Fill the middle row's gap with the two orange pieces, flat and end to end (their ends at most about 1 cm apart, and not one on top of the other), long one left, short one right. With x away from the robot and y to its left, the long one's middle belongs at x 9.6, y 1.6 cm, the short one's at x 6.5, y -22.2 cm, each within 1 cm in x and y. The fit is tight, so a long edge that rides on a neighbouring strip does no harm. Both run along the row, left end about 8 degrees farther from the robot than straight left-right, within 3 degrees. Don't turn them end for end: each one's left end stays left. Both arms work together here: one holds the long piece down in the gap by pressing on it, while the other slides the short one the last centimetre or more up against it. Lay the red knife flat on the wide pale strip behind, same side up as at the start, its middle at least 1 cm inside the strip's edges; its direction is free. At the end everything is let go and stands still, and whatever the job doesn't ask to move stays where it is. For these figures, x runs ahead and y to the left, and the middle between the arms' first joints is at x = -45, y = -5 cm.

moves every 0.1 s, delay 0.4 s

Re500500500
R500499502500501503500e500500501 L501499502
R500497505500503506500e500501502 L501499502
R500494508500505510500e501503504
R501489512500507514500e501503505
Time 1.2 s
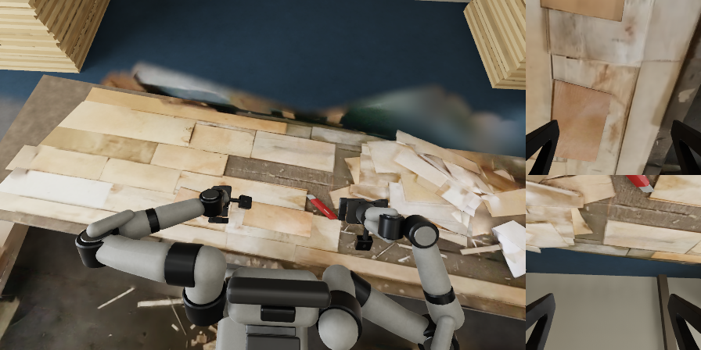C565 R575710325504581558400503504090e611704235 L467756333500600499497499400089e410669282

R502486514500507517500e501504506
R502484517500508519500e501505506
R504482519501510522500e500506507
R505479522501511524500e500507508
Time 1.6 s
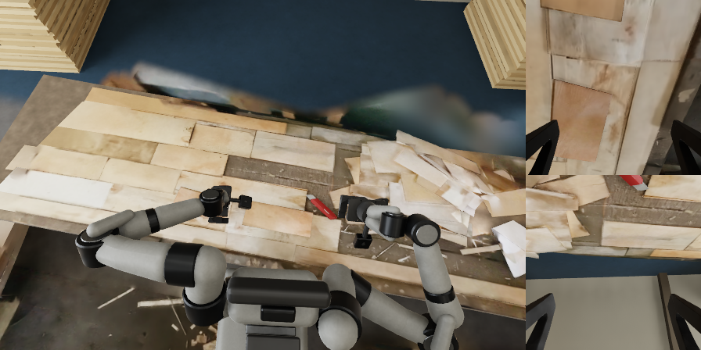C565 R575710328499582557401492509090e611705236 L467756333500600499497499400089e410669282

R507478524500511527500e500508509
R509476527500512528500e500508512
R512475529500513530500e500509513
R514475532499513532500e500509514
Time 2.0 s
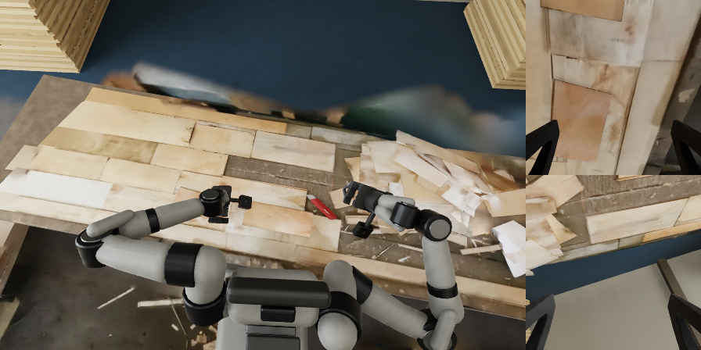C565 R577704335482579559409464521090e612707239 L467756333500600499497499400089e410669282

R517475534498513534500e499508516
R519477536497513534500e499508518
R520480538496513534500e498509520
R520484541495513535500e497508522
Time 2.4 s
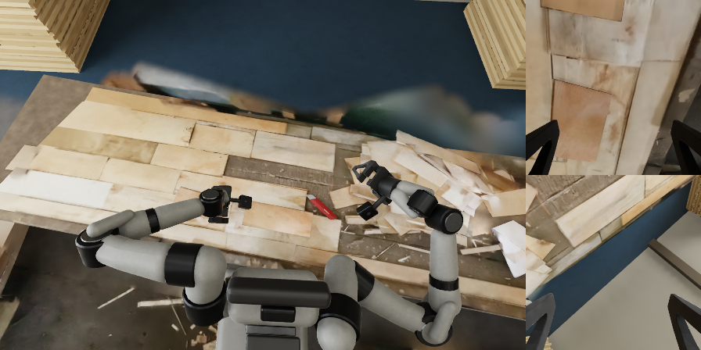C565 R581697346462568563437431535090e612710244 L467756333500600499497499400089e410669282

R519489543493513535500e497507524
R517495544491512534500e496506526
R512501545489511533500e495505527
R506508546487510532500e494503529
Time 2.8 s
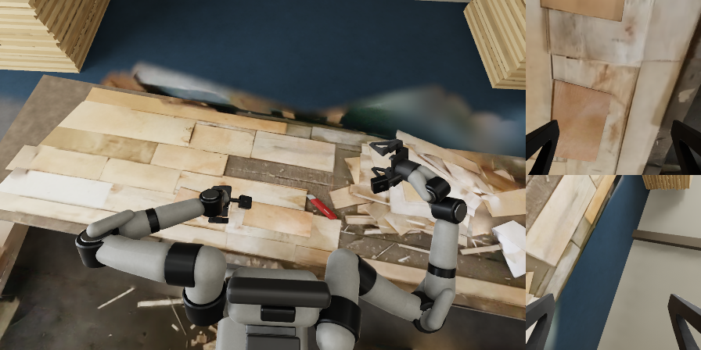C565 R588692361445548568483414548090e611714252 L467756333500600499497499400089e410669282

R497515547484509530500e493501530
R488522546482508527500e492499532
R478526543480507524500e490497532
R469531538478505521500e489495533
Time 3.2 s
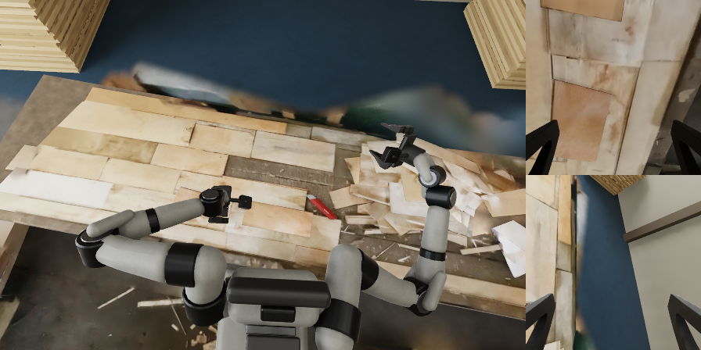C565 R592695379437531571531426560090e610716262 L467756333500600499497499400089e410669282

R460536533476503517500e488492533
R452540526474502513500e487490533
R446541517474501509500e486488532
R442541508474500504500e485485531
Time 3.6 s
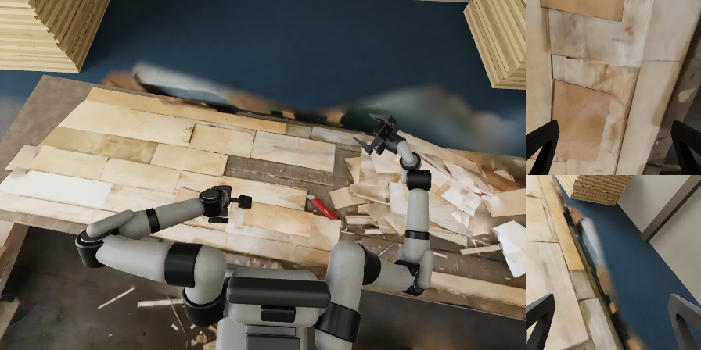C565 R584709396433528568558462572090e606715275 L467756333500600499497499400089e410669282

R442544499473499499500e485483530
R445543489474498495500e484482528
R452542481475497491500e484481526
R459542473476497487500e483479524
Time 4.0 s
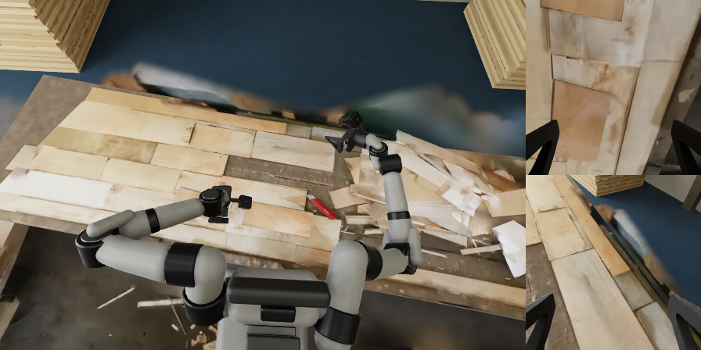C565 R561729404428542555561501579090e601711287 L467756333500600499497499400089e410669282

R469540468478497484500e484478521
R480536464480496482500e484478519
R492532463482497479500e484478517
R502529462484497477500e484478515
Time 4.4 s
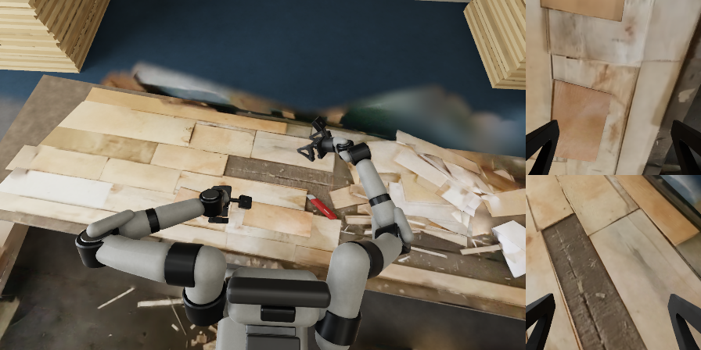C565 R540750395432566531559525576090e595704297 L467756333500600499497499400089e410669282

R510523464486497476500e484478513
R520518467488497476500e485478511
R527512471490498476500e486479510
R530506475492498476500e487481508
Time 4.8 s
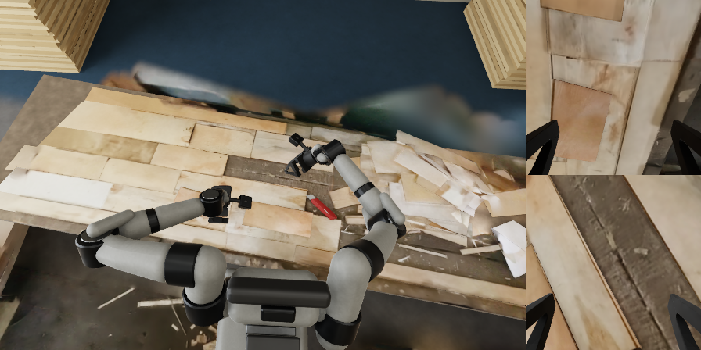C565 R533765378452588505563530572090e589696305 L467756333500600499497499400089e410669282

R532501479493499476500e487483507
R532497482495499478500e488484506
R532495486496499481500e490485504
R530493489496499483500e492487503
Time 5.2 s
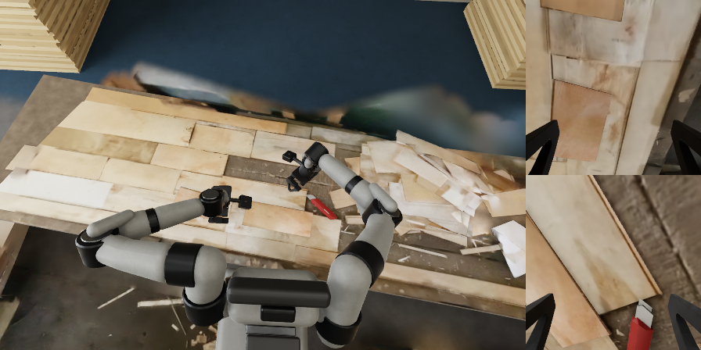C565 R542772364484598487568521570090e584689309 L467756333500600499497499400089e410669282

R526492492497500485500e492489503
R519492493498500489500e494491502
R516494496499501491500e496493501
R512496498500501494500e497496501
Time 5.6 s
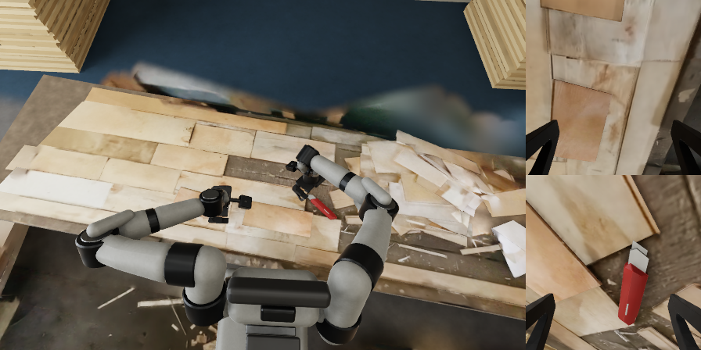C565 R554772356512597479570507571090e580683311 L467756333500600499497499400089e410669282

R506498500e499498500
R503498500
R503498500
R503499499
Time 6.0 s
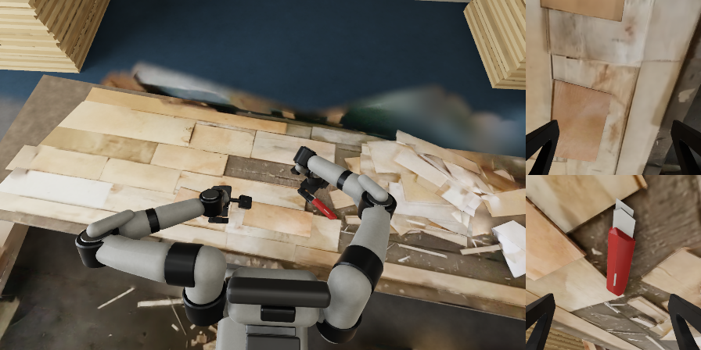C565 R559770354523595477570501571090e578681311 L467756333500600499497499400089e410669282

R502499500
R502499500
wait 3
R501512503495500495473
R501524505491501490473
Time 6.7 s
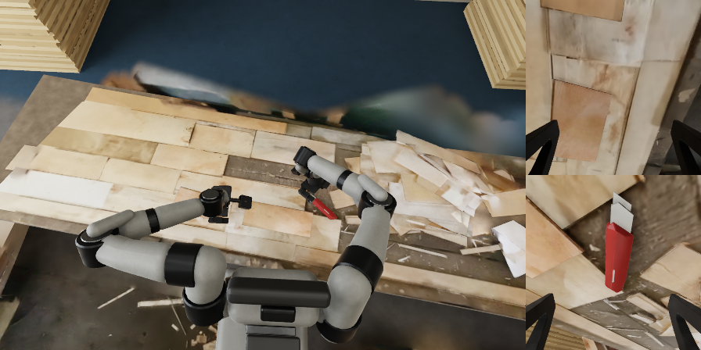C565 R559769354523594476570500571090e576681312 L467756333500600499497499400089e410669282

R492528505491500493486
R485524504494498497500
R491520502496499498500
R496517498496500499500e471509500
R497514497e480506500
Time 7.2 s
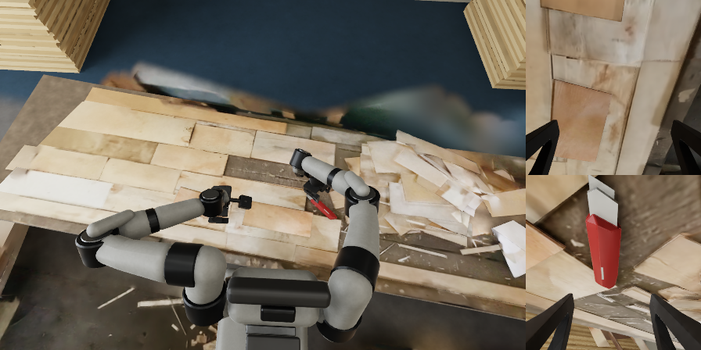C565 R563776355534588467572499569061e565682315 L467756333500600499497499400089e410669282

R494511499
R494509501
R499510499
R500509499
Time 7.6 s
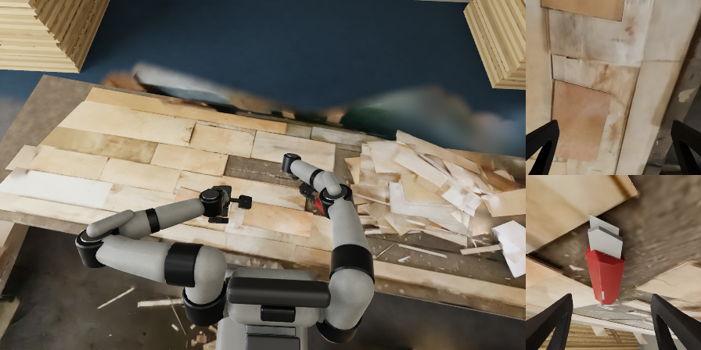C565 R563783354537585462572500569062e553686317 L467756333500600499497499400089e410669282

R499508500
R498508500
R498508500
R498507500e490502499
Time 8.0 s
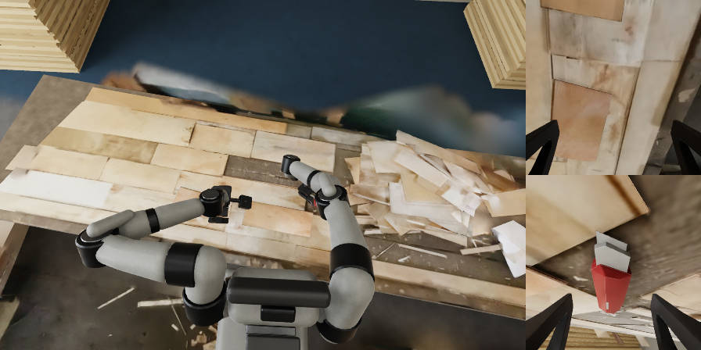C565 R562785354536585462572500569062e551688317 L467756333500600499497499400089e410669282

R499504501e491500499
R497501502
R496500503
R498500502
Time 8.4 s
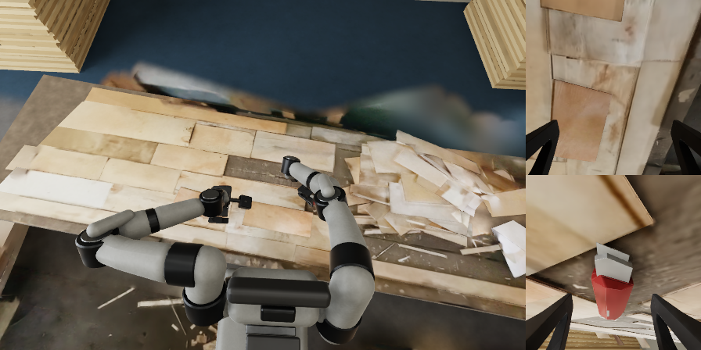C565 R562787354536585462572500569062e550689317 L467756333500600499497499400089e410669282

R499501502
R499500502
hold
hold
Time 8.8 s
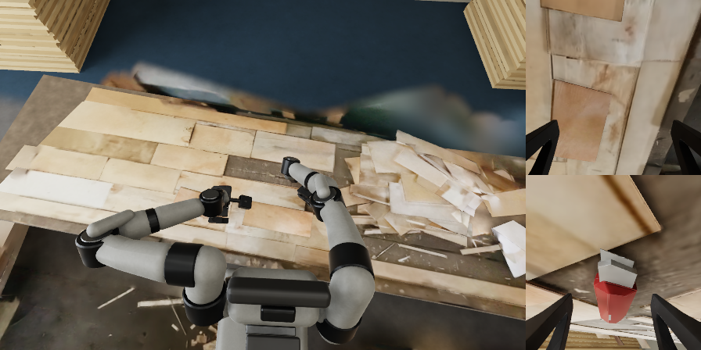C565 R561788354536585462572501569062e548689317 L467756333500600499497499400089e410669282

hold
hold
hold
R500502500500500500489
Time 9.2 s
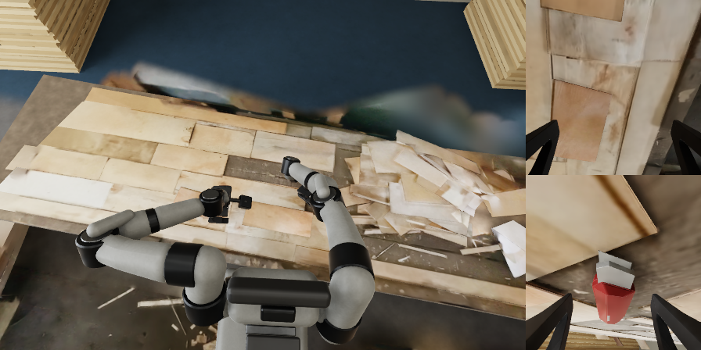C565 R561788354536586463572501570062e548689317 L467756333500600499497499400089e410669282

R500504500500500500489
R500504499500500500460
R499503497499500500460
R499502498499500500465
R500500500500500500500
R500500500500500500516
R500499500500500500516
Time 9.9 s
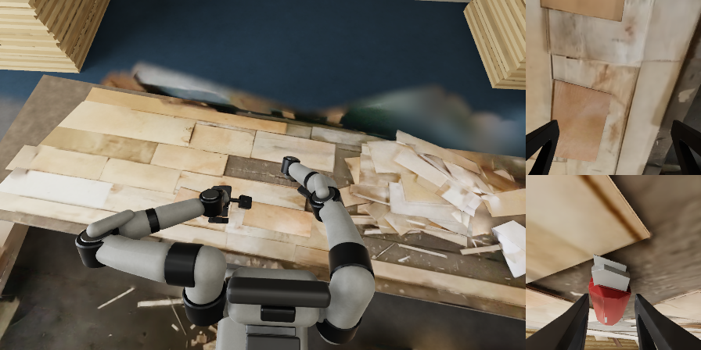C565 R561787355536586464572499570017e548689317 L467756333500600499497499400089e410669282

R499500498500500500513
R500501498
R499500498
R499501497
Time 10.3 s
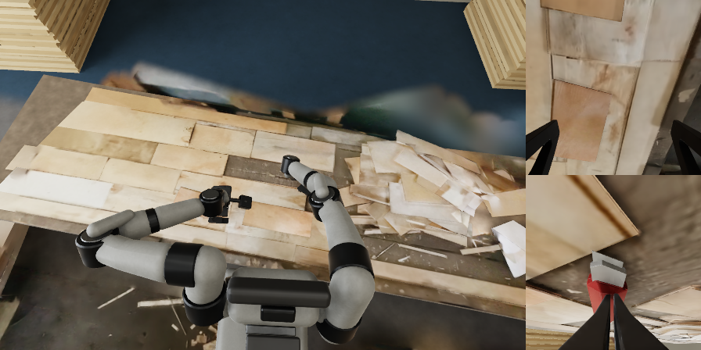C565 R562787357537586465571498570015e547689317 L467756333500600499497499400089e410669282

R499501497
R499500498499500500540
R499499498499499500540
R498499498499500501526
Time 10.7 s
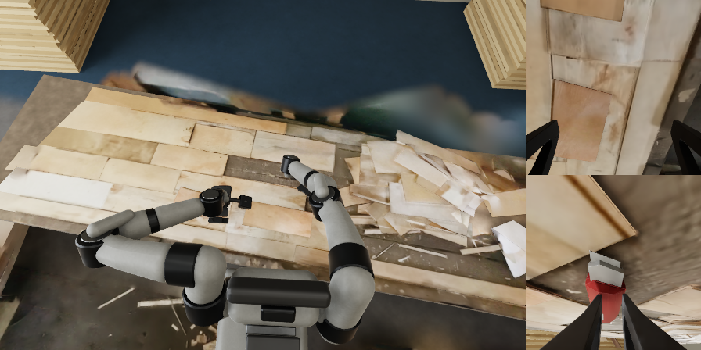C565 R562787357537586465571498570016e547689317 L467756333500600499497499400089e410669282

R499499499499500500507
R502501495497500498500
R504503492495501496500
R504503493495501496500
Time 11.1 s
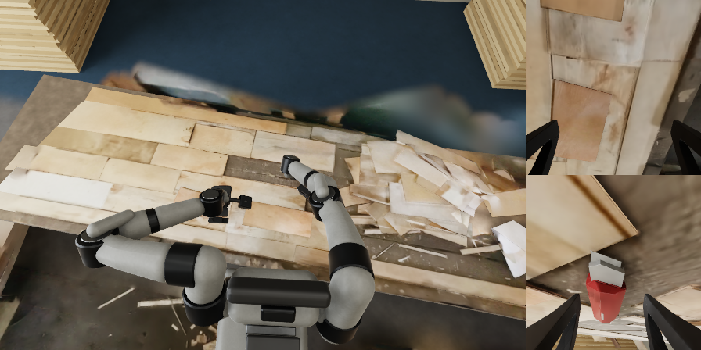C565 R561787357537586465571498571055e547689317 L467756333500600499497499400089e410669282

R503504493496501497500
R502503495497501498500
R504503495497502497500
R504502497498502498500
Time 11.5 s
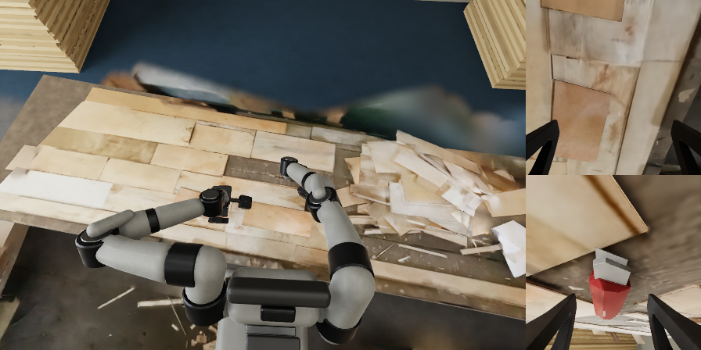C565 R562787355540583461570500571056e545690316 L467756333500600499497499400089e410669282

R501504498
R501504500
R501504500
R500502499
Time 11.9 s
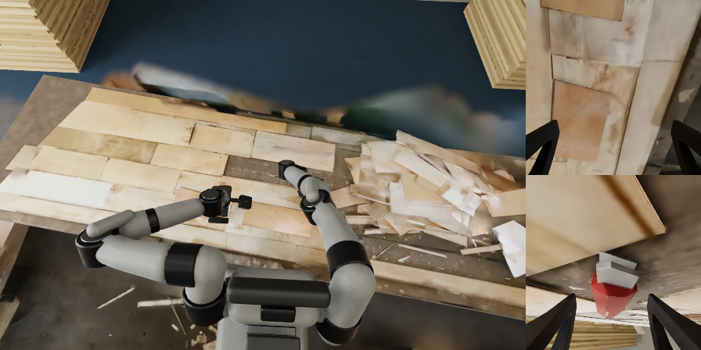C565 R563788353542580457571501570056e542693315 L467756333500600499497499400089e410669282

hold
Re495502498
Re494502498
R500499503
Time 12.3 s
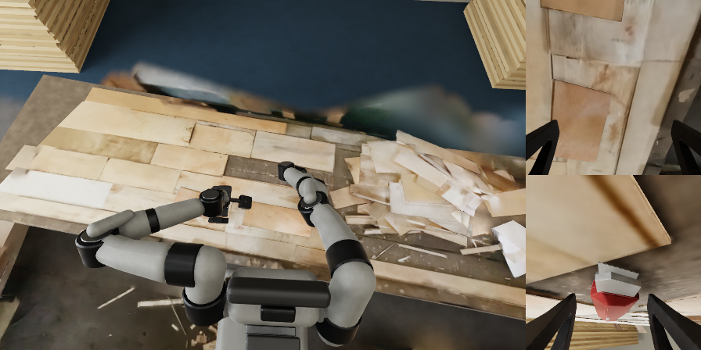C565 R563790352542580457571500570056e541695315 L467756333500600499497499400089e410669282

R500500502
R501499501
hold
hold
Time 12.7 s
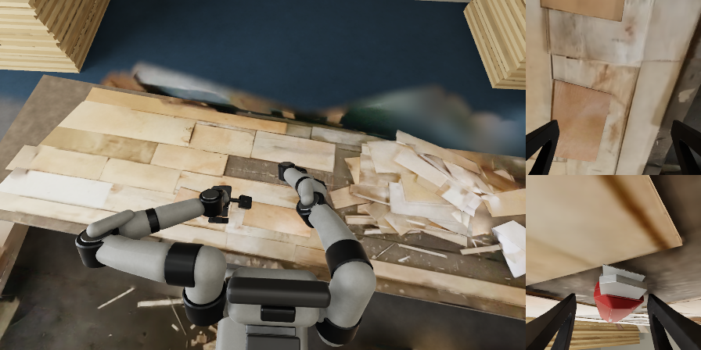C565 R563790352541580456572501570056e540695314 L467756333500600499497499400089e410669282

hold
hold
hold
R501500501500500500460
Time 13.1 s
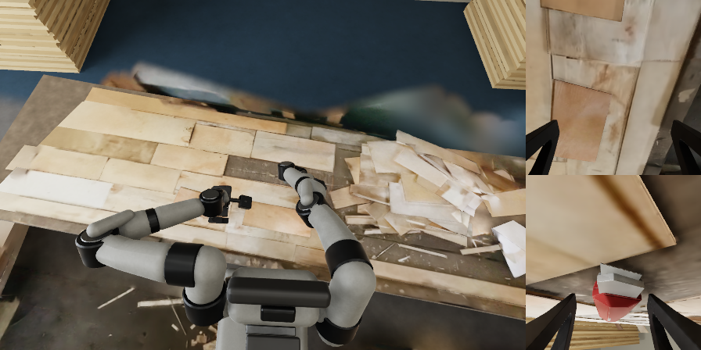C565 R563790352542580456572501570056e540695314 L467756333500600499497499400089e410669282

R501500501500500500460
R500500500500500500460
R499501499500500500473
R499500499500500500473
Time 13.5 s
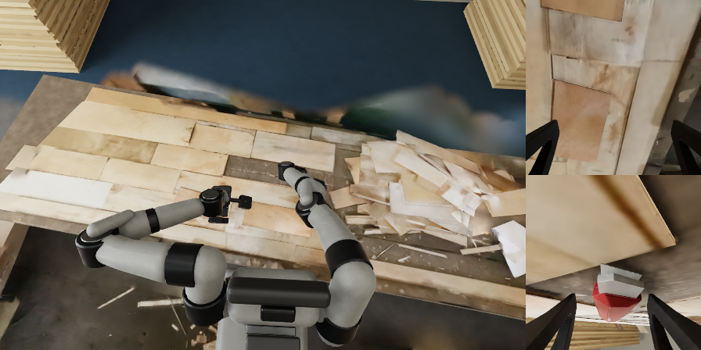C565 R564790352542580457572500570042e539695314 L467756333500600499497499400089e410669282

R500500499500500500473
R500484502
R499468504
R502469513501493498490
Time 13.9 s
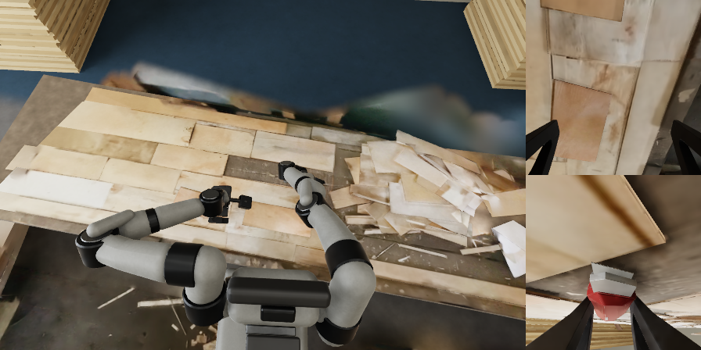C565 R564789353542580457572500570028e540694315 L467756333500600499497499400089e410669282

R506481517501486498490
R502495514499482499490
R500499515499480500490
R502497521501480499490
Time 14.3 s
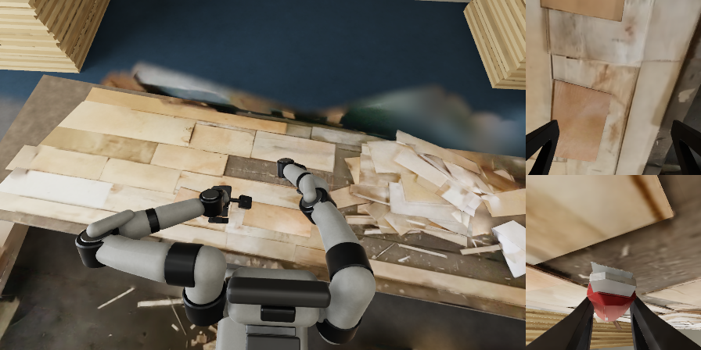C565 R563781355543580459570500572028e542689316 L467756333500600499497499400089e410669282

R502497522501480499490
R502499521500481499490
R501500520500480499490
R501500521500480499490e511496501
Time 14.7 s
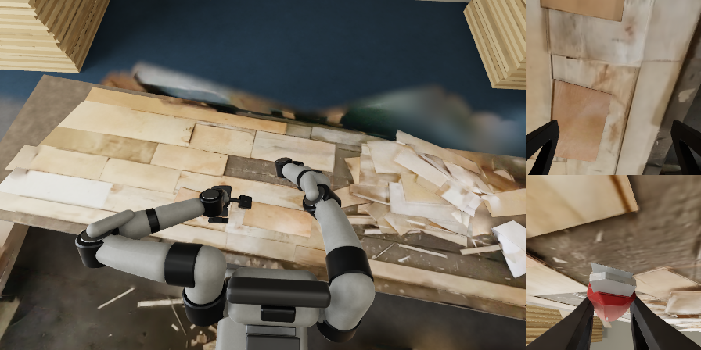C565 R563780361552580470549500587028e543685316 L467756333500600499497499400089e410669282

R501499520500480499490e513496501
R503501518499482500490
R503502517499482499490
R501499521501480499490
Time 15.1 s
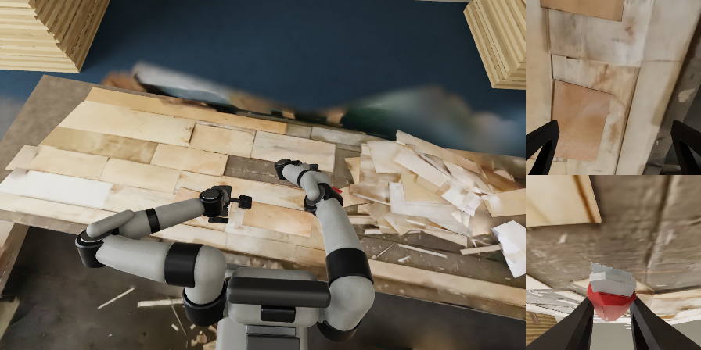C565 R564780371560579488522498598028e545683316 L467756333500600499497499400089e410669282

R500499521500480500490
R501499520500481500490
R502499521500481499490e514497500
R501499520500480499490e516498500
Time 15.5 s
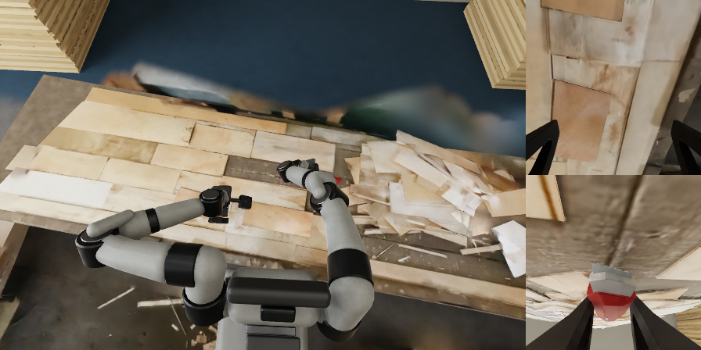C565 R565780379561579503496499600028e548681316 L467756333500600499497499400089e410669282

R501502517499481500490
R502502517500481500490
R501501519500481499490
R502499521501481499490
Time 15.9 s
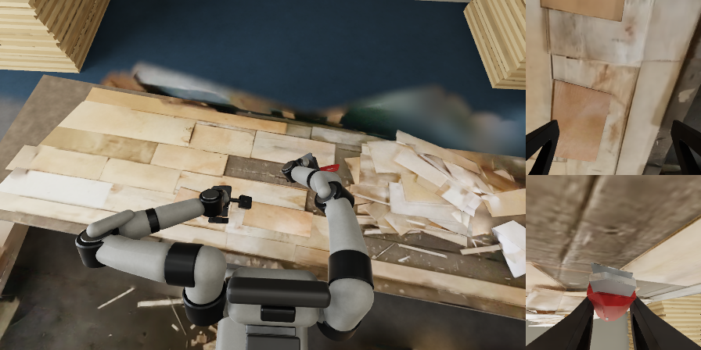C565 R565779389559578521468498595028e551680316 L467756333500600499497499400089e410669282

R504496524501482499490
R507496524501482499490e512504500
R507497524502482499490e512506500
R508501520501483499490
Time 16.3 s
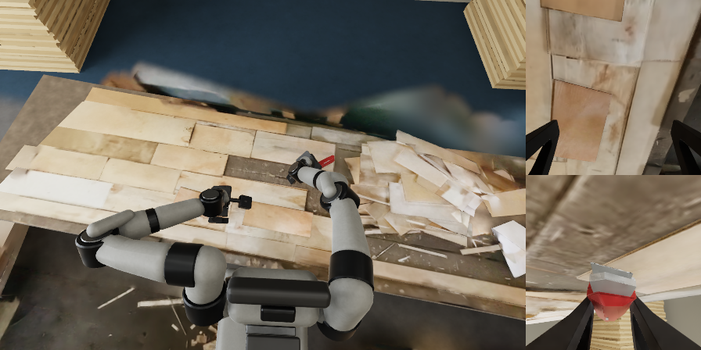C565 R563781395551579535443500582028e555680316 L467756333500600499497499400089e410669282

R508502518500483499490
R505501518501482499490
R503501516501482499490
R500508510500490500490
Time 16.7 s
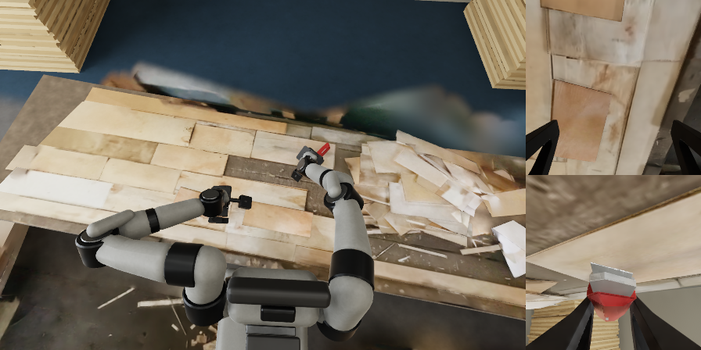C565 R564781404540578548423499564028e557682315 L467756333500600499497499400089e410669282

R499512506
R498513503
R497510502
R499507503
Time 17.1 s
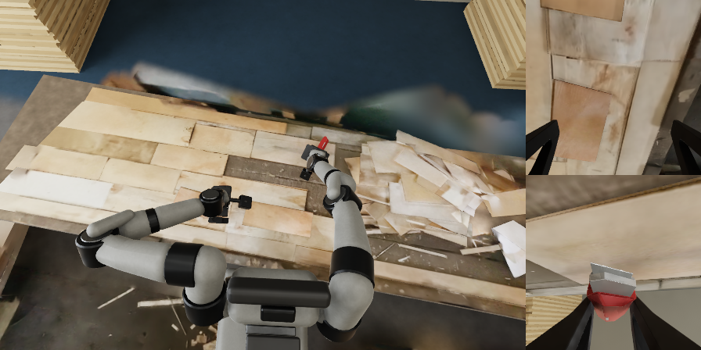C565 R567781410530577556412500547028e556686315 L467756333500600499497499400089e410669282

R500505503
R500503502
R499503501
R501503502
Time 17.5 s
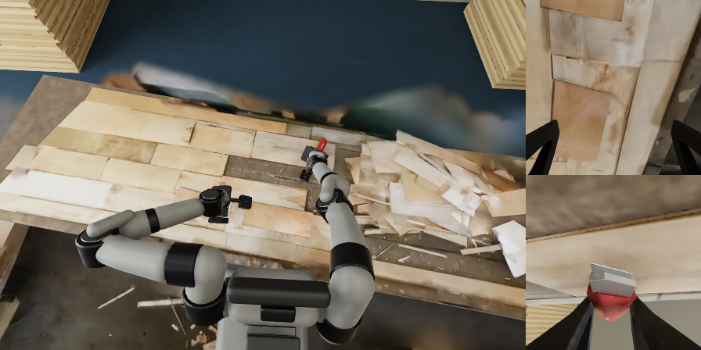C565 R566786411530577556411500547028e552692315 L467756333500600499497499400089e410669282

R501504502
R500504500e499503501
R499502500e503499502
hold
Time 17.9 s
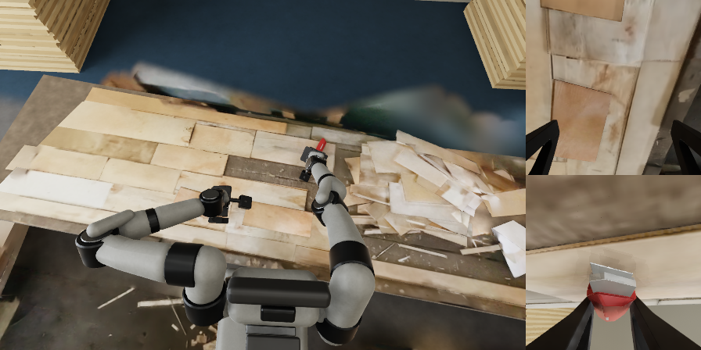C565 R566788412530577556411500547028e550694315 L467756333500600499497499400089e410669282

R501501499
R500501499
R499502499
R499501499
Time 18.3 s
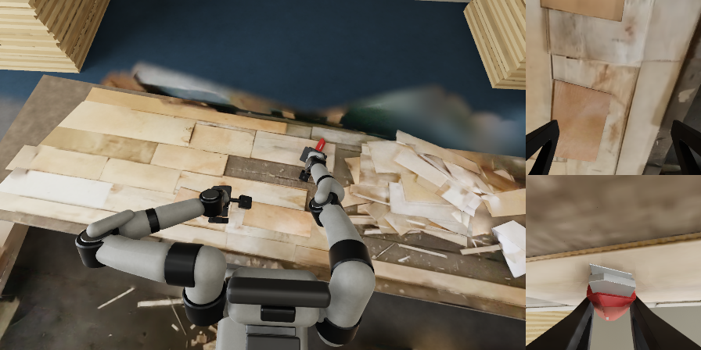C565 R566789412529577557411499546028e549696315 L467756333500600499497499400089e410669282

hold
hold
hold
hold
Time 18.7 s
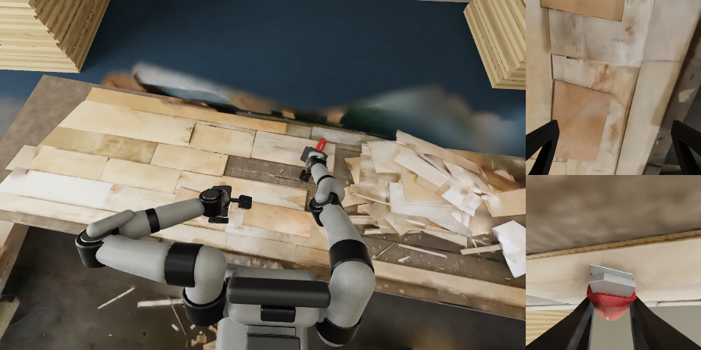C565 R566789412529577557411500546028e549696315 L467756333500600499497499400089e410669282

R500500500500500500525 L502504501502507501460
R500500500500500500525 L505508503504514501460
R497487493500500500496 L506510502504516501460
R495474486500500500481 L504509504505515502473
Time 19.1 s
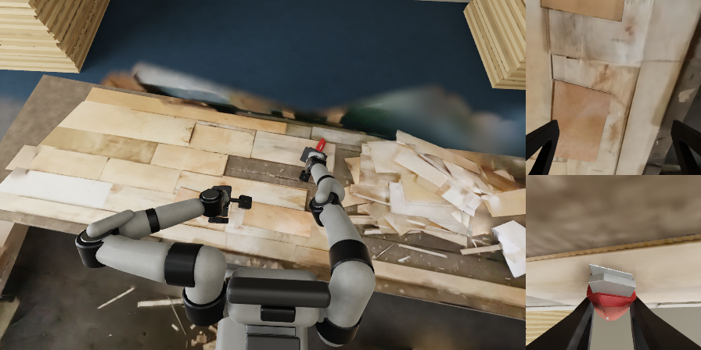C565 R566789412529577556411500546028e550695315 L467756333500600499497499400089e410669282

R502469489501500499489 L503506503504511502488e505491503
R510474487501500500500 L503506503503510501500e506490504
R505486474499498502500 L503502508505511501500
R498494463497497504500 L504503509506512501500
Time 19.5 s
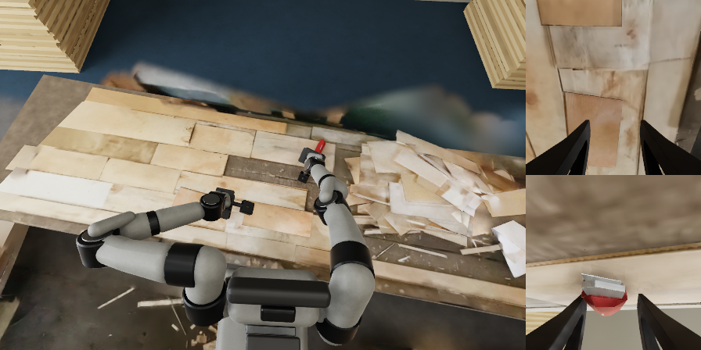C565 R561787407527579555410500544025e555689315 L470759334499600506476505403030e411669282

R499493465498497504500e528476490 L504507503504512501500
R500490470499496504500e528479489 L504508504504512502500
R502492469499497503500 L504506505505512502500
R503495482 L503503504503507500500e504494504
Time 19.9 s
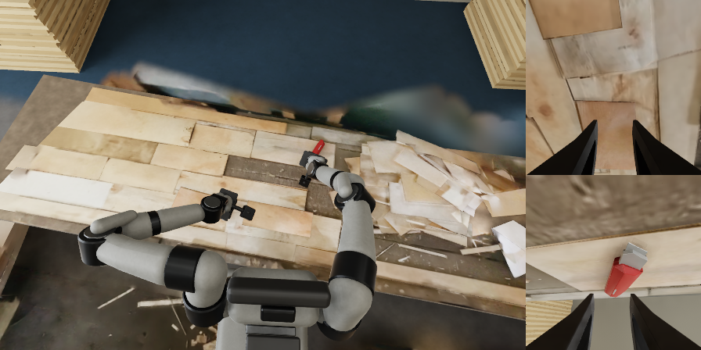C565 R561781397525581554409500542028e565676313 L471762335499599510462509408027e412667283

R499497480499498503500 L502504503503507500500e505493504
R496496474498496504500e520490489 L503503507505510501500
R496498465497495504500e524490486 L506505506505512501500
R502499480499498502500 L503504503502507501500
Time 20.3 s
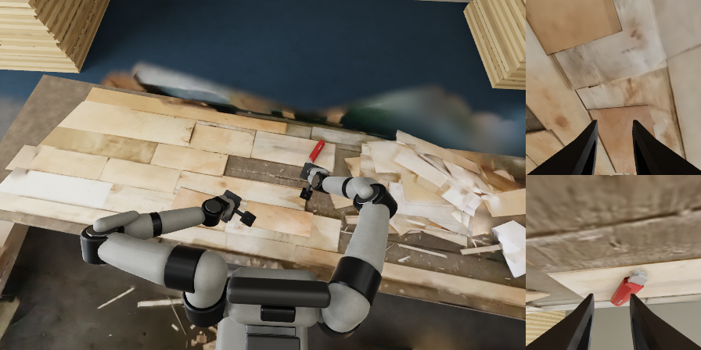C565 R561780384519583552408497538028e574668309 L473765335499599515448512415027e413667284

R502501479499498502500 L502504502502507501500
R499500473498497504500 L503505503504511501500
R496501464497495505500 L504507503504512501500
R499500481499497503500e518500489 L502504503503507501500
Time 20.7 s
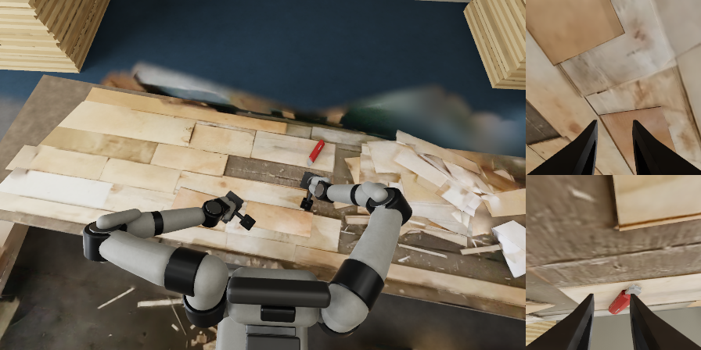C565 R558780373512586550406494534028e580665305 L474767337500598519439515423027e414666285

R497499483499497503500e520502488 L503504504503507501500
R498501474498497504500 L504505503504510501500
R499508457495495504500 L504507503504512501500
R499504476497497503500 L503504502502508500500
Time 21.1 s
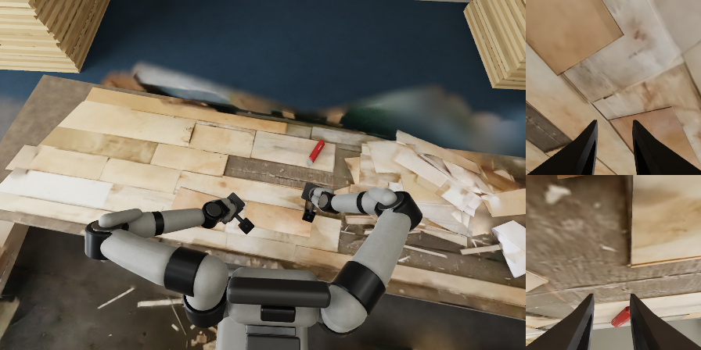C565 R557780362506587548405491529028e584663301 L475769337502597523429517432027e415667286

R496500482499497504500e515502488 L502504504503508500500
R494499477499496505500e518503485 L504505504504510501500
R498506460495496505500 L504507503504512502500
R501507471496497502500 L504504502502508500500
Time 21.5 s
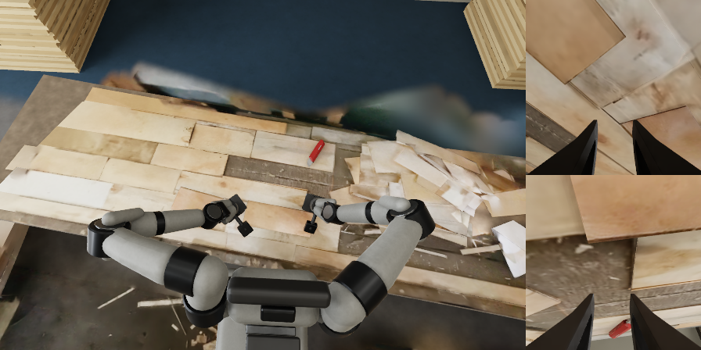C565 R556782350501590543404489526028e590663296 L477771338504596526421519442027e415667287

R496503477498496503500 L503504503503509500500
R493501476498495505500e515505485 L504506504504511501500
R495503472497496505500e518507482 L504507503504511501500
R502504485 L506508503504514501500
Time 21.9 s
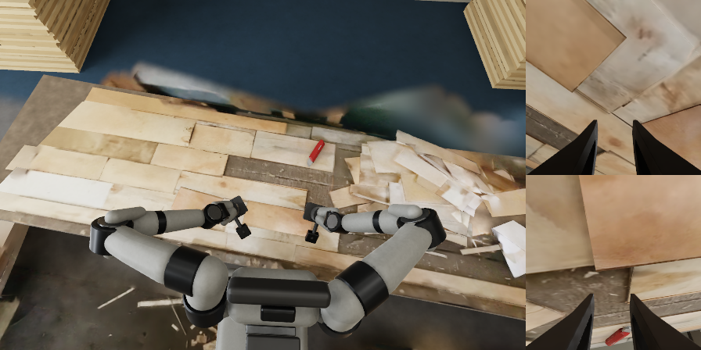C565 R555783339495591541404485522028e595663291 L478773339507595529413520454027e416668288

R501503494 L506510503505517502500
L506511504506518502500
Re508507493 L508510504506518501500
Re510508491 L505506502503511501500
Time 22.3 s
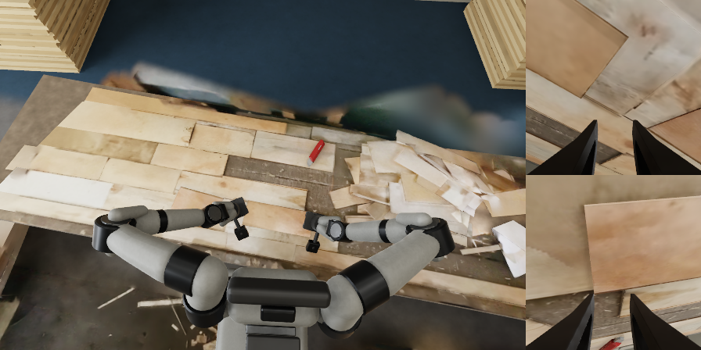C565 R553783332489591539404480518028e599664287 L480775340511594533407522470027e417669290

R502502497 L504506501502509501500
R503502497 L505506501503511501500
R500499502 L503507502503511501500
R500499502 L503504500502507500500
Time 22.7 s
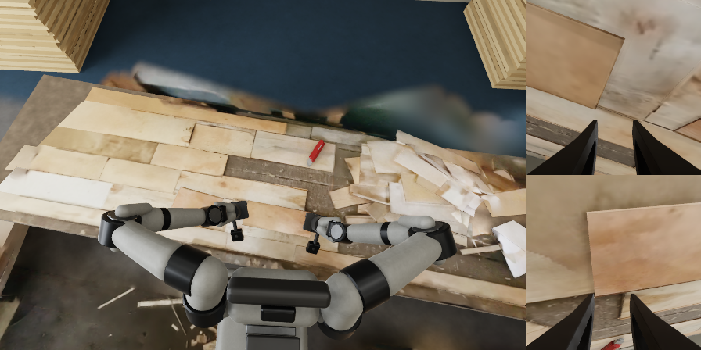C565 R552782333488591540403480516028e600665286 L482779342517591537403521492027e419671293

Re507506493 L503503501502506500500
Re508506493 L503505500502507501500
R501501498 L502506501502508501500
R500501498 L503506500502509501500
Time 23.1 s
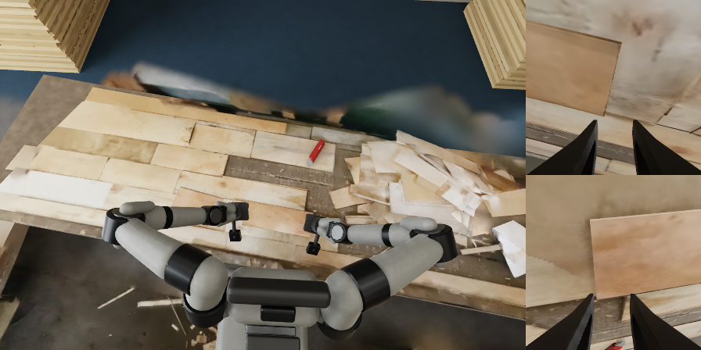C565 R553783332488591539404480517028e602666285 L484781343521590538402520505027e420672295

L502504500501507500500
L501503499500503500500
hold
hold
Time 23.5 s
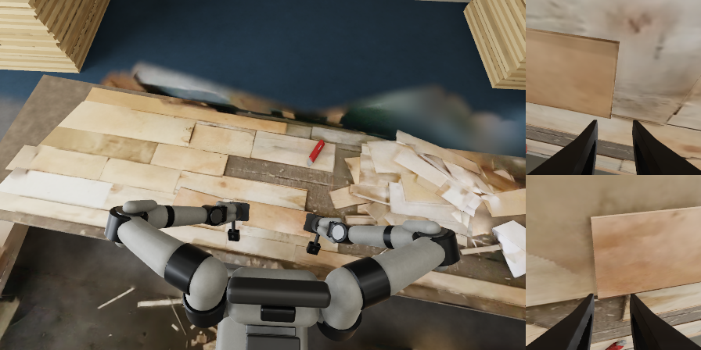C565 R553783332488591539404480517028e603667283 L485782343524589539403519516027e421672296

hold
hold
R501503500 L500503498
R502507500 L502507498
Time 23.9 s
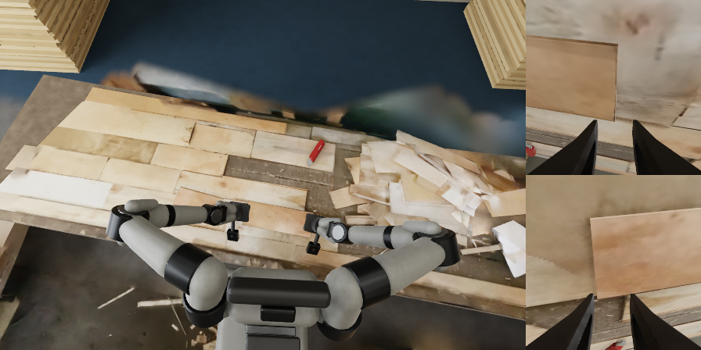C565 R553783332488591539403480517028e603668283 L486783343525589539404519519027e422673297

R503509501 L504509498
R504508504 L503508499
R506508507 L502507500
R507509507 L502508500
R507510506 L503509500
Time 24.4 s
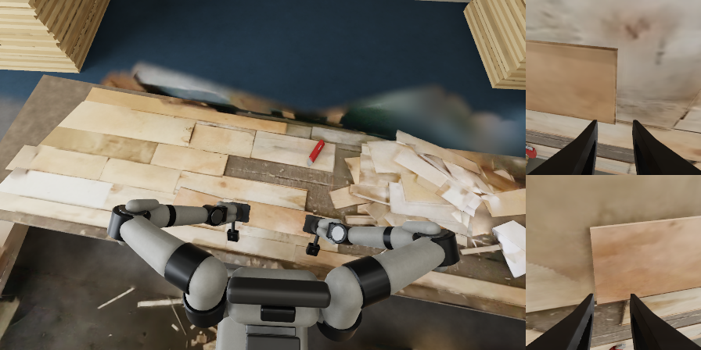C565 R552785330487592537404480517028e603669283 L486785343525589538404519519027e422674297

R506509507 L503508500
R504507508e501509501 L501506501
R504505508e501507501 L500504502
R506504505 L501504503
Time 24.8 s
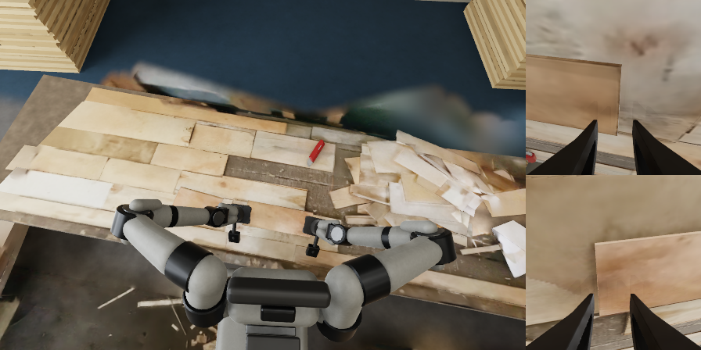C565 R553788330488592537403481517028e603671285 L487788342525589538404519519027e423676298

R508506503 L501503504
R508507505 L500502502
R508506504 L499501500
R509506504
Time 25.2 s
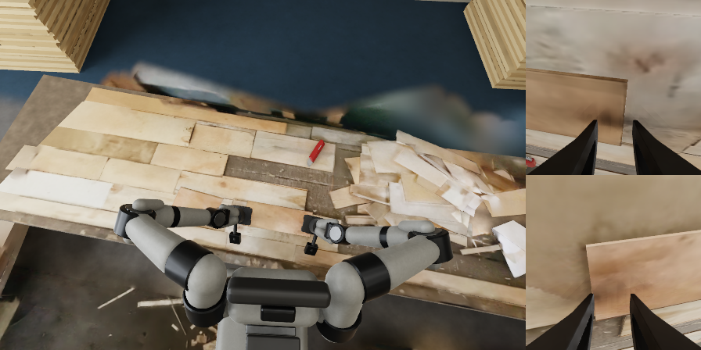C565 R551789332487592538404479516028e603673285 L488789342525589538404519520027e424678299

R509505503 L499501500
R509503502 L499500500
R509502502
R500500500500500500500
R500500500
R502501501
R502501501
R502501501
R503501501
R503501501
R503501501
R502501501
R502501501
R502501501
R503501501
R503500502 L502500501
R502500504 L504499501
R500500504 L506500500
R499500503 L509500500
R497499504 L511499500
R494499504 L513499499
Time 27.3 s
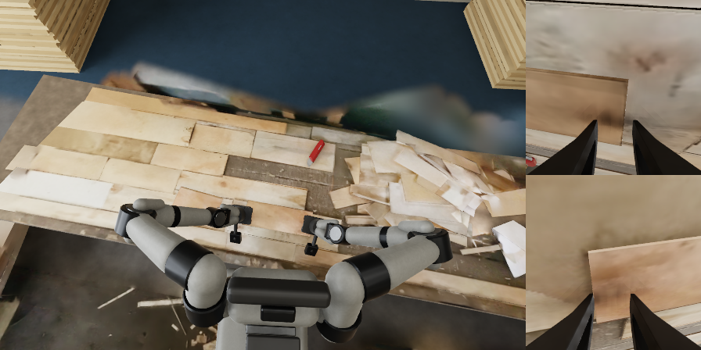C565 R551789332487592538404479516028e603673285 L488789343525589538404518520027e424678299

R493497504 L512499498
R491496504 L510498498
R490495503 L511496498
R490495503 L512494497
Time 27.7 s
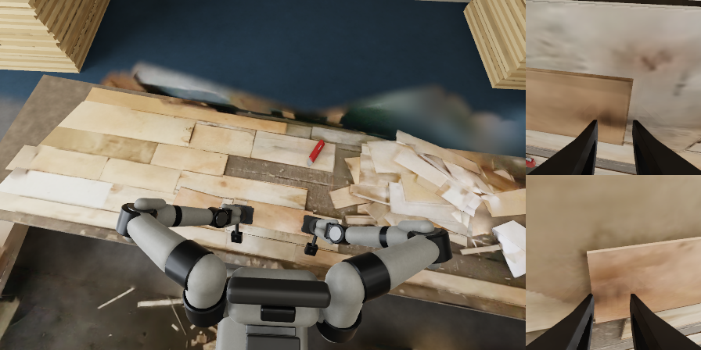C565 R551789332487592538403480516028e603673286 L490789343524589539403517520027e424678300

R490491503 L512489498
R490487503 L511486498500501497500
R490484502 L511484499500502497500
R490485500 L511485497499502497500
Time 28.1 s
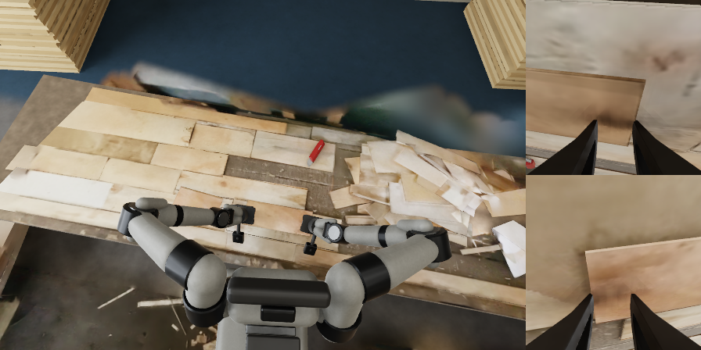C565 R551789332489592537403482517029e603673286 L490789343522589539403516518027e425678300

R490490500 L512489496499502497500
R491495500 L512493497500501497500
R491497500 L512495496499501497500
R491497500 L512495496499502497500
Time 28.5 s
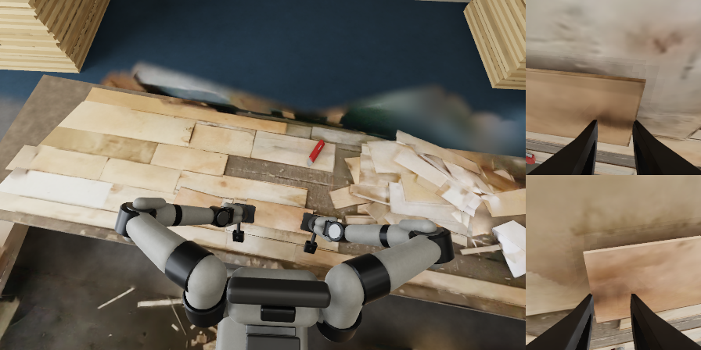C565 R551785333490592538403482518029e603671285 L490786343522589539403516518028e424676300

R491497499 L512495496499502497500
R491497500 L512496496500502497500
R491497500 L512496497500501497500
R491497500 L512496496499501497500
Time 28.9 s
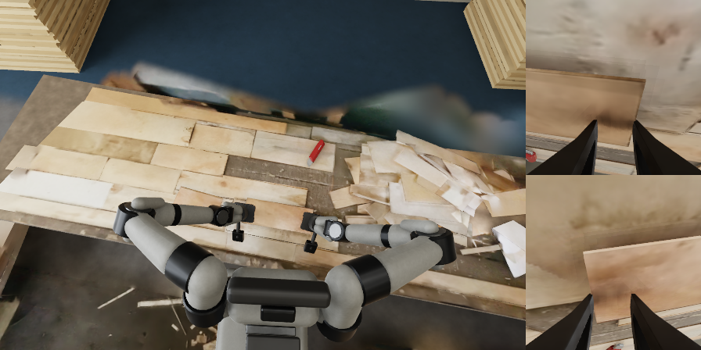C565 R551784333490592538403482518029e603670285 L490785343522589539403516518028e424675299

R488498509 L509496505499502497500
R484498517 L505496515500502498500
R481498531 L501495527500501497500
R481500535 L503495530500502496500
R483500529 L505495525500502496500
R483500528 L504496524500502497500
R483502530 L503497526499502496500
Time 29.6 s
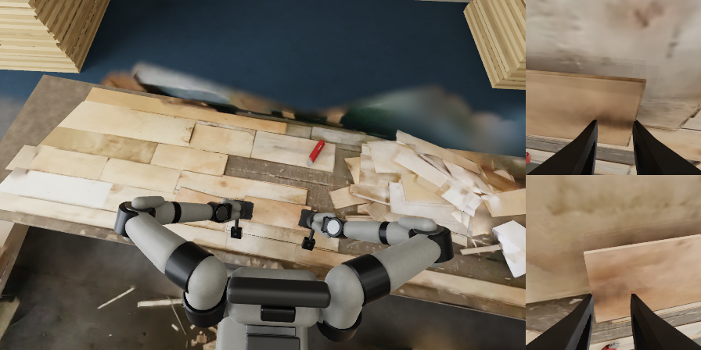C565 R548784339489592538403481517029e601671287 L487785349521590539403515518028e425675300

R483500531 L504497525500502496500
R483500530 L504498524499502497500
R483503531 L504501524498502497500
R484501530 L505498525500501496500
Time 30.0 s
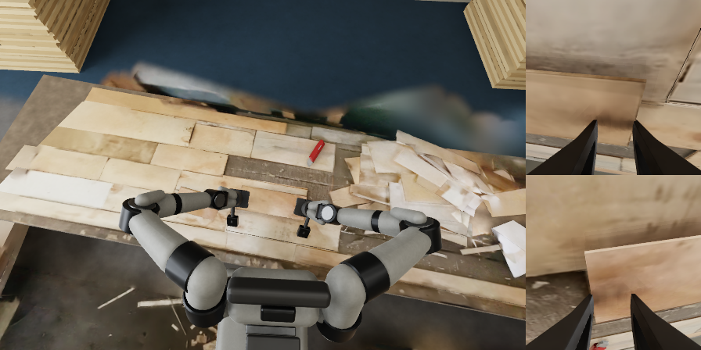C565 R544784351488592538403481517029e598674293 L483785362521589540403515518028e427676303

R483500529 L504498525500502496500
R482502530 L503501525498503497500
R482500530 L504499524499502497500
R483499528 L505499523500502497500
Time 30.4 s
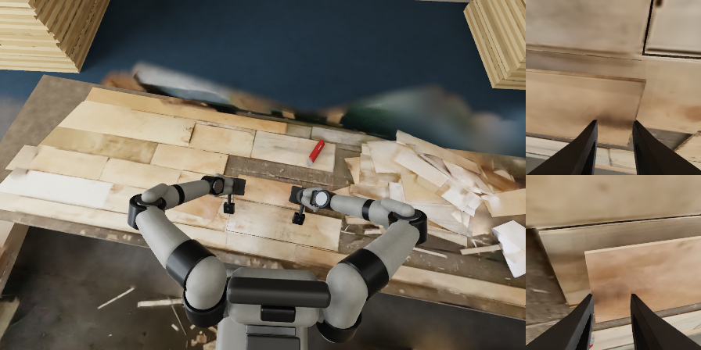C565 R540784363488591539403481517029e593678299 L478784374521589540403515517028e431678306

R485501525 L505501520499502497500
R485501524500501501500 L506501520499502497500
R487500519 L508500515499502497500
R488500515e484502509 L510500511499502497500
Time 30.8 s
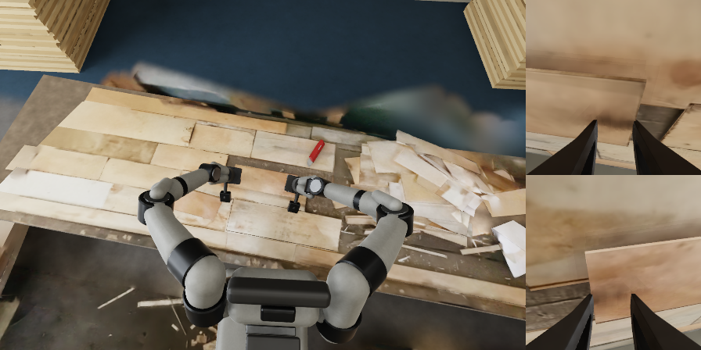C565 R536784374488592538403481516029e587681304 L475784384522589539403515518028e435681310

R490500513e485501508 L511500508499502496500
R489498513 L510500508500501496500
R489497512501499503500 L509500506500501497500
R490497511501500503500 L510500504499502497500
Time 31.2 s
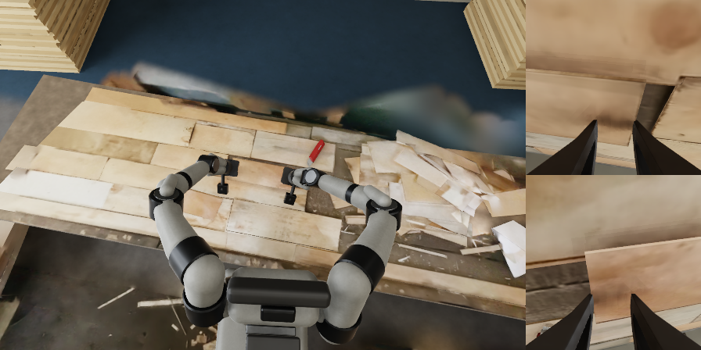C565 R533785381489592538403481518029e582684308 L472785392521590539403515519028e440684313

R491498508 L512500503499502497500
R491499508 L512499504500501497500
R491498508 L512500503500501497500
R491498508 L511500503499502497500
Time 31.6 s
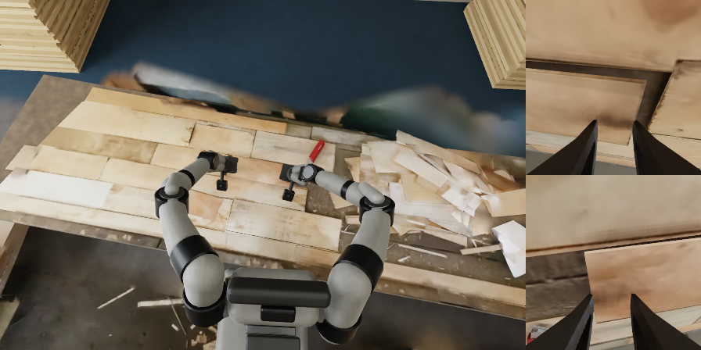C565 R532785385490592538403482518029e579685310 L471785395522589539403515519028e443686315

R491498506 L512500501499502497500
R492498504 L514499500499501497500
R493498503 L514499499499501496500
R493498503 L514499499500501496500
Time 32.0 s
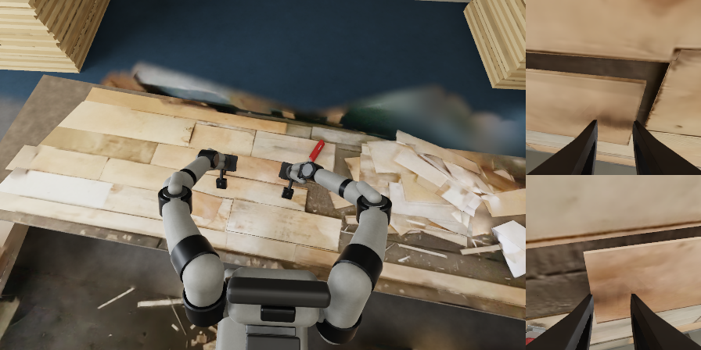C565 R531785386490592537404481519029e578685311 L470785397521589539403515519028e444686315

R493498503 L514499499500501496500
R493498503 L514500498499501497500
R493498502 L512500498499501497500
R493498501 L511499499
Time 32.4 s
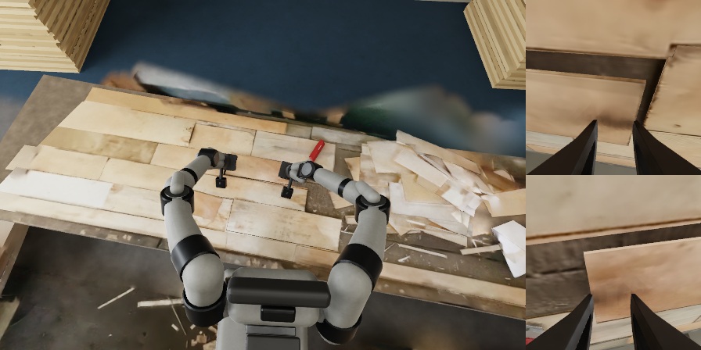C565 R531785387490592537404481519029e577686311 L470785398521590539403515519028e445687316

R492498501 L510499499
R492498501 L510499499
R489500500 L507501500
R486502500 L505503500500502498500
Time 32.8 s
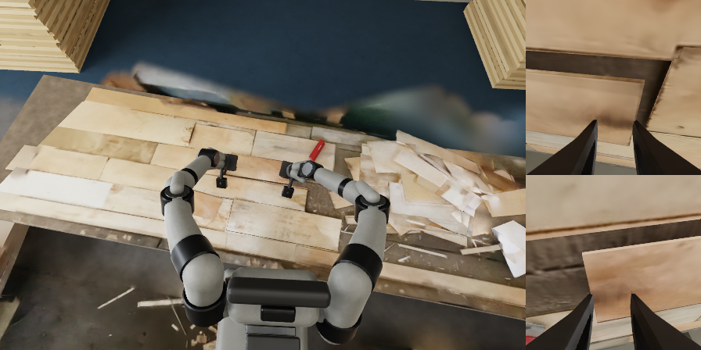C565 R532785388490592538404482519029e577686311 L471785397522590539403515519028e446687316

R485502500 L504504500500502498500
R487501501 L505504500500502498500
R489501501501501501500 L507504500500502497500
R490501501 L508503500500502497500
R490502501 L508504500
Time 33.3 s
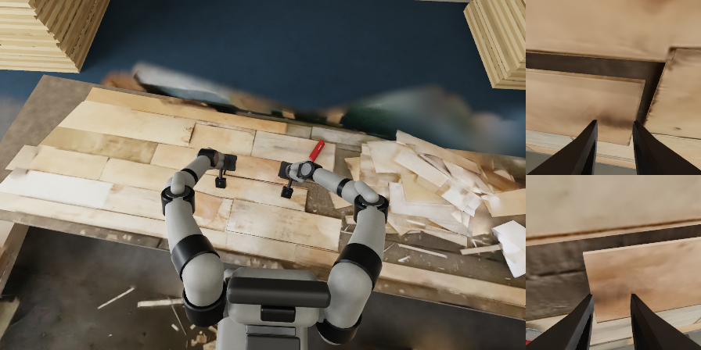C565 R530786387489592537403481518029e576687311 L469786398522590539403515519028e446688316

R490503500 L508504500
R491501501 L510502500
R493499502 L511500500e497504499
R494498502 L511499501e497504499
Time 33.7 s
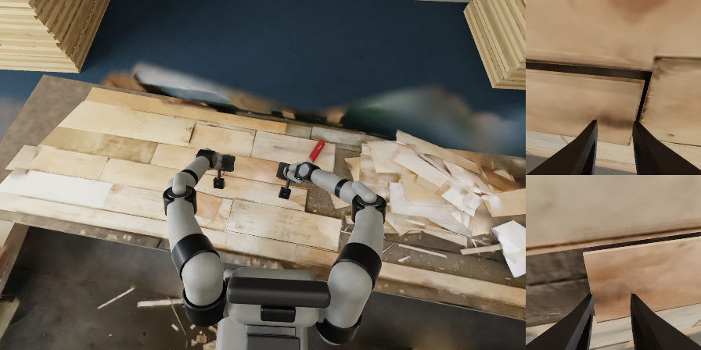C565 R529788387489592538404481519029e575688312 L468788398523590538403516520028e447689316

R493498502 L510500498
R492497502 L510502497
R492497502 L510501498
R492497502 L510501498
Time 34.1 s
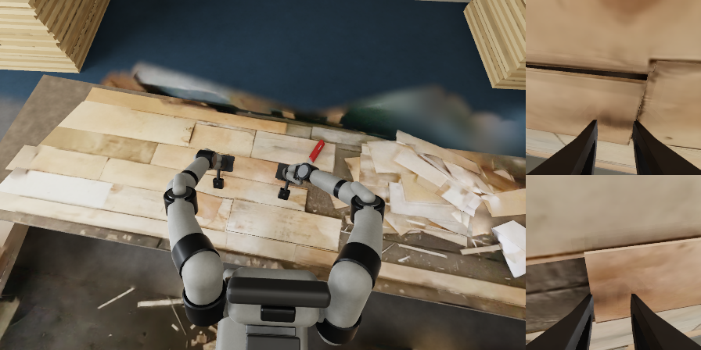C565 R529789387490592537404481519029e575689312 L468788398524589539404517520028e447690316

R492497502 L510501498
R492497502 L510501498
R493499502 L509502498
R494500503 L508504498
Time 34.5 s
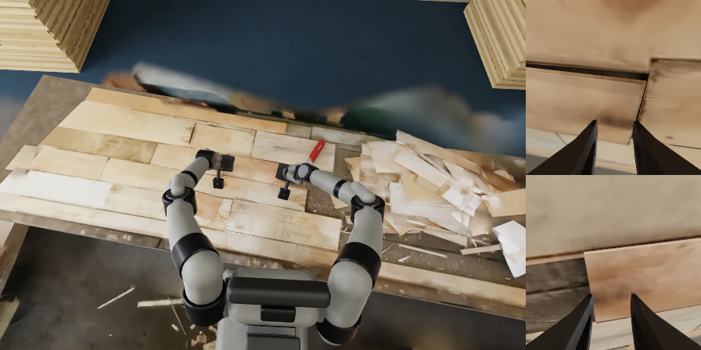C565 R529789387490592537404482519029e575689312 L468788398524589539404517520028e446691316

R497500503 L505504499
R500500502 L502502500
R505499501 L498499501
R511500501 L494499501
R515500501 L491500502
R516500499 L486501501e495505498
R512500499 L485501500e491504497
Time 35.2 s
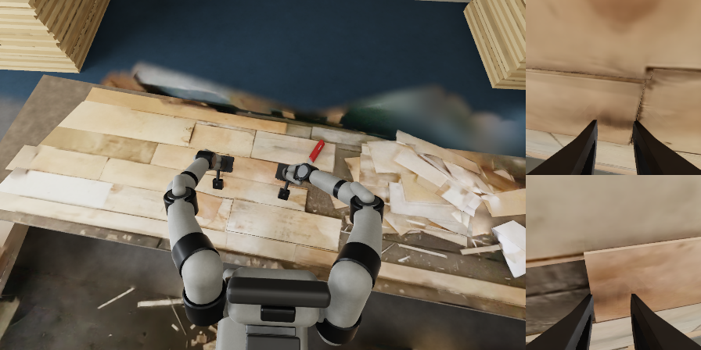C565 R528789387488592538404480519029e575689312 L467789398525589538404518521028e447692316

R511499498 L486502498
R506493499 L486498498499499503500
R505488499 L488490500
R494485494 L479483493
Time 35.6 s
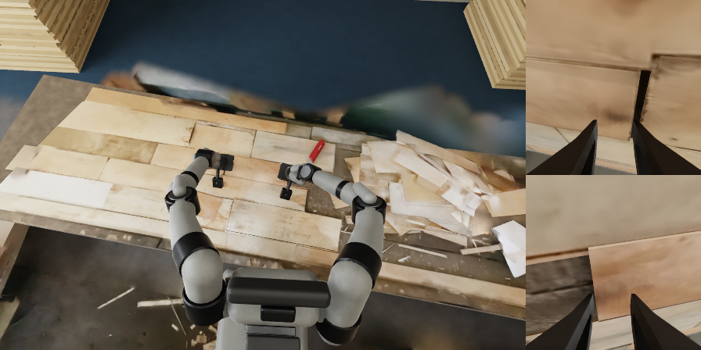C565 R532789387488592538404479519029e576688311 L468788399528588538405521523028e447693316

R484484487 L468479486501499503500
R483487486 L461483485501498504500e464484480
R481491487 L456490485502497504500e468489480
R481496486501503498500 L458496481501497503500
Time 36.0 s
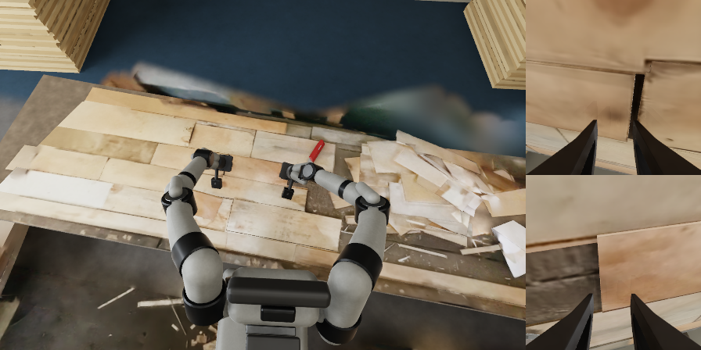C565 R531785386487591538404478518029e577686311 L468786397529589536405522524028e442691314

R476498481500503498500 L457503474500497503500
R482499486 L468500483500498502500
R481499488 L468500484
R480501486500503499500 L468500481
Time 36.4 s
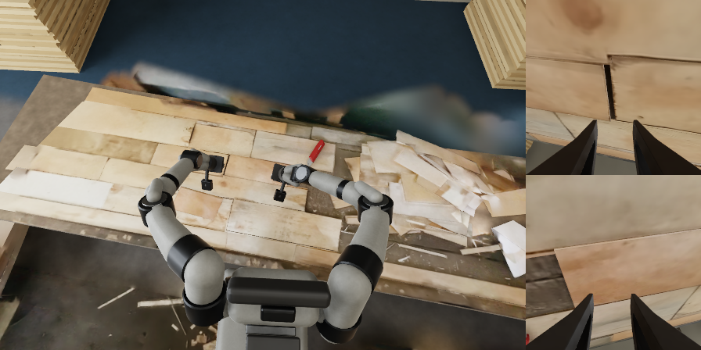C565 R521781381487591539404479519029e578684310 L456781390528589537405520523028e431685309

R475503481499503499500 L463502475500498502500
R479503484 L466501482500497503500
R480503484499501498500e488501504 L469501483501498502500e485497483
R480504483500503498500e486502504 L470501480e484497481
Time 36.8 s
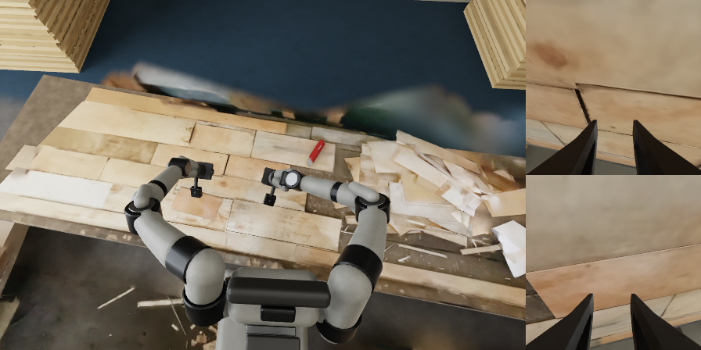C565 R512780376489591540404479521029e576684311 L447781383528588537405521523028e425683303

R473502481 L465503474
R478499486 L465503480499498503500
R481502486500502499500 L467502481499498503500
R480504483499504498500 L470501480
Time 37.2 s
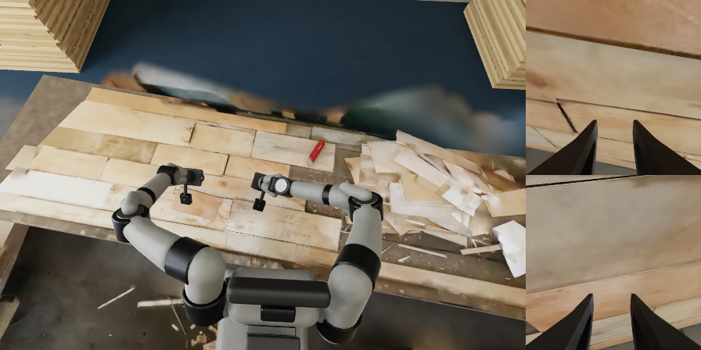C565 R502782370490591539405480522029e572686313 L438781376528588538405521522028e420680298

R473505479499503498500 L465503473
R477502483 L468503478500498502500
R479502483 L471502481500498502500
R479504483500503498500 L473500482
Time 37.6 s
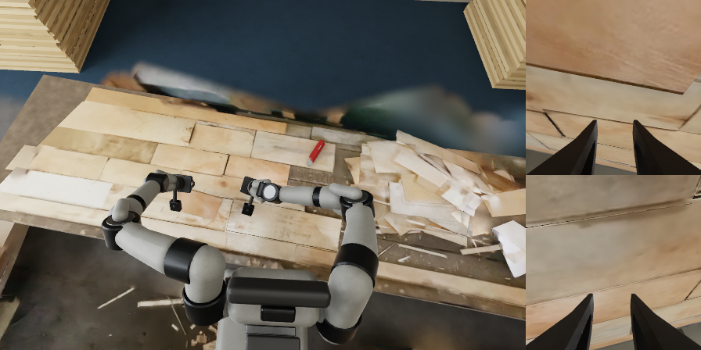C565 R492781366491591540405479525029e566688314 L428782369527588538404520521028e416679293

R473505480500503498500 L470502478e490499484
R482503487 L475502483499498503500e491501486
R487504491500503498500 L486502491
R490506493500505497500 L493501496
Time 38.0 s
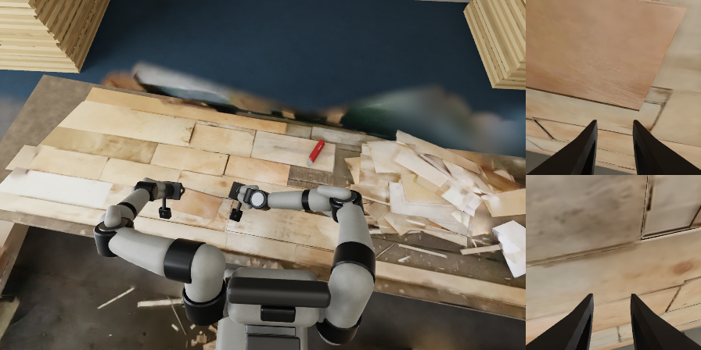C565 R481782360491591540406479526029e560691315 L419782363527588539404520520028e413678288

R483506488500503497500 L493500500
R484504489 L492500500
R491505495501503497500 L492500500
R497506498501504497500 L493500499
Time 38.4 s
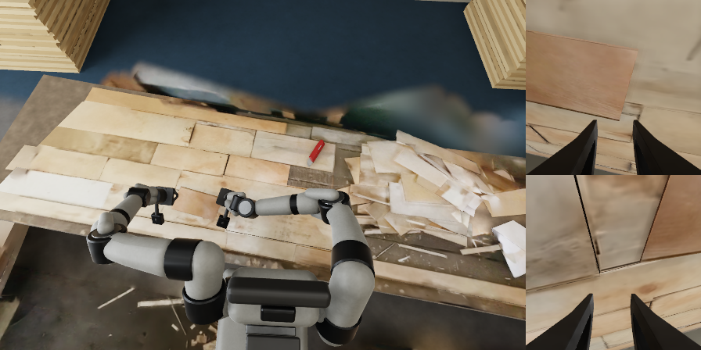C565 R470782354491591540406479528029e553695316 L414783358526589538404520519028e411678285

R499506499500503497500 L496500499
R499504499500502498500e491498499 L497500500
R502505501500503498500 L497500500
R503504502501503498500 Le496503495
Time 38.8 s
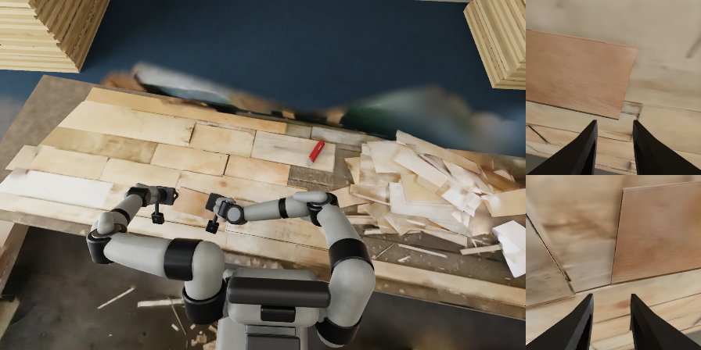C565 R462782349491591540406479528029e546697315 L413783359525589538404519519028e411678285

R503503504501503498500 Le496504495
R503504502501502498500 L501502496
R504505502500502498500 L500503496
R505506502500502497500 L500499502
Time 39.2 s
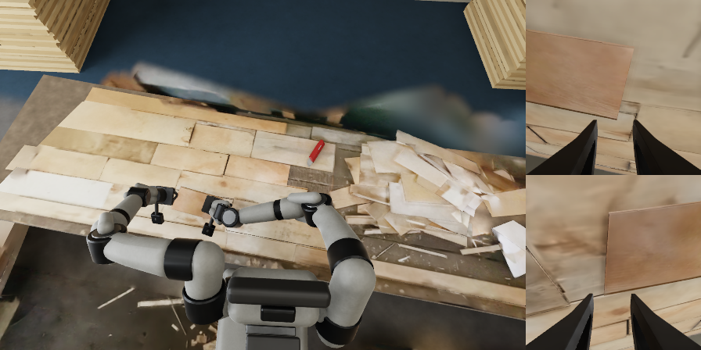C565 R459782348492591540406479528029e543698315 L412782359524589539403518519028e411678285

R506505504500503497500 L500498503
R508505503500502497500 L500498501
R509505504500502498500
R510505505500503497500
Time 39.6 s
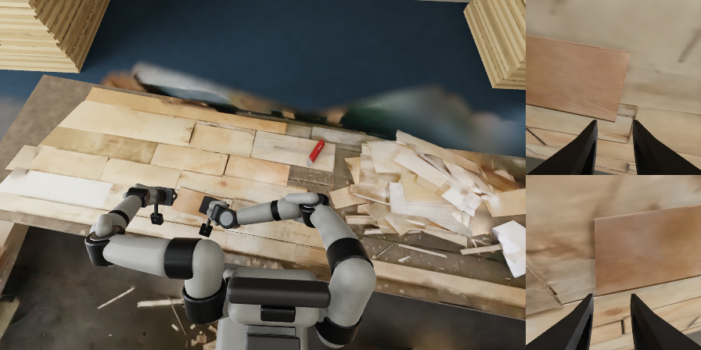C565 R456782347491591540407478528029e541698315 L412783358524589538403518519028e410679284

R510505505500502498500
R510505505501502498500
R507503504
R505503503
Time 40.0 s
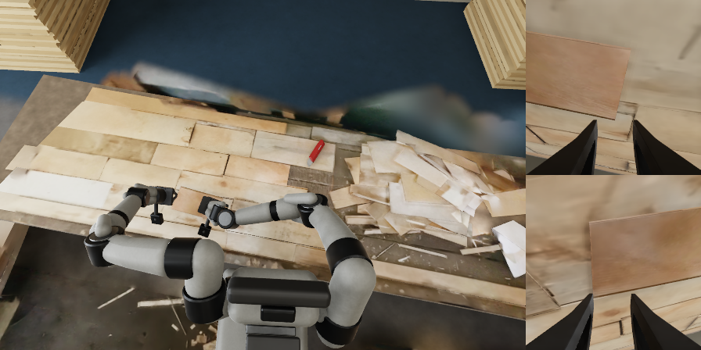C565 R456782347491591540406479528029e541698315 L412783358524589538403518518028e410678284

R504501502
R503501501
R501500500
hold
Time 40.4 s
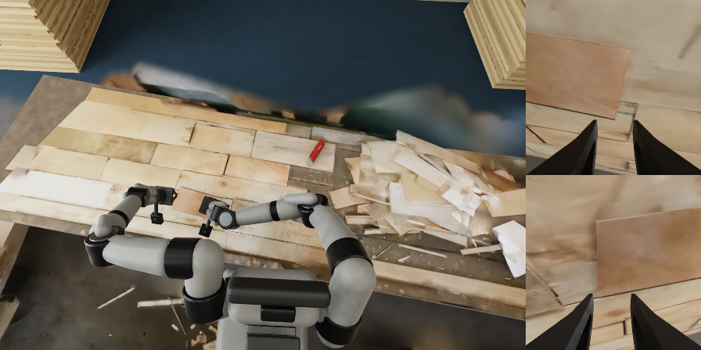C565 R457783347493591540407480529029e541698315 L412783358524589538403518519028e410679284

hold
R499503498 L501504500
R498507497499500500500 L502508501
R499509499 L502510501
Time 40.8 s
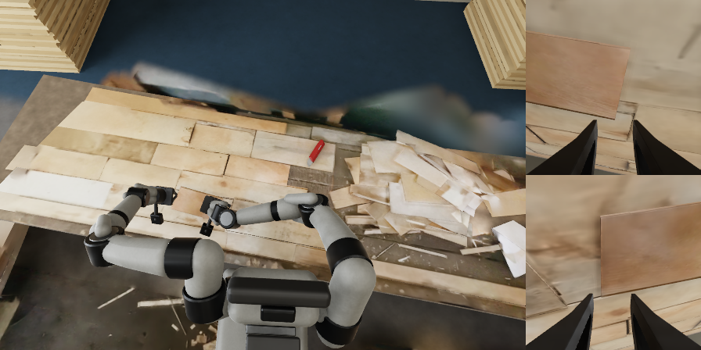C565 R458783348493591541407480530029e541699315 L412783358524589538403518519028e410679284

R498507501 L502507502
R496506500 L501506503
R496507500 L500507504
R495508499 L501510503
R495508499 L502510502
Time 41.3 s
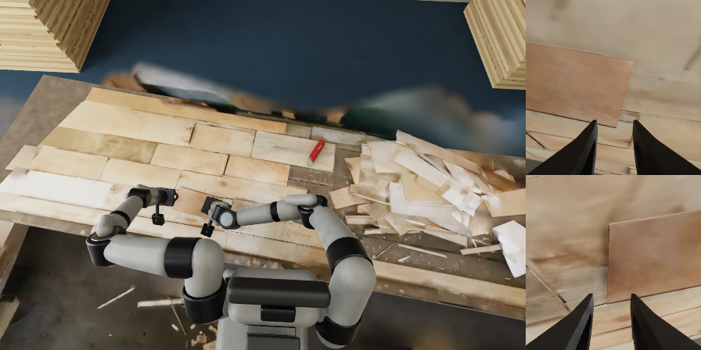C565 R459786348495592540407481532029e541700314 L413786358525589537404519519028e410680285

R495505499 L502507503
R495503500 L501504504e499508499
R495503501 L500502504e498506498
R496503500 L502504499
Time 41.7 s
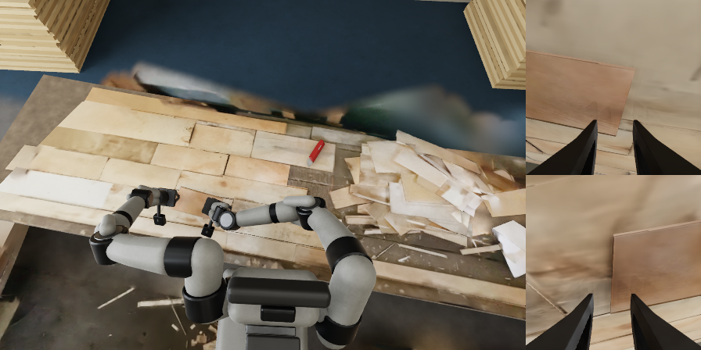C565 R459789348496592540407482533029e540701313 L414789358524589537404518519028e410683286

R497502499 L500507496
R498501498 L500505499
R497500498 L500504500
R496500498 L500503500
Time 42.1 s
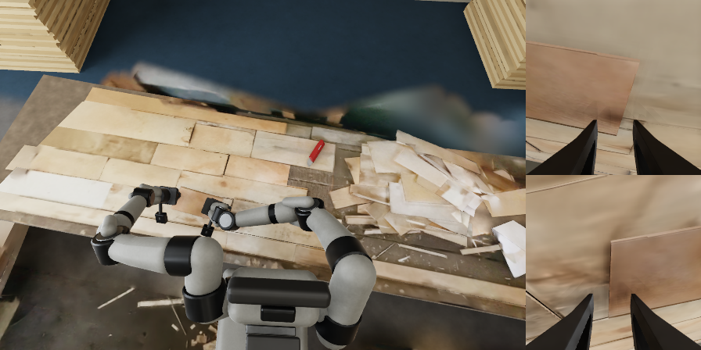C565 R458789348495591540407481532029e539702313 L414789360524589539403518519028e410685286

R497500498 L500502499
R497500498 L500502498
R500500500500500500500 L500500500
R500500500
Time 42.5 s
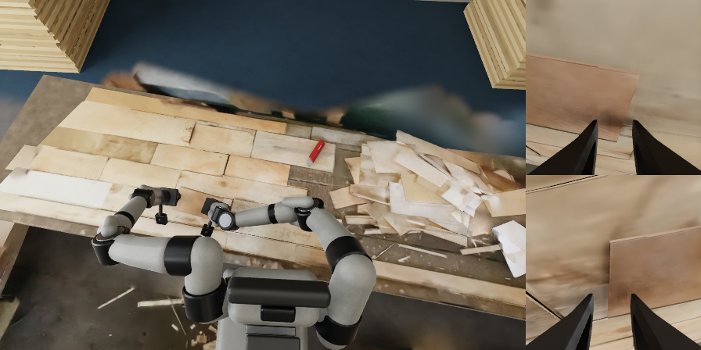C565 R458789348495591540407481532029e539702313 L414790360524589539403518519027e410685286

hold
hold
hold
hold
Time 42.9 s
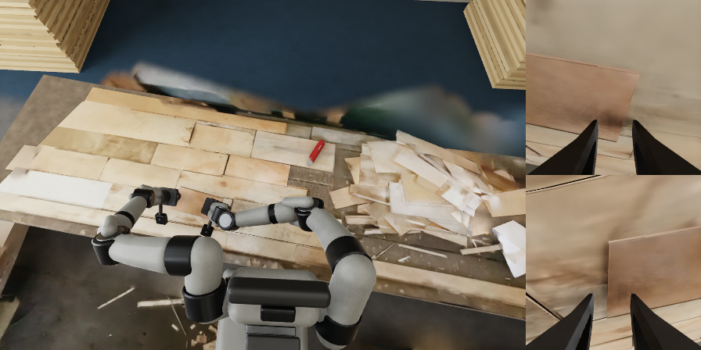C565 R458789348495591540407481532029e539702313 L414790360524589538403518519027e410685286

hold
hold
hold
R501502501
R501502501
hold
R501501500
hold
R500500500
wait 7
R498500500 L502500498
R495500500 L503500498
R491500501 L507501496
R488499501 L510501496
R489499500 L512500497
R490498500 L511500497
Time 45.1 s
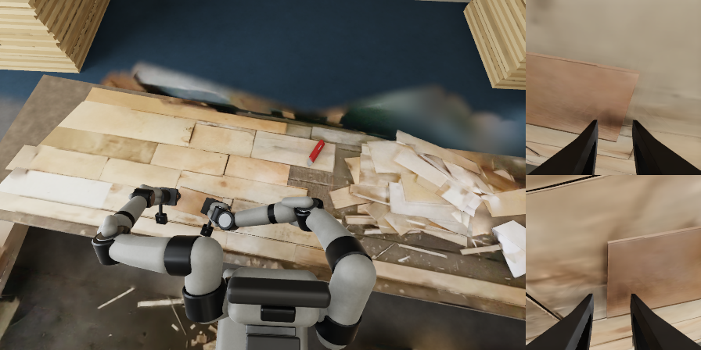C565 R458789348496591540407482532029e538702313 L414790360524589539403518519027e410685286

R489497500 L511499498
R489496499 L511499498
R489495499 L513497498
R490494498 L515495499
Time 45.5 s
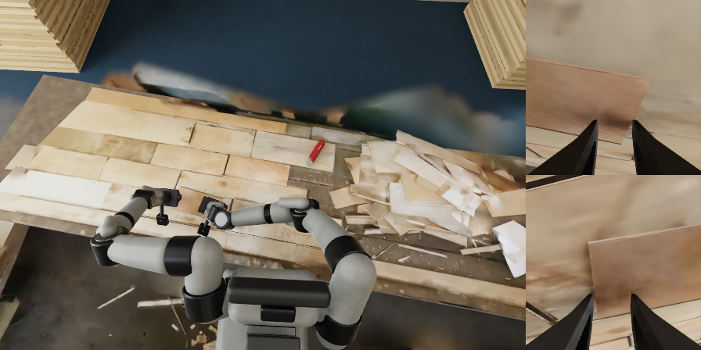C565 R455789349497591540407482533029e535703312 L416790359523589538403517518027e410684285

R490490498 L515491500500502497500
R490486498 L515489501500502497500e496496493
R490483498 L515488500500502497500e496496493
R488480496500498503500 L513491499
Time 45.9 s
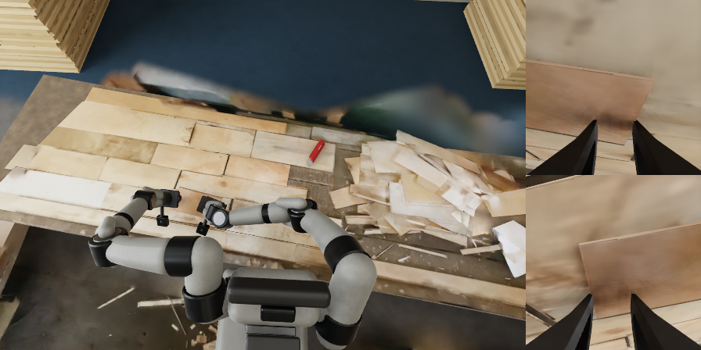C565 R455789350498592540407484533029e534702312 L415789358520590539403515517027e409683284

R487484494500497504500 L511498495
R488488495500497503500 L512500497
R489491495500498503500 L514500498
R488490495500498503500 L513500498
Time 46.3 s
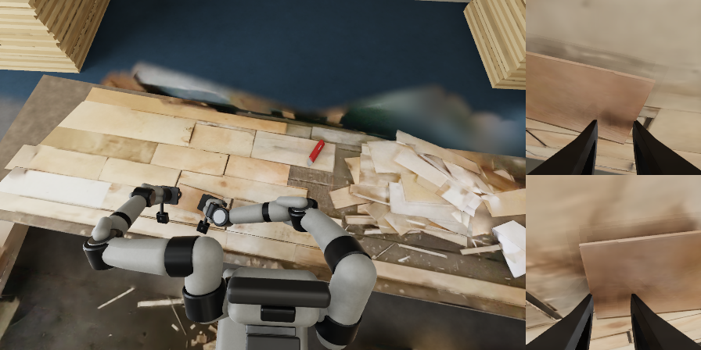C565 R455787351500592540407485534029e534701313 L416784359521589540403515518028e408681282

R488490495500498503500 L513500499
R488490495500498503500 L513501499
R488492495501498503500 L512501499
R489493495500498503500 L512500499
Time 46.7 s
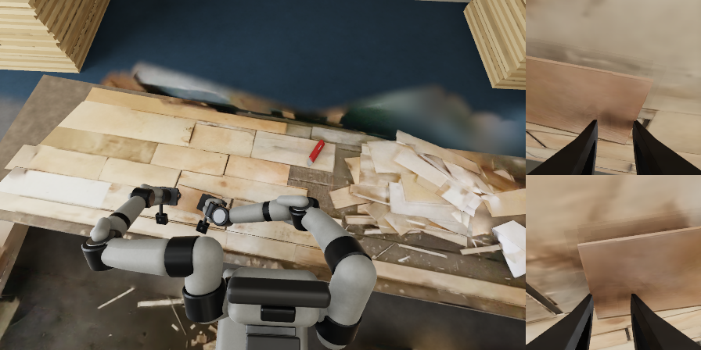C565 R455786351499592540407485534029e535701313 L416784359521590539403515517028e408680282

R489493494500498503500 L512501499
R496493497500498503500 L520501501
R504493499500498503500 L527501503
R517493505501498503500 L540501506500502497500
R524493508501498503500 L547500509500502497500
R520494508501498503500 L543500508500502497500
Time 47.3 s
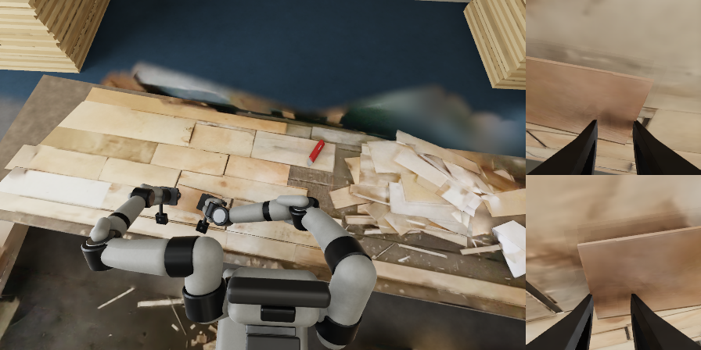C565 R456786350499592539407484534029e537700314 L416784359520590539403515517028e408680282

R520493508501498503500 L543500507500502497500
R520492506500497504500 L543500507
R521493507500498503500 L544500507499502497500
R524494509501498503500 L546499508500503497500
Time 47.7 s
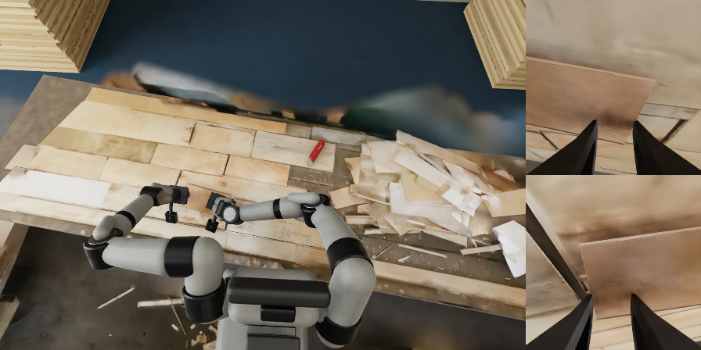C565 R468786353500592540407485534029e545698315 L428784361521589540403515518028e409681283

R523493507501497503500 L546500508500502498500
R521494506501498503500 L544500506499502498500
R523495507501498503500 L545499506499502497500
R523495505500497503500e519483498 L546498507500502497500
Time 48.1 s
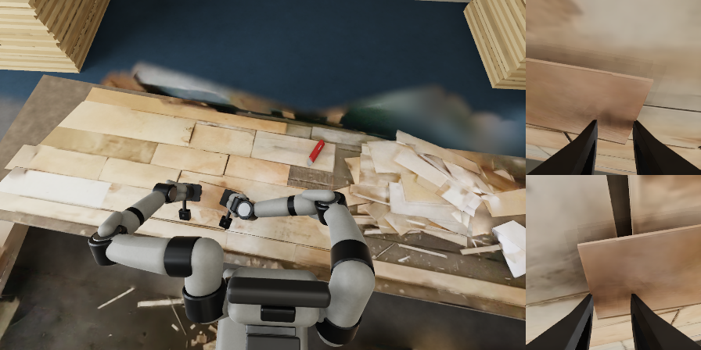C565 R480786356499592540407484533029e555694315 L440785364521589540403515518028e411683286

R522494505500497503500e516483498 L545498507500502497500
R522493507500497502500 L545498507500502497500
R522494507500497503500 L544498507500502498500
R520495506501498503500 L543498506500503498500
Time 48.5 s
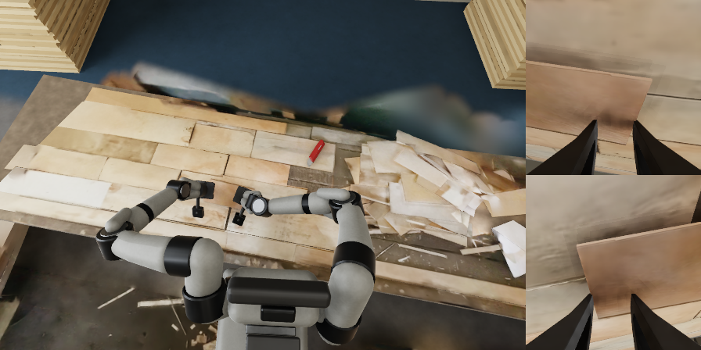C565 R493786359498592540407484533029e564690314 L453785367521590539403515517028e413686290

R522495506501498503500 L545497507500503497500
R522495504500497503500 L545497509
R520494505500497503500 L543496509
R520495506500498503500 L543496509
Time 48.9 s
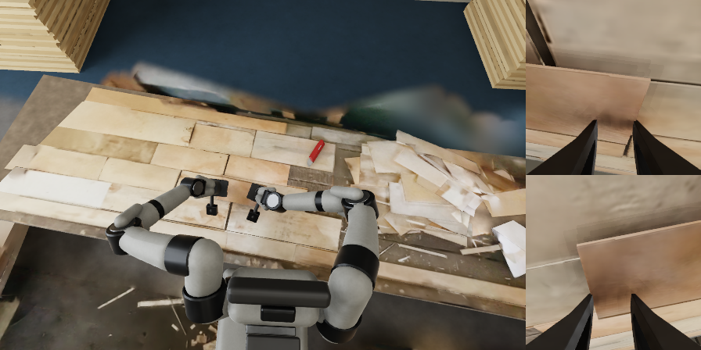C565 R506786363499591540407484533029e571685312 L466786369521590539403515518028e416690294

R520495506500497503500 L543496509
R520495507500497503500 L543496508
R523495509501498502500 L545495507500502497500
R524496511501498502500 L547496508500502497500
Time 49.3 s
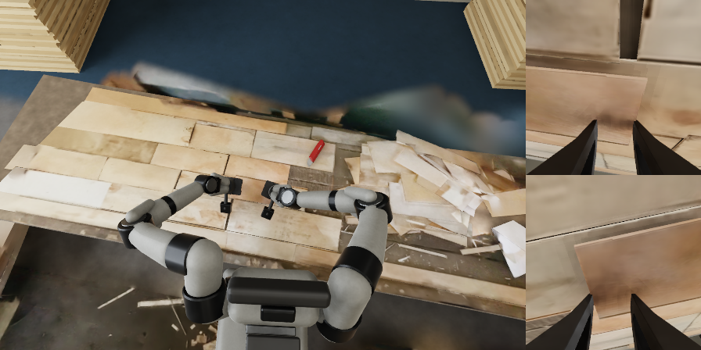C565 R519786366498592540407484532029e578681310 L479786372522590539403515519028e421694299

R523496511501498502500 L545495507500502497500
R524496512502499502500 L546494507500502497500
R525495513502498503500 L546496507499501497500
R522495512501498503500 L544496507500502497500
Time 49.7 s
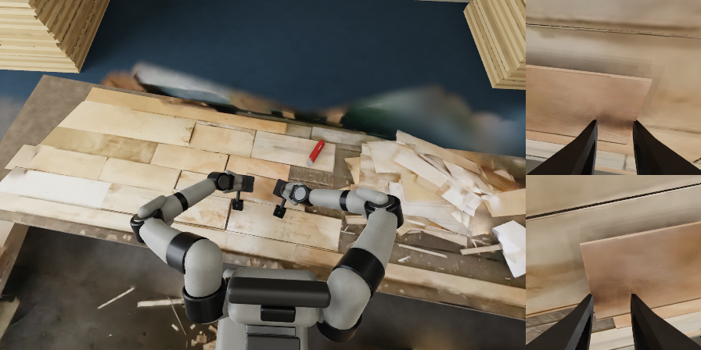C565 R531786367497592538406484531029e583679307 L491787375521590539403514519028e427698303

R524495513 L546495506500502497500
R524494513502498502500 L545497506
R522495512502498502500e501494498 L544496505500502497500
R524495513501498502500e500494499 L545496505500502497500
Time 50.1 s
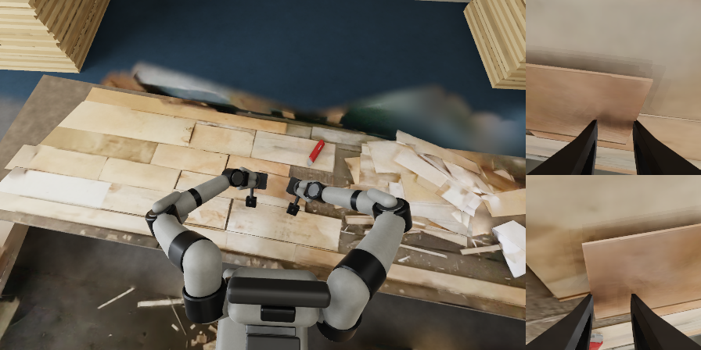C565 R545786370497592539406484531029e586677304 L505786379522590539403515519028e436702308

R523495513501498503500 L544497506
R520495512501498503500 L541497506
R521496512 L543496504500502497500
R518497510 L540497504500502498500
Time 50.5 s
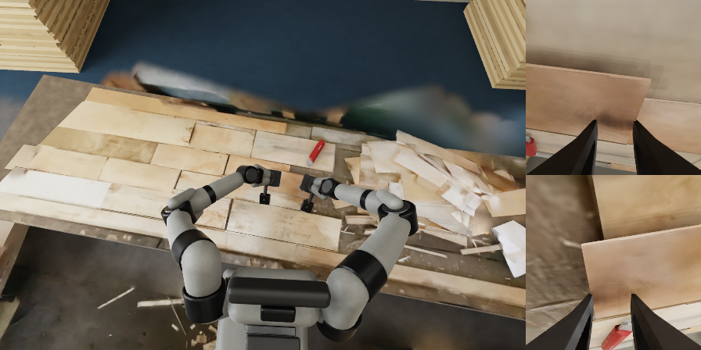C565 R558786373497592539406484530029e589675302 L518786382522589539403515520028e445706312

R514498508 L536497503e528499508
R511498507 L532496502499501497500e524497507
R506498506501499503500 L527495502500501497500
R503498505 L525493502500502497500
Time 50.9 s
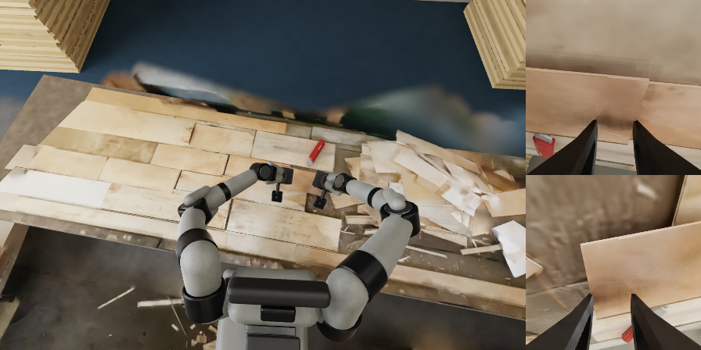C565 R570785377497592540406484530029e589675302 L530787385522589539403515520028e456707315

R501499504500498502500 L523492502501502497500
R498499504500498503500 L520492502501501496500
R496499504500498503500 L518492502501501496500
R493499503500498503500 L515494502500501497500
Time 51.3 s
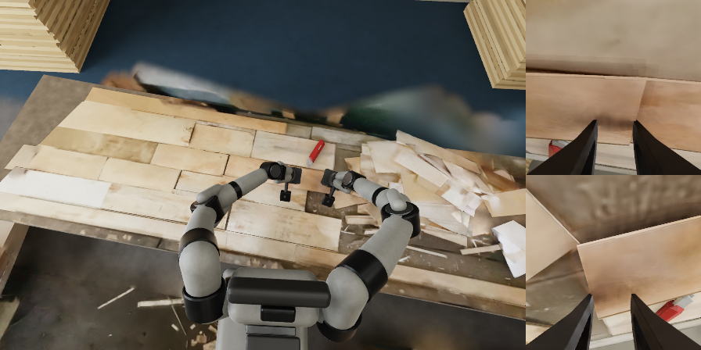C565 R577785379497592540406484530029e590676302 L537788385521590538403514520028e463707317

R493499503500498502500 L515494502
R493499503500498503500 L515494502500501497500
R493499503501498503500 L516494501500501497500
R491499502501498503500 L513494500500501497500
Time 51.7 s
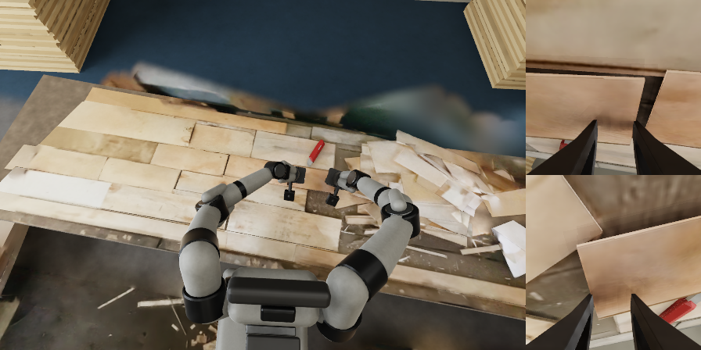C565 R581785379497592540406484530029e590676302 L541787386522590538403515521028e467707317

R491499502 L511494499501502497500
R490499502 L510494499501502497500
R490499502 L511494499500501497500
R490499502 L511493499500501497500
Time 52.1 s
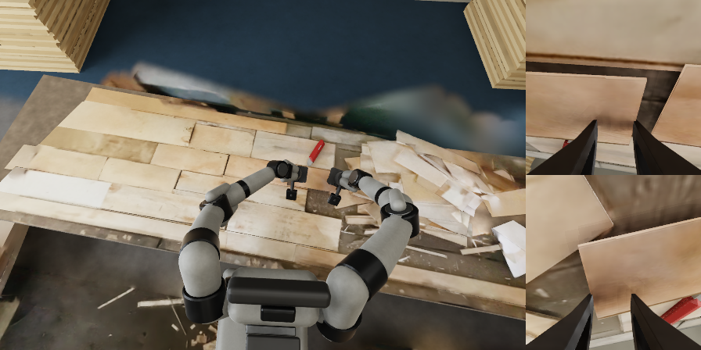C565 R582785380497592540406484529029e590677302 L542787386521590538403515520028e469707318

R490499502 L511494499500501497500
R491499502 L510494499
R490499502 L510494499
R490498502 L510495499
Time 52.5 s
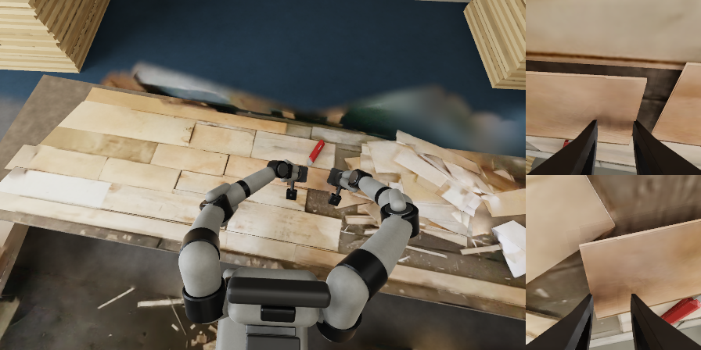C565 R582785380497592540406484529029e590677302 L542787387522590538403515520028e469707318

R490501503 L509496499
R490503503 L509498498
R489505502500497502500 L509499498500500498500
R489504502500497502500 L508500498
R488504502500498503500 L508501498
R487504502500498503500 L507501499
R488503502500498502500 L507501499
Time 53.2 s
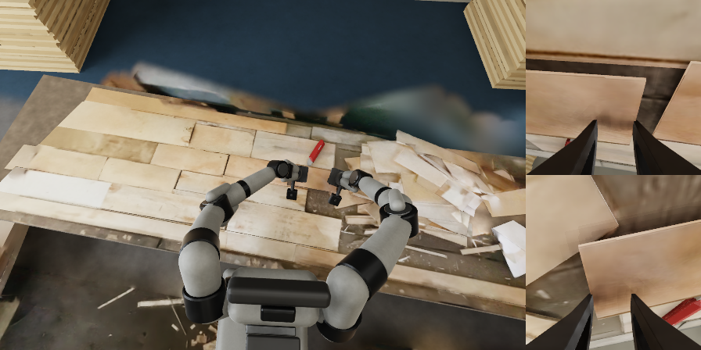C565 R583786380497591540406484529029e590678302 L543787387522590538403515521028e469707318

R488501502 L507499499
R488500501 L508498498500500497500
R489500501 L508497498500500497500
R489500501 L508497498
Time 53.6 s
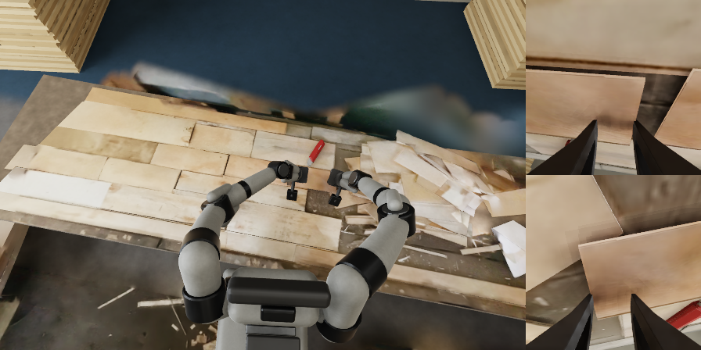C565 R583788380496592540405484528029e589679303 L543789386521590538403514520028e470708318

R489499502 L508497498
R489499502 L508497498
R489499502 L508497498
R489499501 L508497498
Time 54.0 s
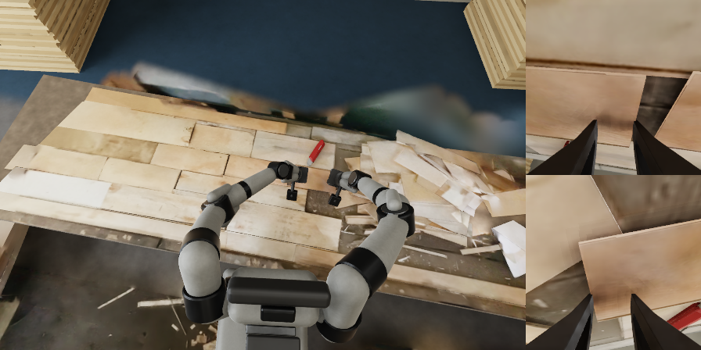C565 R583788380496592540405484528029e589680303 L543789387521590539403514520028e470708317

R489501501 L507500498
R489503501 L506503498
R493503501 L503504499
R496502501 L501504499
R501501500 L496503499
R505501499 L492503500
R508501498 L488503500
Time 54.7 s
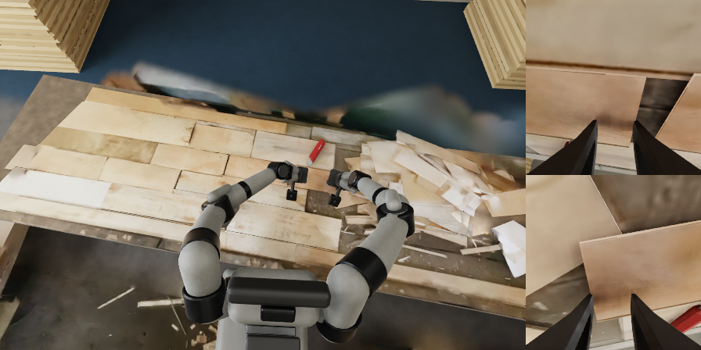C565 R583789380496592540405484528029e589680303 L543789387522589539403515520028e470708317

R512501498 L485503501
R513499499 L487502502
R511498499 L489501502
R507498499500498499500 L493496501
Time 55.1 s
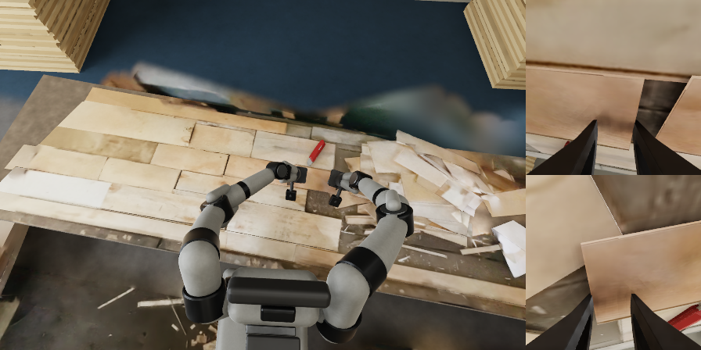C565 R583789380493591540405481526029e589681303 L543789387525589538404518521028e469708317

R506497499500496499500 L493493501
R505498500500496499500 L482496502501501502500
R506498500500496499500 L473500502
R506498500500497499500 L470504501500501502500
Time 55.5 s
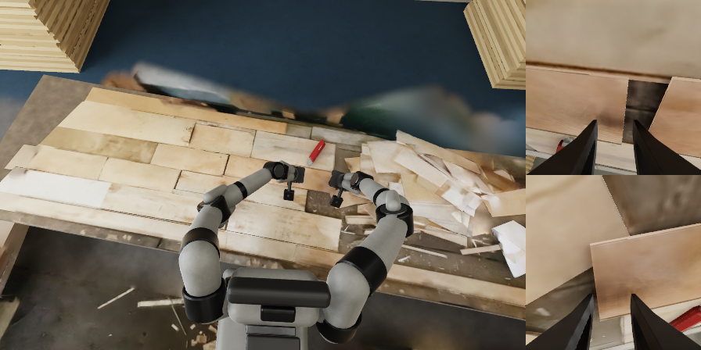C565 R583790380491591540405480525029e589681303 L541789386526589538404520521028e466708317

R504499500500497499500 L476503501
R505499501 L482501501500501501500
R506499500500498499500 L486501501
R506499499 L487503501500501501500
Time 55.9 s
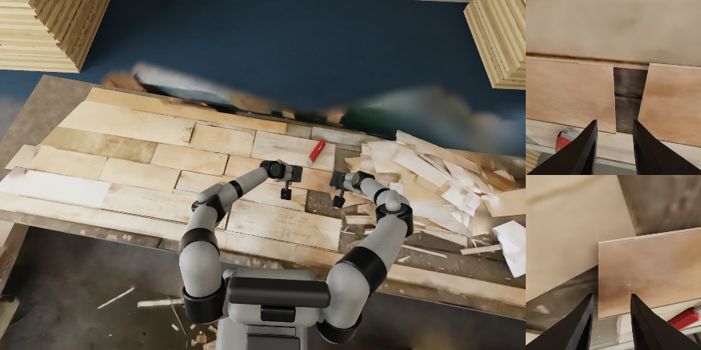C565 R583789379489591539404480519029e589681303 L535787386526589538404519523028e462707317

R507500499500499498500 L488504500
R506500500500499498500 L487504501
R506499500500498499500 L487503501501501502500
R504498500 L488503502
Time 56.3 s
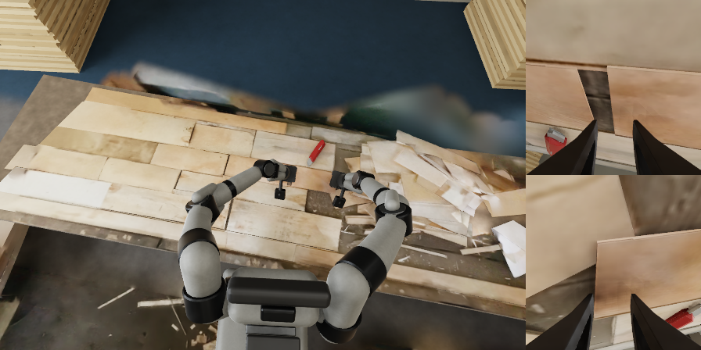C565 R583789379487591539403479516029e588681303 L532787386528589537405520524028e459706317

R503499500 L489503502
L491502502
L491502502
L493501502
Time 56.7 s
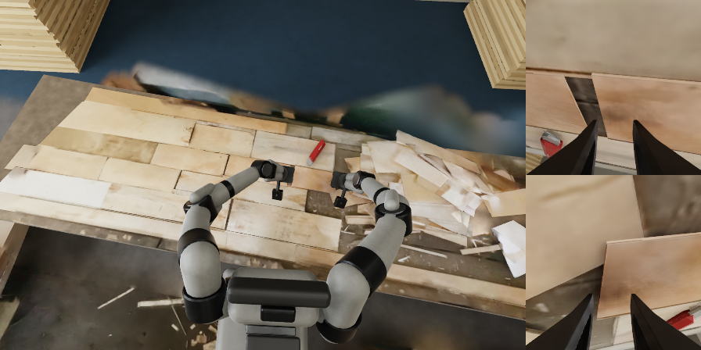C565 R584789379487591539403480515029e588681303 L530788386528589537405519526028e457706316

L493501502
L494501502
L495501501
L497501500
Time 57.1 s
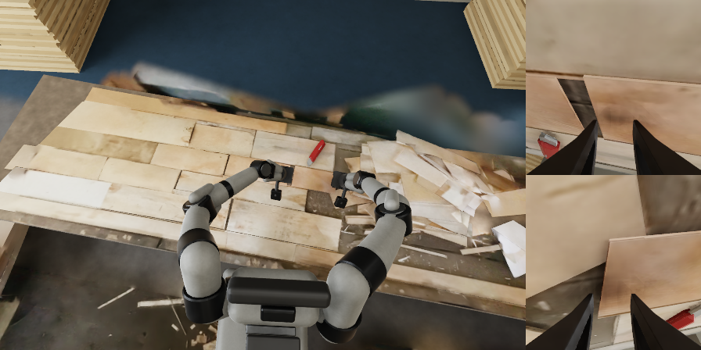C565 R584789379488591539403481514029e588681303 L529788386528589537405519525028e457706316

L498501500
hold
hold
hold
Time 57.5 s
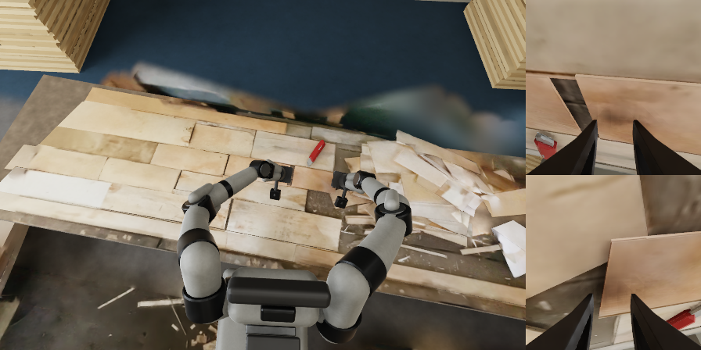C565 R584789379488591539403481514029e588681303 L527788386527589537405518525028e457706316

R499501499 L500502500
R498502498 L500505500
R497502498 L500506499
R495503498 L500506499
R494502497 L500506497
R494502497 L499507496
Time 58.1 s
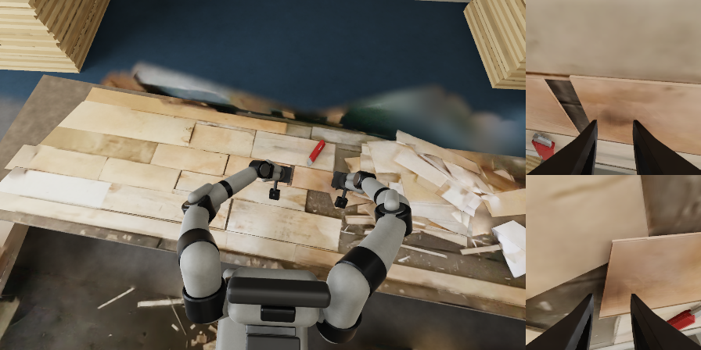C565 R585789379488591539403481514029e588681303 L527789387527589538405517526028e456706316

R490502499 L499506497
R487501501 L500506497
R484501501 L501505497
R483500501 L500505497
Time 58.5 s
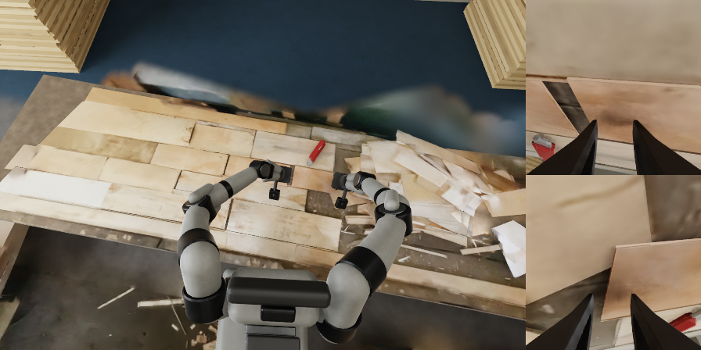C565 R585790378488592538403481514029e588681303 L527789387527589538405517526028e457706316

R486500501 L499506497
R486500501 L499506497
R486501501 L499505497
R485501501 L499505497
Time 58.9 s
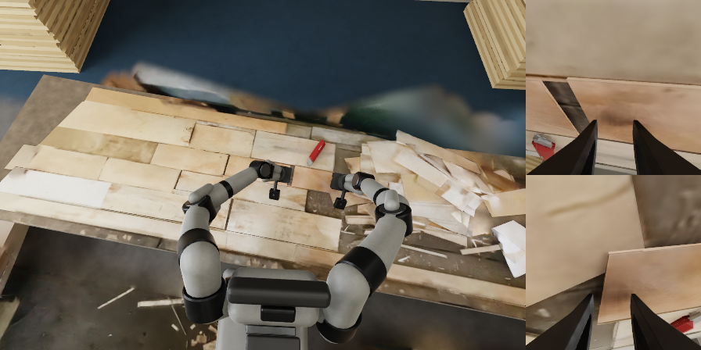C565 R583790378488592538403482514029e588681303 L527789387527589538405517526028e457706316

R484501501 L499505497
R485500501 L500505497
R485500501 L500505497
R487500501 L499505497
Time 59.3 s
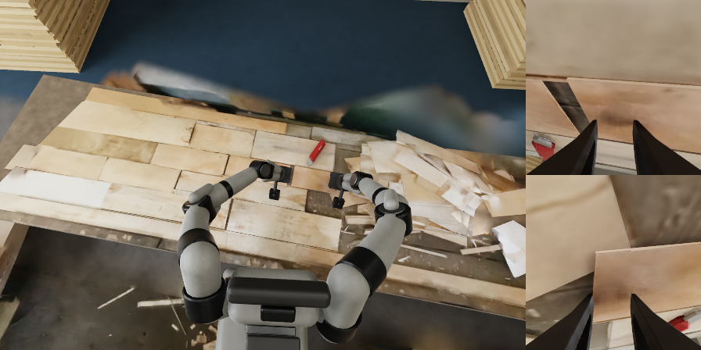C565 R581790378488592538403482514029e588681304 L527789387527589538405517526028e457706316

R488501500 L499505497
R490500500 L499505497
R491500500 L500505497
R491500500 L500505497
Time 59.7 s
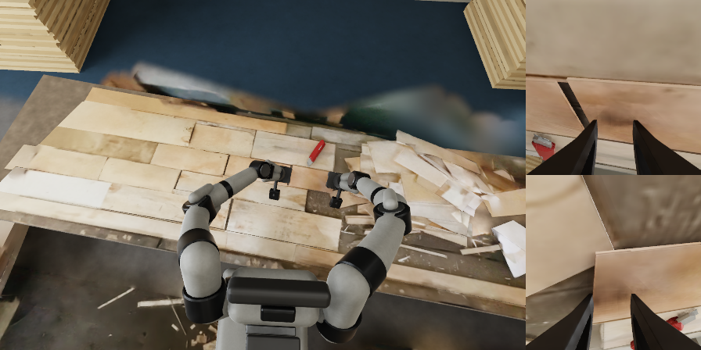C565 R579790379488592538403482514029e587681304 L527789387527589538405517526028e457706316

R492501500 L500505497
R494501500 L499505497
R496500500 L499505497
R498500499 L499505497
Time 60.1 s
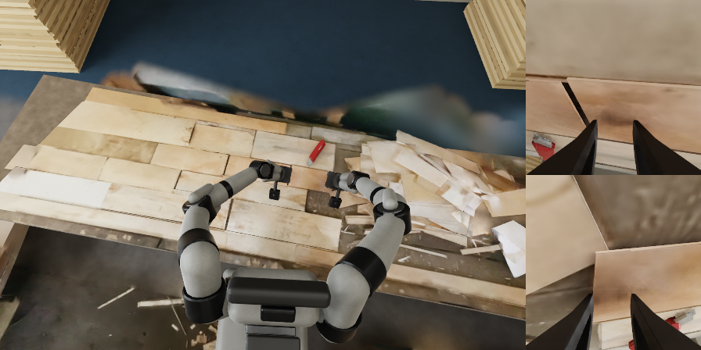C565 R578790379488592538403482514029e587681304 L527789387527589538405517526028e457706316

L500505497
L500505497
L499505497
R504500499 L499505497
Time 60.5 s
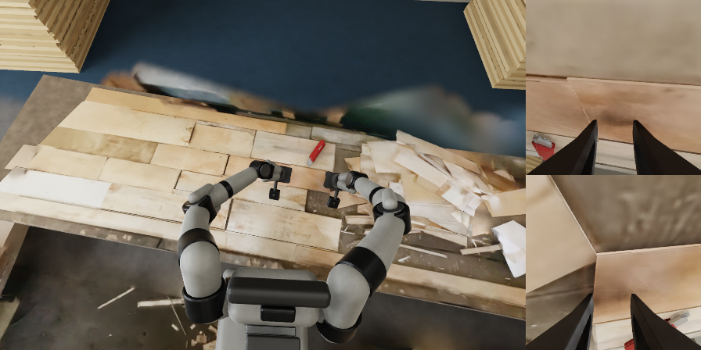C565 R577790379488592539403481514029e587681304 L527789387527589538405517526028e457706316

R508499499 L499505497
R511498498 L500499497
R514496498 L500492497
R513491499 L500486497
R510486500 L498481500
R496484507499499499540 L487475501500500500532
R485484513499499498540 L477473498500500501532
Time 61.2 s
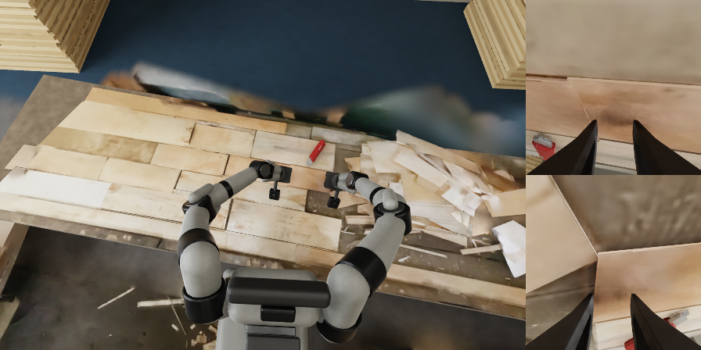C565 R578789379487591539403480514029e588680304 L528789386527589537405518526028e456705316

R485488514499500498540 L474480499501499502520
R483494518500501496522 L473483493
R484501519499502493510 L473482486
R481503521498502492500 L470479485
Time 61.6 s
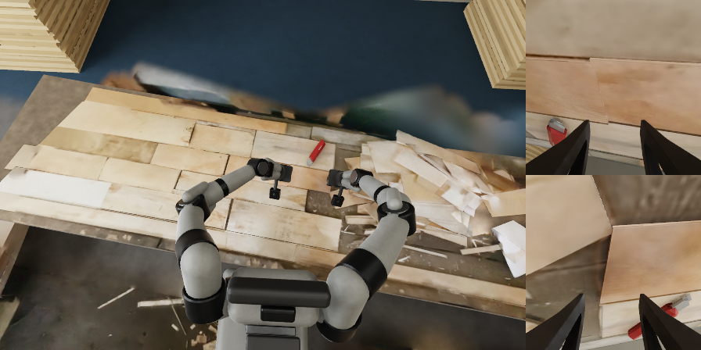C565 R578784381488592538403482513063e587678304 L525780385529589536406520527056e450702315

R489503512498501495500 L476486496
R490504512499502495500 L479488496
R494506513498503493500 L482488491
R491504515499503493500 L481486491
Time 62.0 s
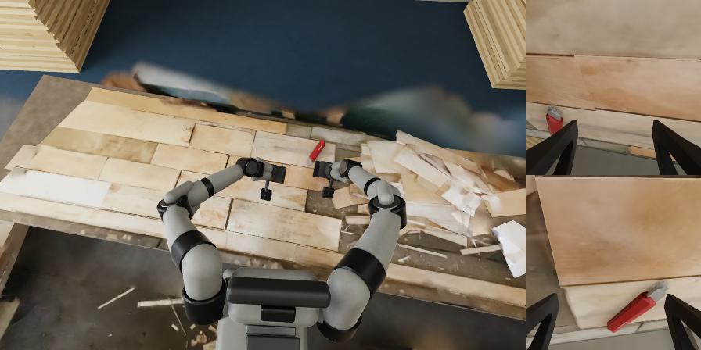C565 R569782389495592538402488514084e581678308 L516773379529589536406519528059e439696312

R486503512499501495500 L481488496
R497504506499501497500 L489492498
R505506505499501497500 L496497500
R508508505499502496500 L498499502
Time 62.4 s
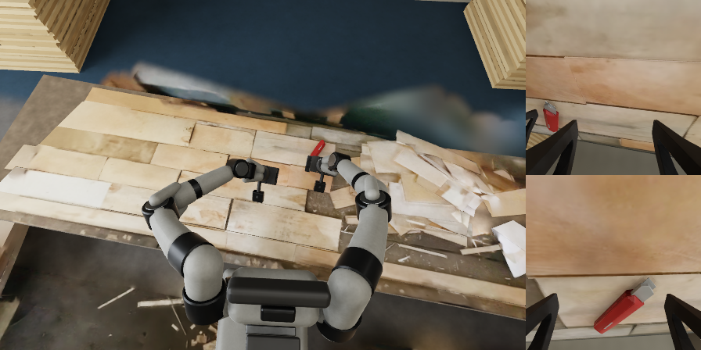C565 R562783394501593537401495516084e574681312 L509769376528589536406519527059e432692309

R505508506499502497500 L499499502
R500507503 L499498502
R504506501 L499498502
R509507501 L499499502
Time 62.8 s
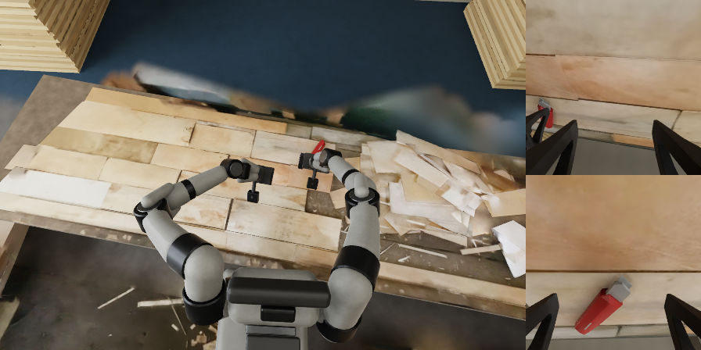C565 R560784397504593536402498517084e569683314 L506767375527589537405518527059e430690308

R509507501
R506508501
R505508500
R506506499
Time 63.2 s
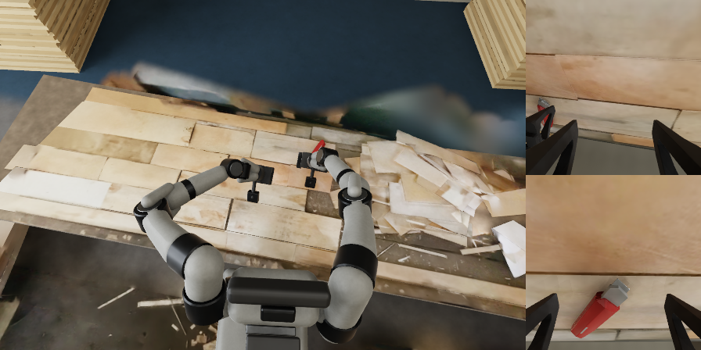C565 R559786399505593536402499517084e565686315 L506767376527589537405518526059e430689308

R506504498
R507502499
R507501499
R507502499
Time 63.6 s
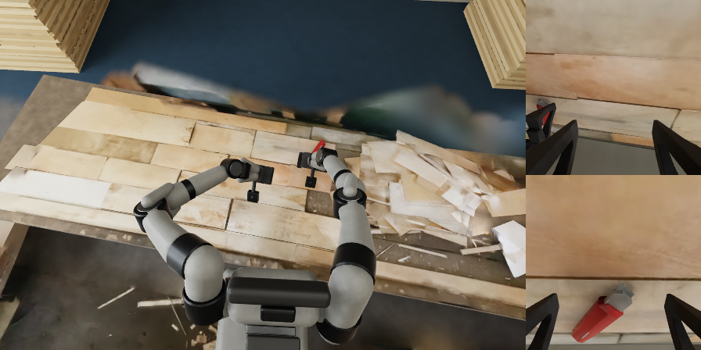C565 R559788399505593536402499517084e562687316 L506767376527589537405518526059e430689308

R507501499
R506501499
R503501499
R502501499
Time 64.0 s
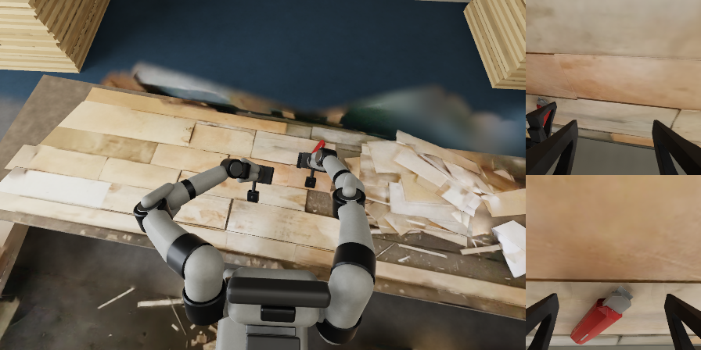C565 R559788399505593536402499517084e562688316 L506767376527589537405518526059e430689308

R502500500
hold
hold
hold
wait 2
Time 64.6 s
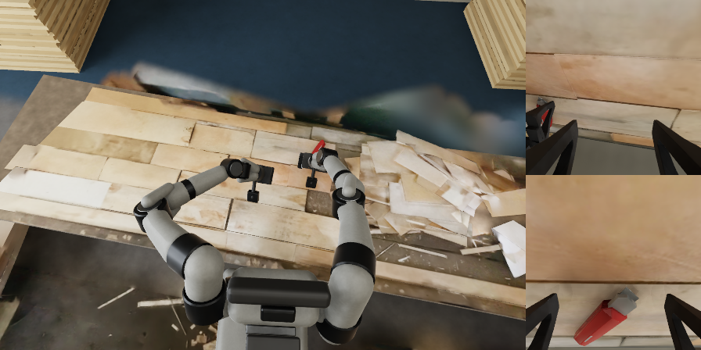C565 R560788399506593535402499518084e562688316 L506767376527589537405518526059e430689308

R500502500
R500503501
R500504501
R497504501
R497504501
R498504502
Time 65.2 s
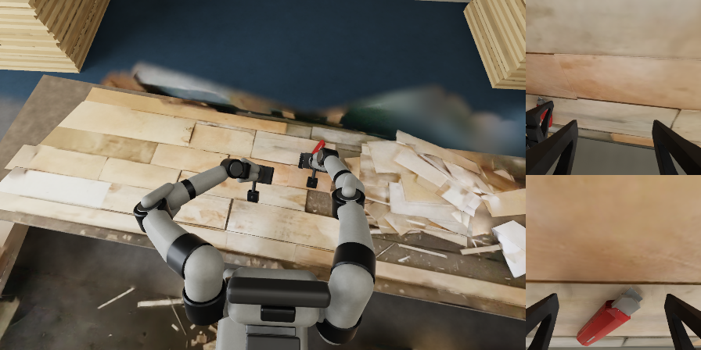C565 R561789399506593535402500518084e561689316 L506767376527589537405518526059e430689308

R498504502
R497505500
R496506500
R497505499
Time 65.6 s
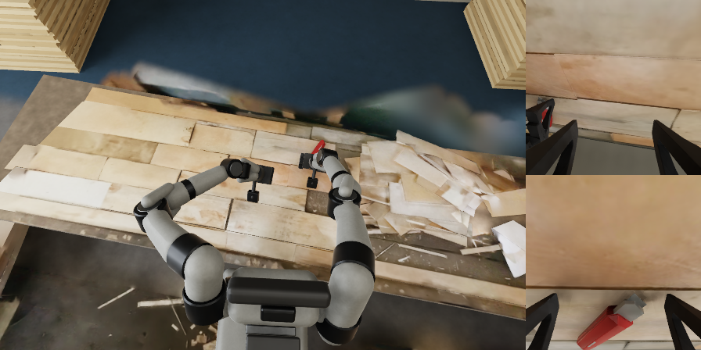C565 R561790400506593535402500518084e559690317 L506767376527589537405518526059e430689308

R497505497
R497504496
R497504496
R500500500
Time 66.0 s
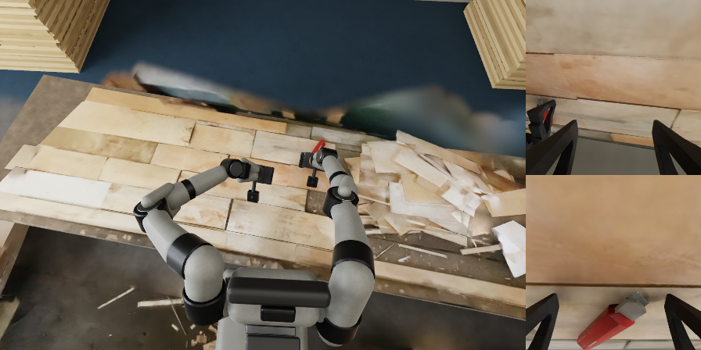C565 R561790401506593536402500518084e557691318 L506767376527589537405518526059e430689308

hold
hold
R498501499
R498501499
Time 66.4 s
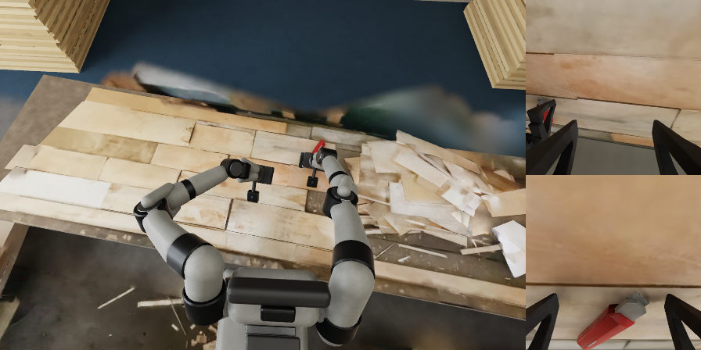C565 R561790401506593536402499518084e557691318 L506767376527589537405518526059e430689308

R498500500
R497500500
R498500500
R498500500
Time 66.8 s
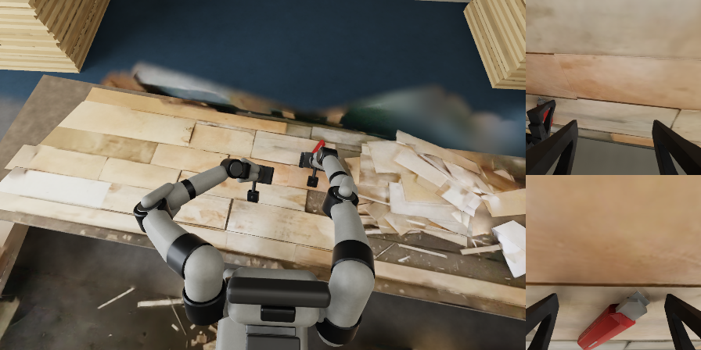C565 R561790401506593535402500518084e557691318 L506767376527589537405518526059e430689308

R498500500
R498500500
R498500500
hold
R499499499
R499499496
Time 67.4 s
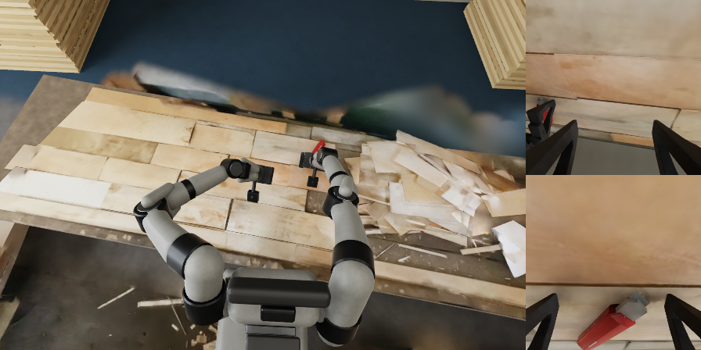C565 R561790401506593535402500518084e557691318 L506767376527589537405518526059e430689308

R500499495
R500499497
R500499497
R500499496
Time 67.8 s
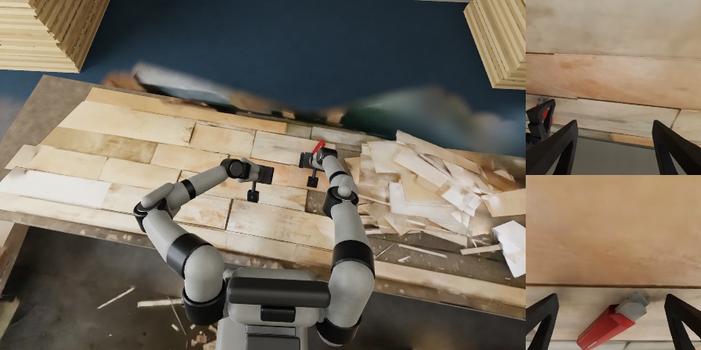C565 R561790400506593535402500518084e558690317 L506767376527589537405518526059e430689308

R501499496
R501499497
R502499497
R502500497
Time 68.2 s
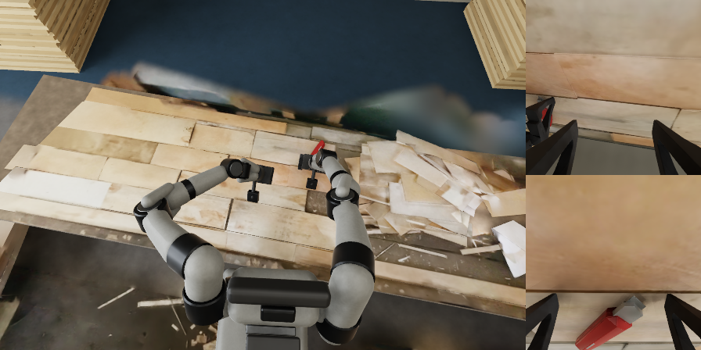C565 R560790398505593535402499517084e559689316 L506767376527589537405518526059e430689308

R502500497
R502500499
R503500500
R503499501
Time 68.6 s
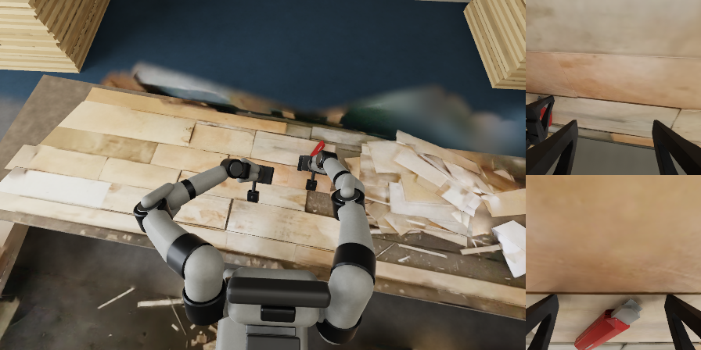C565 R559790397505593535402499517084e562688316 L506767376527589537405518526059e430689308

R504499501
R503499501
R503499501
R503499501
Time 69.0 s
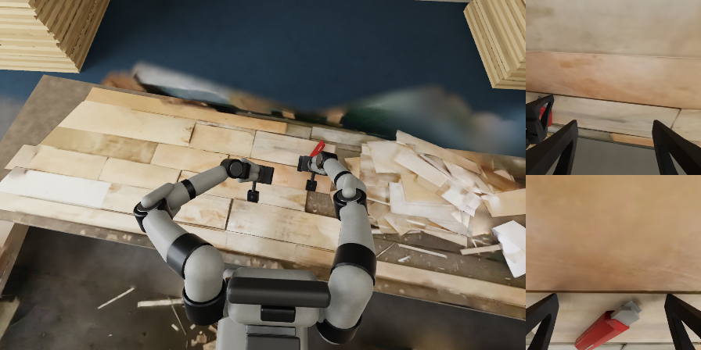C565 R559790397505593535402499517084e563687315 L506767376527589537405518526059e430689308

R503499501
R502499501
R502499501
R502499500
R502499501
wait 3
R501483497501500500476
R503467493501500500476
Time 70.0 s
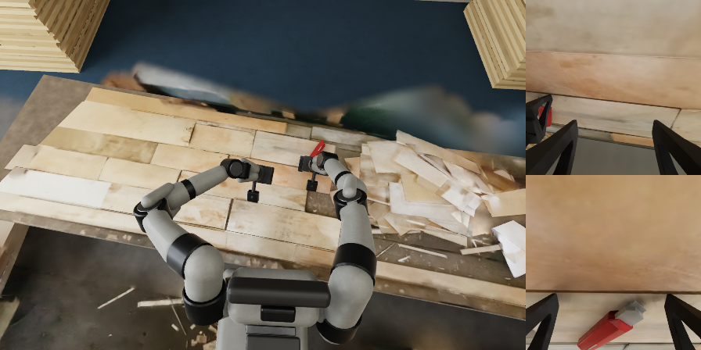C565 R560790396506593535402499517084e564687315 L506767376527589537405518526059e430689308

R511463487502500500488
R519469483
R518482478
R516486475
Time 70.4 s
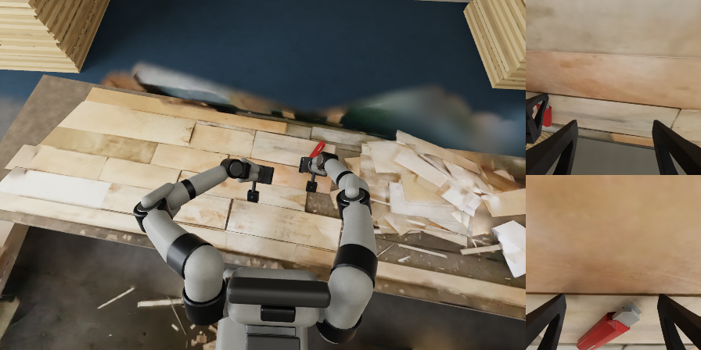C565 R559787393505594533401499516058e568683313 L506767376527589537405518526059e430689308

R514483474
R512483478
R514483480
R511485479
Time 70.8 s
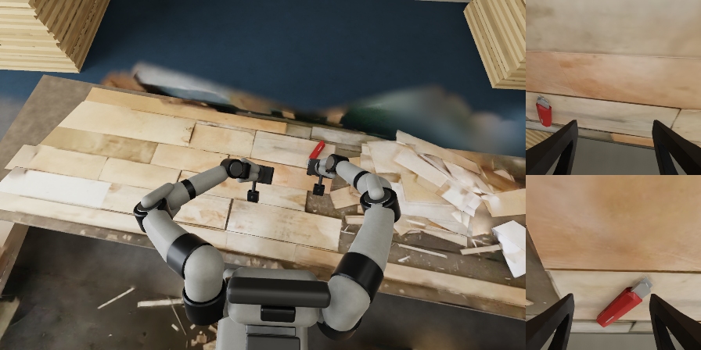C565 R565778385506593535401500517060e579671308 L506767376527589537405518526059e430689308

R510487480
R508489486
R505490489
R503493490
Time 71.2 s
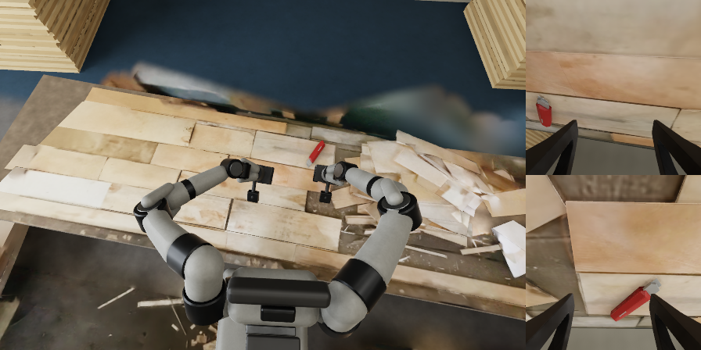C565 R570772375506593535401500517060e585663301 L506767376527589537405518526059e430689308

R503494491
R501495492
R499495494
R499496495
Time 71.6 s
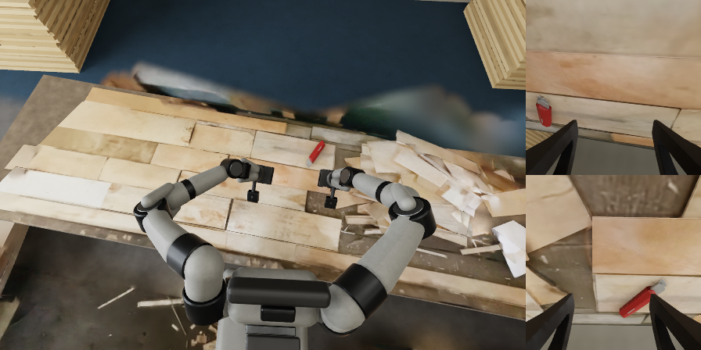C565 R573769370506593536401500517060e588658297 L506767376527589537405518526059e430689308

R500497495
R500497495
R499496495
R498497497
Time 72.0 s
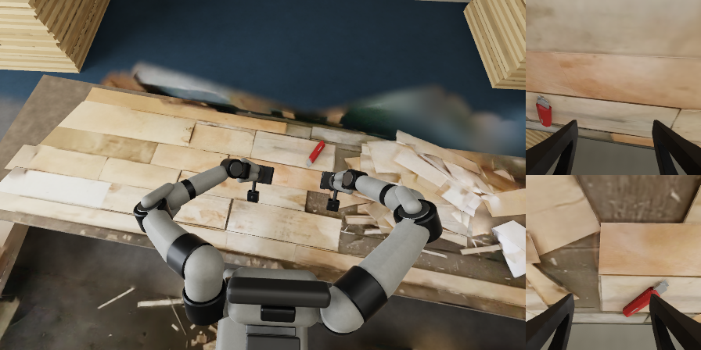C565 R574767367506593536402500517060e590656294 L506767376527589537405518526059e430689308

R497498499
R497499499
R497499499
R497500499
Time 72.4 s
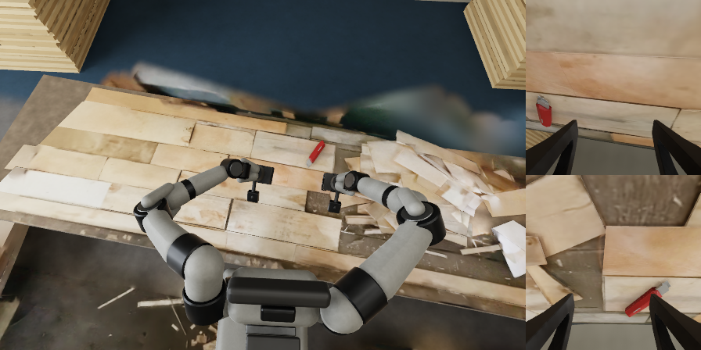C565 R575767366506593535402500518060e590655293 L506767376527589537405518526059e430689308

R497500500
hold
hold
hold
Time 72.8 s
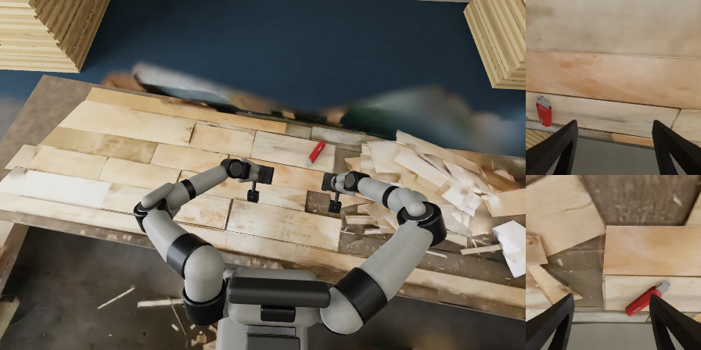C565 R575766365506593536402500518060e591655293 L506767376527589537405518526059e430689308

hold
hold
hold
hold
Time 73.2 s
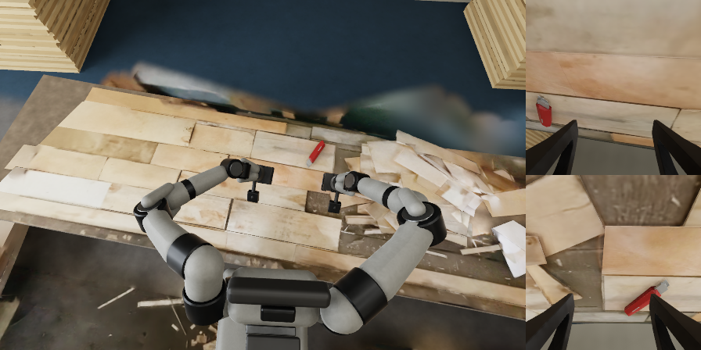C565 R575766365506593536402500518060e591655293 L506767376527589537405518526059e430689308

hold
hold
hold
hold
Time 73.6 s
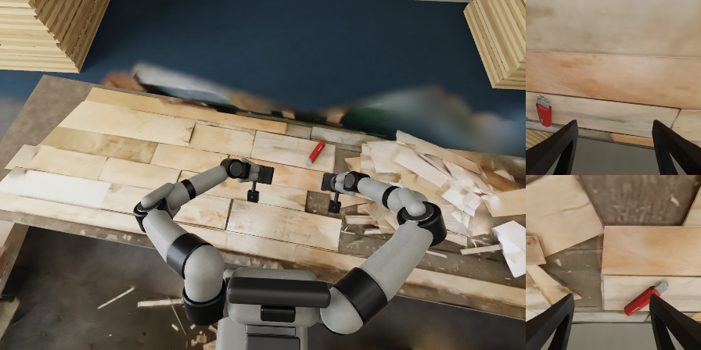C565 R575766365506593536402500517060e591655293 L506767376527589537405518526059e430689308

hold
hold
hold
hold
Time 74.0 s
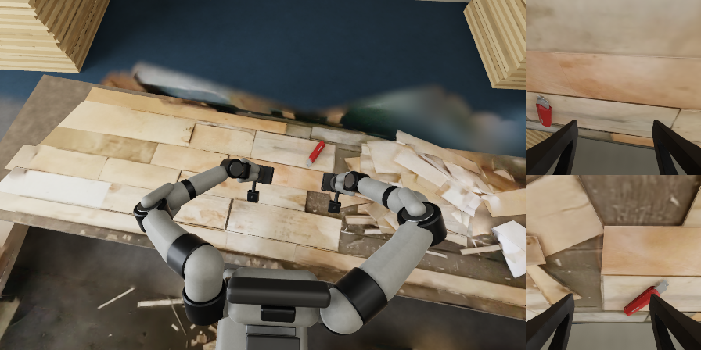C565 R575766365506593536402500517060e591655293 L506767376527589537405518526059e430689308

done
